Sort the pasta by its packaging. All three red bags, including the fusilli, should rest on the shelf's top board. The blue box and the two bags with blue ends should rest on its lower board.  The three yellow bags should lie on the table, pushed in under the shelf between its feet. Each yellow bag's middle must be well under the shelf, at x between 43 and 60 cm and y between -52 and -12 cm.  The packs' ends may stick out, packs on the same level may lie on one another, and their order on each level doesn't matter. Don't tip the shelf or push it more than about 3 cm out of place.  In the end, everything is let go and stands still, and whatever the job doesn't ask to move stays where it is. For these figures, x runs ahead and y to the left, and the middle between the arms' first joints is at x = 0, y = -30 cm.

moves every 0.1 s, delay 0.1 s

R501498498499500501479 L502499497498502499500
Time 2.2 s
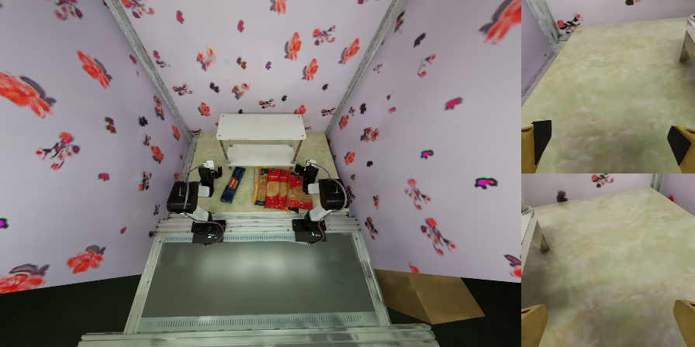C560 R584717390522539589597502475093 L414713388482536591598514514093

R501495496497499502479 L504499493496505498500
R501489492496498503489 L510497485494509497500
R502480489496498504500 L515493478492512496500
R501473488497498505500 L524497470490514496500
R499474486495498506500 L530503464488514496500
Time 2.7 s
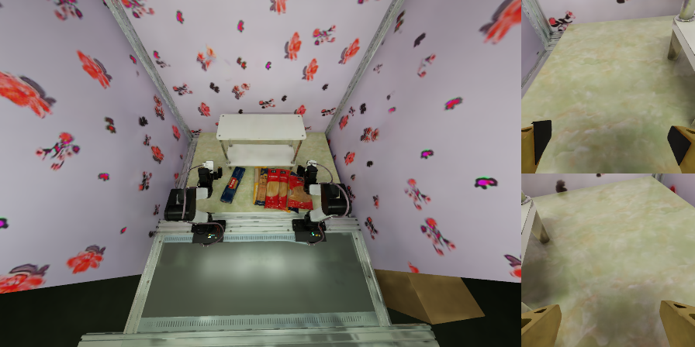C560 R584717387520545587597503477072 L417710385489540591599512507093

R498481491496499505500 L524511471488511497500
R497481491496499506500 L527514469487511497500
R496481488495499506500 L529514468488510497500
R496479489497499505500 L529510469490509497500
R495474487498499505500 L530508467491508497500
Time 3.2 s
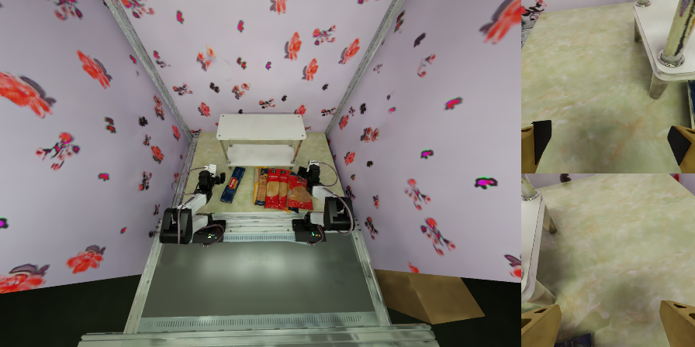C560 R583712381515553583598505479072 L426709375502548588599509493093

R493477484497498506500 L528509465490507497500
R493478484497498506500 L525510466490505498500
R490479481497498506500 L523511465489504498500
R488481478497498506500 L521513464488503499500
R487482477497498506500 L520512464488503500500
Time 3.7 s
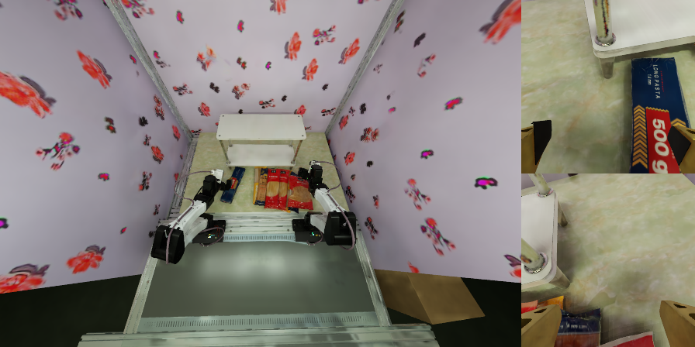C560 R581708374510558581598509481072 L439709364516554583597504478093

R483483471496497506500 L518510465489502500500
R479486466495496506500 L515509467489502501500
R482488469496497506500 L509506475492500501500
R483493467496497506500 L501501486495497501500
R485498467495498505500 L496496496498495500500
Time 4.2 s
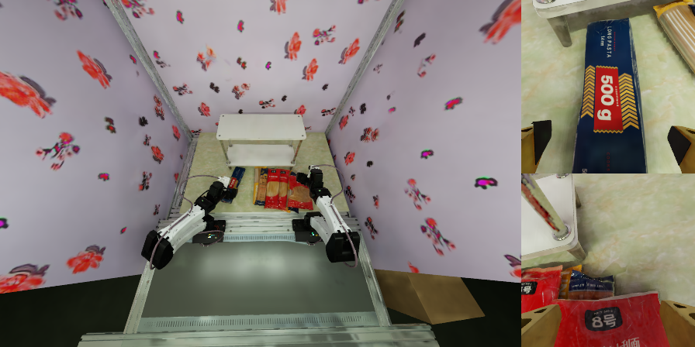C560 R575705363503563577598513485072 L449713351524564573595501468093

R485500467495497505500 L495493501500495500500
R488503471495498504500 L497490503502497499500
R492506474495500503500 L498488504503497499500
R493508478495500503500 L499488504503498499500
R497508481496501502500 L499489504503498499500
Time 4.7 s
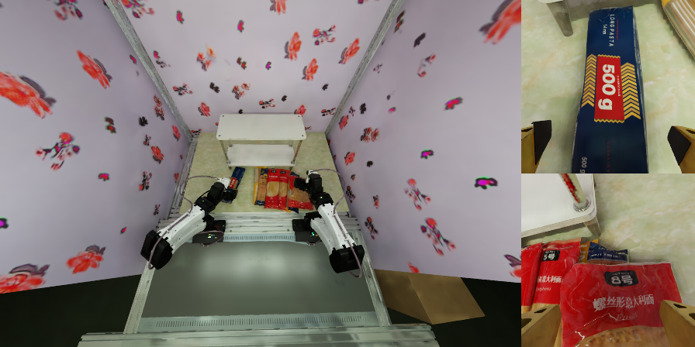C560 R569705353495566575598517491072 L448714350522566572595501470093

R500507484497502501500 L500491503
R500506486498502501500 L500495502
R500504488
R502504488499503500500
R502504489499503499500
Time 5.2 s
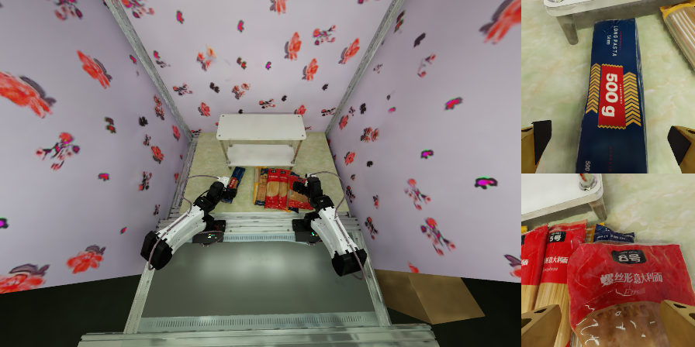C560 R566707349491569572598520493072 L447712351521564574596501472093

R504503491499503499500
R505502494499504499500
R507501497500504499500
R507500498501504499500
R506498498502504499500
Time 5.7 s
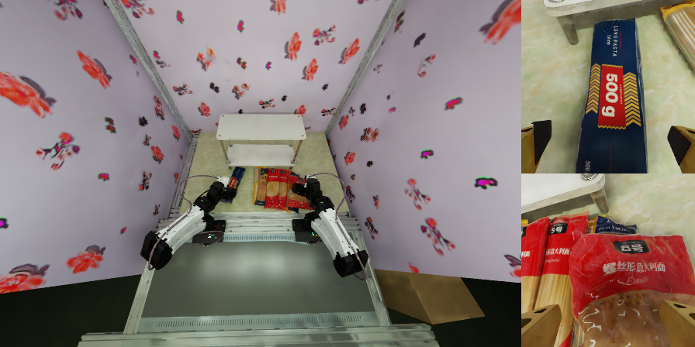C560 R565708347490570571598520493072 L447712351521564574596501472093

R506499498502504499500
R506500499501503499500
R504500499
hold
hold
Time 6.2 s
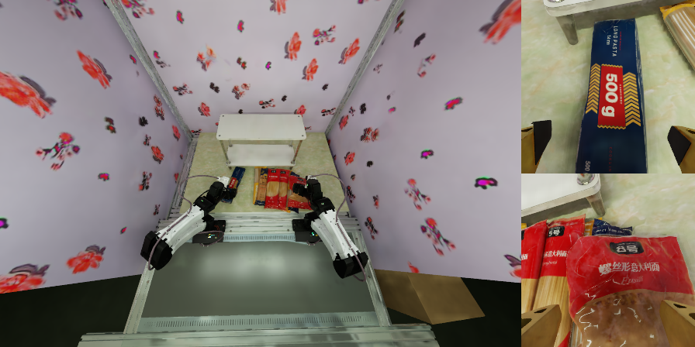C560 R566707346492569572598520491072 L448712351521564574596501472093

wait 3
L502505504
L504509508500502500500
R502508496 L506517513
R505517492 L508523516501504499500
R505525492 L507525514502504498500
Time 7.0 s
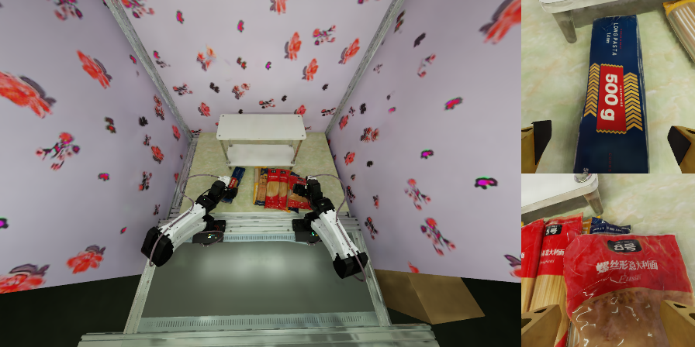C560 R567709345493569572598519490072 L448714353520566573596502472093

R503524494 L505524509503504498500
R498520497 L505519506504504497500
R497515500501497501500 L505512505505503497500
R495506503503497502500 L503510504504503498500
R494502505504497502500 L501510501503502498500
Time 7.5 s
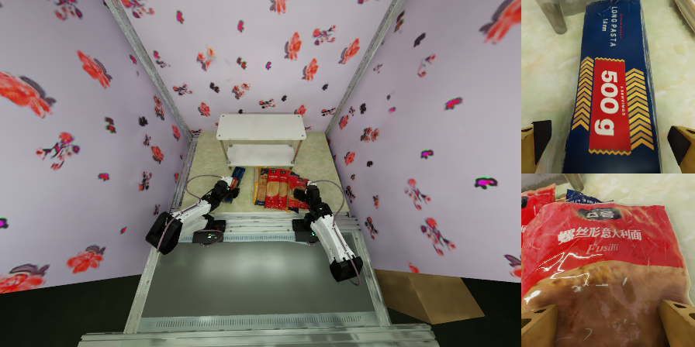C560 R570719341497572570598517487072 L450722357521566572595502470093

R494501506504497502500 L500512499502502499500
R494503506504497502500 L499514498
R494503507504497502500 L499515497
R494503507504497502500 L499515497
R494504505502497502500 L498513497
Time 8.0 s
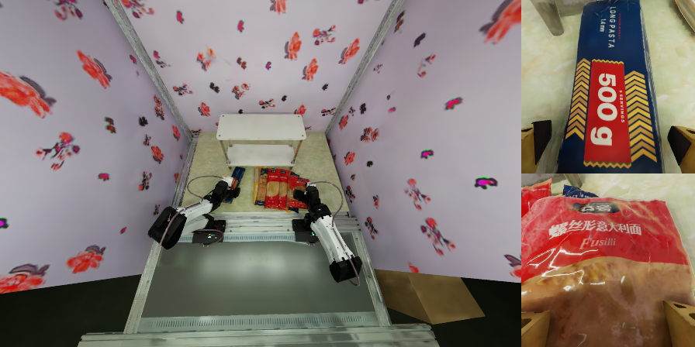C560 R570722342496570571598518487072 L451724358522565573595502470093

R495504503501497502500 L498510496
R495503502500497502500 L498508496
R495503501500497501500 L498508495
R495503500500497501500 L497509494
R495503500500497501500 L497510493
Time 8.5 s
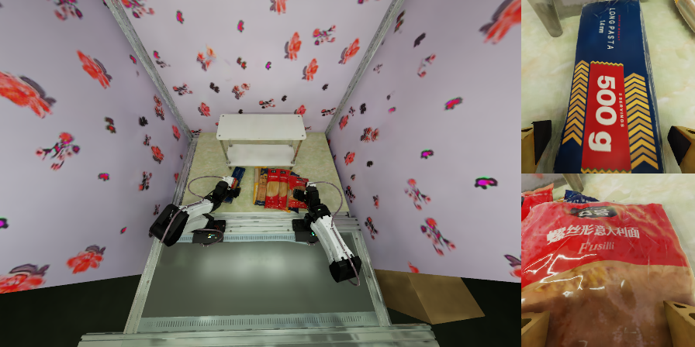C560 R570722343496569572598518488072 L451725358522563574595501470093

R495503500499497501500 L497509494
R496503500 L499504497
R497502500
R497503499
R497502499
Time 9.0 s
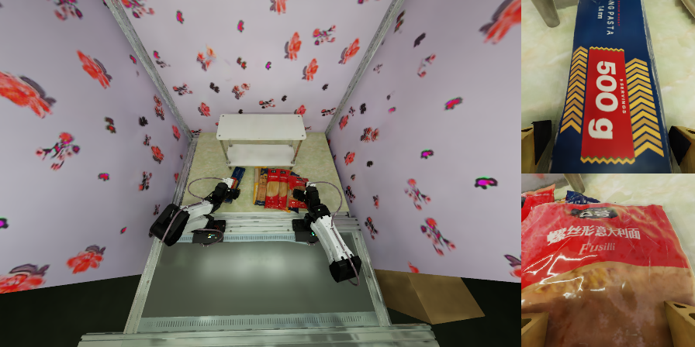C560 R570722344496568573598518489072 L450727357523564573595501469093

R497502498
R497502498
R497502498
R498502498
R498502498
R498502498
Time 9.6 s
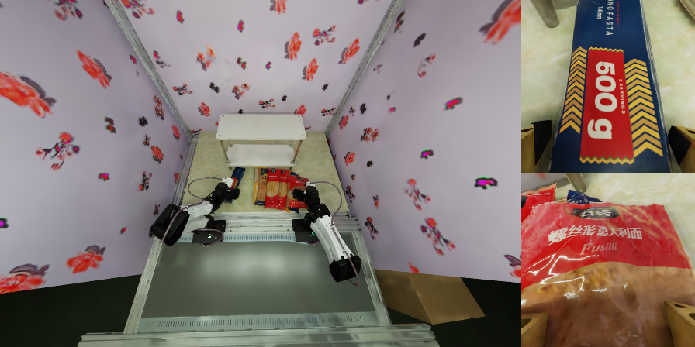C560 R569722344495568573598518490072 L450727357523564573595501468093

R498502498499499501460 L499500500500500500460
R500502498499500501460 L499500500500500500460
R498502498499499501460 L499500500500500500460
R503503497498502499466 L499500500500500500460
R505504497498503498474 L499500500500500500460
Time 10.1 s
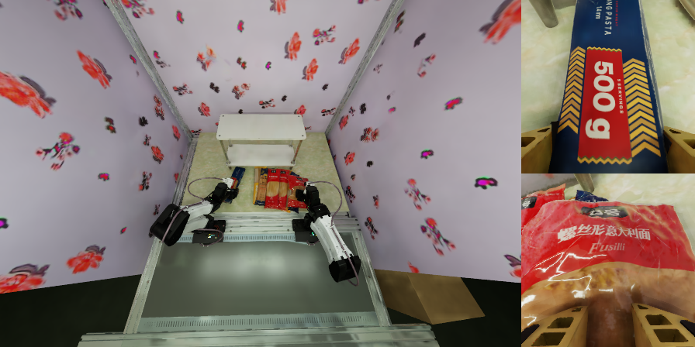C560 R568722344491568573598521492025 L451727357524564573595501468070

R506504497498503498477 L499500500500500500460
R506503498498503498479 L499500500500500500460
R505504497498503498479
R504504497498502499480
R504503497498502499490
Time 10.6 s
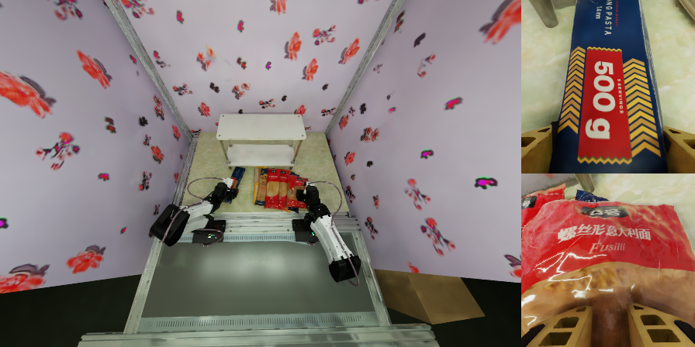C560 R568722344492568573598520492021 L450727357524564573595501467070

R504503498
R504502498
R503502499
R502502498
R502502498
R502502499
R502502499
R501496499500498499490 L500497496
R500491499500495500490 L500493493
R499480499501491500490 L499490483
R496470498502486500490 L499488475
R492455500505486501490 L500489475
R487441505510487501490 L499490479502498499490
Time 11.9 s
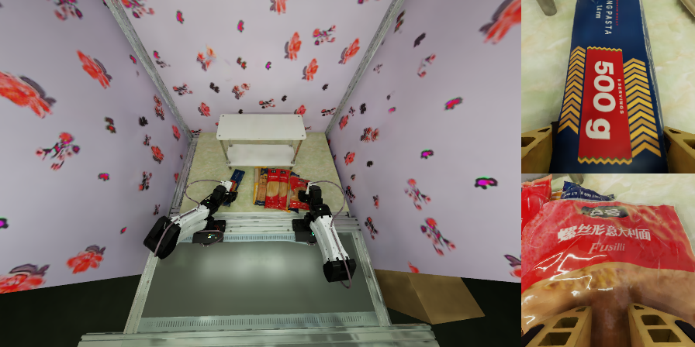C560 R571722341493573568598518491022 L449727349525566571594501465070

R485427513515489501490 L498490485503496499490
R486431520520491502490 L498490493503495499490
R487432527524492502490 L498489499503495499490
R487425531528492501490 L498483502504495499490
R487428532528492501490 L499482504505495499490
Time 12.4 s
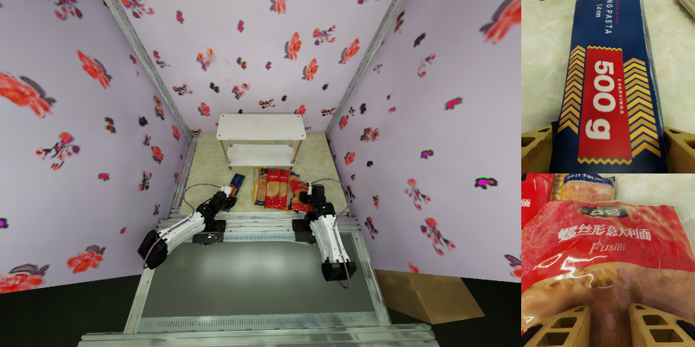C560 R571717335491580560598517493023 L449727342526566570593501464070

R488429534529493502490 L498484504504495499490
R489422536531495501490 L499479504505496499490
R490427534529495501490 L500477506506496498490
R491428535530496502490 L500479506505496499490
R493435534529497502490 L501480508505496498490
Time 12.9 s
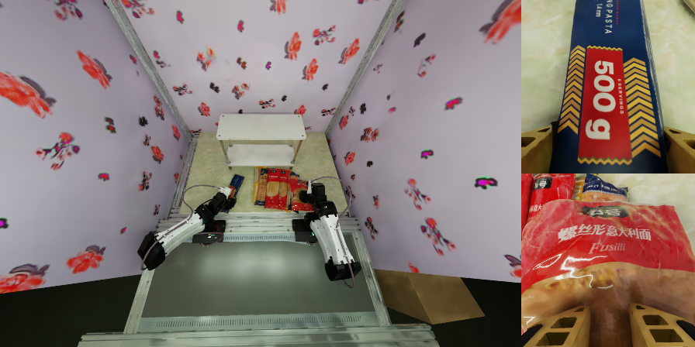C560 R569711336488578561599517498023 L448727340525567570594501465070

R492425534530497501490 L503473507506496498490
R492425535530497501490 L502473507506497498490
R492426534530497502490 L502474507506497498490
R494433533530498503490 L502475508506497498490
R493434532529498503490 L504473509506497497490
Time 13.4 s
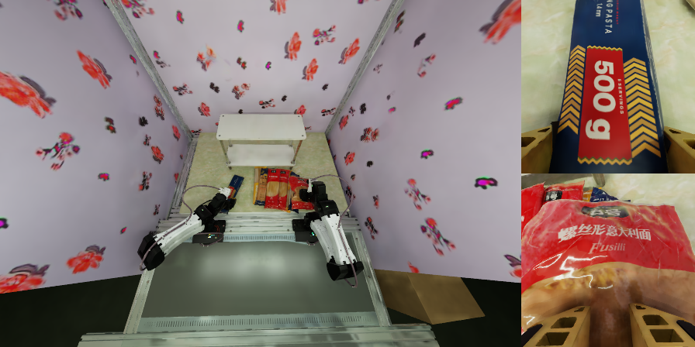C560 R568707337489577563599515499023 L448726339525567570594502465070

R493434532529498503490 L504473510507497497490
R493434532529498503490 L504473510507497497490
R493435532529498503490 L504473510507497497490
R490411533534496501490 L506459508508497496490
R490411533534496501490 L506460509508497496490
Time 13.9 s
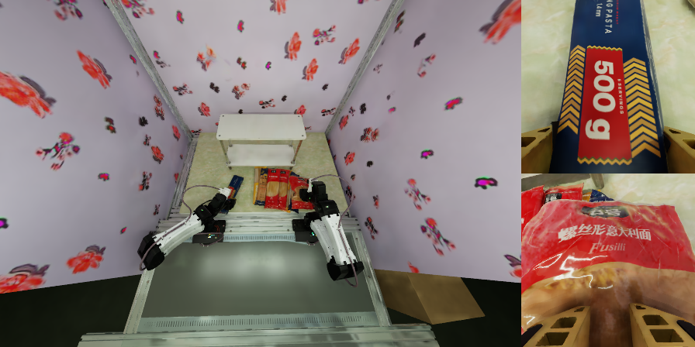C560 R569706337489577563599515499023 L447726339524568569594503465070

R490414533533497502490 L506464510508498495490
R494428531531499503490 L505472511508497494490
R492413531533498501490 L506463508509498494490
R491414531533497502490 L507462508509498494490
R491415530533497503490 L508462511510498493490
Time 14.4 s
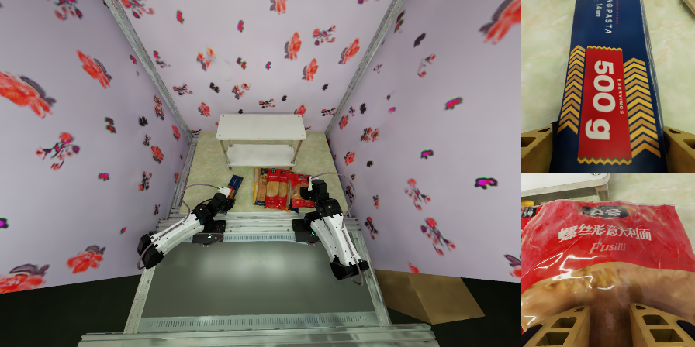C560 R568698338490573567599511503023 L447722337522569569594505465070

R493426529531499505490 L508468512509497492490
R494433528530499505490 L506474511508497493490
R493433527530499505490 L506475511508497493490
R492433527529498505490 L507474512509498493490
R491410527533497503490 L521460511512500492490
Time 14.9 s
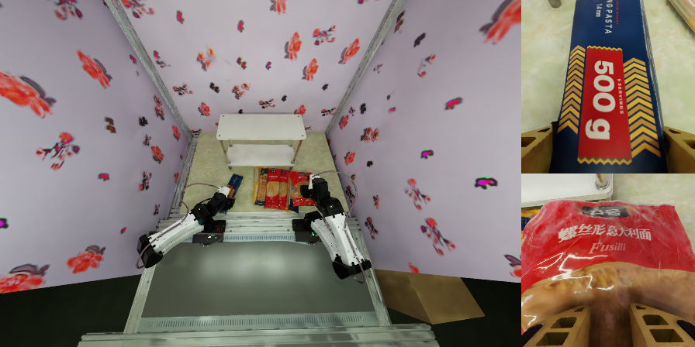C560 R568694339491571570599510503023 L447719338522568570594505466070

R491416526531497503490 L521465509510501493490
R491407523530497501490 L532457507512502492490
R493410521525498499490 L534456512516498490490
R494428520520498499490 L524466512514496492490
R496422519520499499490 L527460517519494489490
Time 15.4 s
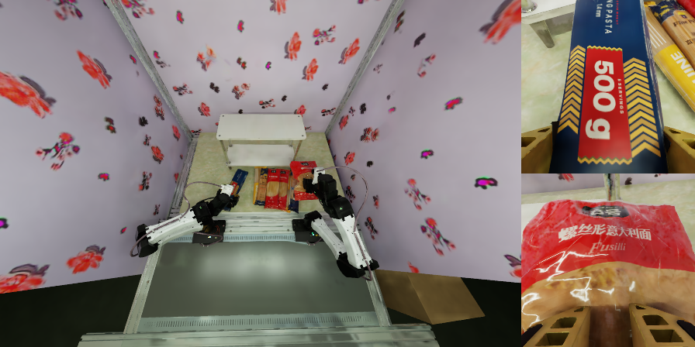C560 R566670342488557582599507510023 L457707338529558576592505461070

R497429518518500498490 L520461521518490489490
R495424520517499498490 L520458524519489489490
R493424522518499499490 L521459524517490489490
R495439520516499500490 L514466520514491490490
R493444524514499499490 L513470525512492492490
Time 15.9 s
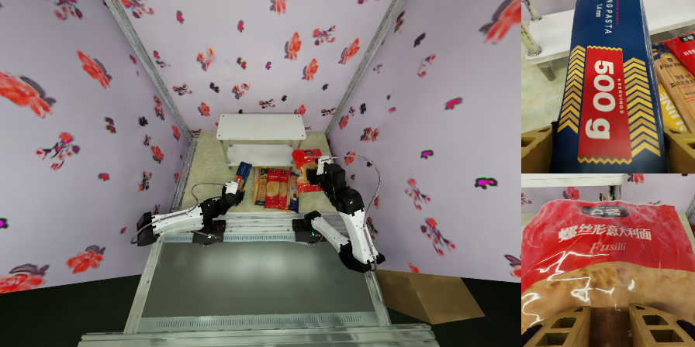C560 R565651345490551585599501511023 L464698343526544586595506468070

R491445529512499499490 L514473531510493493490
R489439535512500499490 L516476537508494495490
R491446532514500500490 L513479531507495496490
R490452536513500500490 L515482532505498496490
R488458540512500500490 L518485536503500496490
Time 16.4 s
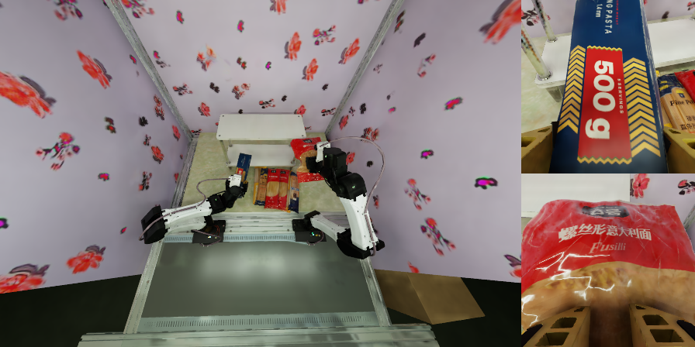C560 R563639353491554584599496513023 L468693354518538591598505479070

R486452547512500500490 L518488544501500497490
R487456543513500501490 L516490536501502497490
R487462544512501501490 L518491535500504496490
R488466545512501501490 L518492537499504496490
R486465552511502501490 L519494544498503497490
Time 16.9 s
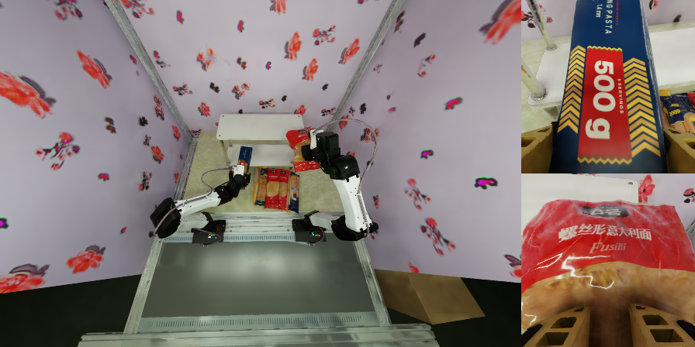C560 R558634365493557582599492514023 L471692368513541590599505484070

R488467546512501501490 L516494536500503497490
R488470547512502501490 L515496535499504497490
R489472548512502501490 L513497537498504497490
R487471554512502501490 L512498545497503498490
R489473548512502502490 L510499536498503499490
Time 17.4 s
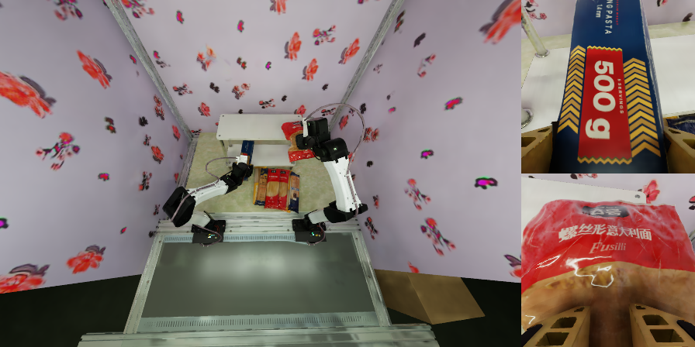C560 R553632379495560580599490514023 L474693383511546588599503486070

R490478548511502502490 L505505533496502500490
R491479549511502501490 L502510533494501501490
R490478555512502501490 L499514540492500501490
R491479548512502502490 L498512533494500501490
R493486547511502501490 L494515530493500500490
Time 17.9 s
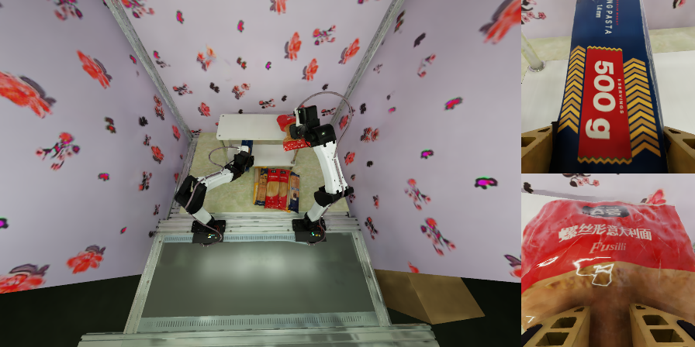C560 R548633394496561579598489513023 L474694399506550586600502492070

R494489545511502501490 L492517526493499500490
R495488546512502501490 L492518528493499499490
R496486542512502502490 L492516522494499499490
R497487536511502502490 L495518515494500499490
R499487530510502502490 L499518511494501499490
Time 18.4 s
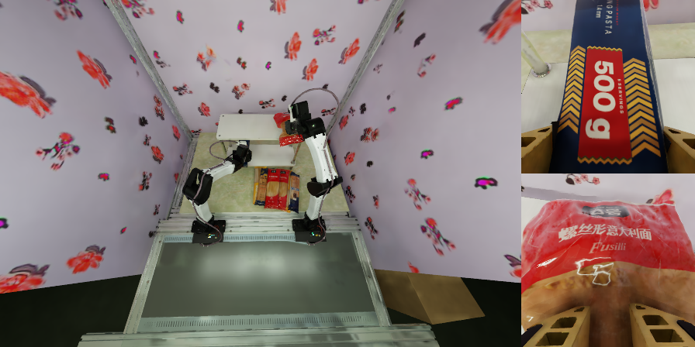C560 R545638405498563578598487513023 L469699410500556583600504497070

R500491526509502502490 L502517509494502498490
R500494525508502502490 L502516508494502498490
R500496524507502502490 L501514506495502497490
R500499524506502502490 L501513505496502497490
R500502524505502502490 L501513504496502498490
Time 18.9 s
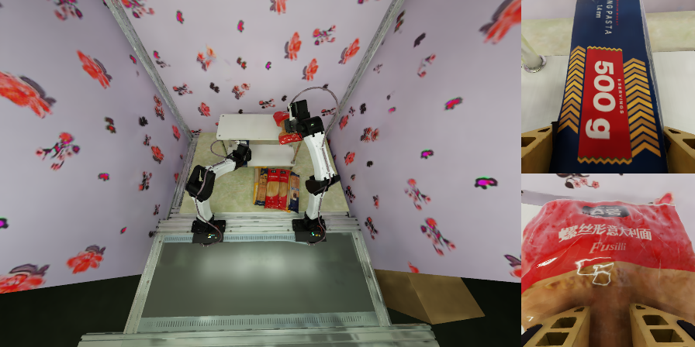C560 R544638407498563578598487513023 L469703412499561579600504498070

R500505524505502502490 L502514503496502498490
R499508524504502502490 L502514503496502498490
R499508524504502502490 L502512502497502498490
R499508521503501502538 L501509502497502498523
R499508519502501502538 L501508502498502498523
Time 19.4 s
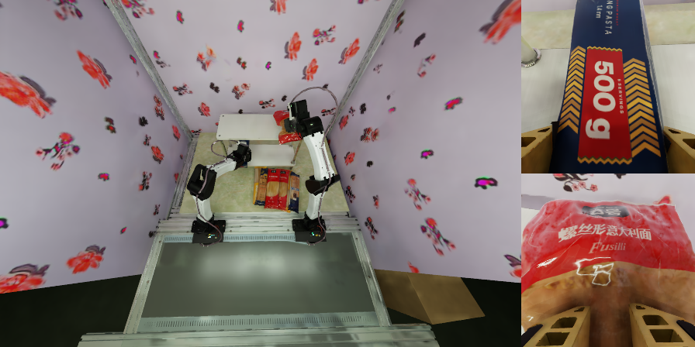C560 R545638409499561579598487512026 L469706413499563578600504498071

R499508519502501501529 L501508502498502498521
R499510517 L499518495494502499500
R499511516 L496530489490502502500
R498511515 L496531488490502502500
R498511512 L497530488490502502500
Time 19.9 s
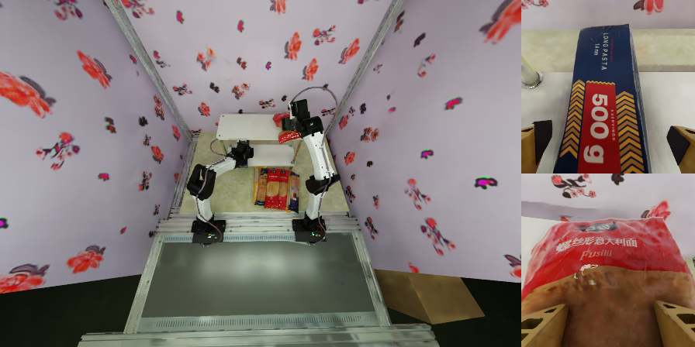C560 R545637411499559581599488510059 L470700416501557582600500498092

R499511507 L497529487490502503500
R500511505 L497525489491502503500
R500510503497500500500 L498519493494501502500
R500510502496500499500 L498511496497500502500
R499510500496500499500 L499504499
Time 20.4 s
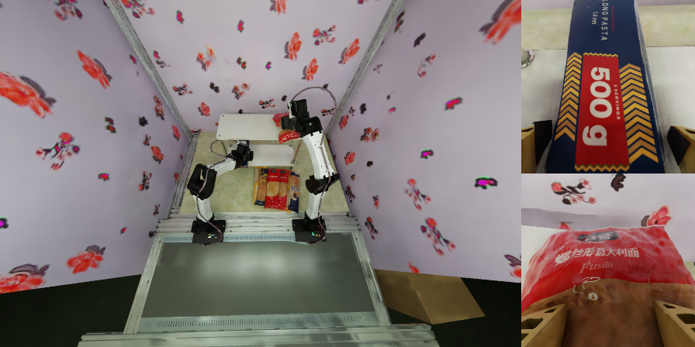C560 R545637413499557582599488510059 L469707414502564577600501496092

R499509499496499499500
R499508497496499499500 L500498501
R498508496496499499500 L500497501
R498508496496499499500 L500497501
R498507496496499499500 L500498501
R498507496496499499500 L500498501
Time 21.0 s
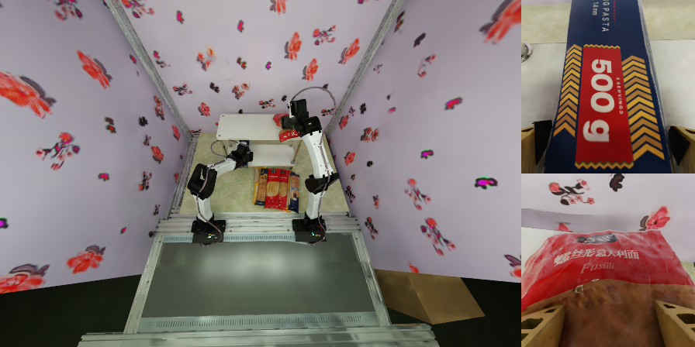C560 R545638414500557582599488509059 L469708413502565576600502496092

R498507495496499500500 L500498501
R498507495496499500500 L500498501
R499507494496499500500 L500498501
R499507495497499500500 L500498501
R498505495 L501498501
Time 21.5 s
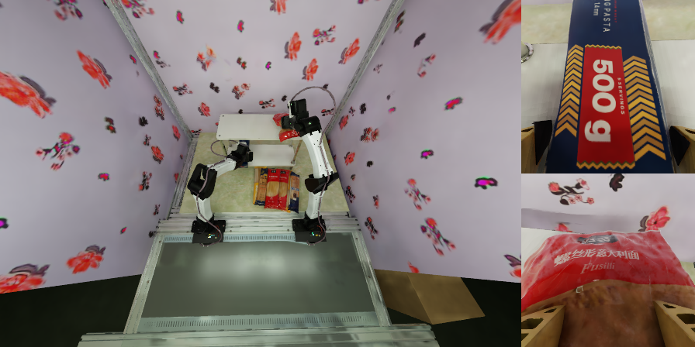C560 R545638415500557582599488509059 L469708413501565576600502497092

R499505496 L501498501
R499505495 L501498501
R499505495 L501498501
R499505495 L501498501
R499505495 L501498501
R499505495
R499505495
R499504495 L500498501
R499504495
R500493489499499500500 L500488496502500499500
R500482484501499500500 L500478490504501499500
R502467467506498501500 L499466474508500499500
R504454451510498501500 L498455459512500499500
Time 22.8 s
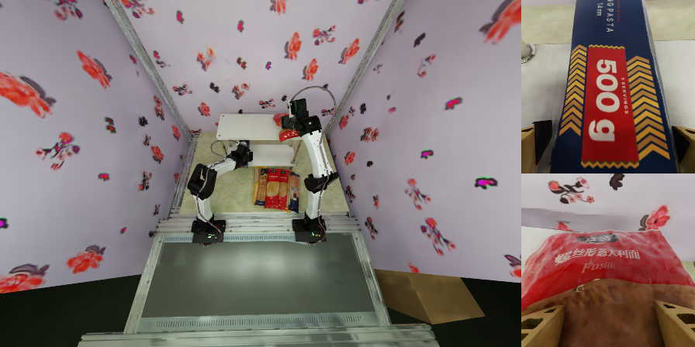C560 R545638414500558581599488509059 L468708412500564576600503497092

R509450442511498502500 L500457455513500498500
R509450451511499502500 L501465473511500497500
R512446457514500504500 L498479478509498497500
R513446458515501504500 L496490475506498498500
R511449462515501504500 L495493475505498498500
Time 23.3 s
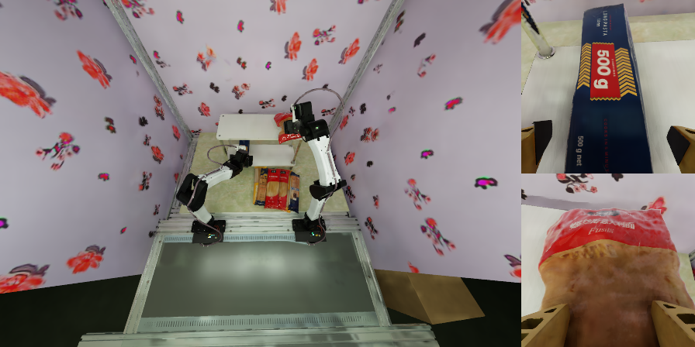C560 R547634401498560580598487512059 L469699398501557582600504496092

R513450456515501505500 L501488470505499497500
R516455452515502506500 L504487467505499497500
R518461447513503506500 L505492458503500497500
R514460459514503506500 L502493469502499497500
R514468463514504506500 L502497469499499498500
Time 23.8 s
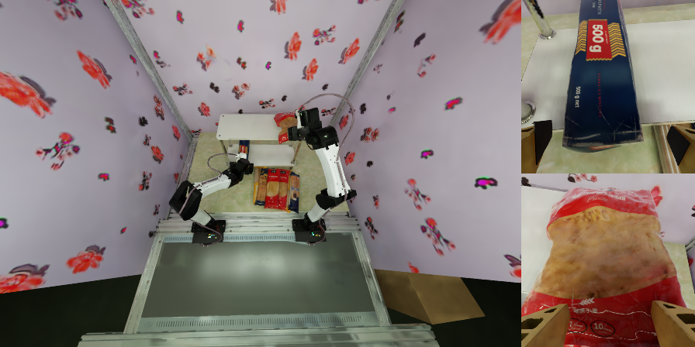C560 R550632387497561579598487513059 L471699385503555583600504493092

R515482465512505505500 L504501466497499500500
R515492462510505505500 L507507456494501501500
R512477472514504507500 L504506465494501501500
R511477478516505508500 L503507468493500502500
R510485481516506508500 L504509468491500503500
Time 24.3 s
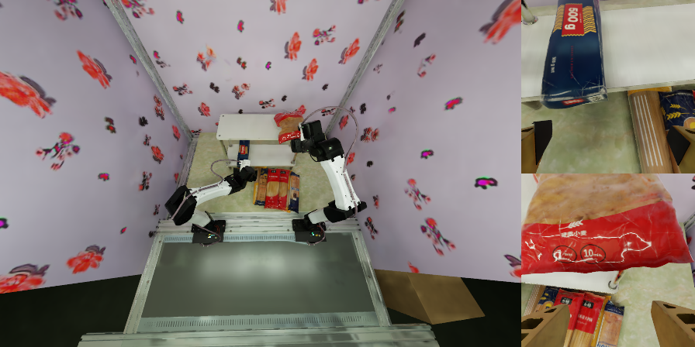C560 R554640375500567574598487512059 L477699374508557582599503489092

R511498479513506507500 L511509462490501503500
R508487485515505507500 L510504469492501502500
R508485489517505508500 L512501473491500502500
R507489491517506508500 L514503474490500503500
R508500489515506508500 L519507470487501504500
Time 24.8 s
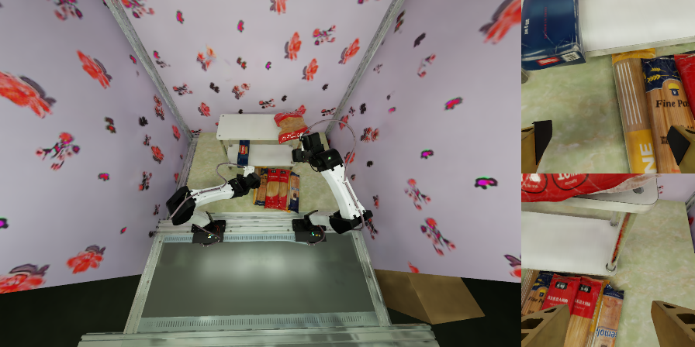C560 R557652367503571570599488508059 L484702363510565575599504484092

R505490494516505508500 L514508473489501504500
R504490497516505508500 L512511473487501505500
R504493498516505508500 L514513471485501505500
R505503496515505507500 L521515467483502506500
R504494498516505507500 L515513471485502505500
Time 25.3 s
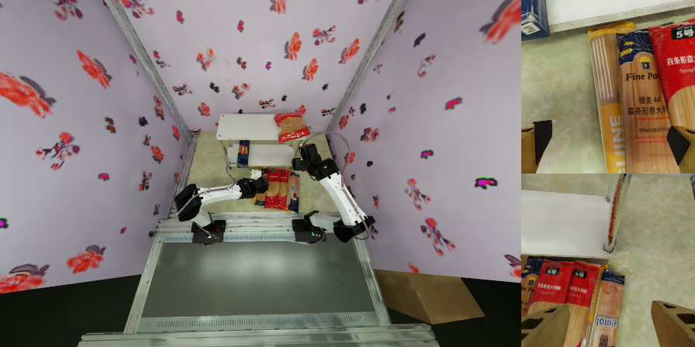C560 R559666362505575566599489505059 L493705354510574567598505480092

R503493501516505507500 L507514472487500505500
R503495503517505508500 L502514474487498505500
R504505501515505508500 L504515473487498505500
R503496503516504507500 L503512476489498505500
R502495506516504508500 L498507483492498504500
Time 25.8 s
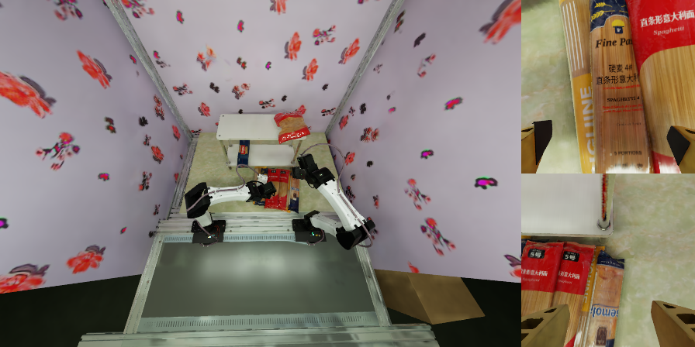C560 R561680357507578562599489502059 L501710346509581557597505478092

R500496507517504508500 L493503489494498504500
R501501505516504508500 L492501493495499503500
R501498506516504508500 L494500494496499503500
R499486510517503508500 L494500494496499503500
R499482512518502508500 L494500494496499503500
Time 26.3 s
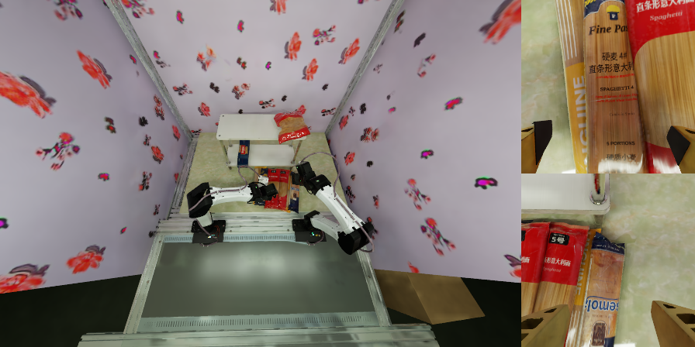C560 R563692354508580559599490500059 L501711344507583555598505479092

R499481512518502508500 L494501495497500503500
R499483510517502508500 L495502496497500502500
R497482510516501508500 L497501497
R496480511516501508500 L498500499
R496480511516501508500
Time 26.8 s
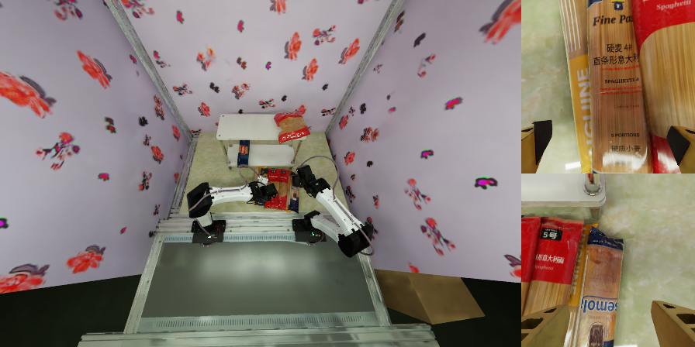C560 R564697353509580560600491498059 L500712343505585552597507479092

R496480511516501508500
R496481511516501508500
R496479512516501508500
R495476512516501507500 L501499500
R495474513516501507500 L501499500
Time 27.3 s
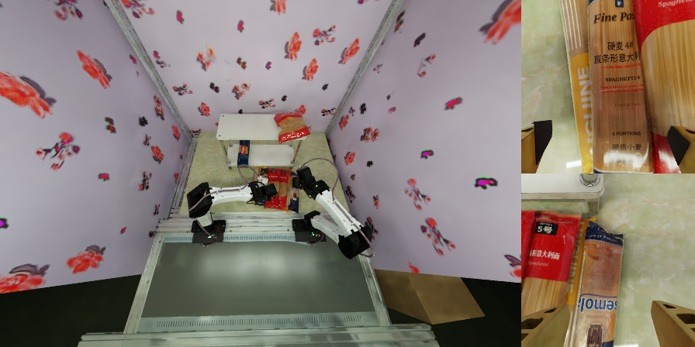C560 R565700352508580560600491498059 L499712343505585552597507479092

R494473513516501507500
R494473513516500507500
R495473513516500507500
R495476512515500506500
R496482510511500504500
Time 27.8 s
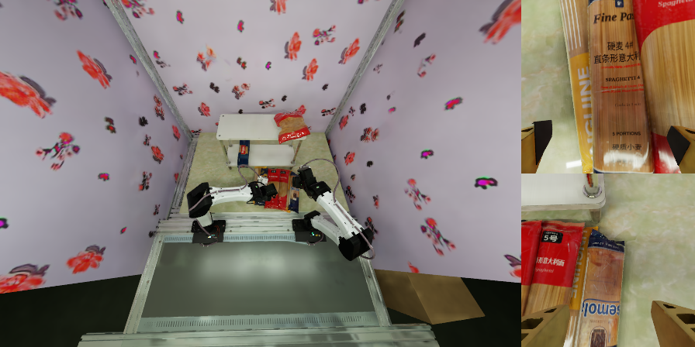C560 R564697353506576565600495497059 L499712343505585552597507479092

R497489508507500503500
R498494505504500501500
R499497503
hold
hold
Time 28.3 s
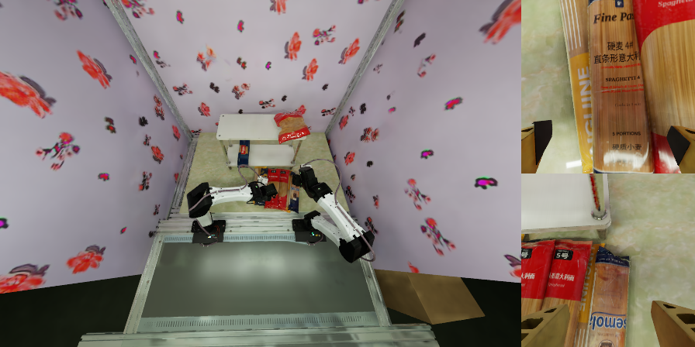C560 R563694355504571570600498497059 L499712343505585552597507479092

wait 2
L500506508501498500500
L500513516501496500500
L500524519501496500500
L500535520500495501500
L500540513500497501500
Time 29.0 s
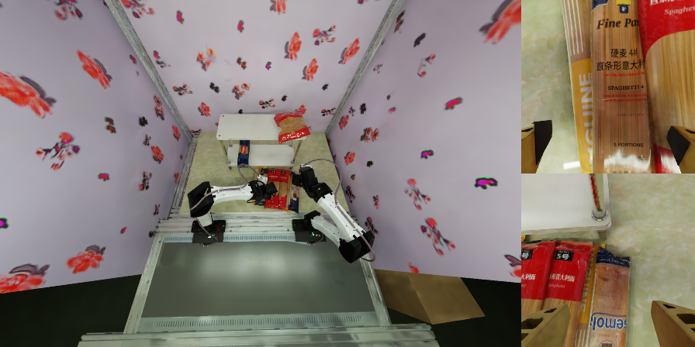C560 R563694356504571571600498497059 L500714346504585552598506482092

L498540506
L492530503
L485528503
L479527503498500503500
L474526503498500505500
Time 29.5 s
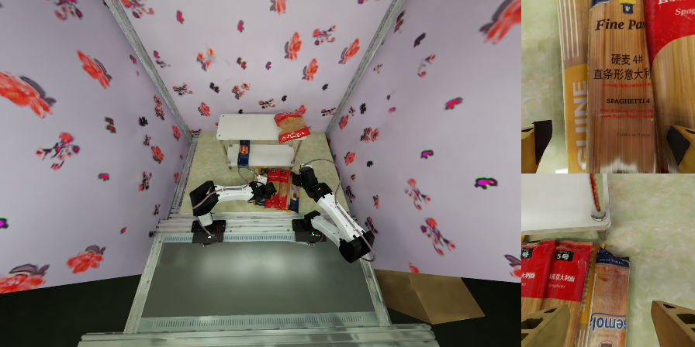C560 R563694356504571571600498496059 L500718348507584554599503484092

L469525504497500507500
L466524503497500508500
L463524502496501510500
L459523501496501511500
L456522501496500512500
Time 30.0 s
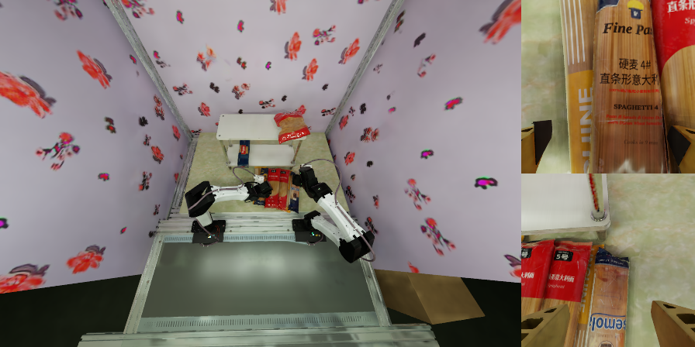C560 R563694356504570571600498496059 L497719350512583555599496484092

L454521500496500513500
L458521498497500514500
L463522497497500514500
L475525495497503514500
L482527495497505514500
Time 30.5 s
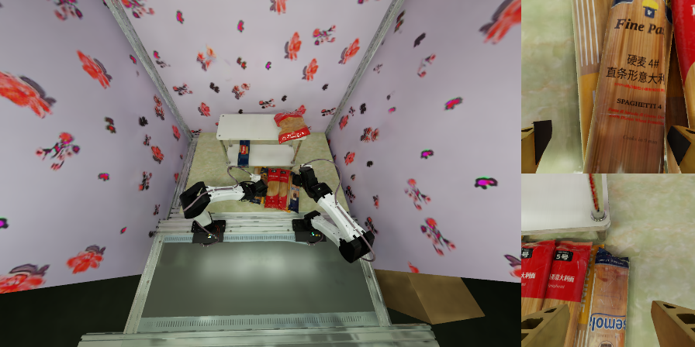C560 R563694356504570571600498496059 L493719352513582555598495483092

L487529495497506514500
L490530494496507513500
L492529494496507512500
L492525494497506511500
L491522495501506510500
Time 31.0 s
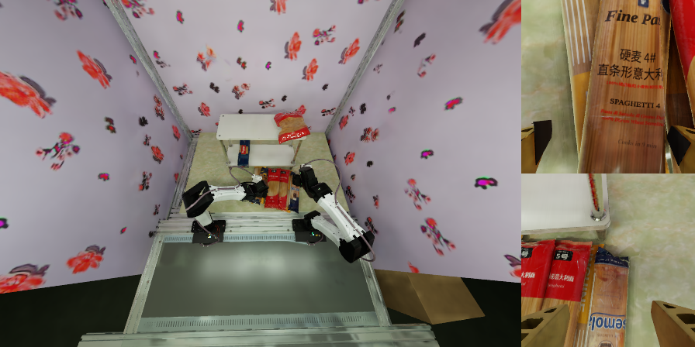C560 R564694355504571571600498496059 L494722352513583555598498478093

L491521496504506509500
L490520498510507507500
L491519499514508505500
L491518499517509504500
L492517500517510504500
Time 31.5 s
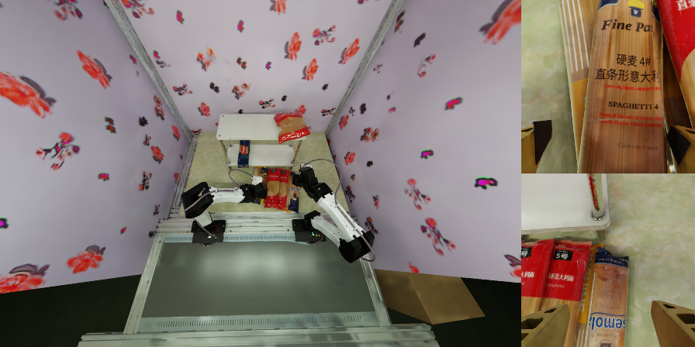C560 R564694355504571571600498496059 L494721352518576563597498475093

L492516499515509505500
L492516499513509506500
L492517497508507508500
L491518496504506510500
L491519495501504510500
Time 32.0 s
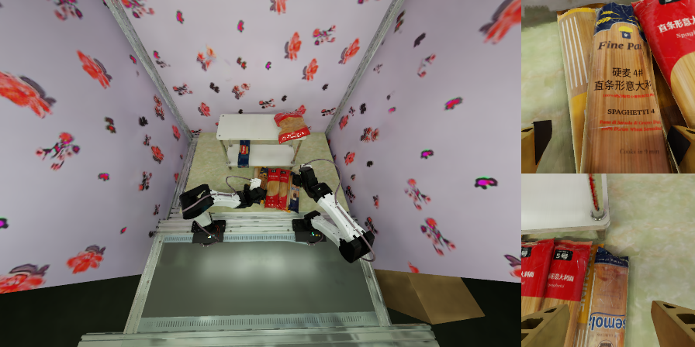C560 R564694355504571571600498496059 L494721353525562574595499469093

L491519495500504510500
L491519494499503509500
L491519494499502508500
L491518495499502508500
L491517495498502507500
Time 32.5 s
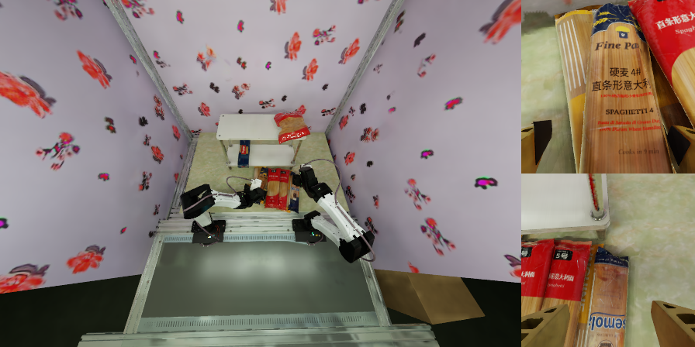C560 R564694355504571571600498496059 L495721353525561575595501467093

L491514496498501507500
L491514496497501507500
L491514495497501507500
L491514495496501507500
L490514496497501508489
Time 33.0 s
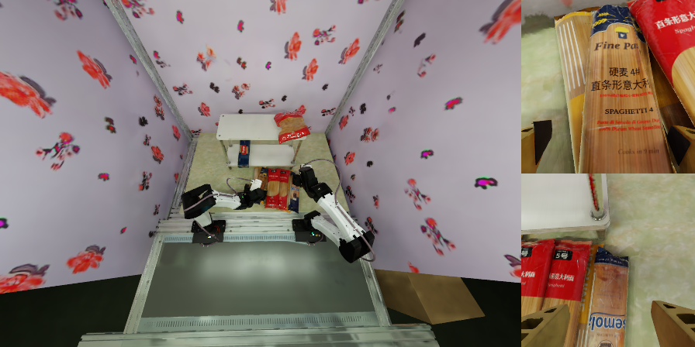C560 R564694355504571571600498496059 L495722353525560576594502467093

L488514497498501510489
L487514497498501511494
L486514497497500511500
L485514497497500510500
L485514497497500510500
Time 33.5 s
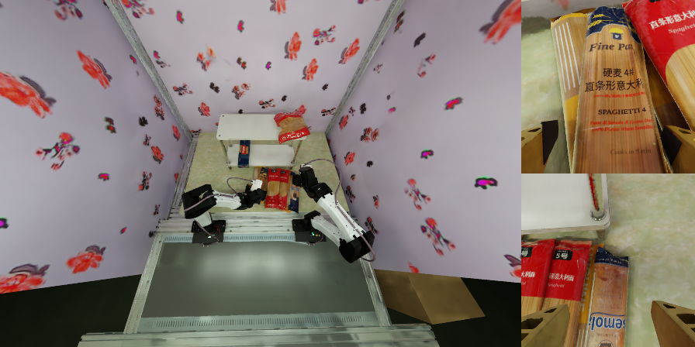C560 R564694355504571571600498496059 L496721353527559576594502466082

L485515497497500510500
L486514497497500510500
L485514497497500510500
L485514497497499510500
L485515497497499510500
L485514497497499510500
L481513501497499509510
L476511504496499509510
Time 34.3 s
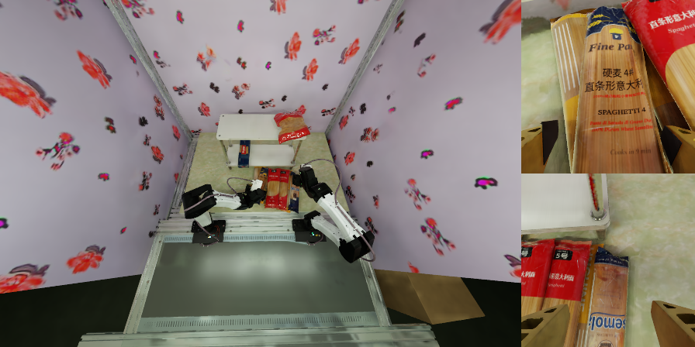C560 R564694355504571571600498496059 L496721353526559576594503465084

L473510507496500508506
L471509510495500507500
L472509509496499507500
L474509506497497508500
L482511502498498509500
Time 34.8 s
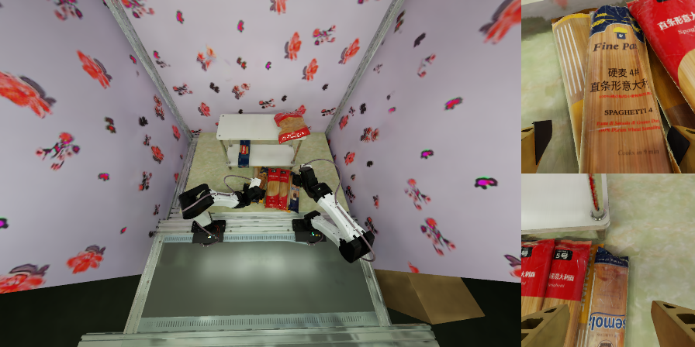C560 R564694355504571571600498496059 L494721355529560574593502462092

L487512499498498509500
L489512499498499509500
L492513498498499510500
L494513497498500510500
L497514496498500510500
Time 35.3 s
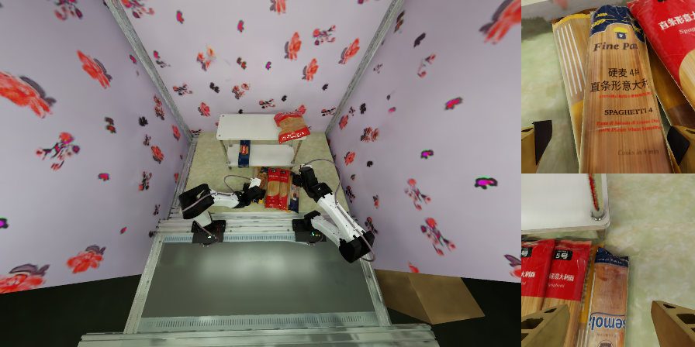C560 R564694355504571571600498496059 L494721355528560575593503463092

L497515495497501510500
L498516494496502510500
L497517493495502510500
L495517493495502509500
L494517493495502509500
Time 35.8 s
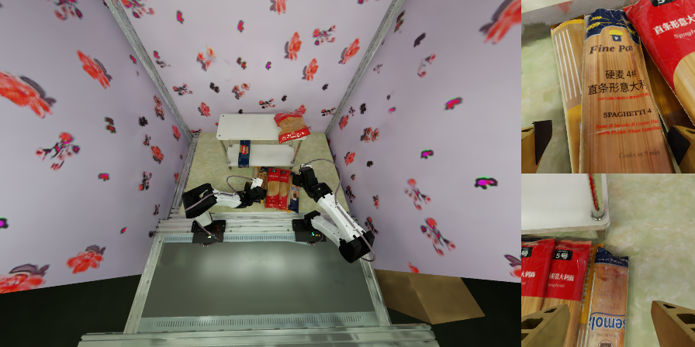C560 R564694355504571571600498496059 L495721356526559577593506463092

L494517493494502509500
L494516493494502509500
L494516493494502509500
L494516493494502509500
L494517493494502509500
L494517493494502508500
L494516493494502508500
L494517493494502508500
L488517496494502508500
L483517500494502508500
L477517502493502508500
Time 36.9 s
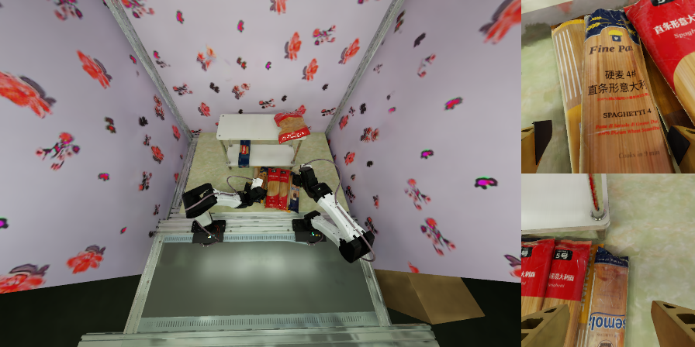C560 R564694355504571571600498496059 L496721356526559577593506464092

L473517504493502508500
L467517507493501508500
L462517509494499509500
L458517510495498510500
L457516511495497510500
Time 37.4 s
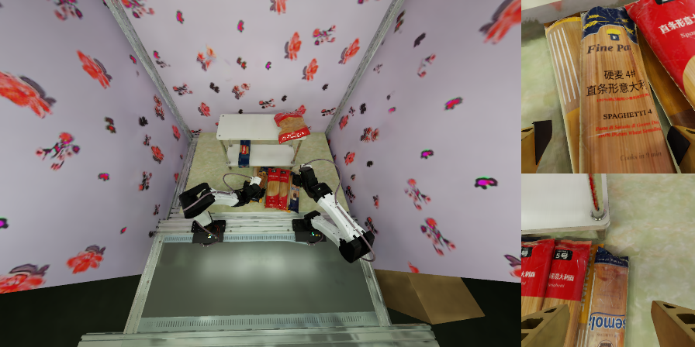C560 R564694355504571571600498496059 L493722358532560573591502459092

L461516507496497511500
L466517504496496512500
L471517501497496512500
L472517500496496511500
L481516496497495511500
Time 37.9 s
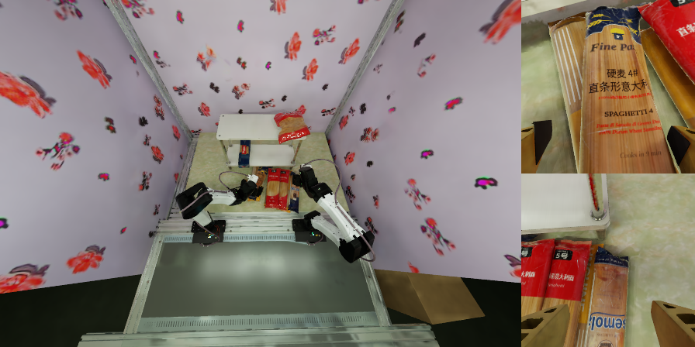C560 R564694355504571571600498496059 L490721361533561572590502457092

L487516492497495510500
L490516491497495510500
L493516491497495509500
L497516490496497507500
L499516489495498507500
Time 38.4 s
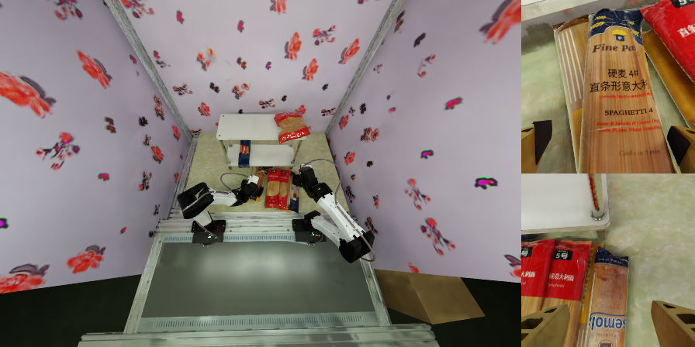C560 R564694355504571571600498496059 L490721360529559575592505461092

L500515489494499506500
L501515488494499506500
L501515488494500506500
L501514488494500505500
L500513489494500505500
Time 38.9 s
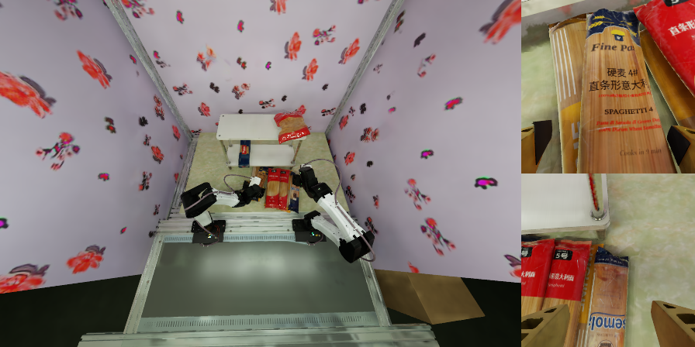C560 R564694355504571571600498496059 L493722358528559576592506462092

L498510493495499504500
L498509494496499504500
L497509495496499504500
L497508495496500504500
L497508495496500504500
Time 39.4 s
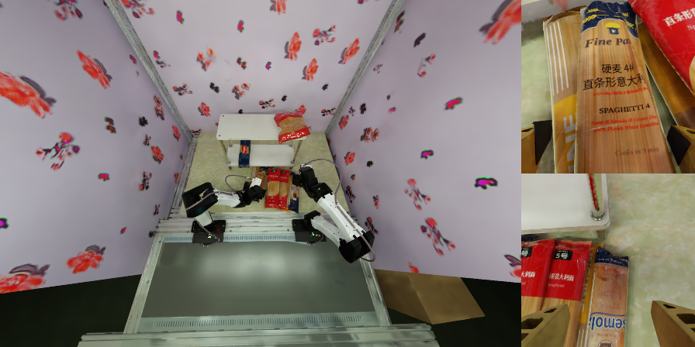C560 R564694355504571571600498496059 L494723357527560575592506462092

L497508495496500504500
L497508495496500504500
L497508495496500504500
L497508495496500504460
L497507495496500504460
L493508498497498504460
L492507499497498504460
L492507499497498504460
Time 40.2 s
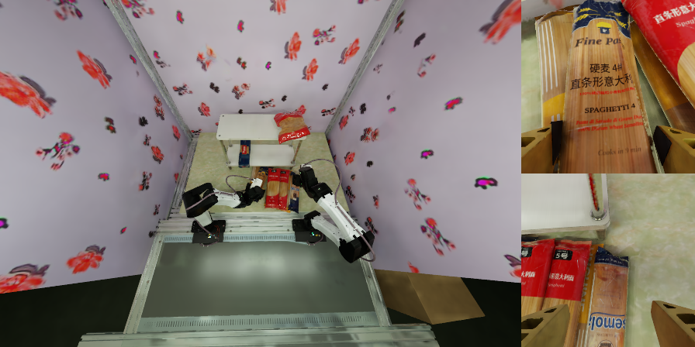C560 R564694355504571571600498496059 L495723356529560574591506460071

L492507499497498504460
L492507499497498504490
L492507499497498504490
L492507499497498504490
L492507499497498504490
L492507499497498504490
L492507499497498504490
L492507499497498504490
L492507499497498504490
L497503499498498505514
L501499500499497505508
L500500500500496509515
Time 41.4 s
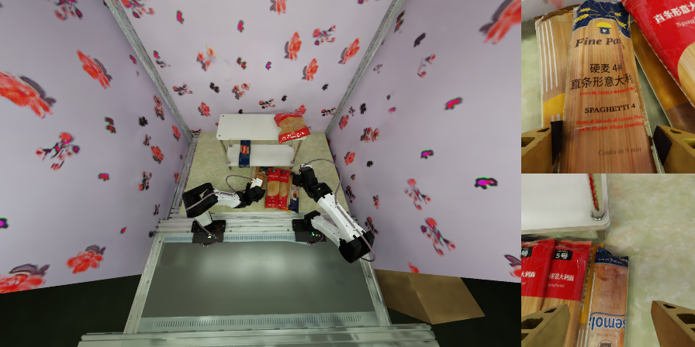C560 R564694355504571571600498496059 L495723356528561574591507460076

L501500500501495511506
L499500501501495509500
L498500501500496506500
L499504501500497505500
L499507501500497506500
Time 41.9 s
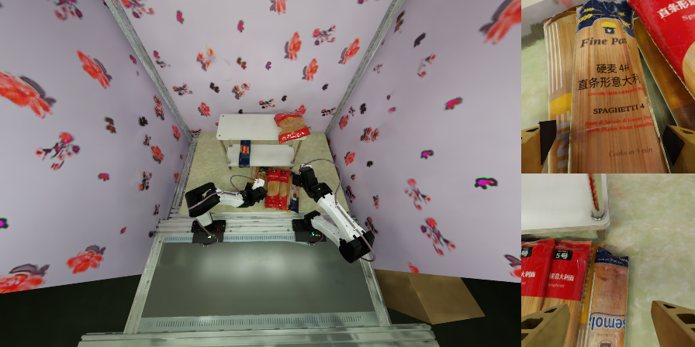C560 R564694355504571571600498496059 L495723356520561577592516463085

L499508501500497506500
L499508500499498505500
L497508500498499504500
L497508499498499504500
L496508499498499504500
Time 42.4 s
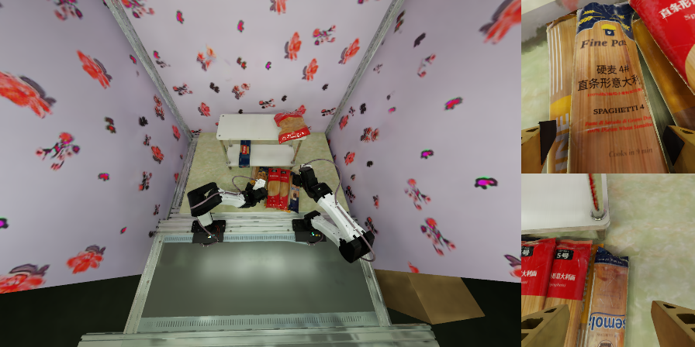C560 R564694355504571571600498496059 L496723356517560578592519465085

L496508499498499504500
L496508499498499504500
L496508499498499504500
L496508499498499504500
L496508499498499504500
L496508499497499504500
L497508499493498505500
L497508498488497507500
L497508498489498507500
L498508497491499504500
L499507497493499501500
L499506498494499501500
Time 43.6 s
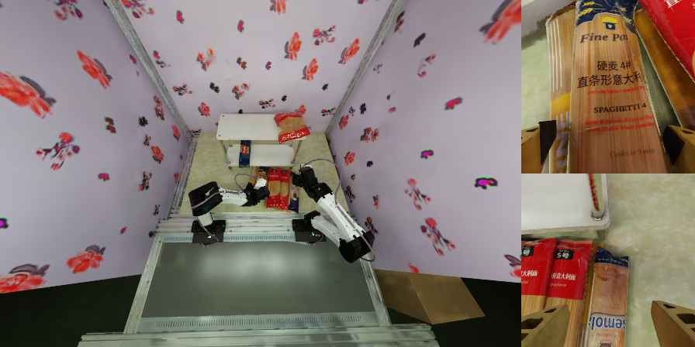C560 R564694355504571571600498496059 L496724356512564576591523466085

L499506498494499501500
L499505498495500501500
L499505498495500501500
L499505498495500501500
L499505498496500501500
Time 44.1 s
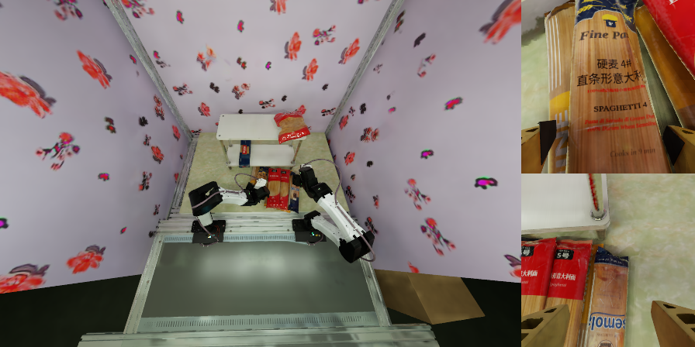C560 R564694355504571571600498496059 L496724356512565575591523466085

L499504498496500500500
L499504498496500500500
L499504498496500501460
L499503498497500501460
L497501500499498501460
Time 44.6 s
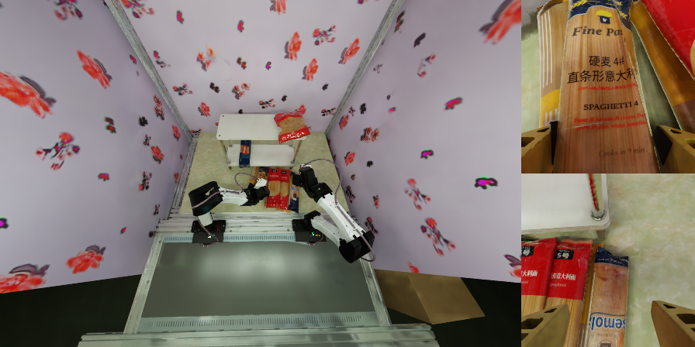C560 R564694355504571571600498496059 L496725356513567573591521464071

L497501501499498501460
L498501501499499501460
L498501500
L498501500
L498501501
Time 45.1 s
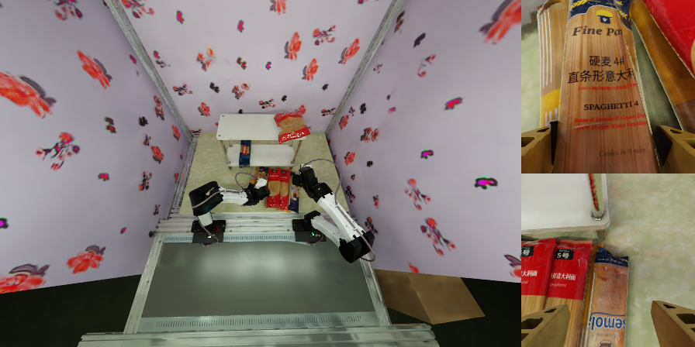C560 R564694355504571571600498496059 L496725356512568573591522464071

L498501500
L498501500
L498501500
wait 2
L494495491
L490489483
L483489470
L477490460
L476490458
L477486464503498498490
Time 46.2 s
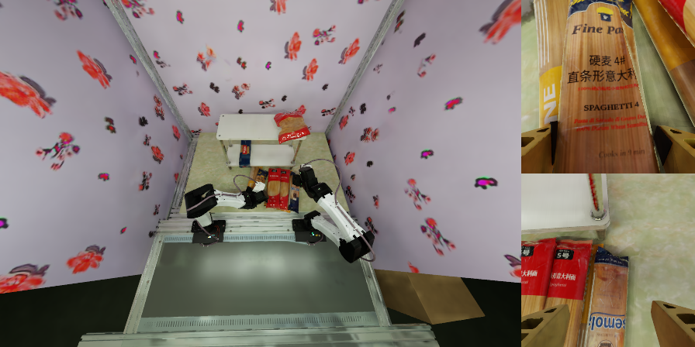C560 R564694355504571571600498496059 L492725347512571570589523461071

L479482470505497496490
L485465480507497495490
L491449489509496493490
L503432503514494488490
L515417514519493482490
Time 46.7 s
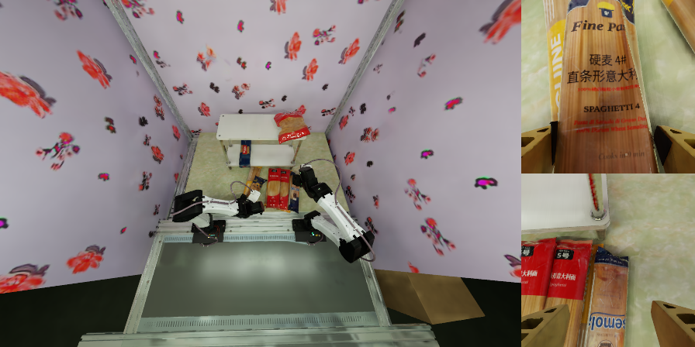C560 R564694355504571571600498496059 L483722334507574567586529458071

L522425518520493480490
L527434519519495478490
L534430532520494475490
L533436530519495475490
L534437527519496475490
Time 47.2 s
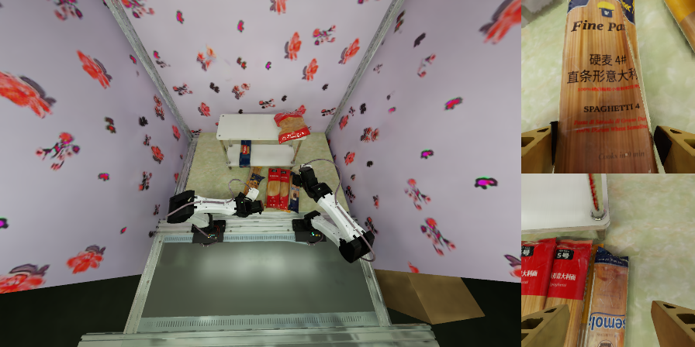C560 R564694355504571571600498496059 L481714335504572569587531463071

L540428536521496473490
L540430533520496473490
L540431531520496473490
L537438523520497474490
L538440533519497475490
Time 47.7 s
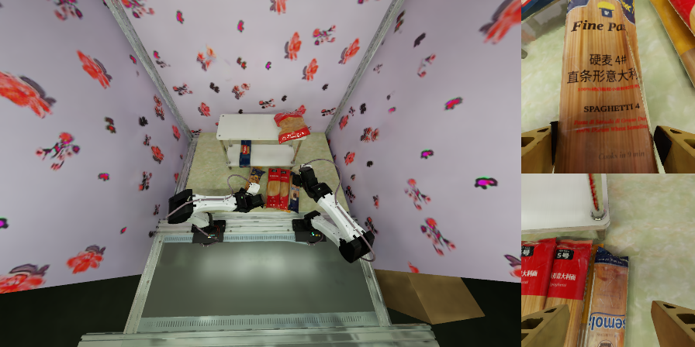C560 R564694355504571571600498496059 L484710340505570571589529466071

L536441532519497475490
L536442530519497475490
L541440537518497474490
L541441533518497474490
L540441531518497474490
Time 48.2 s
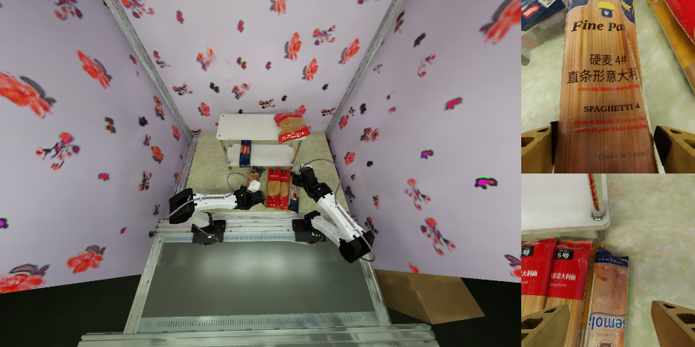C560 R564694355504571571600498496059 L484709345504569572590529468071

L538441523518498475490
L542439533518498474490
L542440533518498474490
L540440531518498474490
L537440524518498474490
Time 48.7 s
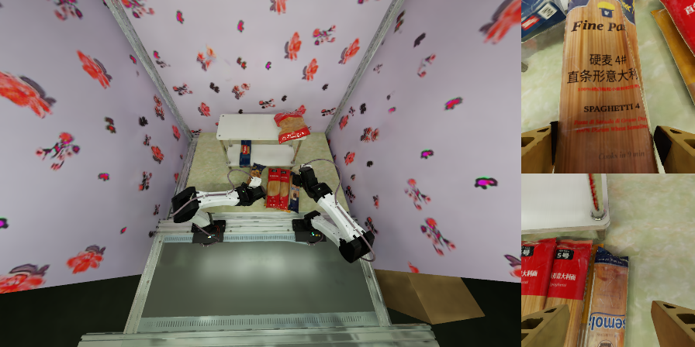C560 R564694355504571571600498496059 L486709349504569573591528469071

L537440521518499475490
L537440521518498475490
L536439521518498475490
L535442522518498475490
L532450534516496477490
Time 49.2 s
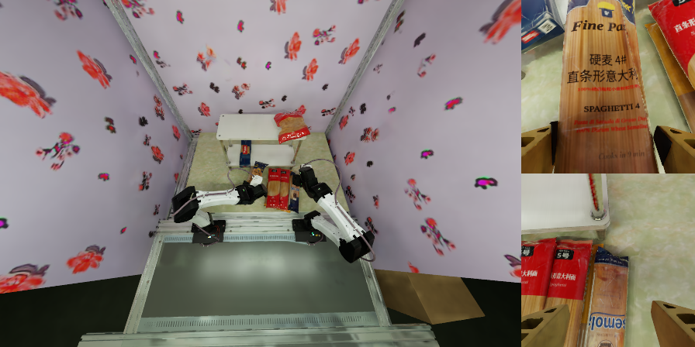C560 R564694355504571571600498496059 L489705351508567574592524469071

L528460544513494479490
L527466554511493481490
L527474545510495483490
L529480542508496484490
L530480543507497484490
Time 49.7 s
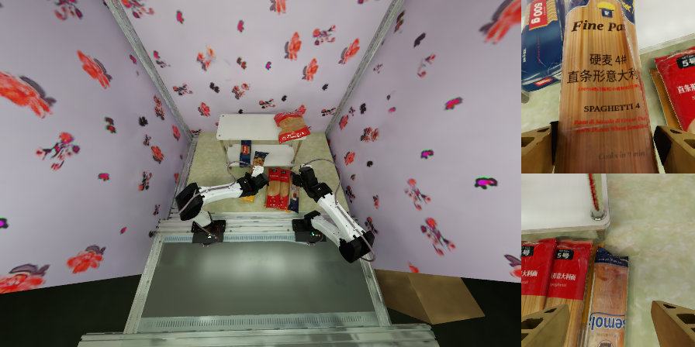C560 R564694355504571571600498496059 L492699364506561579596519478071

L533478551507495483490
L528477544508496483490
L526478544508495484490
L526481545507495485490
L528482553507494485490
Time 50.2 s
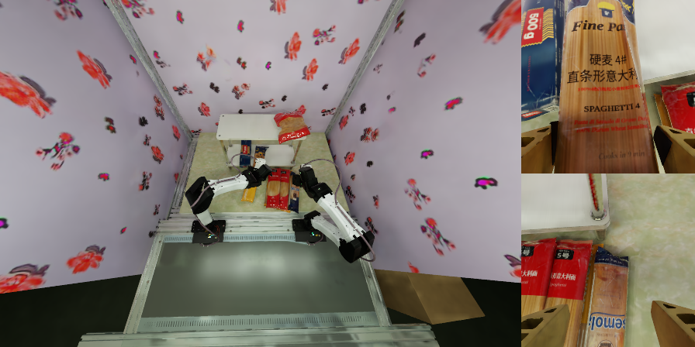C560 R564694355504571571600498496059 L496699377503562578598516485071

L522484543507495486490
L517489541506495488490
L516493542506495488490
L519495550506495488490
L517493542506496488490
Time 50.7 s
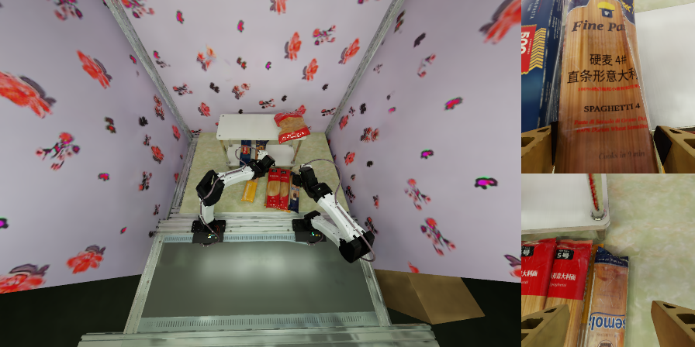C560 R564694355504571571600498496059 L500701392498563578599513492071

L514496541506496488490
L514497538506497488490
L516498539506498488490
L515497534506499488490
L515497527505499489490
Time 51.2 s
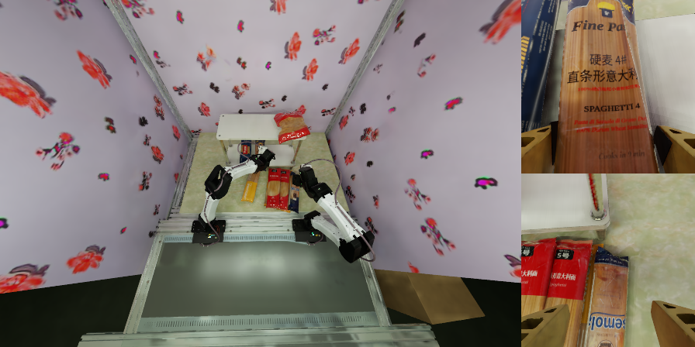C560 R564694355504571571600498496059 L500706404494565576599512497071

L516496523505500489490
L517497521505500489490
L515500519505500490490
L513500517504500490490
L512503515504500491490
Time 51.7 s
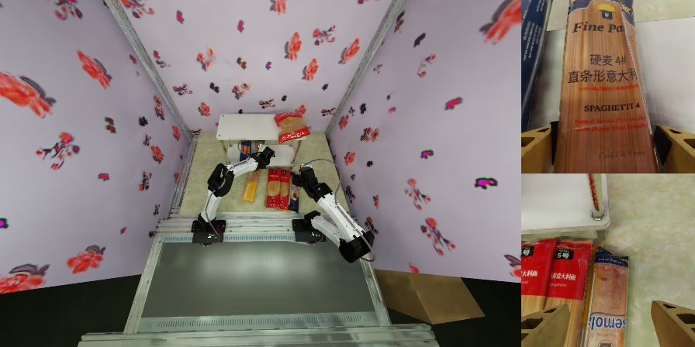C560 R564694355504571571600498496059 L500708408495567574599510497071

L511505514503500491490
L511508513503499492490
L511510512502500492490
L511510511502500492522
L510510510502500493522
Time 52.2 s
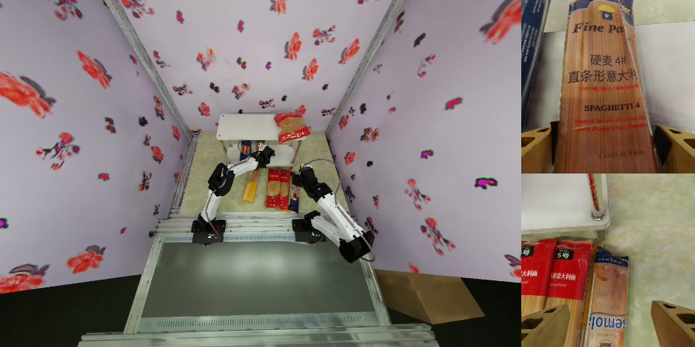C560 R564694355504571571600498496059 L501709409496567574600509498072

L510510509502500493520
L509513508501500494500
L508516506500500494500
L508516506500500494500
L508515505500501495500
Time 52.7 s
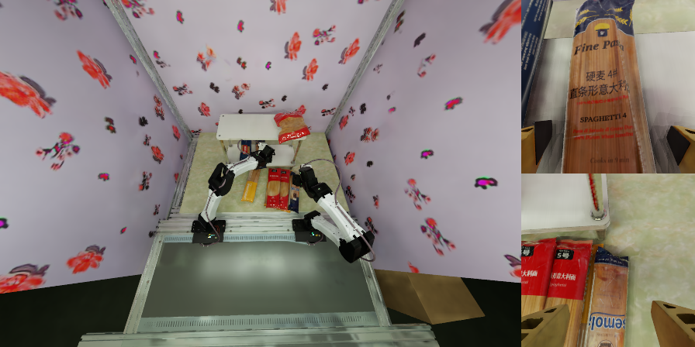C560 R564694355504571571600498496059 L501708411497566575600506499092

L508511503500501496500
L506506501500502496500
L504507499
L501507497
L500507497
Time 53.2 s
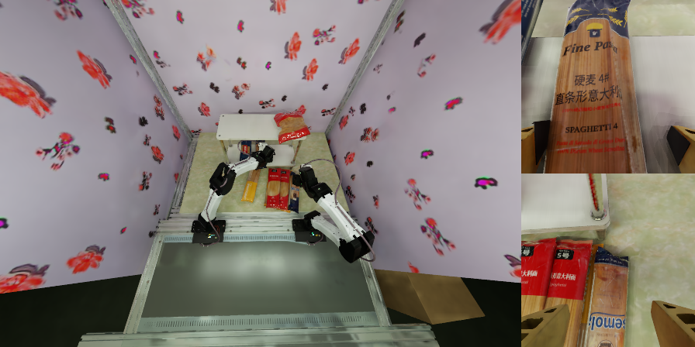C560 R564694355504571571600498496059 L503709412500565576600502499092

L500506496
L500506496
L499506496
L499505496
L498505496498500502500
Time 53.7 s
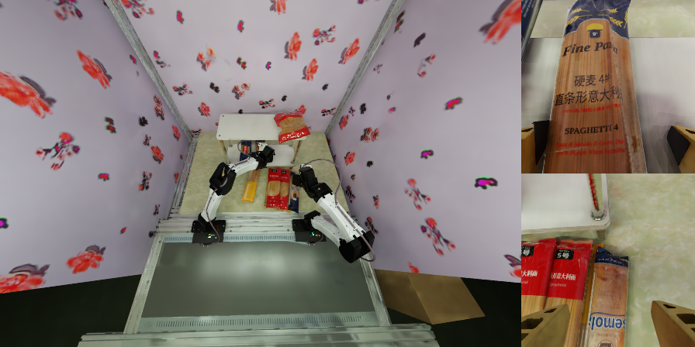C560 R564694355504571571600498496059 L503710413500564577600501499092

L498495491500500502500
L498485486502501502500
L498476474504501502500
L496468464506500503500
L497463459508500503500
L492458460509499502500
L484452465510497499500
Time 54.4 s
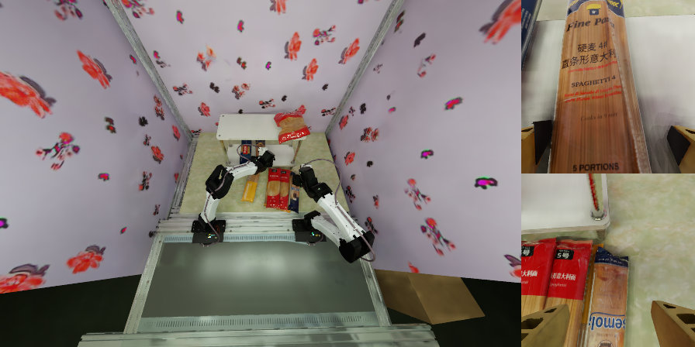C560 R564694355504571571600498496059 L503709402502564577600503495092

L480447473511496497500
L475450475511496497500
L471458473509496497500
L468466470507497498500
R495501499500500500533 L470470468505498498500
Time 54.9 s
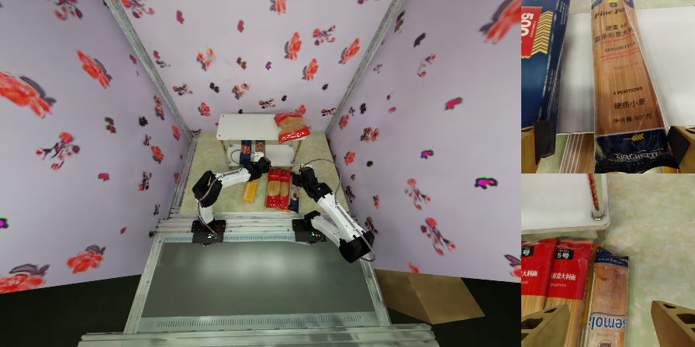C560 R564694355504571571600498496059 L495703388502562578600504494092

R489502497500500500533 L469472468504499498500
R486503496500501499518 L468475468502499498500
R479506495500502498500 L467479467500500499500
R476509494500504497500 L467483465498502500500
R473510493500506496500 L467487463496503501500
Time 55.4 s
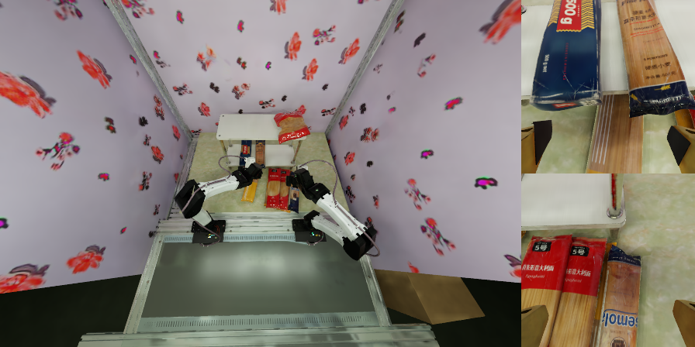C560 R556694354500570572600498501092 L483699376504563578600502494092

R473510492501508496500 L466489462495504501500
R473507491503509496500 L465491462494504502500
R473502492505509496500 L465492462493504502500
R472499492507509496500 L467493465493505503500
R471500490507509495500 L469494469493504504500
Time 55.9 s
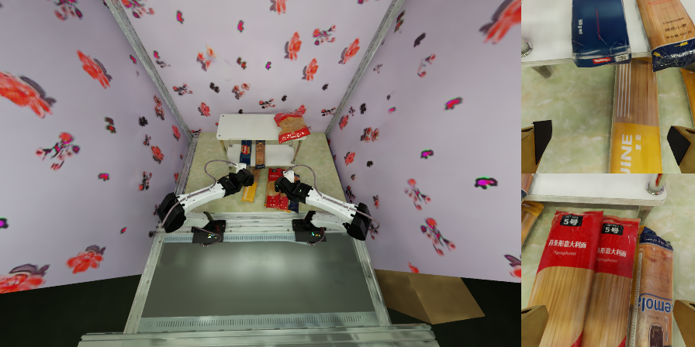C560 R541701349504571570600491503092 L471698362509568573599499488092

R474502489507509494500 L471495473493504504500
R479503488508509493500 L478496481495503505500
R486503488509509492500 L484496487497502504500
R492503488509508491500 L489496492499502504500
R496501491508507491500 L490495494501501504500
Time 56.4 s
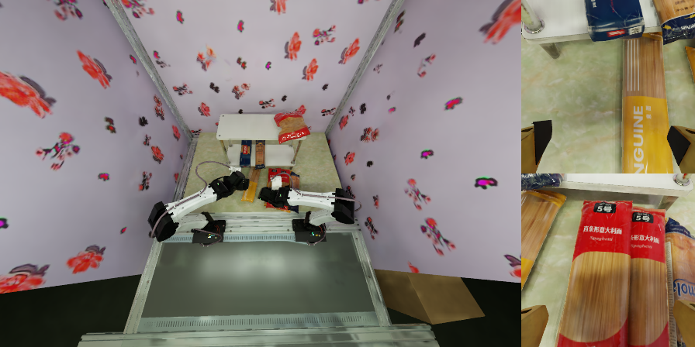C560 R526705343510568573599485500092 L466698356511573567599499485092

R502497496507506493500 L491493496501501503500
R505498498506505492500 L491491497502500503500
R506500497506504492500 L493491498502500502500
R505503496505503490500 L495494500
R505503496505502490500 L496495501
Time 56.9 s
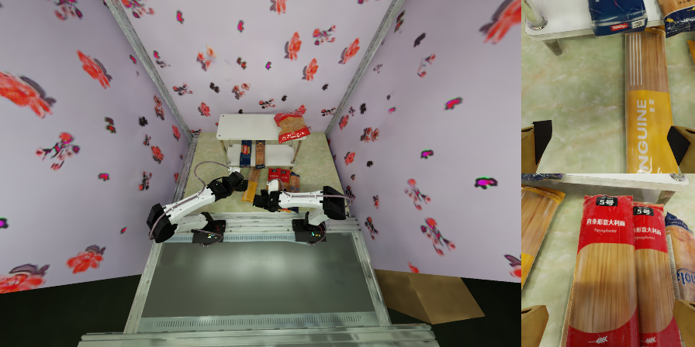C560 R524707340516564575598482495092 L464698354511574566599500484092

R505501497505502490500 L498496502
R505500497505502491500 L499496503
R505500497505502490500 L500496503
R506499499504502491500 L501496503
R507497500504501492500 L501496502
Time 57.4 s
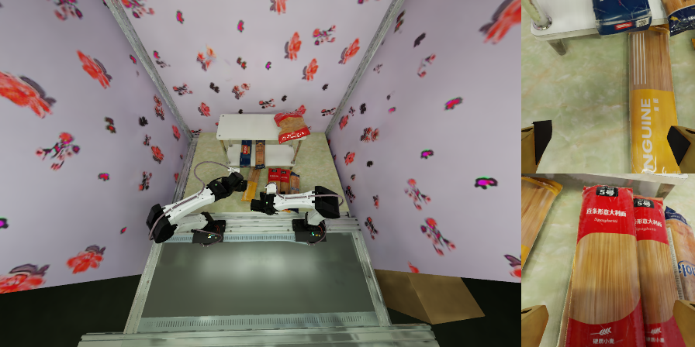C560 R523710338520563575597478493092 L463698354509574567599502484092

R508494501504501492500 L501496502
R508494501504500492500 L502496502
R507494501504500492500 L502496502
R507494501504500492500 L502497501
R506495501503500493500 L502497501
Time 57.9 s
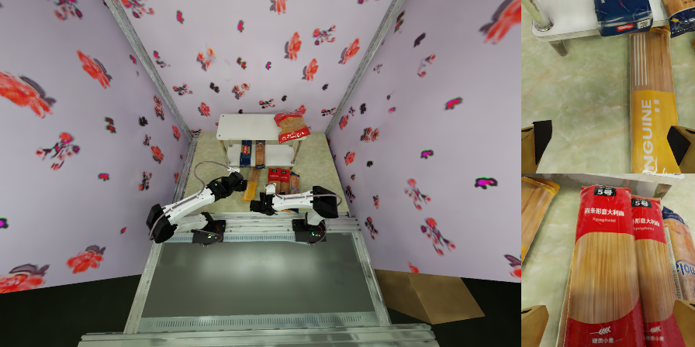C560 R523710337521561576597477491092 L463697354509574567599502484092

R506497501502500494500 L501498501
R505498501501500496500 L501499501
R503499500 L501499500
hold
hold
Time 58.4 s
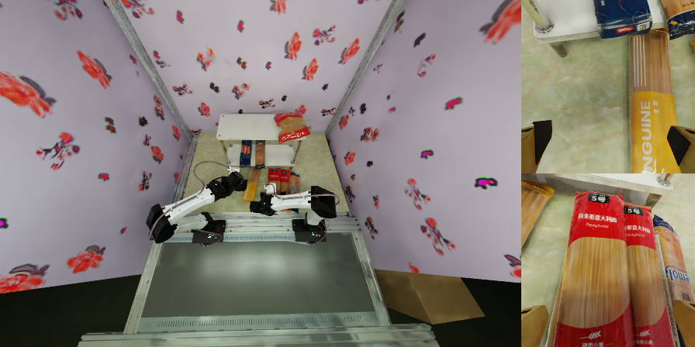C560 R524709338525558577595471491092 L463697354509573567599502485092

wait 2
R499507505
R500513510
R500523513
R501529514
R502531513
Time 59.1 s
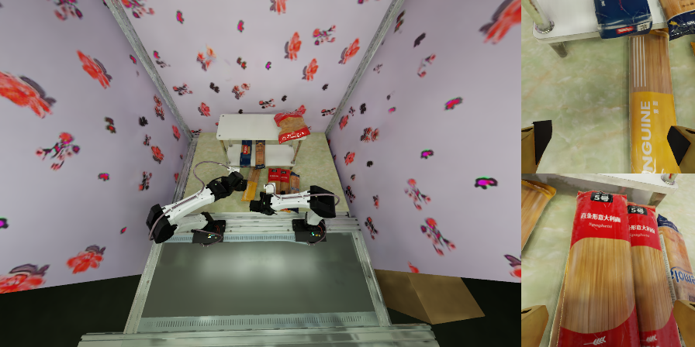C560 R524711339525558577596472491092 L463697354509573568599502485092

R500526511
R500518508
R500516506
R501515505
R503516505
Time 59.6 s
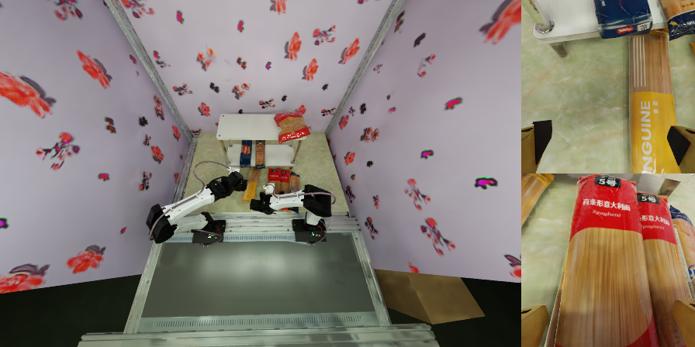C560 R523718342524559577596472492092 L463697354509573568599502485092

R504516505
R504515505
R504515505
R504514504
R505511504
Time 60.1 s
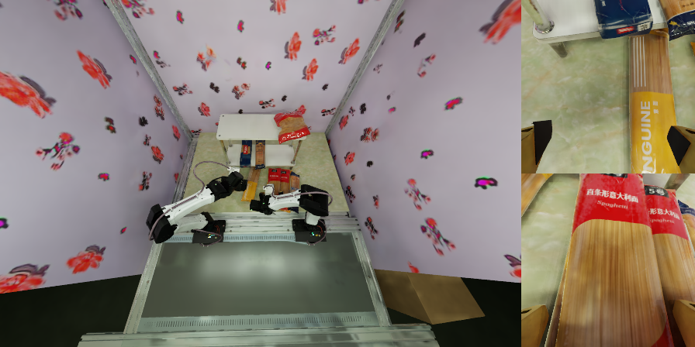C560 R523722342524558578596472492092 L463697354509573568599502485092

R505511503
R505511502
R505511501
R505511501
R505511501
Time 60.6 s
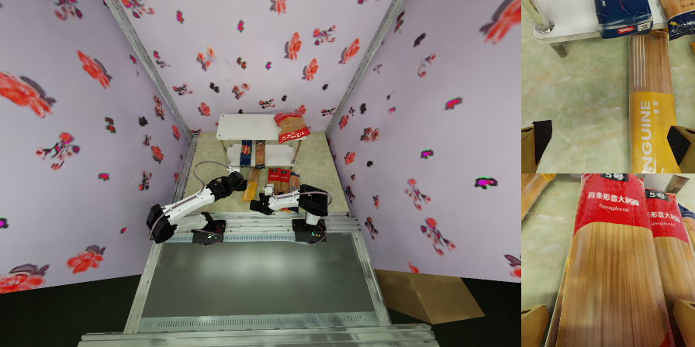C560 R523722343524556579595471492092 L463697354509573568599502485092

R505510500497501501500
R504510499496501501500
R504510499496501501500
R504510498495502502500
R504510498495502502460
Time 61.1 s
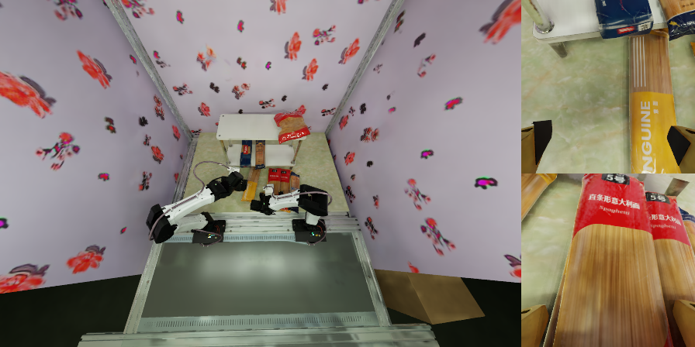C560 R523722344523555580595471492092 L463697354509573568599502485092

R504510498495502502460
R500511496495502504460
R499511495494501503460
R500511495494501503460
R500510495494501503460
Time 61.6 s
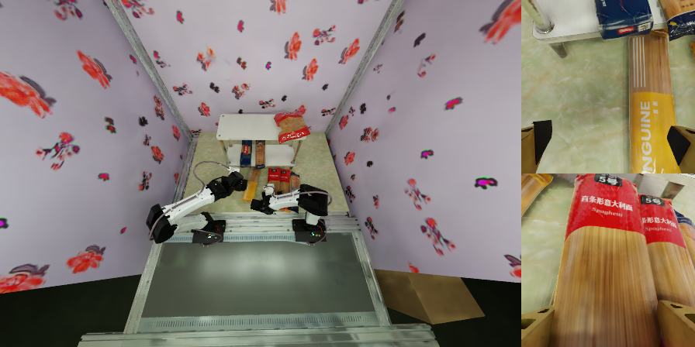C560 R524722345525554581595470491068 L463697355509573568599502485092

R500510495494501503490
R500510495494501503490
R500509495495501503490
R500509495495501503490
R500509495495501503490
R500509495494501503490
R500509495494501503490
R500509495494501503490
R501501492496501502490
R503492490498500501490
R507489478499500501490
R512487468499501500490
R512475467500500500490
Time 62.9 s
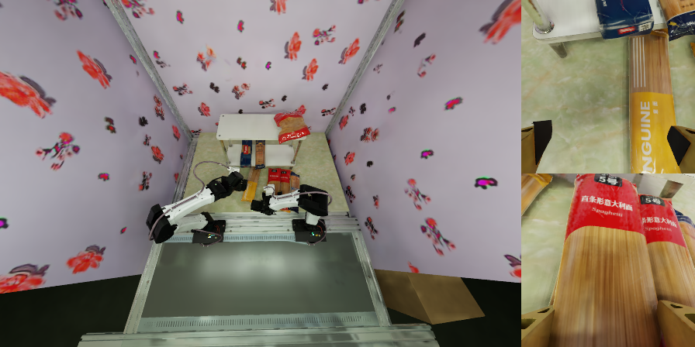C560 R524722342524554581595470491068 L463697355509573568599502485092

R512462474502501500490
R509441482504498501490
R503421486508493500490
R503427493511492500490
R494417499517487501490
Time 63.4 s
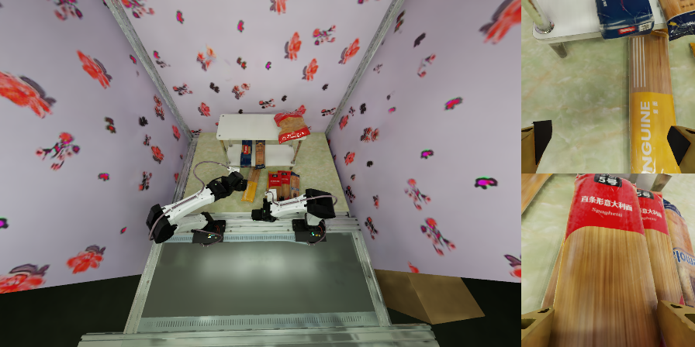C560 R525714331521559578596471496068 L463697355509573568599502485092

R488411502521482500490
R488420505521484500490
R481408508525482503490
R489424511524487501490
R484413510526484502490
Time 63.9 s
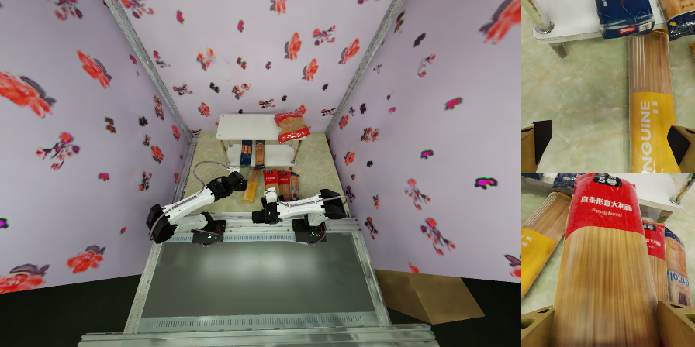C560 R520699329508555583596475508067 L463697355509573568599502485092

R489424510524487502490
R483408509525486506490
R487419509523490508490
R481406508525488511490
R487419508523492511490
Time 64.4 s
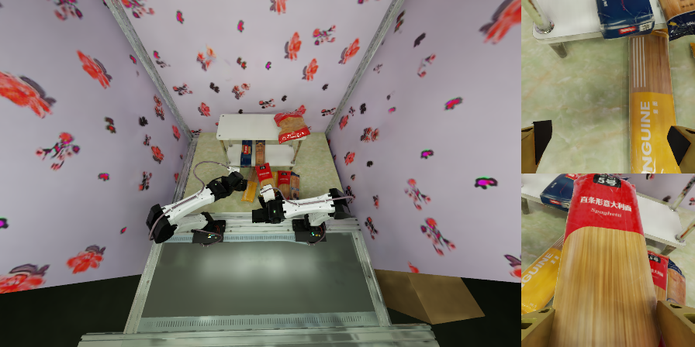C560 R515686329495549587594472521067 L463697355509573568599502485092

R492429507521495511490
R492415508520496513490
R495422508519498513490
R497426508518499515490
R497413509518499517490
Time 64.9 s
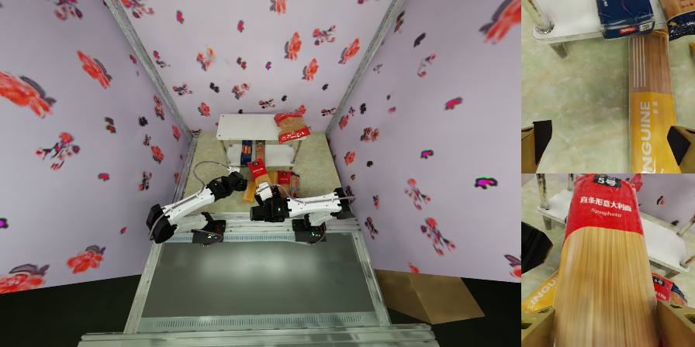C560 R509676330486544589591470529067 L463697355509573568599502485092

R500421509517501515490
R501425508516502516490
R501416518514503518490
R505425518513504516490
R505428515513505517490
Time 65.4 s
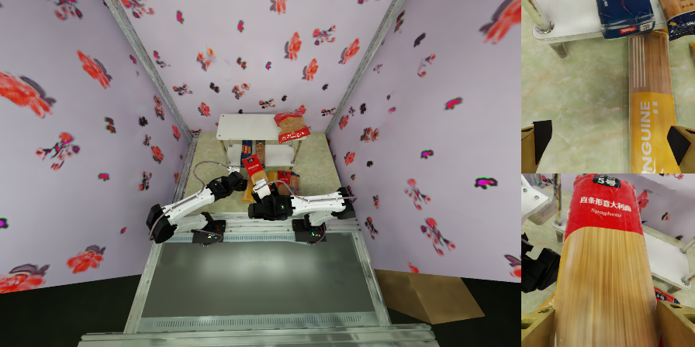C560 R505666331480541589589470534067 L463697355509573568599502485092

R503418519511505518490
R505426516510505517490
R499417534509505518490
R494421547508504516490
R495433539507504514490
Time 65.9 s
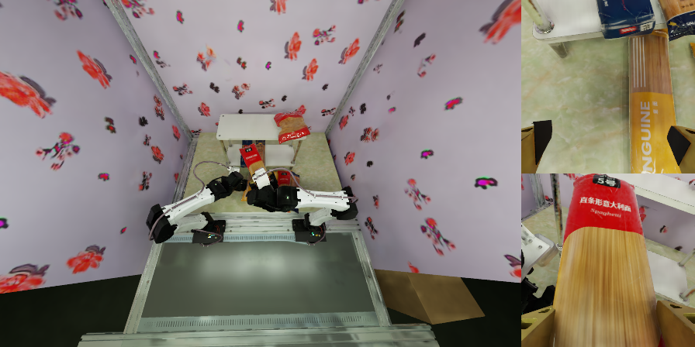C560 R503653338478539589591474533067 L463697355509573568599502485092

R492436535508502515490
R490440531507500515490
R487439537506499516490
R492439534508502517490
R494437534509502518490
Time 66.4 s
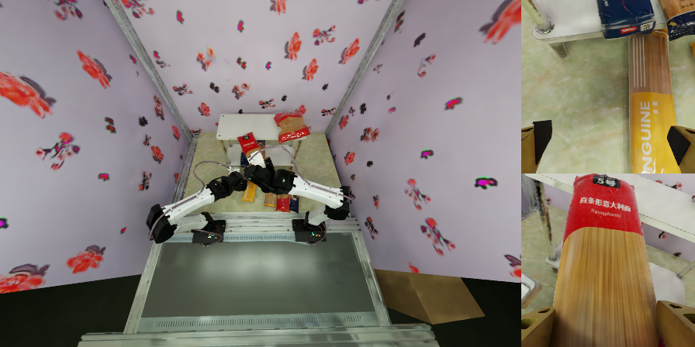C560 R499648354480543588591474533067 L463697355509573568599502485092

R494439535509501518490
R492437542509502518490
R494438535510502518490
R495439535510502518490
R497440535511502518490
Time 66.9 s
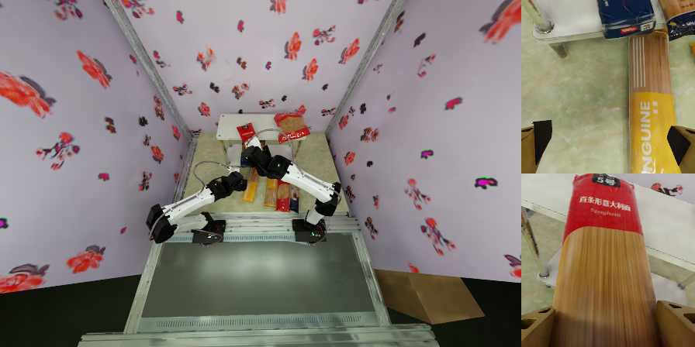C560 R496645369482546587592476532067 L463697355509573568599502485092

R498440542511503517490
R501442535511504516490
R504445534511505515490
R508449534511506514490
R511451539510507514490
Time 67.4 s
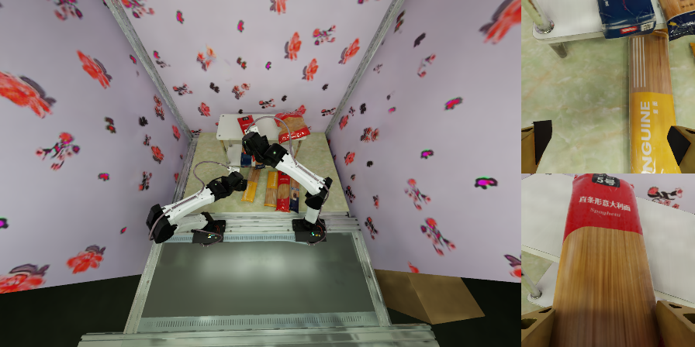C560 R495643383484547587594479528066 L463697355509573568599502485092

R511453533511507513490
R514460532510509512490
R516466529509509510490
R516470530508510510490
R515473527508509510490
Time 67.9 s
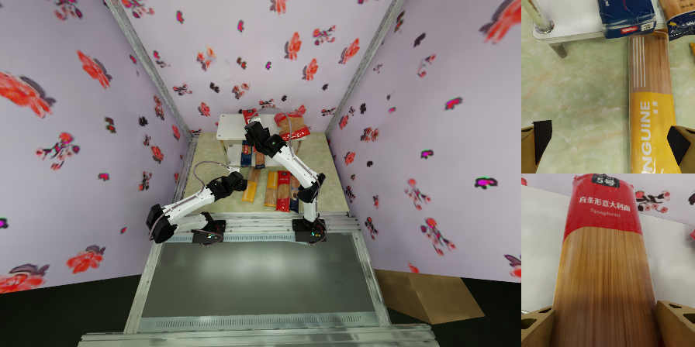C560 R499642396490547588596482520066 L463697355509573568599502485092

R513480521506508508490
R510485515504507507490
R507489514503506507490
R507492513503506506490
R507494512503505505490
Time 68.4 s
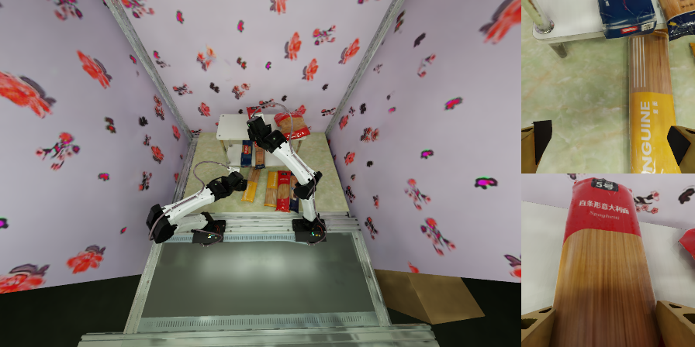C560 R501642402494547588598485515066 L463697355509573568599502485092

R506497511502504504490
R505500511501504504490
R505503511500504504490
R505506511500504503490
R505506510500504502490
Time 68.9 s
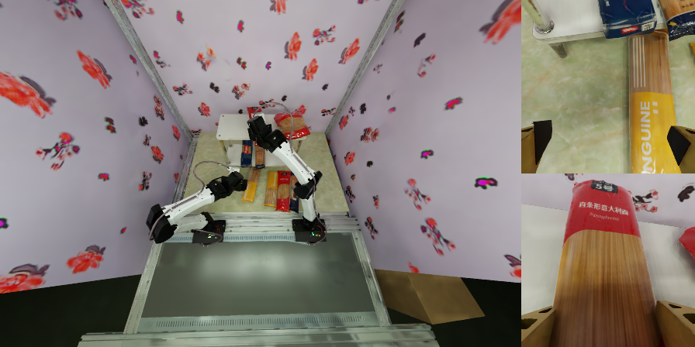C560 R502642402494547588598487514066 L463697355509573568599502485092

R505506510500504502527
R505506510500504502527
R504506510500504501524
R502503506
R500503505
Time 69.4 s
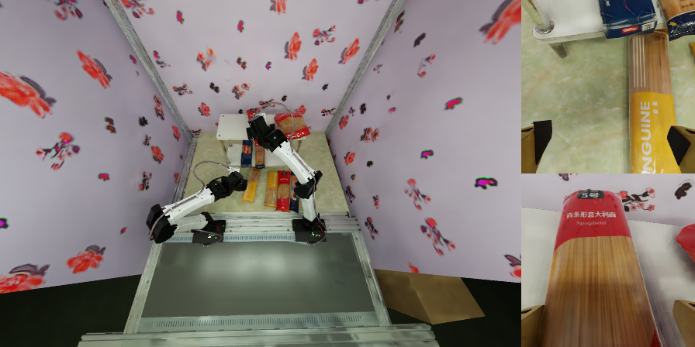C560 R503643404495547588599489511092 L463697355509573568599502485092

R500503505
R500502505
R500502504
R500502504
R500502504
R500502504
R501502503
R500502503
R500502503
R500502503
R500502502
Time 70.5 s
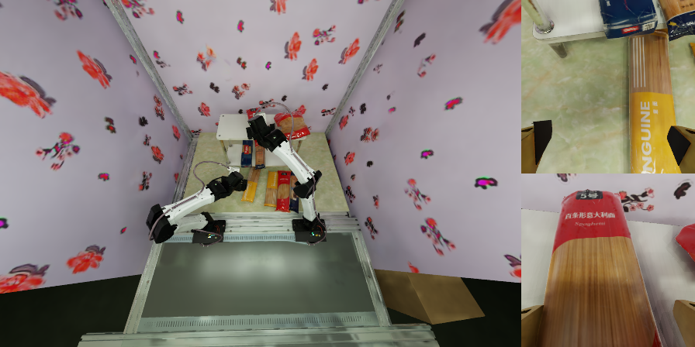C560 R503643404496547588599489510092 L463697355509573568599502485092

R500502502
R500502502
R501491496502500500500 L510502498502500500500
R502479491504500500500 L521504495503499500500
R503470480506500501500 L532506493504498500500
R505461469509499501500 L536508494505496500500
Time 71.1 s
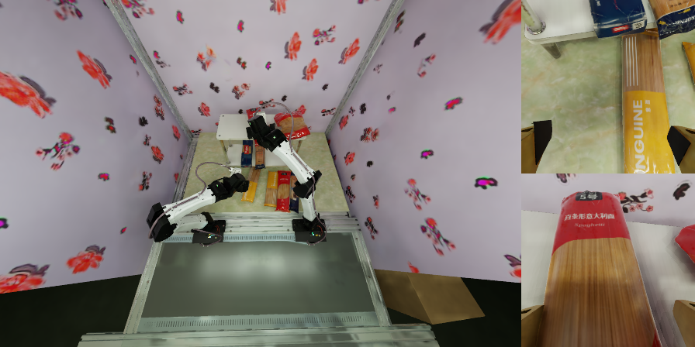C560 R503642405496546588599489510092 L467697353511572568598502482092

R508452459511499501500 L537503496506494498500
R508453461510498502500 L526494502507493496500
R516446459510498504500 L528492502507493496500
R529443459509500504500 L532494500507493497500
R536441455509500504500 L540498497506494498500
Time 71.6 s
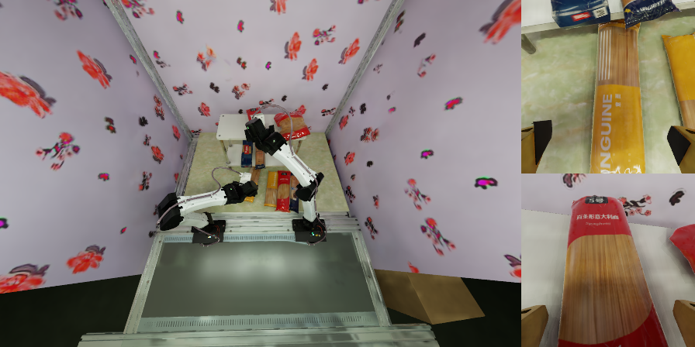C560 R502639398497543590599486510092 L480701349510570570598503483092

R530446460508500504500 L528498498505495498500
R535456459506499504500 L525497499505494498500
R540466460503500503500 L527497498505494499500
R547471457502500503500 L536500496504495500500
R541468462503500505500 L526503495503496502500
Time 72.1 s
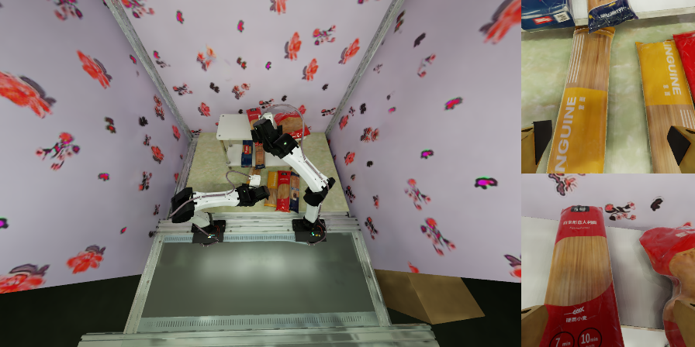C560 R511632389498542591599486509092 L494701346512567573599500484092

R543474464503500506500 L522504496503496503500
R545483467502500506500 L522505495503495504500
R549492467500500505500 L530506493503496504500
R538486472502498507500 L522507493502497505500
R535487473502497508500 L519508494502496506500
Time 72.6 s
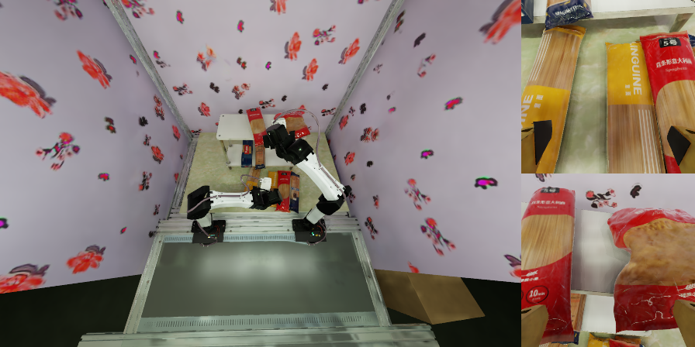C560 R526633381502545589599485505092 L509702343514565575599497485092

R535493474502497508500 L520508494502496506500
R538500474501497508500 L528510492503497506500
R529492477503496509500 L519510493503497507500
R527490478504496509500 L517512493503497507500
R526493479504495509500 L518513494503496508500
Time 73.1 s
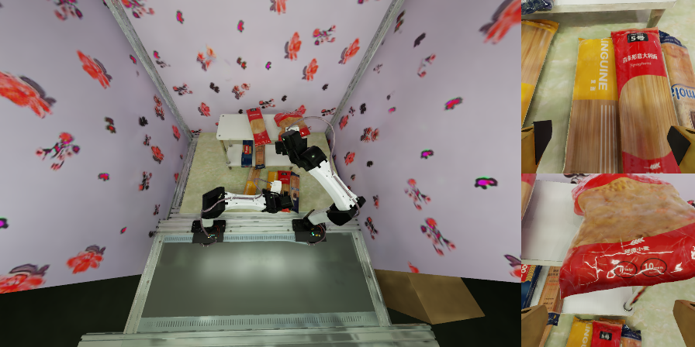C560 R540640376505551586599486503092 L523704339514564575599495486092

R531502479503496507500 L525515493503497507500
R523496480504495506500 L517514494503497508500
R520495481505494506500 L510516495504497508500
R520497482505493507500 L507516496505496509500
R527504482504494506500 L510518496505496508500
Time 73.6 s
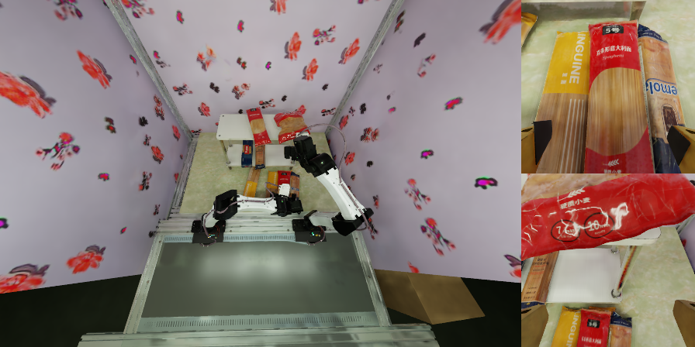C560 R553649372506556583599489500092 L534706336514563576599494487092

R518496483505494506500 L506517497504497508500
R514495484506493505500 L497514499504498509500
R514498486506492505500 L491509501503498509500
R522507485505493504500 L491507502503498508500
R514499486506493504500 L491507502503498508500
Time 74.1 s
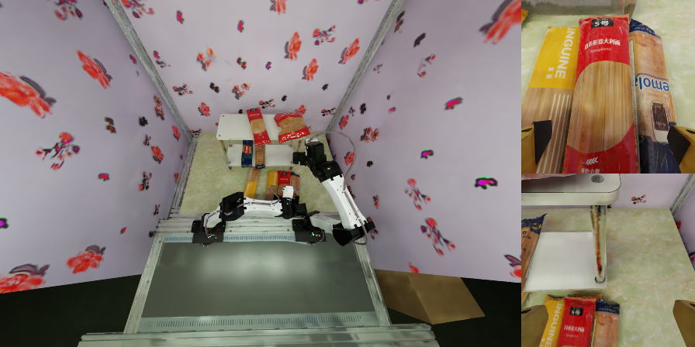C560 R566659369508562578600492496092 L538709335512562577599495488092

R510497487507491504500 L491508502503498508500
R511498489508491504500 L491508502503498508500
R519505488507492503500 L492508501503499507500
R510498489508491502500 L493506500502499506500
R506496491508490502500 L496502500501500504500
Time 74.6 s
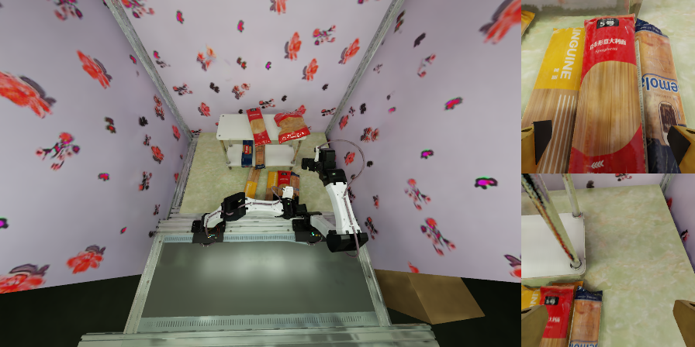C560 R579670365510567574600494492092 L537711335508561579599499490092

R507498492509490501500 L498500500
R515504491508491501500
R508498492508491500500
R506497494509489500500
R507498495509489499500
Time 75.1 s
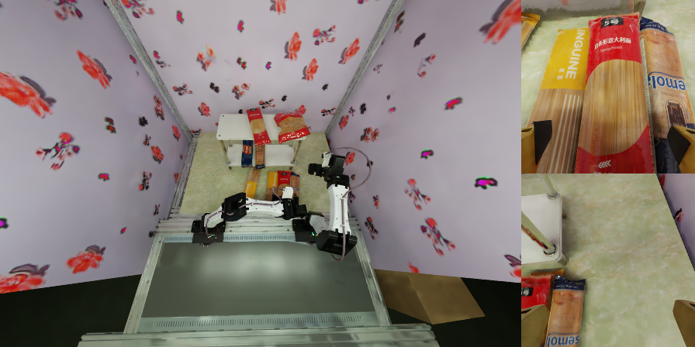C560 R589679362509571570599498490092 L536711335506561579599503490092

R514505494508491499500
R507499496508490498500
R507499498508489498500
R508500499508489497500
R512505499507491498500
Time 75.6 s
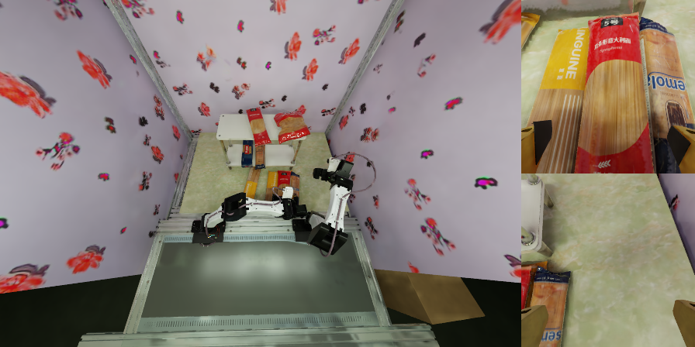C560 R599687358507573568599500489092 L536711335506561579599502490092

R509504500506490497500
R501495503508490497500
R499492504509490496500
R498491504509490496500
R499492503508491497500
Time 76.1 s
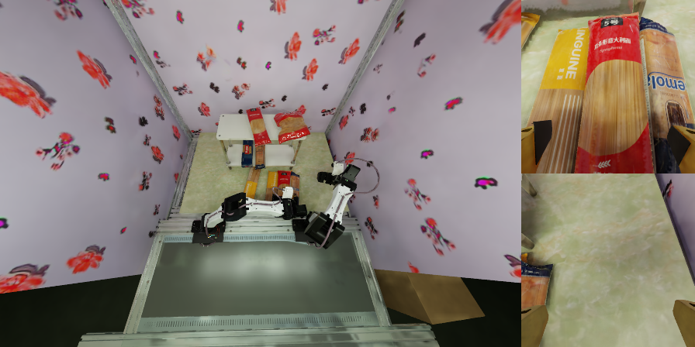C560 R606693356506574566599501489092 L536711335506561579599502490092

R498492503507492497500
R497491503507492497500
R496491504507492497500
R497491504507492497500
R496491504507492497500
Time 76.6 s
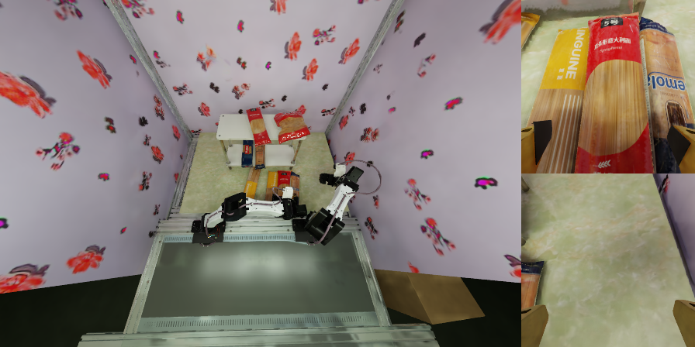C560 R609696355506575566599502489092 L536711335506561579599502490092

R495490504507493497500
R493488505508493497500
R491487505508493497500
R491486505508493497500
R490486505508493497500
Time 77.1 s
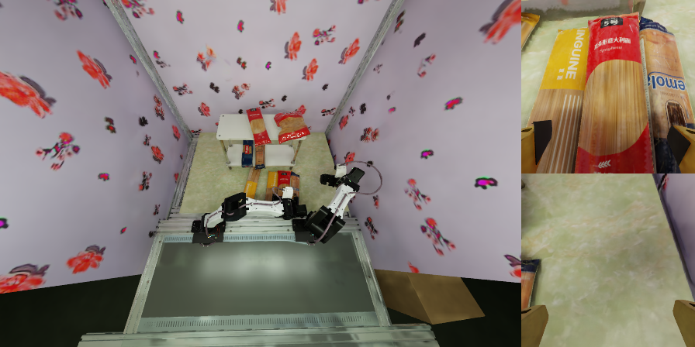C560 R611697355506576565599502489092 L536711335506561579599503490092

R491486505508493497500
R490486505508493497500
R492485505507494497500
R494487504506496497500
R496491502504497498500
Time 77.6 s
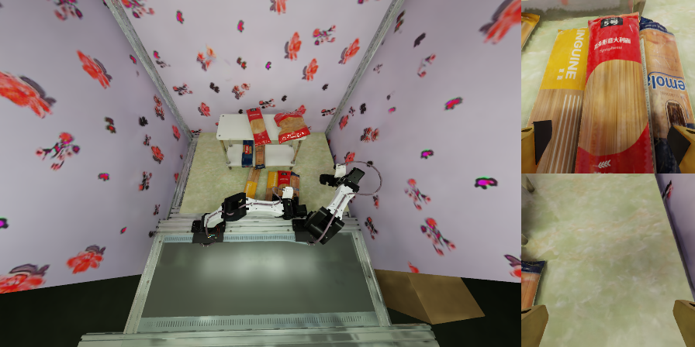C560 R609695355504573569600501494092 L536711335506561579599503490092

R498495501
R499499501
hold
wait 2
L500504502495500500500
L501507505491500500500
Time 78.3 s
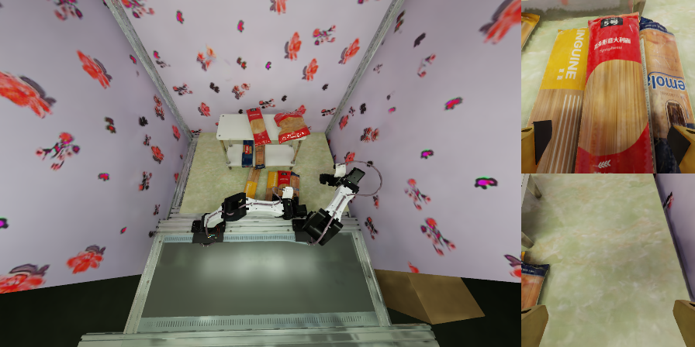C560 R609694356503570571600500496092 L536711335507561579599503490092

L501515508483501501500
L500523514478501503500
L497534514476501505500
L496544510477502506500
L493549501482503507500
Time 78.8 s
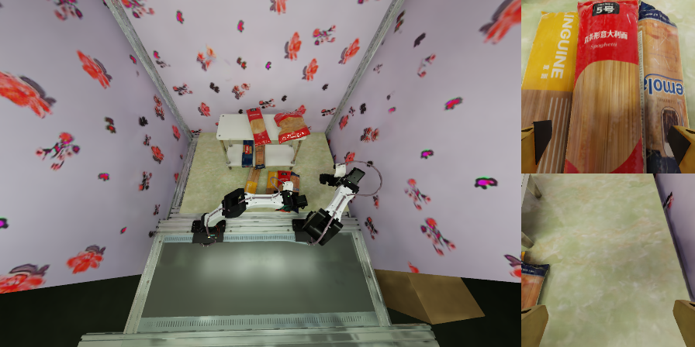C560 R609694356503570571600500496092 L538714341509574566599497490092

L493548495487503507500
L488535494492503505500
L481527496494502504500
L475521499496501504500
L470518500496501505500
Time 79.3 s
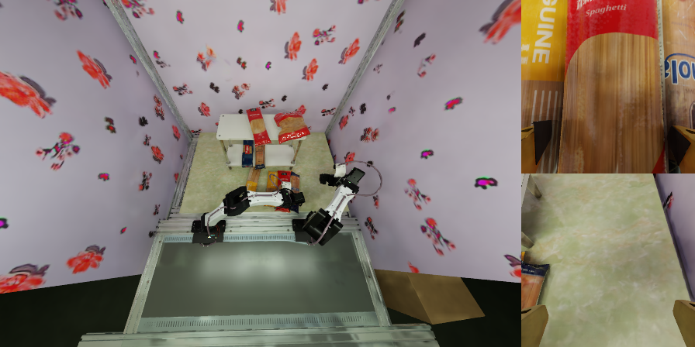C560 R609694356503570571600500496092 L537723342509581558599497488092

L464517501495500507500
L462517501495500507500
L470512500496500505500
L477510500496500505500
L481510500496499505500
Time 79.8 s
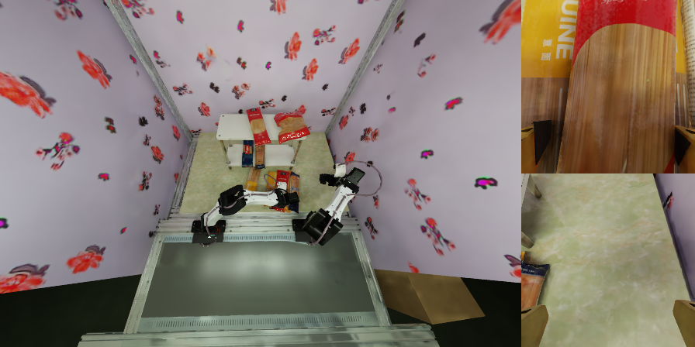C560 R609694356503570571600500496092 L531725342509581558599498487092

L488511500497500505500
L492512499497501505500
L495513499497502505500
L498514499497502505500
L500514499497502504500
L500515499497502504500
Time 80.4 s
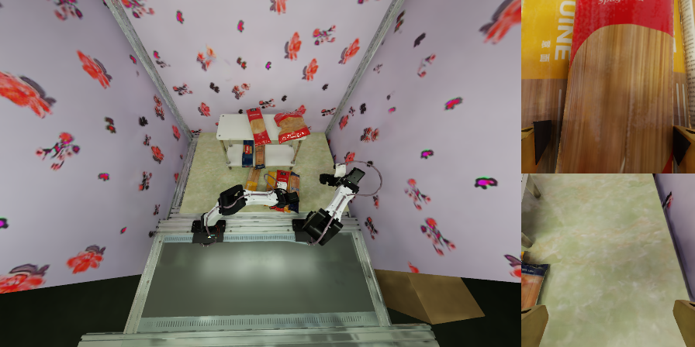C560 R609694356504570571600499496092 L532725342510581557599498486092

L497514499501502504500
L497513499505502503500
L496512500512502502500
L494510502519502501500
L494509501521502501500
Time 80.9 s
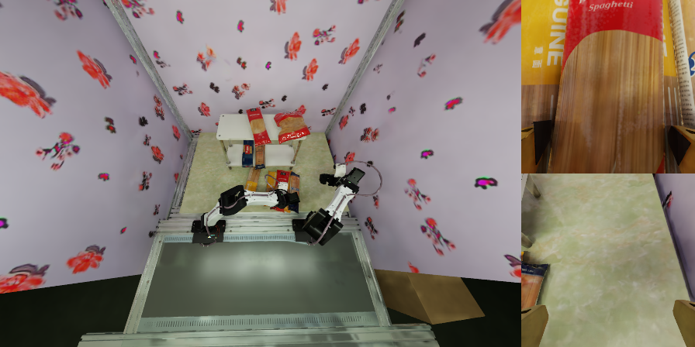C560 R609694356504571571600499495092 L533725343511577562599498484092

L493508501519502501500
L492508500513502502500
L492509500507502503500
L491510499503502505500
L490511499501502505500
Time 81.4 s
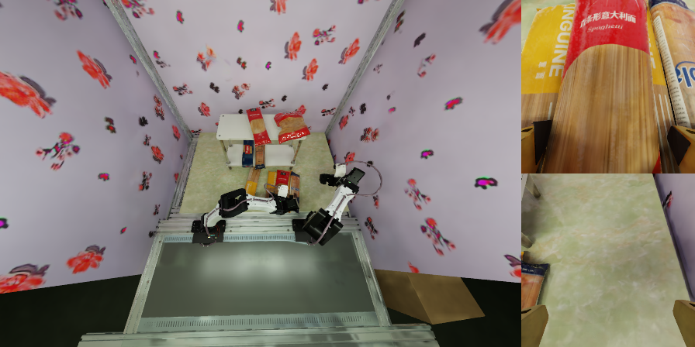C560 R609694356504571571600500495092 L534724343515564576598498483092

L490511498501501505500
L490512498500501505500
L490511498500501505500
L490511498499501505500
L490510498499501505500
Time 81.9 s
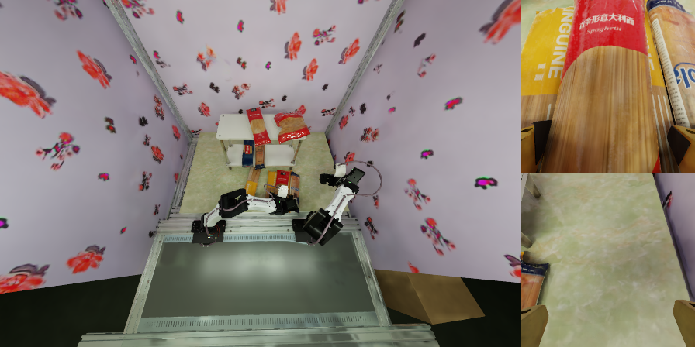C560 R609694356504571571600500495092 L534724343516562577598497482092

L491510498499501506500
L491510498499501506500
L491510498498501506460
L491510498498501506460
L491511497498501506460
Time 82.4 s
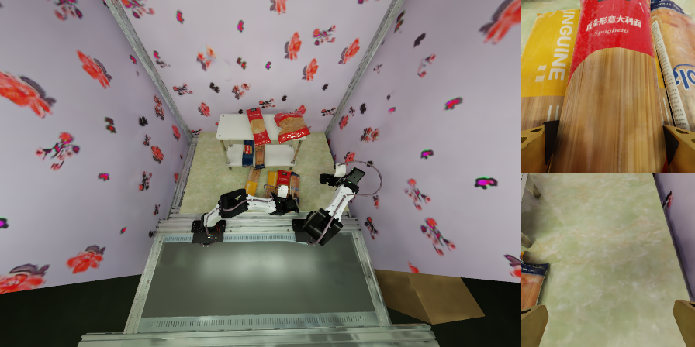C560 R609694356504571571600500495092 L534724343516561577598497482079

L491511497498501505460
L491511497498501505460
L491511497498501505490
L491511497498501505490
L491510497498501506490
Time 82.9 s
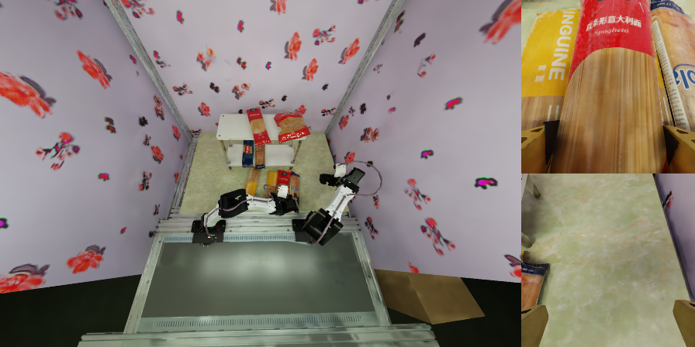C560 R609694356504571571600500495092 L534724343516561578598497482079

L491510497498501506490
L491510497498501506490
L491510498498501505490
L491510498498501505490
L491510497498501506490
L494501494499501504490
L497492492499500501490
L496486485500500501490
L495480477501500500490
L495465476502500499490
L496451479503500498490
L498448488504499496490
R493503500500501501493 L496436494506501491490
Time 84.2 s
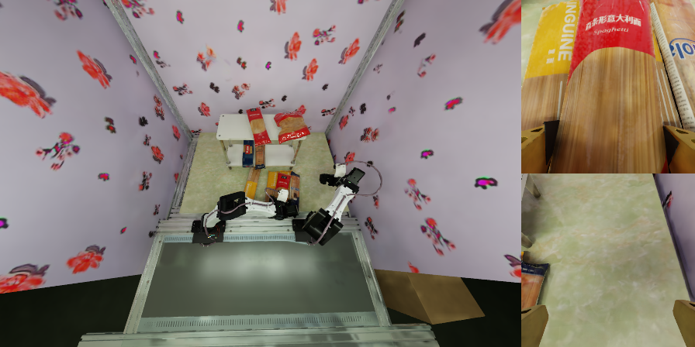C560 R609694356504571571600500495092 L531723336513563576598505479079

R485506500500502501493 L496425497509503487490
R486506499 L499428500510502486490
R483509497500503501500 L501423500512504484490
R478513495500505502500 L500421501514505483490
R468518495500505504500 L495417502515506483490
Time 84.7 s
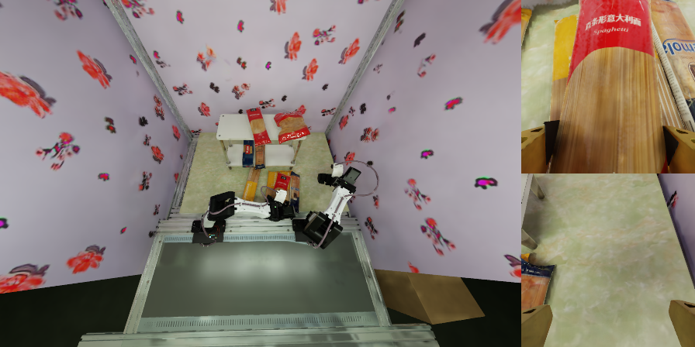C560 R604695357504570571600500495086 L526713331518564575595509470079

R476514495500505503500 L502423505514503482490
R479514496501507503500 L506418507515503479490
R488511497501507502500 L509428508514501479490
R479515495500506503500 L502424507515502479490
R476516494501507504500 L499415508516502478490
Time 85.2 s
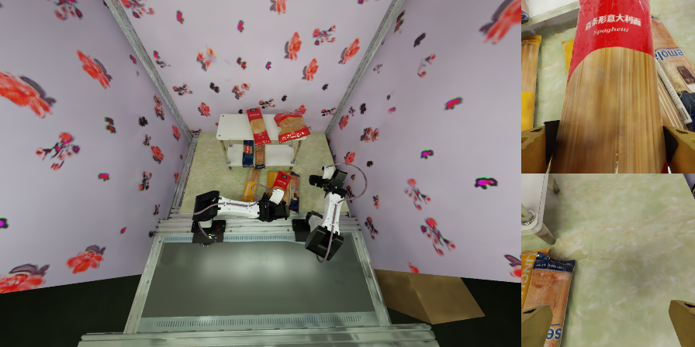C560 R593699356502570571600505493086 L521703330527561575591511459079

R482513495501506503500 L502420508514500477490
R494510495500506502500 L507427509512497476490
R493510496501507502500 L505425509513498476490
R492511496501506501500 L504432508512497477490
R482515493501505503500 L498420508513499476490
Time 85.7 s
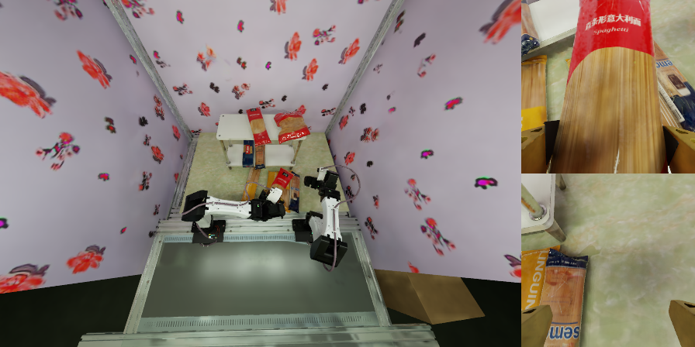C560 R585703355501570571599509490086 L518695329534556576587513452079

R490510495501505502500 L502422509512497474490
R496508496501505501500 L505429509510496475490
R493511495501506502500 L502424509511496474490
R482516492501505503500 L496417508512498475490
R484514493501504503500 L496419508511497474490
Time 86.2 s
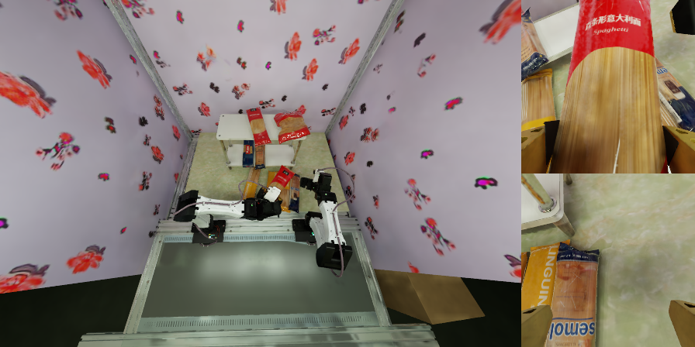C560 R579706354500570571599512489086 L516688329539552576584514447079

R496509496501506501500 L500424508509496473490
R505505498501507500500 L504434509508494474490
R496511494502506502500 L499430509508495475490
R484517490502504505500 L492418509510496474490
R486516490501503504500 L493419509509496473490
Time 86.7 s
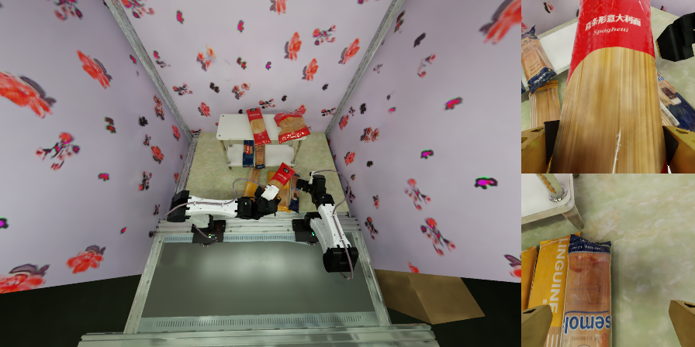C560 R573709352498570572598516487086 L514680329543548576582515444079

R497510495501505503500 L495425508508495473490
R496511495501507503500 L493424509508496474490
R495512494501505503500 L495430509507495475490
R490517493501504505500 L488419510508494474490
R497512496502505503500 L490423510507494473490
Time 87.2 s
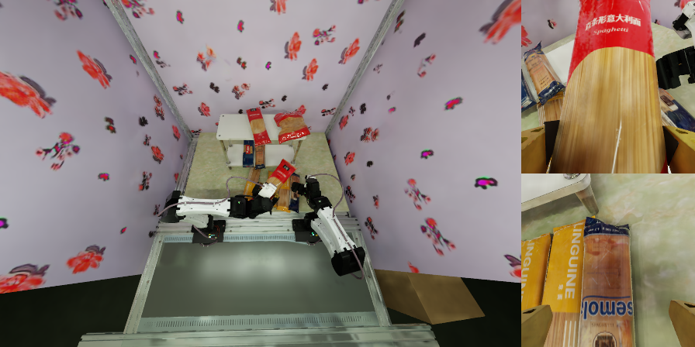C560 R567713349493570571597522488086 L511672329547543577580515442079

R501509498502505501500 L492428510506493474490
R497510498502504503500 L487421511506492474490
R499508498502504502500 L489425512505492475490
R499508498502503501500 L490425511505492474490
R503504500502503500500 L492426511505492472490
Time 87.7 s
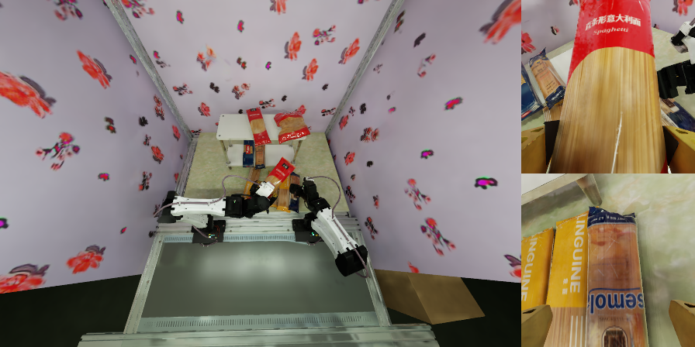C560 R564715348491570571595526486086 L509669329548542577579517441079

R504504500502503499500 L494429510505492472490
R498510497501502502500 L488417512506492472490
R498511497 L488418512506492472490
R499509498 L489423511505492473490
R501503500 L491435509505492476490
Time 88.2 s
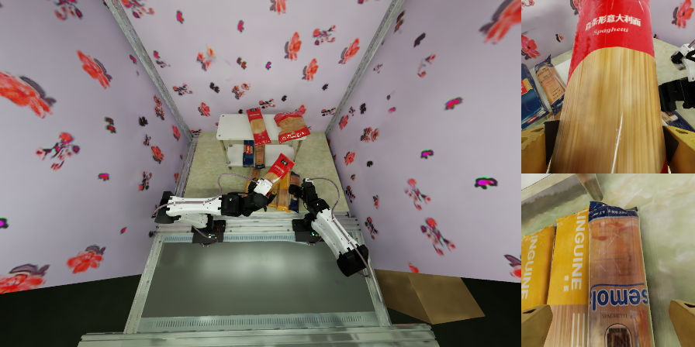C560 R563717347490569572595529485086 L507661330550537578581513442079

R501502501 L487437513504491480490
R501502500 L480432518503490482490
R502503500 L481433517503490481490
R502503500 L477429519503489481490
R502502500 L481441513503491483490
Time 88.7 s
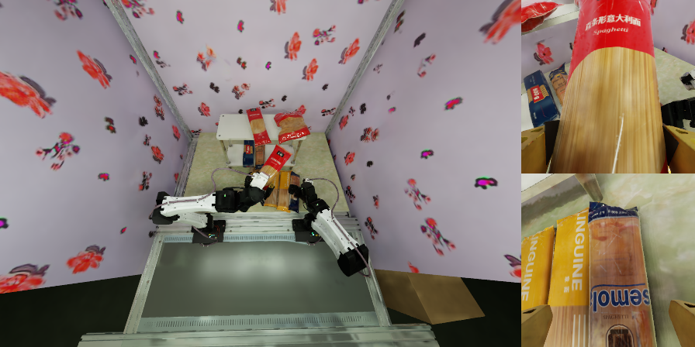C560 R563718347491568572594529484086 L503652334546535582584512447079

R502502500 L477443521502490484490
R501501499 L474444529501489484490
L470443536500488485490
L478447527501491484490
L484452526501494485490
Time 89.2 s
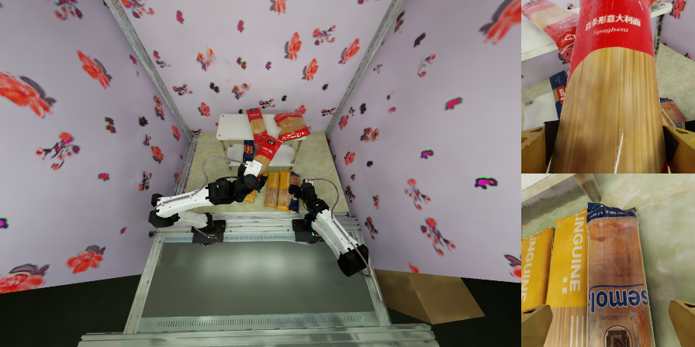C560 R563718347491568573594529484086 L493644344535536586590512458079

L487458528500497487490
L486459535500497488490
L491460528502498487490
L494460528503499487490
L496460530503501487490
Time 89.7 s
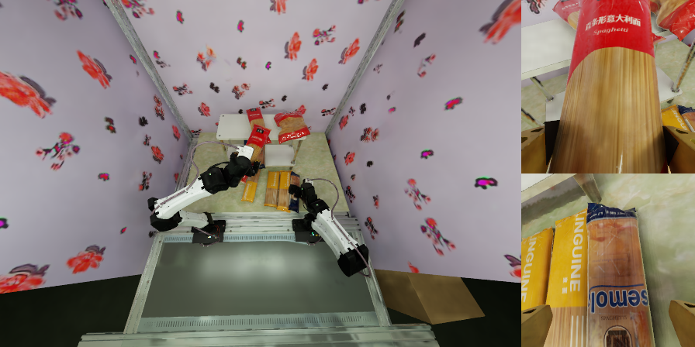C560 R563718347492568573594529484086 L484640356526541587593511466079

L494458538503500487490
L496457531505499486490
L497457530506500486490
L498456532506501486490
L496455539506501486490
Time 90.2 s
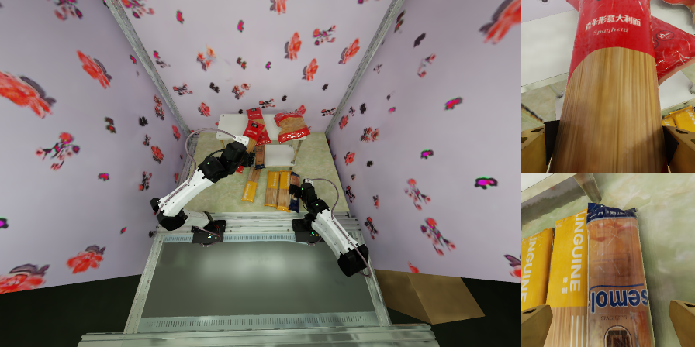C560 R563718347492568573594529484086 L479640368522549585595510469079

L497457533508500487490
L498458532509501487490
L498458534509501488490
L496458541509501488490
L497460535510500489490
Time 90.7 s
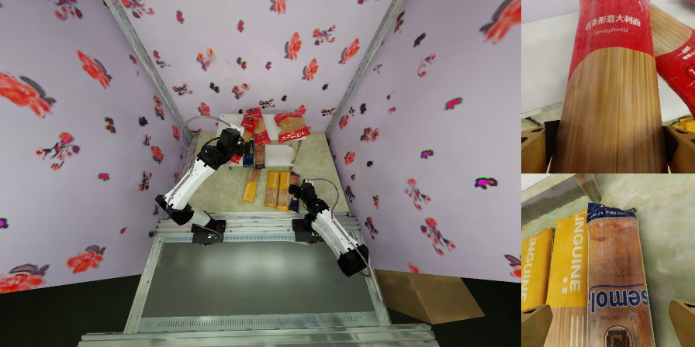C560 R563718347492568573594529484086 L473639381519554582596508473079

L496463534510499489490
L497465535510499490490
L494468543510497490490
L495468536510497491490
L495474535510496492490
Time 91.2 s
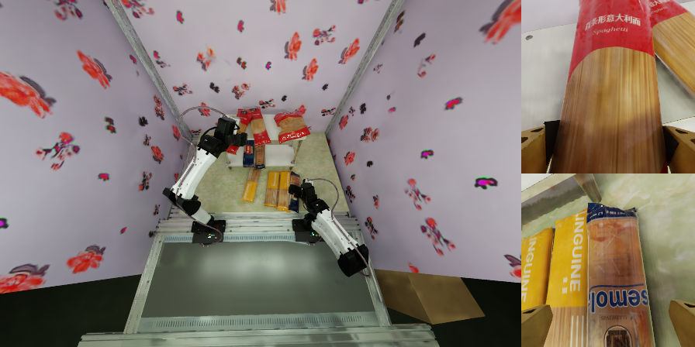C560 R563718347492568573594529484086 L466640394513556582598507480079

L498475532510497492490
L499473533511497491490
L501470530512498491490
L502472526511498491490
L504476522510499491490
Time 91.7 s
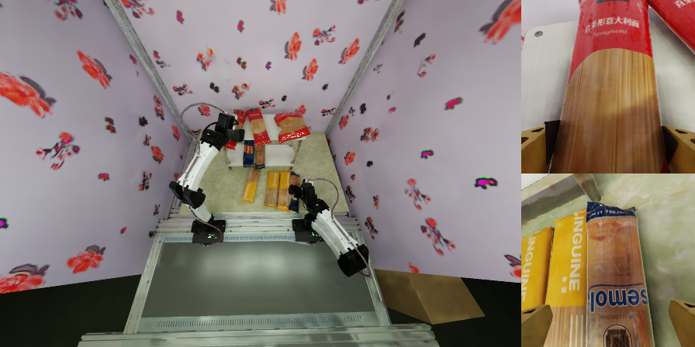C560 R563718347492568573594529484086 L462644403507559580599508486078

L505480520509499491490
L505483519508499492490
L506484520508499492490
L506487520507499492490
L506490518506499492490
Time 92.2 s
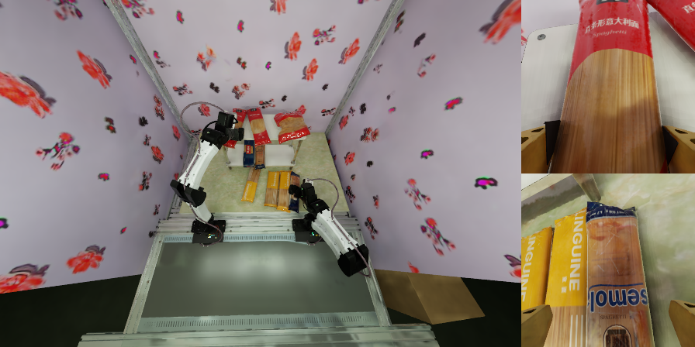C560 R563718347492568573594529484086 L462644405506559580599507487078

L506493517505500492490
L506495517505500492490
L506495517505499493515
L507495517505499493515
L506495517505499493514
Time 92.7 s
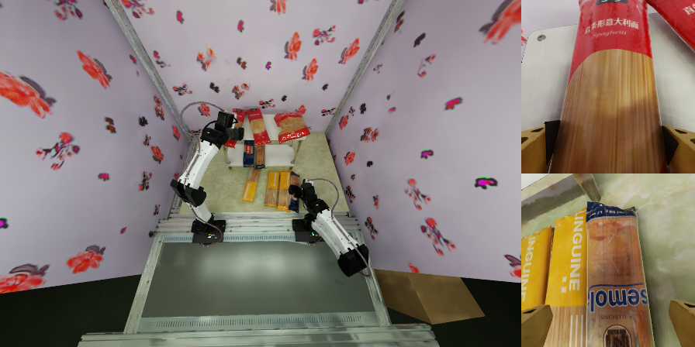C560 R563718347492568573594529484086 L462643405507559581599507487085

L506498514503500494500
L506498513503500494500
L507497513503500494500
L508498511503500494500
L506498507502500495500
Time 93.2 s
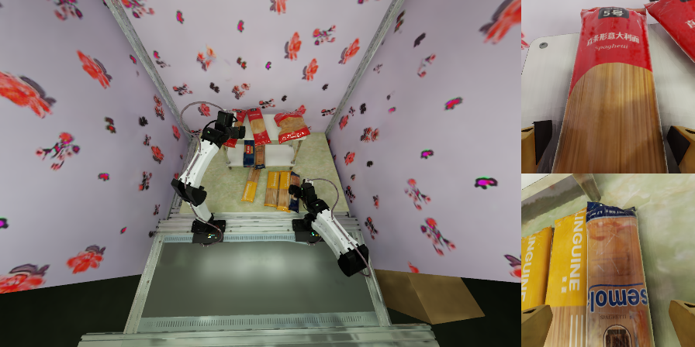C560 R563718347492568573594529484086 L462643408507556582599505488092

L503499503
hold
hold
hold
hold
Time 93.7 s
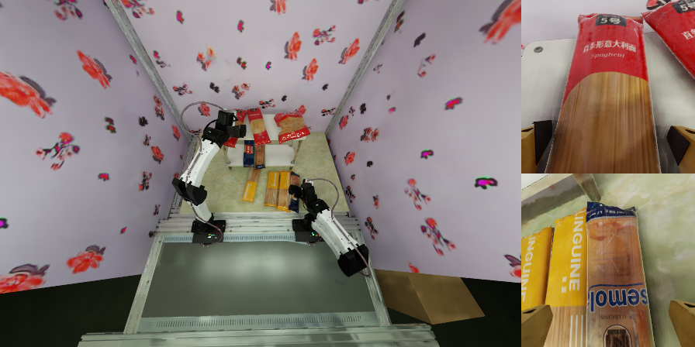C560 R563718347492568573594529484086 L463643409509555583599501489092

L499489494502500501500
L499478489503500500500
L497469478506501500500
L496461467508501500500
L494461460509500500500
L493468450507500501500
L491479446505499502500
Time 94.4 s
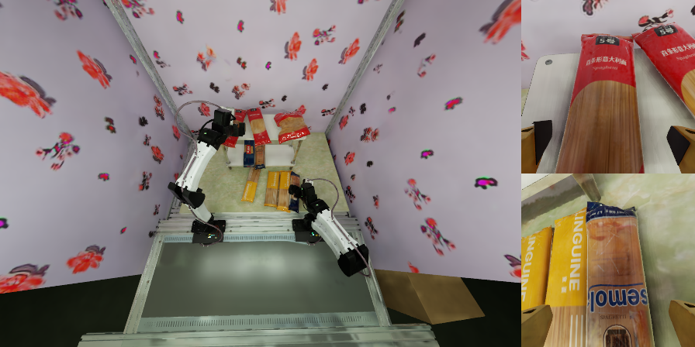C560 R563718347492568573594529484086 L463634403512548587599499487092

L490490453502498502500
L491500455500498502500
L492508454499497503500
L493514450498497503500
L492509461499497503500
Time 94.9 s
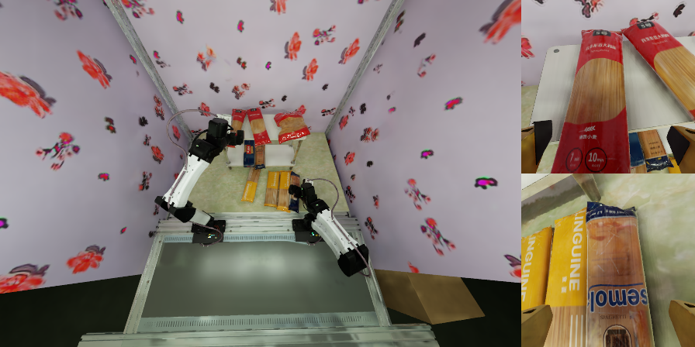C560 R563718347492568573594529484086 L463631386514546588599499485092

L490512464499496502500
L491521465499496503500
L494530460499496503500
L495519470501497502500
L495516476503496500500
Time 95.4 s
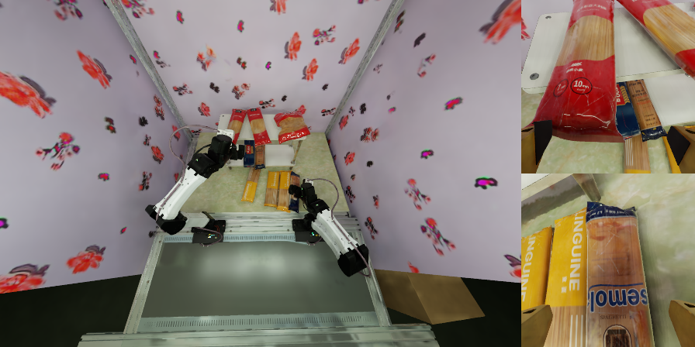C560 R563718347492568573594529484086 L464640372514549586599501483092

L496518479504495500500
L499529476503496500500
L498519481504497500500
L497518485505496499500
L498520487505496499500
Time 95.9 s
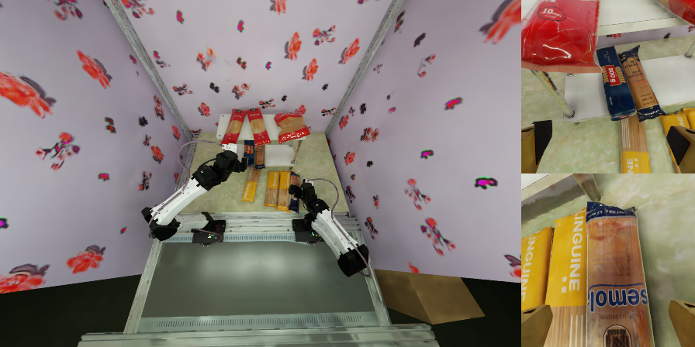C560 R563718347492568573594529484086 L466652364514550585598502483092

L502529484504497499500
L499521488504496499500
L499520490504496499500
L499521490505496498500
L501530487504497499500
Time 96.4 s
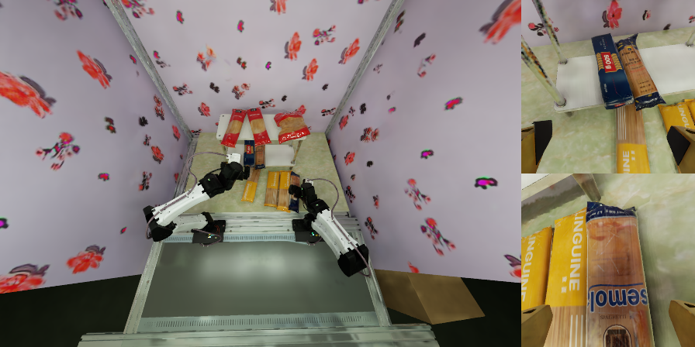C560 R563718347492568573594529484086 L470664360514550586598502482092

L499522490504497499500
L499521491504496499500
L500522491504496498500
L502532488503497499500
L499524491503497500500
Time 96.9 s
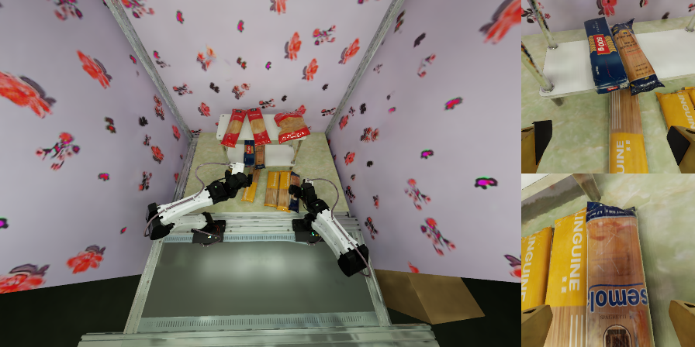C560 R563718347492568573594529484086 L473678355515550585598502481092

L499523492503497500500
L500526491503497500500
L502537488501497501500
L499530490501497502500
R499507498 L499528490501497501500
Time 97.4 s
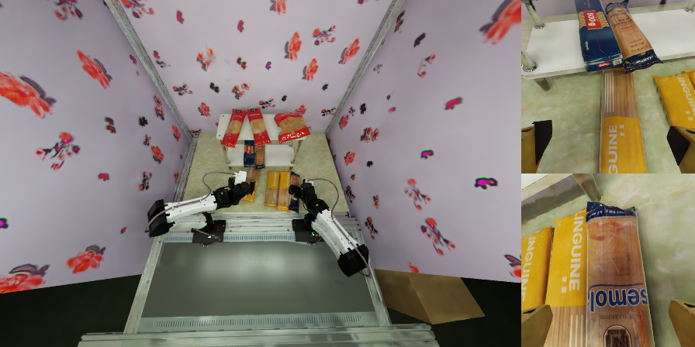C560 R563718347492568573594529484086 L476691351517551584598501480092

R498514496 L499528488501497501500
R497520495 L500536484499498502500
R499513498502501500500 L497529487500497503500
R500512502504501501500 L495527486499497502500
R500512505505502501500 L494525485499497502500
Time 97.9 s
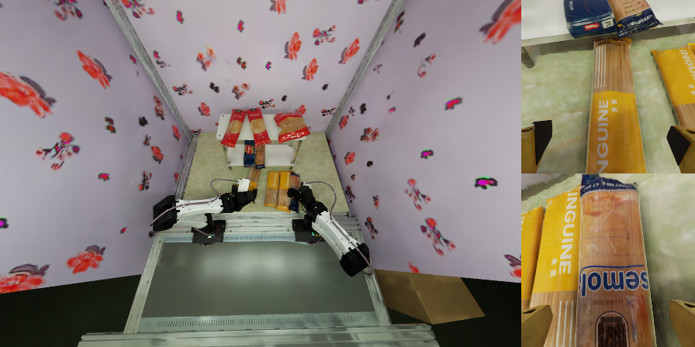C560 R562724344490570571595528486086 L478703345517555582598500479092

R500516505504502501500 L494528482499498503500
R499513505504502501500 L492528484499497504500
R500505507504502501500 L491518490501497503500
R500502507503502501500 L490513492501497503500
R501503506 L489510492501497503500
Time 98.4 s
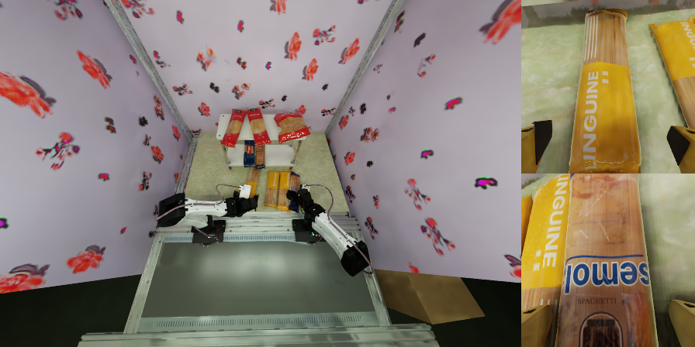C560 R561730344489569572595529487086 L480712340518559579598498479092

R502505504 L489511491501498505500
R502506503 L487512491501498506500
R502507502 L486512492501498507500
R503508501 L484512493502498507500
R503510499 L484512494502498508500
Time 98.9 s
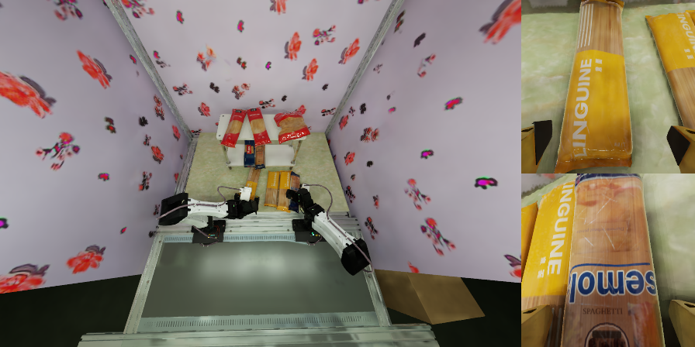C560 R561730346489566574594531487086 L481715337520561577598495479092

R503511498 L483512494502498508500
R503511497 L484509496502498508500
R504511497497501498500 L484506497503498508500
R504512496497501498500 L483505499503499508500
R504512495496501498500 L483504499503499509500
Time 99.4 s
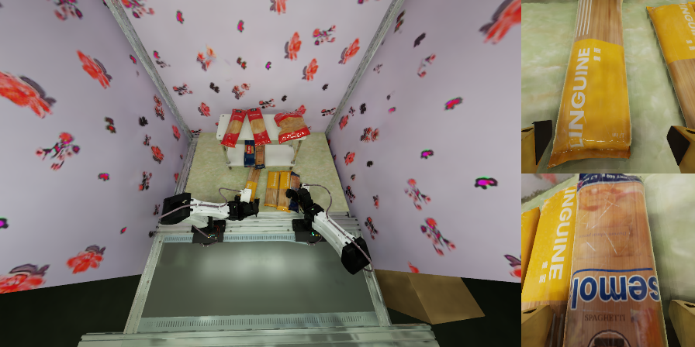C560 R561730347489565575594531487086 L481717335520562576598494480092

R504512495496501498500 L483504500503499509500
R504512494496501498500 L483503500503499509500
R504512494496500498500 L484503500503499508500
R504511494496500498500 L487502500503499507500
R504512493496500498500 L492500500502500504500
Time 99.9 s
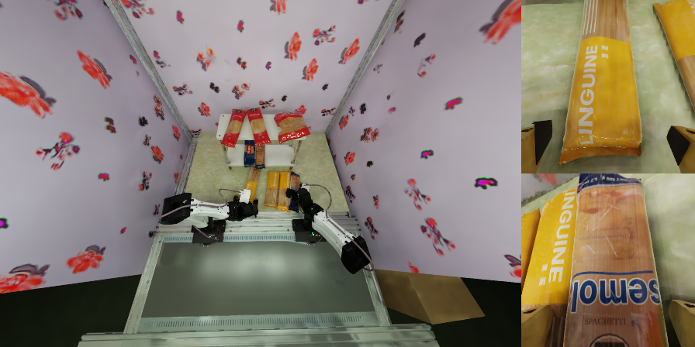C560 R561730347489564576594532487086 L479718335516561577598499480092

R503512493496500498500 L496499500
R504512493495500498500
R504512493496500498500
R504511493496500498500 L502498500
R503511493496500498500 L502499500
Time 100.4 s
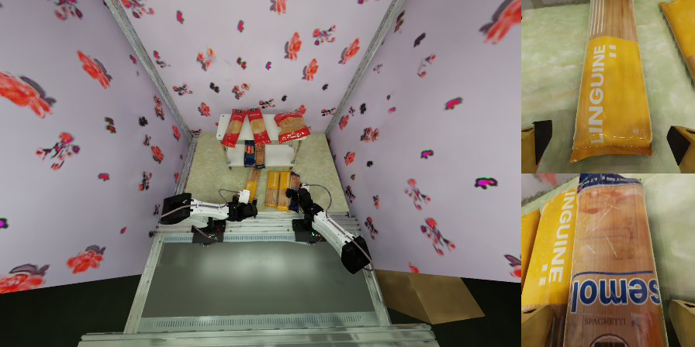C560 R561730347489564576594532487086 L477719335514561578598502481092

R503511493496500498500
R504511493496500498500
R504511494496500498460 L501503503
R503510494496500498460 L502506507
R501508495497499499460 L504513511
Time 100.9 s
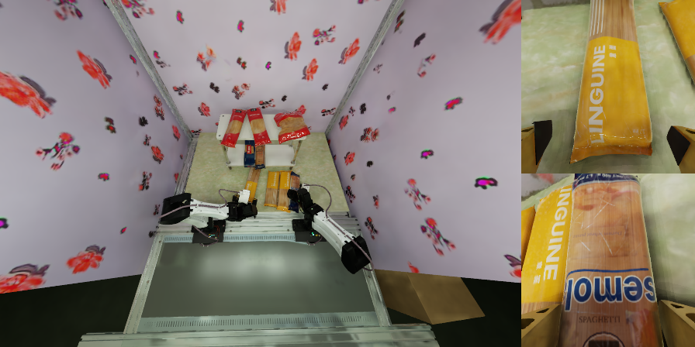C560 R561731347490565575594530486068 L477719335514561578598503480092

R500508495497499500460 L507518515
R500508495497499500460 L509516512
R500507495497499500460 L511517508498501497500
R499507496 L514515506498502495500
R499507496 L512518505498502496500
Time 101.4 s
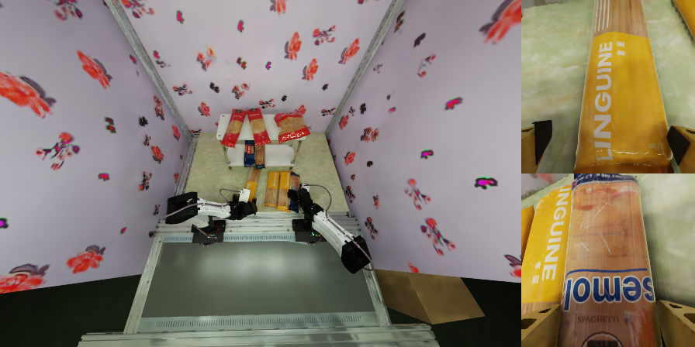C560 R561731347490565575594530486067 L476724338512560579598505481092

R499507496 L510517505498501496500
R500507496 L509512503498501497500
R500507496 L507513502498501498500
R499507496 L507512502498501497500
R500507496 L507514502498501497500
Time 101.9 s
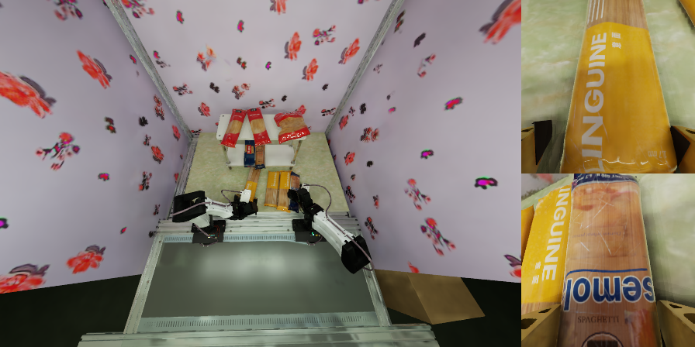C560 R561731347490565575594530486067 L478728339512560579598505481092

R500507496 L507514503498501497500
R500507495 L508512503498501497500
R500507496 L507509502498501496500
R500506496 L507506501498501497500
R500506496 L505506501498501497500
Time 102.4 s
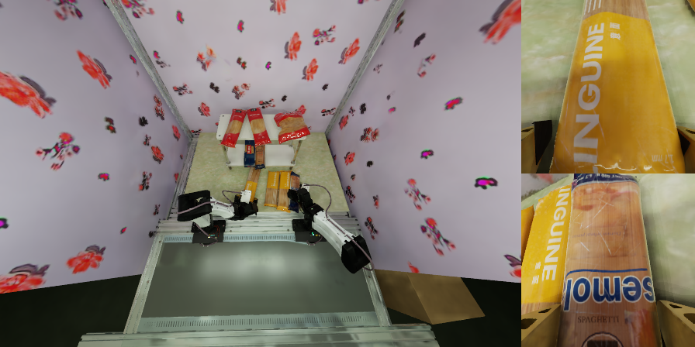C560 R561731347490565575594530486067 L478730340513560579598504481092

R500506496 L505506501498501498500
R500506496 L505506501497501498500
R500506496 L504506501
R500506496 L502505500
R500506496 L501504499
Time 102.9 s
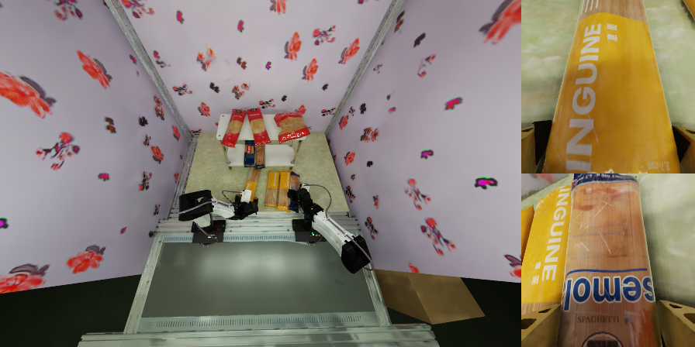C560 R561731347490565575594530486067 L479731340514559579598501481092

R500506496 L500504498
R500506496 L500504498
R500506496 L500504498
R498500496499501500490 L499504498499501502460
R496494496499503500490 L499504498499501502460
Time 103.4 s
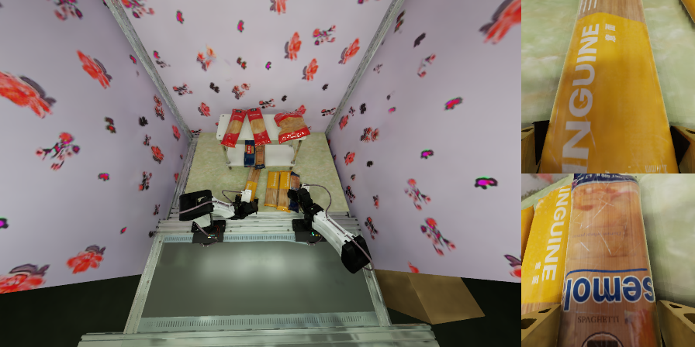C560 R561731347491565575594530486067 L480731341515560579598500481083

R494490495500507500490 L498504498499501502460
R491486494500510501490 L498504497499501502460
R490478494500511501490 L498504497498501502460
R491470495501511501490 L498504497
R492456499504508502490 L498499498498500502490
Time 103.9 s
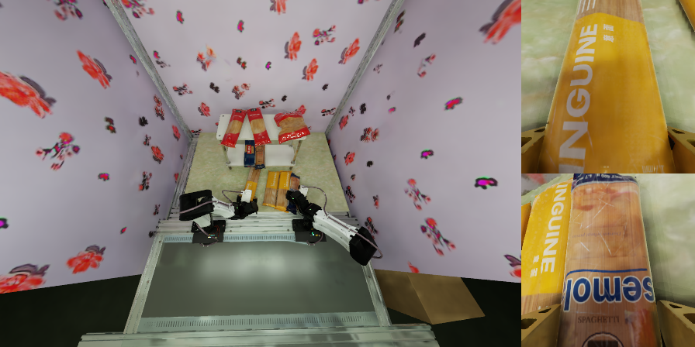C560 R559731343498567575594526480067 L480731341515559579598500481074

R491444503507507504490 L498494498497499502490
R484434513513503505490 L499487501496497502490
R474424522520499507490 L499481503495496502490
R474427528523500510490 L498483502496497501490
R476430531523503512490 L498486502498497501490
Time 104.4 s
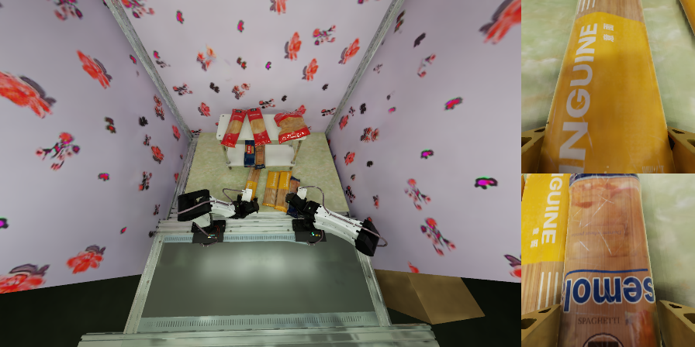C560 R558728337502573568597515481067 L480729341514562577598501481074

R480434531523505513490 L497490502
R481436530522505513490 L498490502
R480436529522504514490 L498491502
R479436530522504514490 L498491502
R474432530523502513490 L497487503500497499490
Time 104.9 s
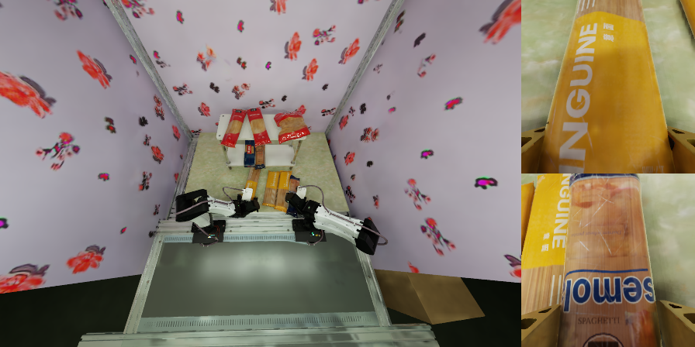C560 R557725338503572570597515481067 L480728341513564576598502482074

R467429531525499511490 L495486511500495499490
R462431530525496510490 L494485519500494499490
R460433530524495509490 L494485526502492499490
R469443525520497508490 L496486522503494499490
R466442527520496509490 L495486528505495499490
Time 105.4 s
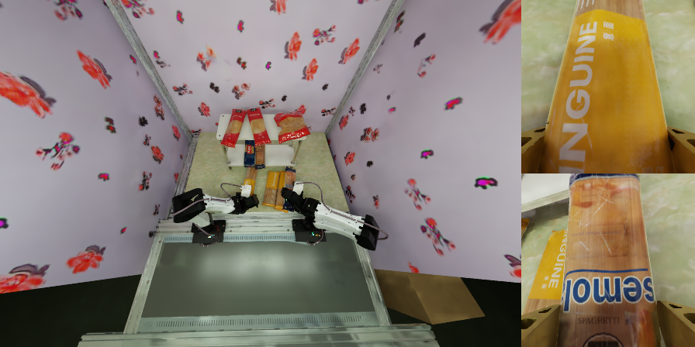C560 R549712344496560580598518491067 L477727344508568573599502488074

R462441530520495509490 L493486536506496498490
R459439532520494509490 L492486541506496498490
R465443527518496511490 L498486532507498497490
R467443525519494513490 L502485535508500496490
R466445525519492513490 L504485542509500495490
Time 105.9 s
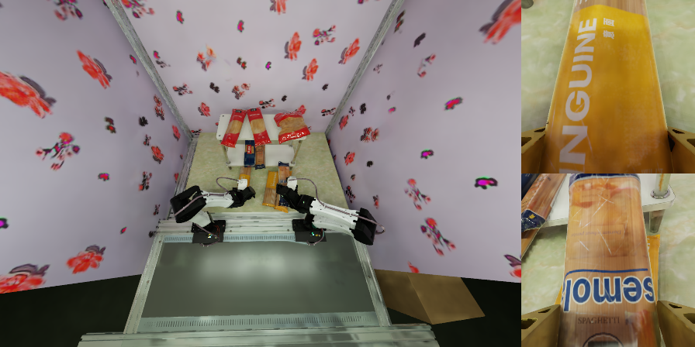C560 R540706350491553584599513502067 L470727353500570571600506494074

R466447525518491513490 L503485547510499495490
R463448526517489514490 L503484552511499495490
R462448527518488516490 L507483555511500495490
R463448526517488517490 L510481554511501494490
R462448534517488518490 L512481556512501494490
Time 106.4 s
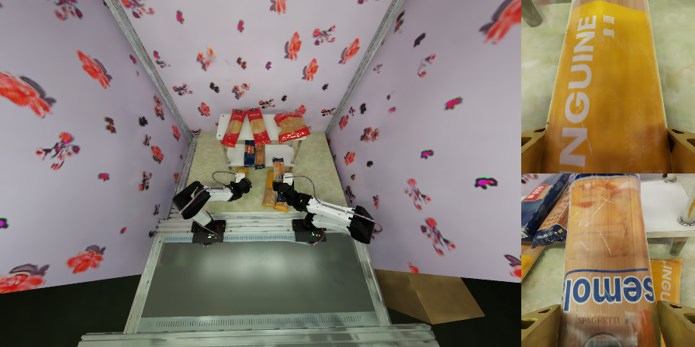C560 R534703356483546587598511514067 L465729366497572570600506497074

R463448543516489518490 L513480557513502494490
R465448543516490517490 L514480553513502495490
R467443532516491518490 L515478541514502495490
R469437521517491520490 L516477530514502495490
R473439531515494520490 L517477530514502494490
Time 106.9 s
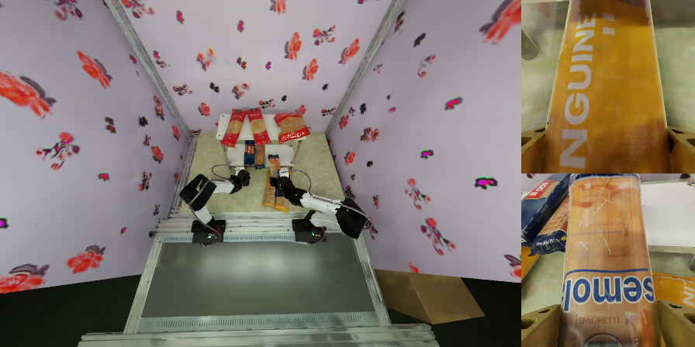C560 R530705365478546586598509520067 L464730377497572569600507498074

R477445545512497518490 L516477535514502494490
R480450557510499516490 L517477540514502494490
R479450547511497516490 L516476537514501494490
R480451546511497516490 L516478531514501494490
R481453548509498515490 L515480527515501494490
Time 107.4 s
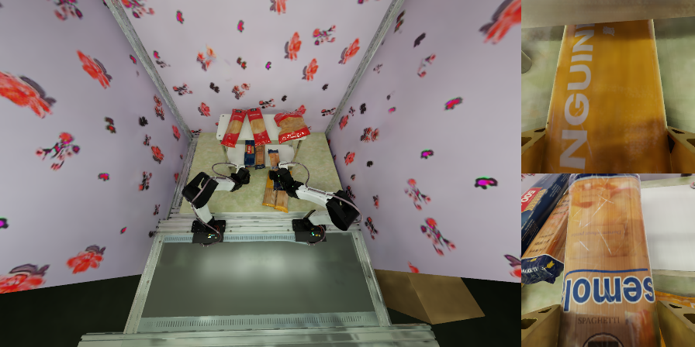C560 R530705376480550584598511516066 L465730381498572569600507497074

R484457557507500514490 L514482525516501494490
R485458547508500513490 L514482525516501494490
R488464545506500512490 L513485524516500494490
R490470546504501511490 L512489522516500495490
R492474555502502511490 L511492521516500495490
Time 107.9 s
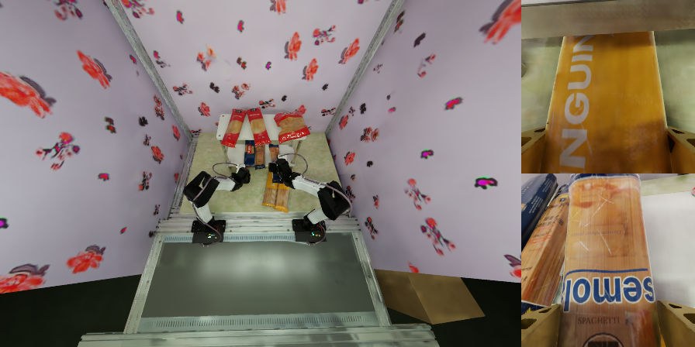C560 R530705389484555582599512510066 L466731383499570571600505496074

R492470547504502512490 L509492518514500496490
R492472545504502512490 L507491516513500497519
R490473543503501512490 L506491514511500498519
R490476546503501512490 L505491513511500499517
R492478539503501511490 L504493510509500499500
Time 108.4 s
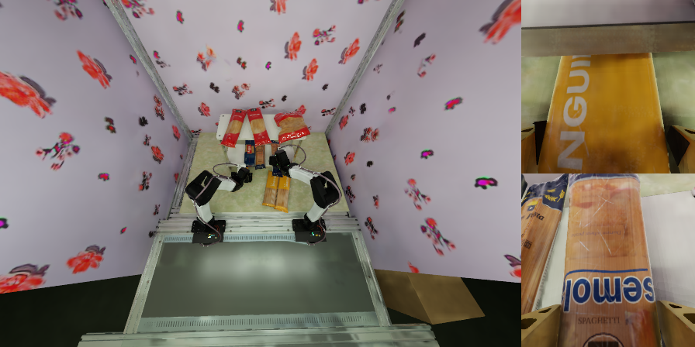C560 R532708402490562578599513503066 L468730385502566575600502496092

R493484531503500511490 L503493510509499499500
R492488526502499510490 L503494508508499498500
R492490525502499509490 L503494506506499498500
R492492524502499509490 L503494505505500498500
R493492521503499508490 L503494504503500498500
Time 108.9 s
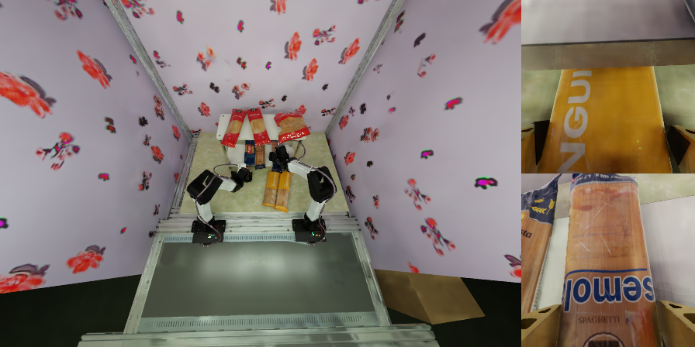C560 R532709408490566575599515499067 L467730387500563578600503497092

R493494518503499508490 L503495503502500498500
R494495517503498507490 L502497502
R494498516502498507490 L502498501
R494501515501498507490 L502499501
R494501514501498506527 L501499500
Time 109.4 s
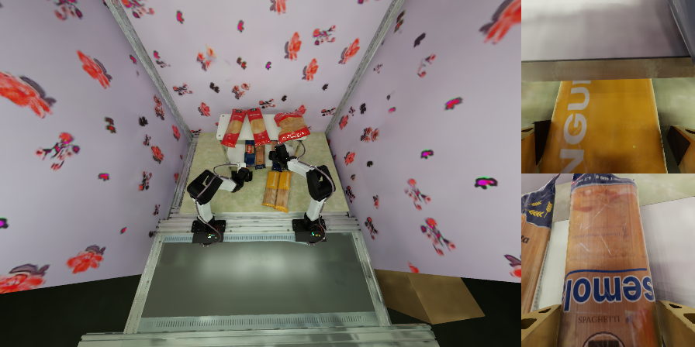C560 R532709409490566574599517499067 L468729388501561579600502497092

R494500513501498506527
R494501512501497506523
R494501510501497505500
R493499510501497506500
R493499510501497506500
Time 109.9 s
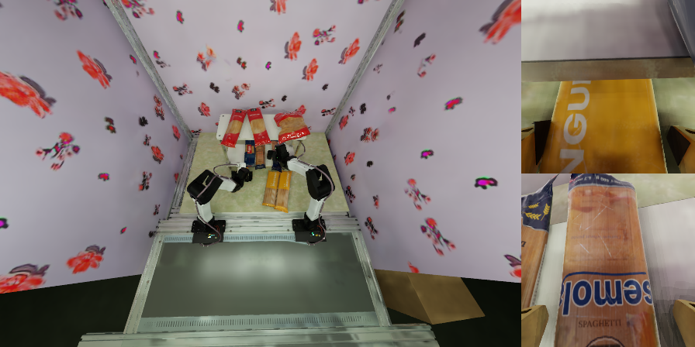C560 R532710411490566574598517498092 L468729388501561579600502497092

R493499508501497505500
R494498505501498504500
R494497502501498503500
R496498501
hold
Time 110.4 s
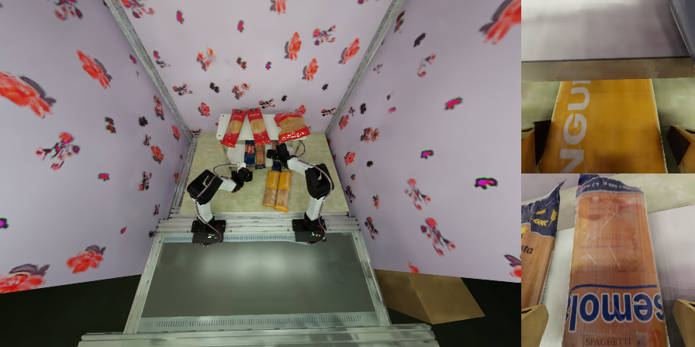C560 R531710413485565575598522501092 L468729388501561579600502497092

hold
hold
hold
R501494490501501500500 L501494490
R501486481503502500500 L500488479
R502479470506502500500 L499480468
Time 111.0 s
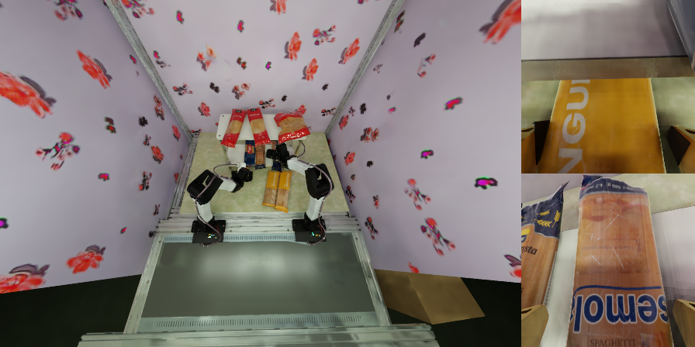C560 R530710413484564575597523501092 L468729387502561579600502497092

R505471461508503499500 L494474462
R504464460511504499500 L491475462
R508469462510505498500 L492480462498498503500
R514481461508506497500 L492486460496498505500
R524495459503506494500 L500495460494499506500
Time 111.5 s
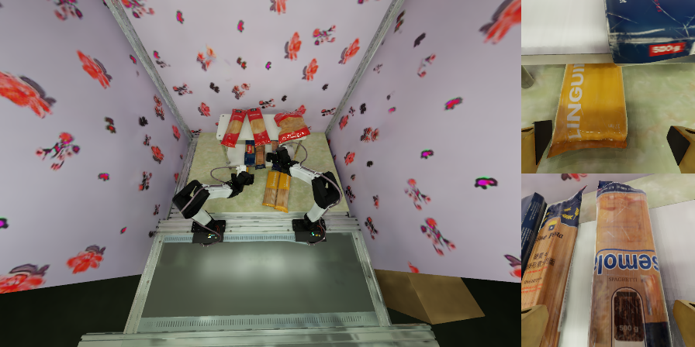C560 R529703401484559579597523503092 L472716374507558581600497493092

R530501458500506492500 L507501460493500506500
R532501459498506491500 L511505464492500506500
R535499458496506490500 L515500467493500505500
R537499457494505489500 L519493471495499503500
R540499455493504488500 L521493470495499503500
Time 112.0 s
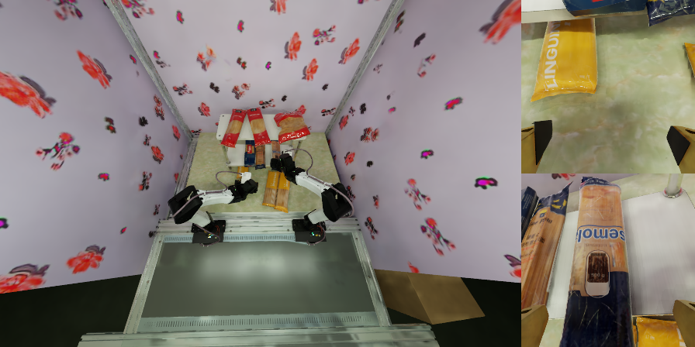C560 R537700388490559580598519499092 L480715359511565575599499487092

R534503464493504489500 L510498479496498504500
R535505463493503488500 L509502479496497506500
R537507462492503487500 L511503476495497507500
R542505457491502487500 L518501472495498507500
R537504465493503488500 L512499479496498505500
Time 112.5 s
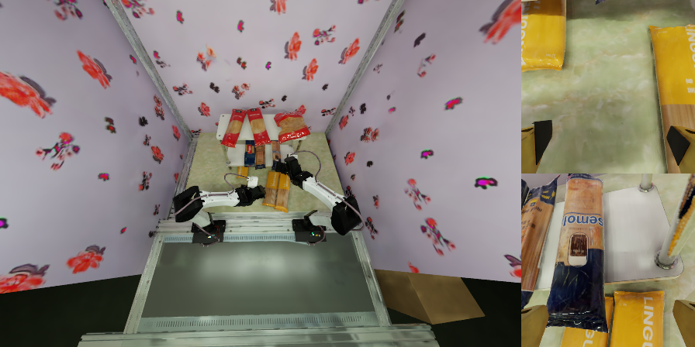C560 R545696378493563577599514497092 L491713349513569571599498484092

R536506463493502488500 L508501480496497506500
R536510459491501488500 L509503477496497507500
R541509453491501487500 L517503472495498508500
R533508461492500489500 L511503478497498507500
R528512463492499490500 L508505479496497507500
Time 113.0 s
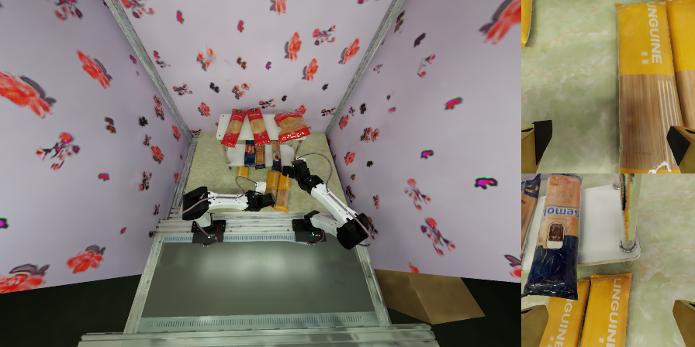C560 R555691368498565576600508495092 L502712338515573566598496481092

R525517466491499490500 L506508479495497508500
R524516466492499491500 L509509478494498508500
R521514468493498492500 L509509477494500507500
R516514474493498493500 L500508485495499507500
R512516479493498494500 L497510488495499507500
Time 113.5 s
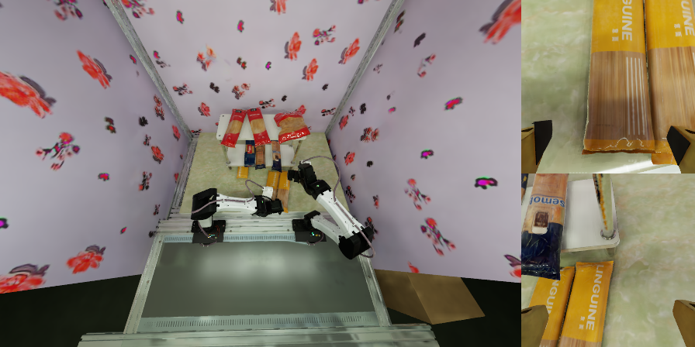C560 R561690360502567574600504494092 L510713330515577562598496482092

R509517483493498494500 L496512490495499508500
R508515486495498495500 L498513489495500508500
R507514487495499496500 L498512489495500507500
R507513487496499496500 L497511490496500507500
R506511489496499497500 L497510491496500507500
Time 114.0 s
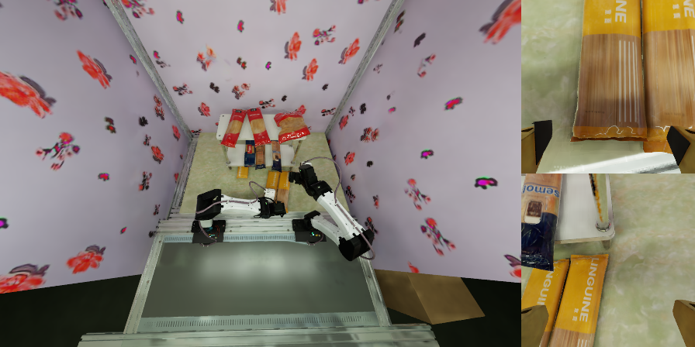C560 R562692358503569572600501495092 L512716327513580559598497482092

R504507493498499497500 L497510492496501507500
R502504497 L496510492496501507500
R500502499 L494508493497500506500
L494507495498500506500
L493506497499500506500
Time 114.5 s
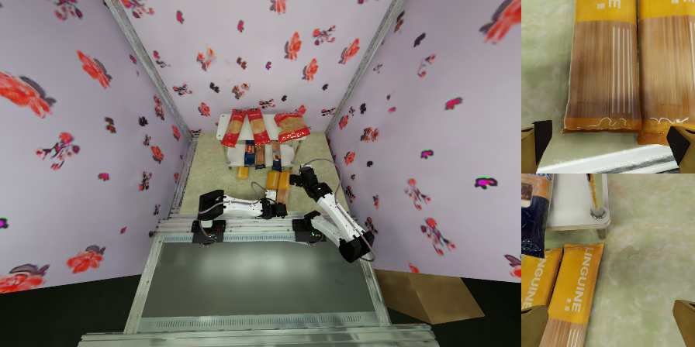C560 R564694355504571570600498497092 L514718325513582556598497482092

L493505498499500507500
L493505498499500507500
L492505498499500507500
R501499501 L492505498499501506500
L493503498499501504500
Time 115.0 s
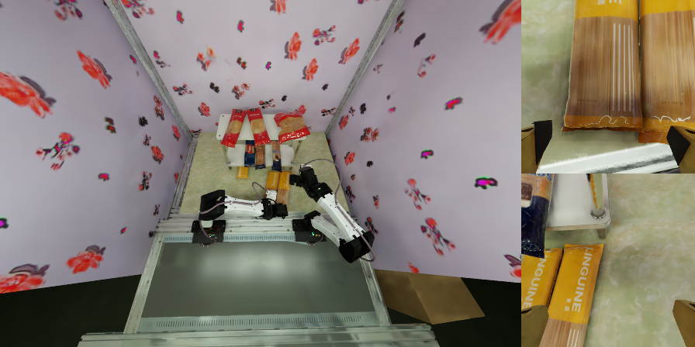C560 R564694355504571570600498497092 L514718325511583555598499482092

L496502499
L498501500
hold
hold
hold
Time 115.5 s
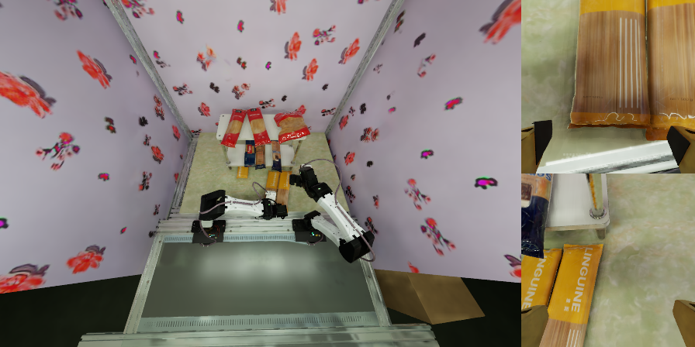C560 R564694355504571570600498496092 L513719324509583554598501482092

hold
hold
L499506509
L499511517
L498523518
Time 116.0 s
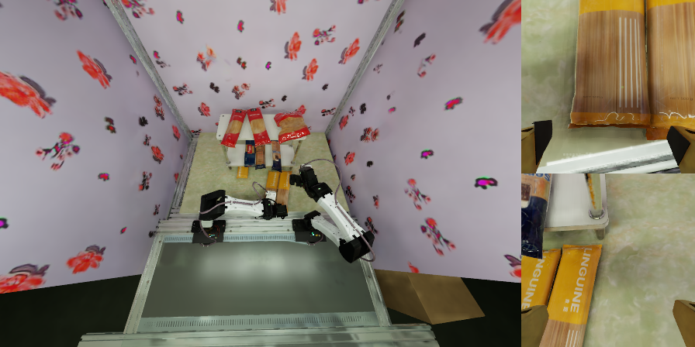C560 R564694355505571570600497496092 L512719325508584554598502481092

L497533518
L499536511
L502532506
L496523505
L486518506
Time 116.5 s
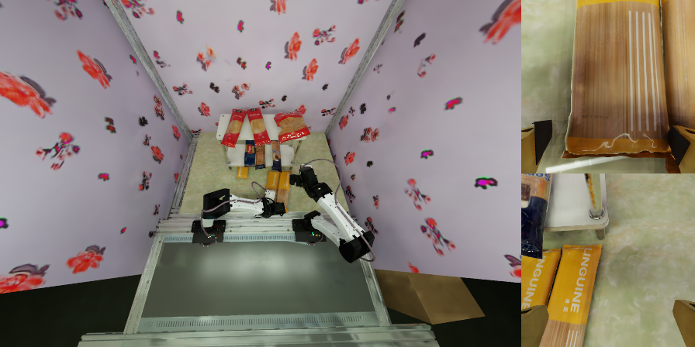C560 R564694355505571570600497496092 L512727329510583555598501481092

L476514506
L469513507499499504500
L463512508499499506500
L459512508499499508500
L463512507499499509500
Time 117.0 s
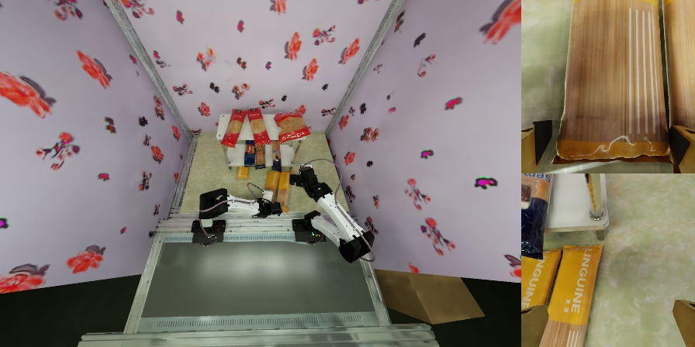C560 R564694355505571570600498496092 L510728330516582555598494481092

L469512505499499509500
L479516504499500509500
L483519503499501509500
L486522503499502509500
L489523502499502509500
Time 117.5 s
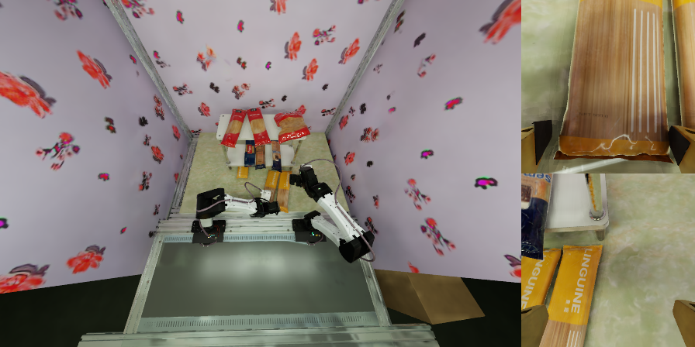C560 R564694355505571570600498496092 L508728330516581556598494480092

L490524502499502509500
L492520502499502507500
L493515502498501505500
L494513502502500503500
L494512502506500501500
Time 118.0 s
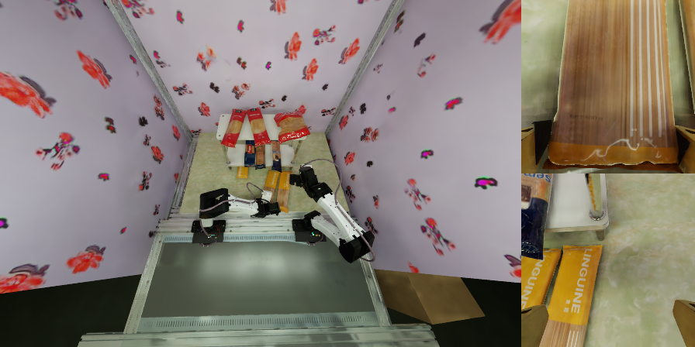C560 R564694355505571570600498496092 L508731331514582556597499476092

L495510503514501499500
L494509504520501497500
L494507505521501496500
L495506506520501496500
L496506506514500498500
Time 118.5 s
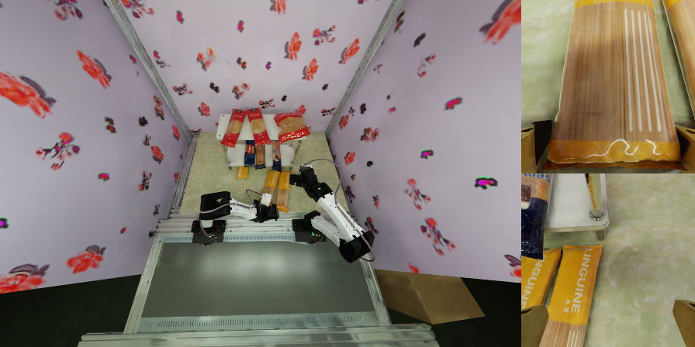C560 R564694355505571570600498496092 L508731330519569570597500474092

L495507505509500499500
L495507504504500501500
L494508503
L494508503
L494508503
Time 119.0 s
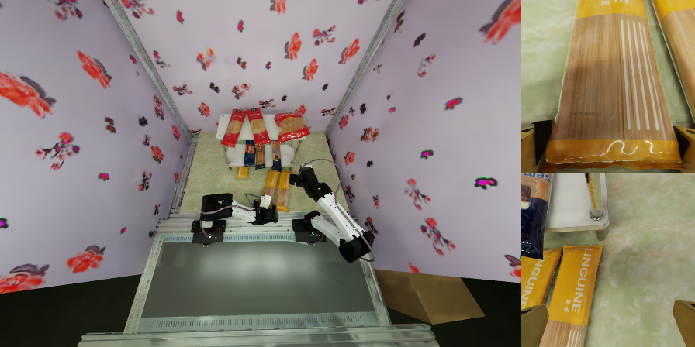C560 R564694355505571570600498496092 L508731330521563575596500473092

L494508502
L494508502
L494507501
L494508501
L494508501
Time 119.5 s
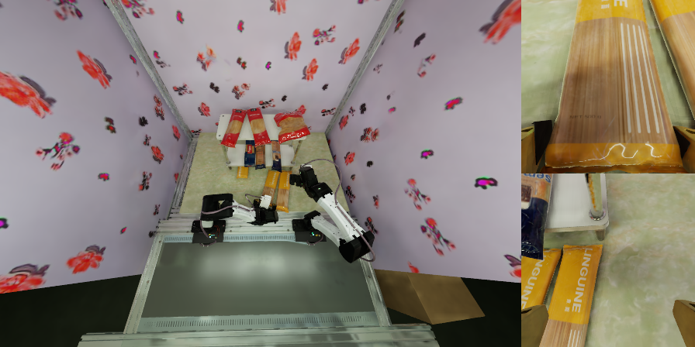C560 R564694355505571570600498496092 L509731331521561576596500473092

L494508501499500502460
L494507500499500502460
L494507500498499502460
L493508500498499502460
L494508500498499502460
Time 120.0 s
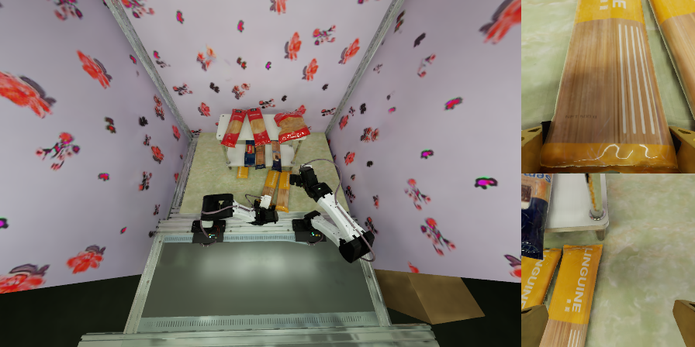C560 R564694355505571570600498496092 L509731331521561577596500473082

L494507499
L493508500498499502490
L494508500
L494507500
L494502499497499503490
L495496499496498503490
L498486502494495503490
L499477504493493503490
L495475515493490502490
L490475526494488501490
L483478538496487500490
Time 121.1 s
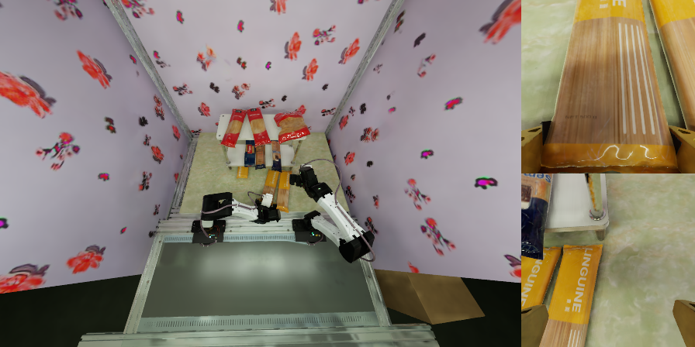C560 R564694355505571570600498496092 L510729333516565574597503477082

L480478544499488499490
L483478540501490498490
L487476540502493497490
L489475541503495496490
L492474539504496495490
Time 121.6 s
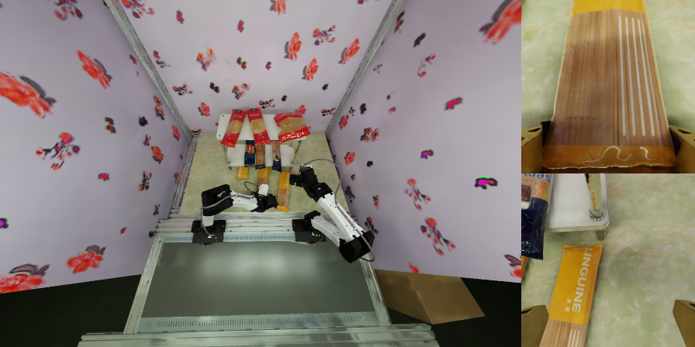C560 R564694355505571570600498496092 L502729347503569572599507490083

R495505496 L493474543505496493490
R490510492500501500500 L495474545506497493490
R490512490 L499473543507498492490
R489515487500504500500 L501473547508498492490
R488517484501507500500 L504473550509498492490
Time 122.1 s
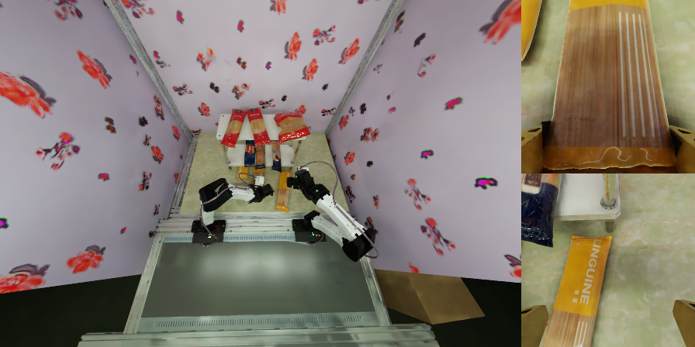C560 R559697353502572570600498499092 L495730361498571570599509494082

R488516484501507500500 L507473548509498492490
R490517482501509500500 L510473553510498492490
R493519481501510498500 L512474558510499493490
R497518484500509497500 L513474550510499493490
R499519483500510496500 L513474546511499493490
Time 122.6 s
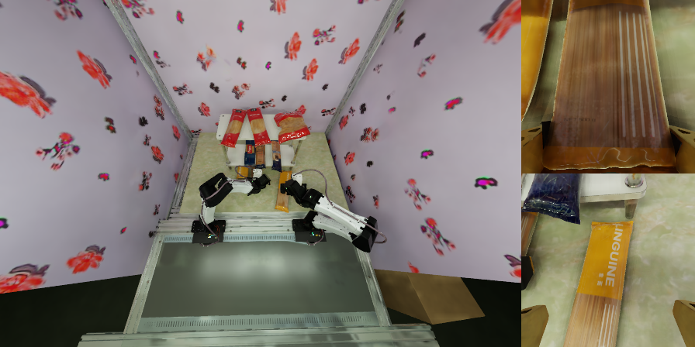C560 R549703345498570572600502500092 L493730374498572570600508495082

R499518482501511495500 L513475541510499493490
R495520477501510495500 L514478534511499493490
R496519477502511495500 L513482528512499493490
R499518478503512495500 L511487521512499494490
R500516478504512495500 L510492519512499494490
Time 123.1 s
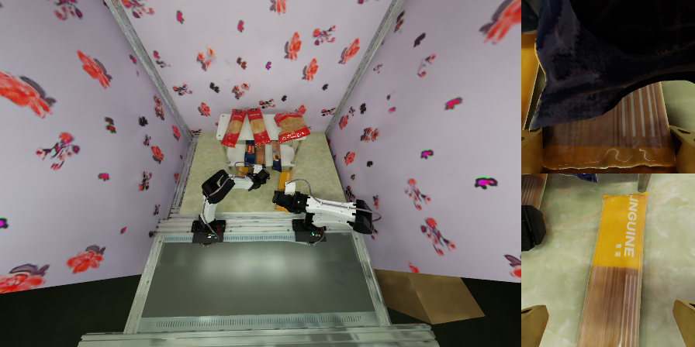C560 R541711336502571571600501496092 L494731382499570571600506495082

R505507487505511496500 L507491517511499495490
R506504489505511496500 L504491514509498497514
R504501491505510497500 L502490512508498498511
R502501489505507495500 L501490511507498499510
R503499492505506495500 L501491508505498499500
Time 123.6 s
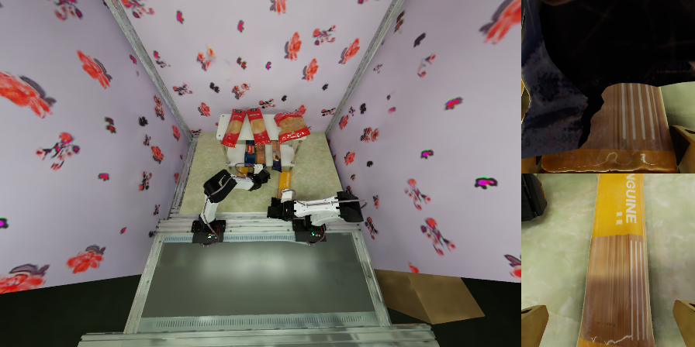C560 R537718328508570571599501488092 L495731384502566575600503495092

R507498495505506495500 L502491507504499498500
R508498497504505494500 L502492506504499498500
R509498498504504493500 L502492506503499498500
R509498498504503492500 L501493505503499498500
R509498497503503492500 L501495503
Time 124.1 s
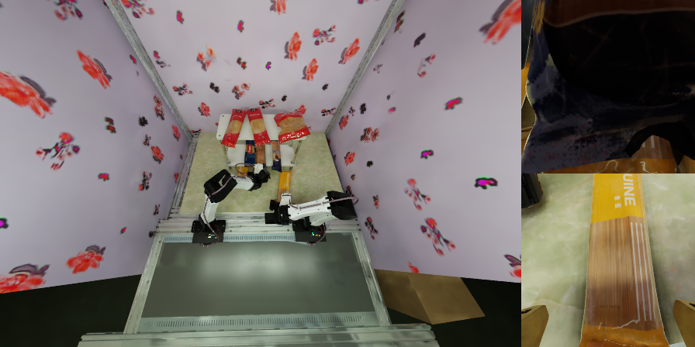C560 R536721324510569571598504483092 L495730386501564577600504496092

R509498497503502491500 L502495502
R509497498503502491500 L502497501
R510496500503502491500 L501498500
R510494502503501491500 L501498500
R511493503502501491500 L501498500
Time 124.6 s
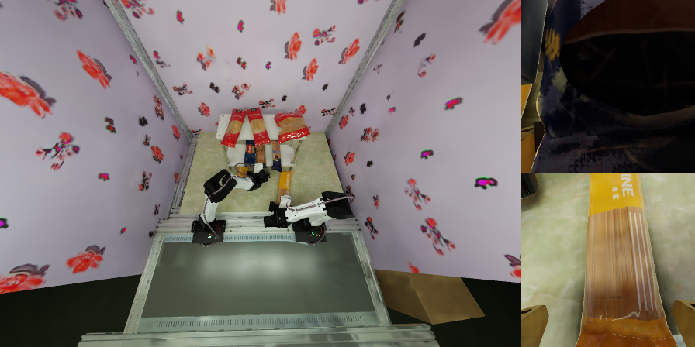C560 R535722323510569572598505481092 L496729386501562578600503496092

R511493503502500490500
R510493503502500490500
R510494503502500490500
R511495503502500491500
R510496503502500493500
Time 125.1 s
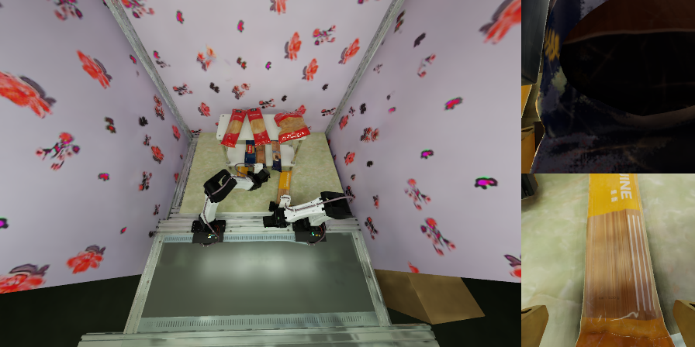C560 R536721323513568572598502480092 L496729386501562578600503496092

R508497502502500495500
R504498501
hold
hold
hold
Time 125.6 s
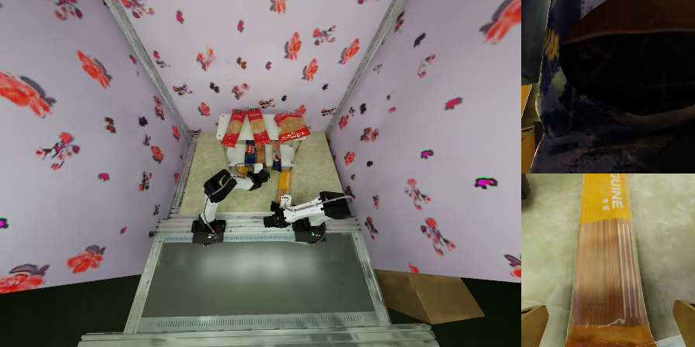C560 R538720323517566573598497480092 L496729386501562578600503496092

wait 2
L500493490
L500488479
L498479468
L497473460
L495473460
L487476463498498502500
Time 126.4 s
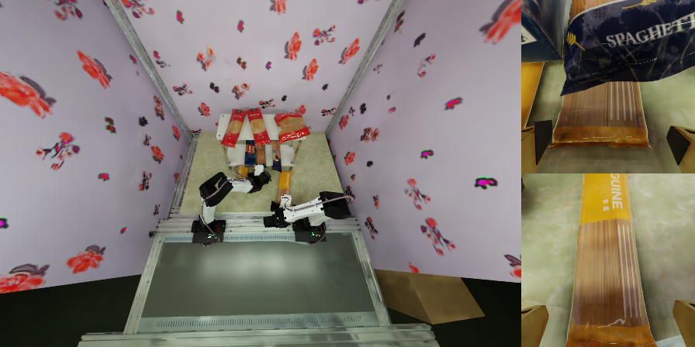C560 R538720323517566573598497480092 L498722379505561579600500494092

L480481465496497504500
L465485470495498505500
L456488474494500505500
L456493479494501505500
R500506499 L457495483494502504500
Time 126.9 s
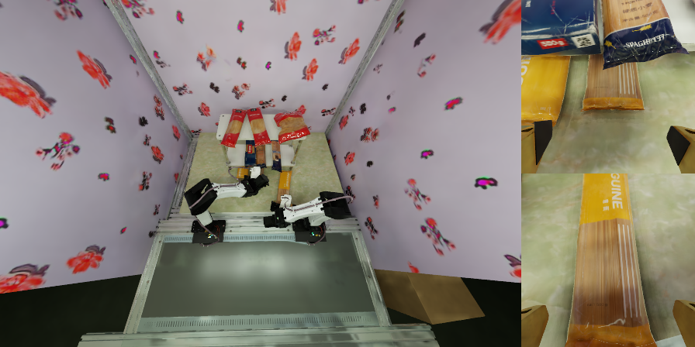C560 R538720323517566573598497480092 L491711368505561579600499495092

R500512498 L457496484493504504500
R500517497 L454497481492506505500
R502515498 L468500484492506505500
R504519499 L470500483492507505500
R505521499 L470503482491508506500
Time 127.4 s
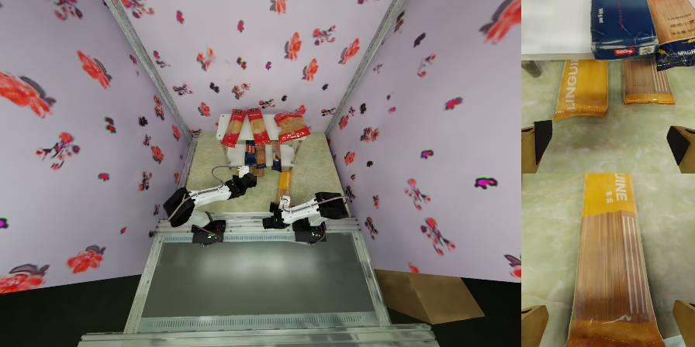C560 R537723322516566574598497481092 L476704365506562578600498494092

R505524499 L465504481491507506500
R504522499 L469502482491507505500
R503516500 L481507485492507505500
R503513500 L484511485491507505500
R504512500 L485512485492506505500
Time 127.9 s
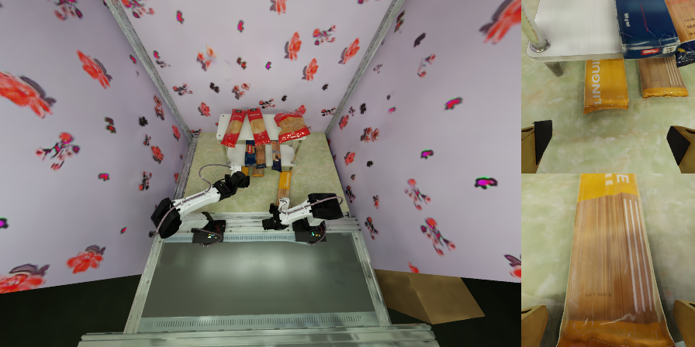C560 R537729322517566574598497481092 L466700363508564576600499491092

R506513500 L484510486492505504500
R507512501 L486508487493505503500
R507511501 L488508488493505503500
R507510501 L489510487493505503500
R507510501 L490510487494505503500
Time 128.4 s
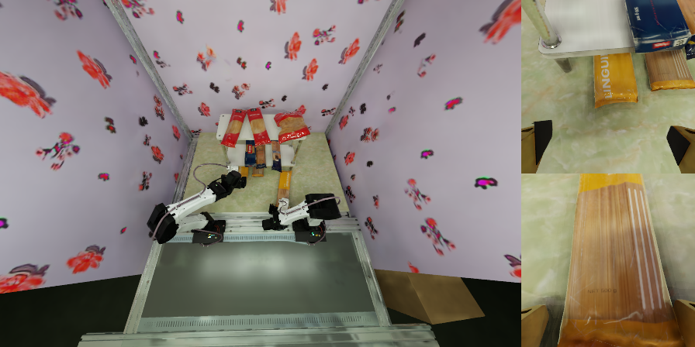C560 R536732322516566573598498480092 L461699361509566574599500489092

R508510501 L490510488494505503500
R508508501 L492510489494504503500
R508507501 L495510490494504502500
R508506501 L498511490494504502500
R508506501 L498510491495503502500
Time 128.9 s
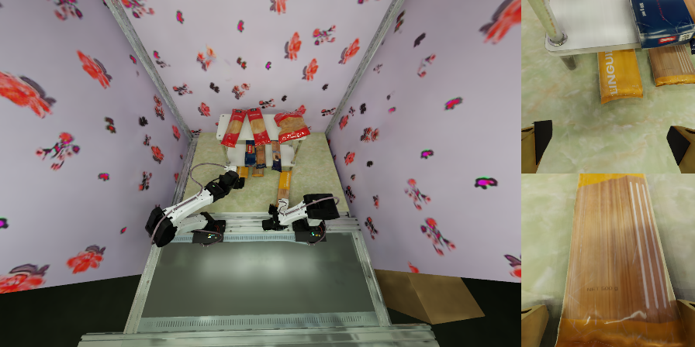C560 R536733322516566573598499480092 L459699360509567573599501487092

R508505501 L498510492495503502500
R508505501 L498509492495503502500
R507504501 L498508493496502501500
R505503500 L498506495497501501500
R504503499 L499503497
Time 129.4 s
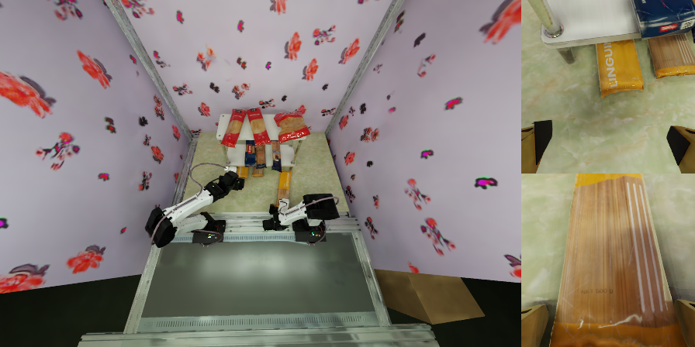C560 R537733323516565574598499481092 L458701358510570571599501485092

R503503499
R503503498
R503503498
R502503498
R502503498497500499460
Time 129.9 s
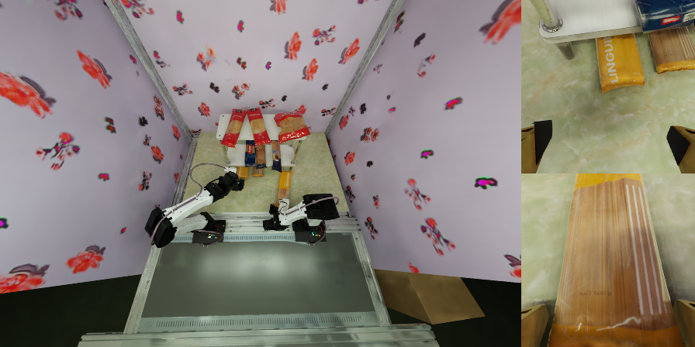C560 R537733323515564575598499481092 L458702358510571570599502484092

R502503497497500500460
R502503497497500500460
R502503497497500500460
R502503497497501500460
R502503497497501500490
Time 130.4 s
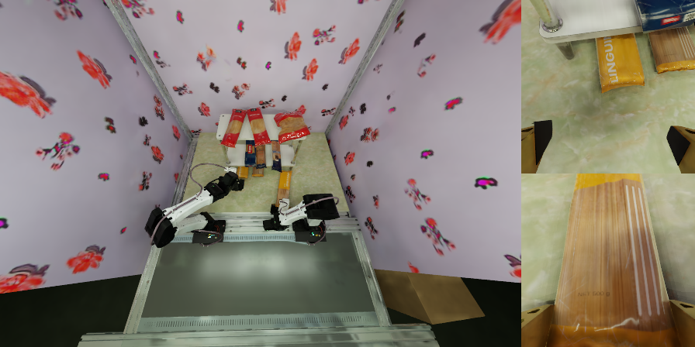C560 R537733323515564575598498481080 L458702358510571570599502484092

R502503497497500500490
R502503497497501500490
R502503497497500499490
R498493499495499500490
R495483502494497500490
R491477510493494500490
R486473518494492500490
R483477528497490500490
R480481535500489500490
R478484541502489501490
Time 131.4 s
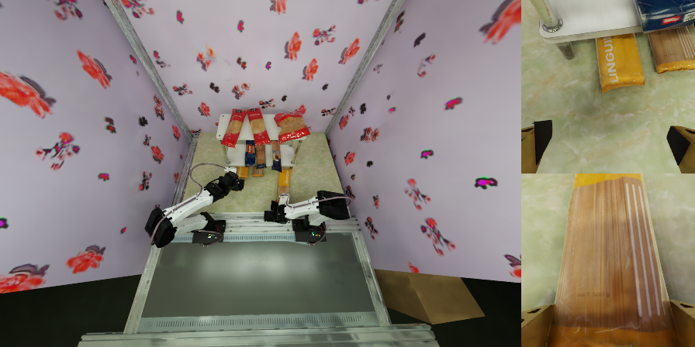C560 R537729329514571569599496484080 L458702358510571570599502484092

R478485545504488502490
R478486549505489503490
R477484551506489504490
R476483542506490505490
R476483543507491505490
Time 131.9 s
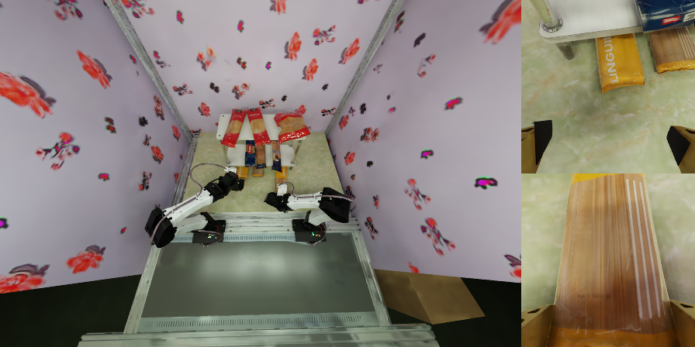C560 R536729344512573568599493490080 L458702358510571570599502484092

R477484548508492504490
R478484548509494505490
R477481552509495506490
R475479555509495507490
R474476554509495508490
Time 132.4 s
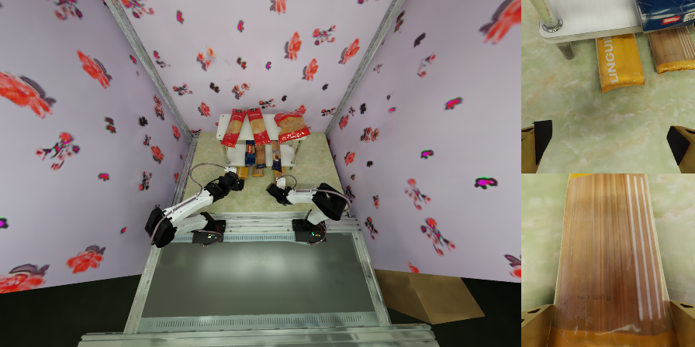C560 R536732356510573568599490495080 L458702358510571570599502484092

R474476557510495508490
R475475560510495508490
R477475552511496507490
R480475548511497506490
R482475544511498505490
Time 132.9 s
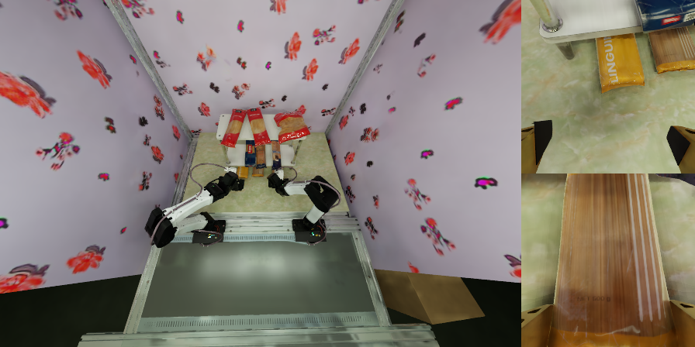C560 R534733370506574567600493498080 L458702358510571570599502484092

R483479539512499506490
R485482533513499506490
R487488526513500506490
R488493523514500505490
R490493520512500504514
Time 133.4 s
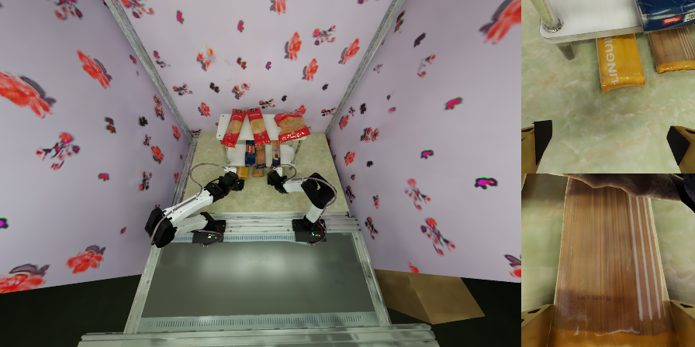C560 R532733376504572570600495500080 L458702358510571570599502484092

R493492517510501503513
R496491514508501501512
R497492511506501501500
R498492510505501501500
R498492510505501501500
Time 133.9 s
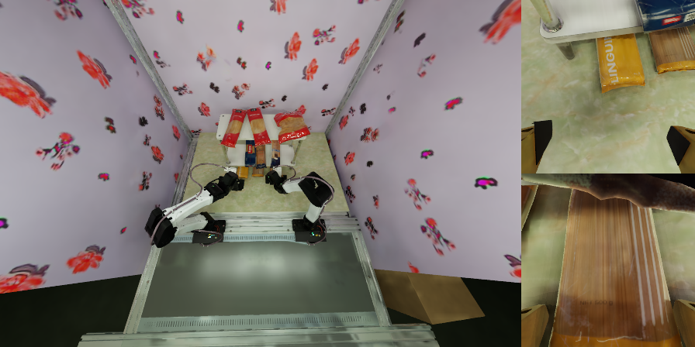C560 R530733378502568573600497501092 L458702358510571570599502484092

R498492509505501501500
R498492508504501501500
R498489498503501501500
R499485487503501501500
R499476473
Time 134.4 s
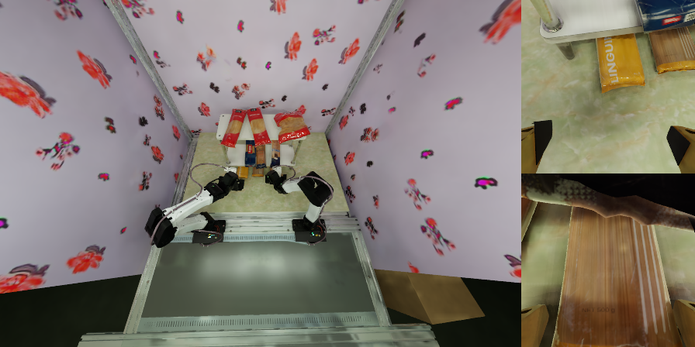C560 R530733379502566575600496500092 L458702358510571570599502484092

R500467460
R499459457502502503500
R503461458501504502500
R509468460499505500500
R512472462498505499500
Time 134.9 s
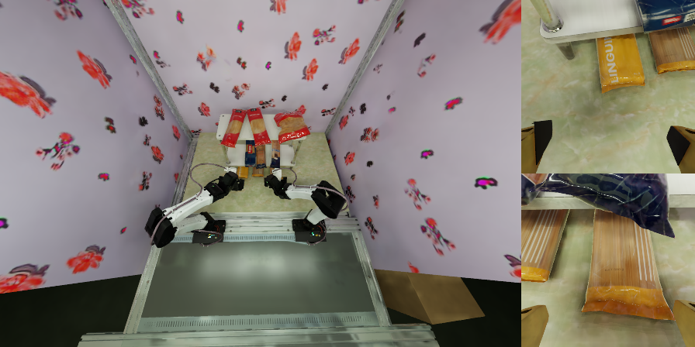C560 R527721367499563578600498503092 L458702358510571570599502484092

R512474468498505499500
R510474474499504500500
R507478484500504501500
R505482491501504501500
R503485496501504502500
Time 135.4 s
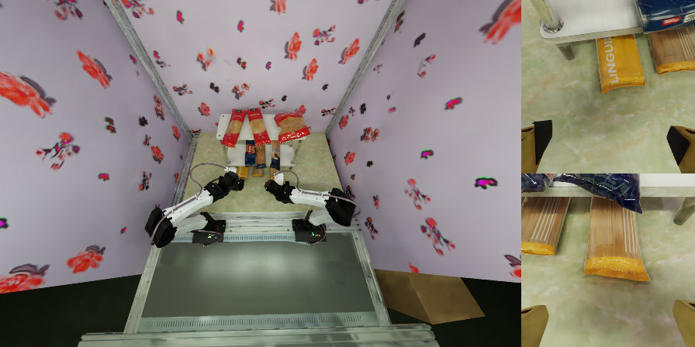C560 R530715357502565576600495502092 L458702358510571570599502484092

R501485497501503503500
R499485498502502503500
R499485498502501503500
R499486499502501503500
R500490500502501502500
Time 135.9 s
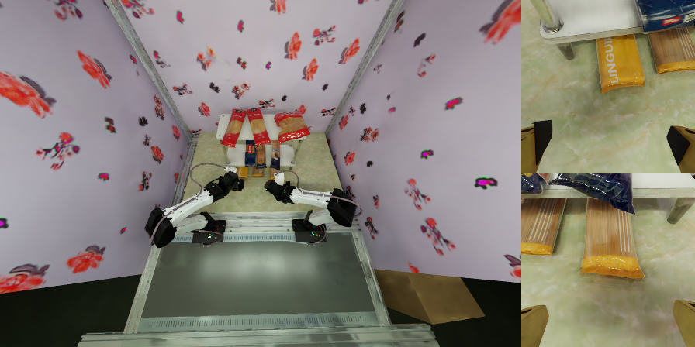C560 R530713356503565576600495500092 L458702358510571570599502484092

R500496500
hold
hold
hold
hold
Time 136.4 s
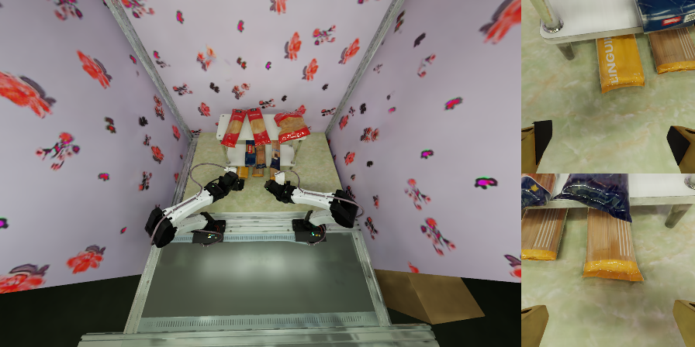C560 R530711356503564577600497499092 L458702358510571570599502484092

hold
hold
hold
hold
hold
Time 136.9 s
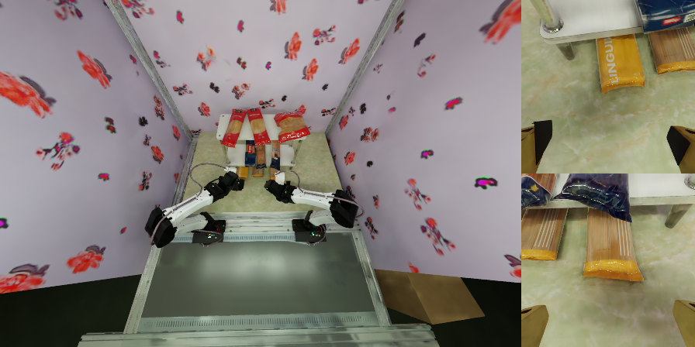C560 R530711356503564577600497499092 L458702358510571570599502484092

hold
hold
hold
hold
hold
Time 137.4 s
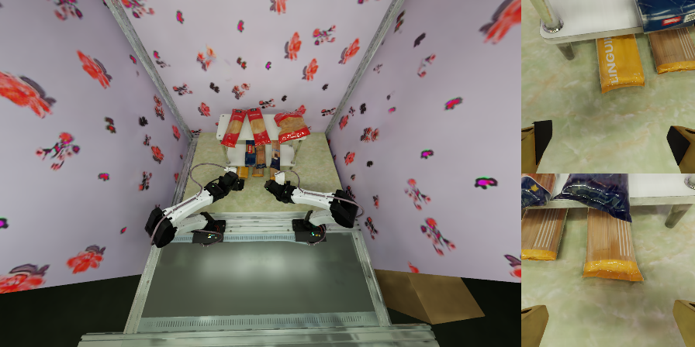C560 R530711356503564577600497499092 L458702358510571570599502484092

done
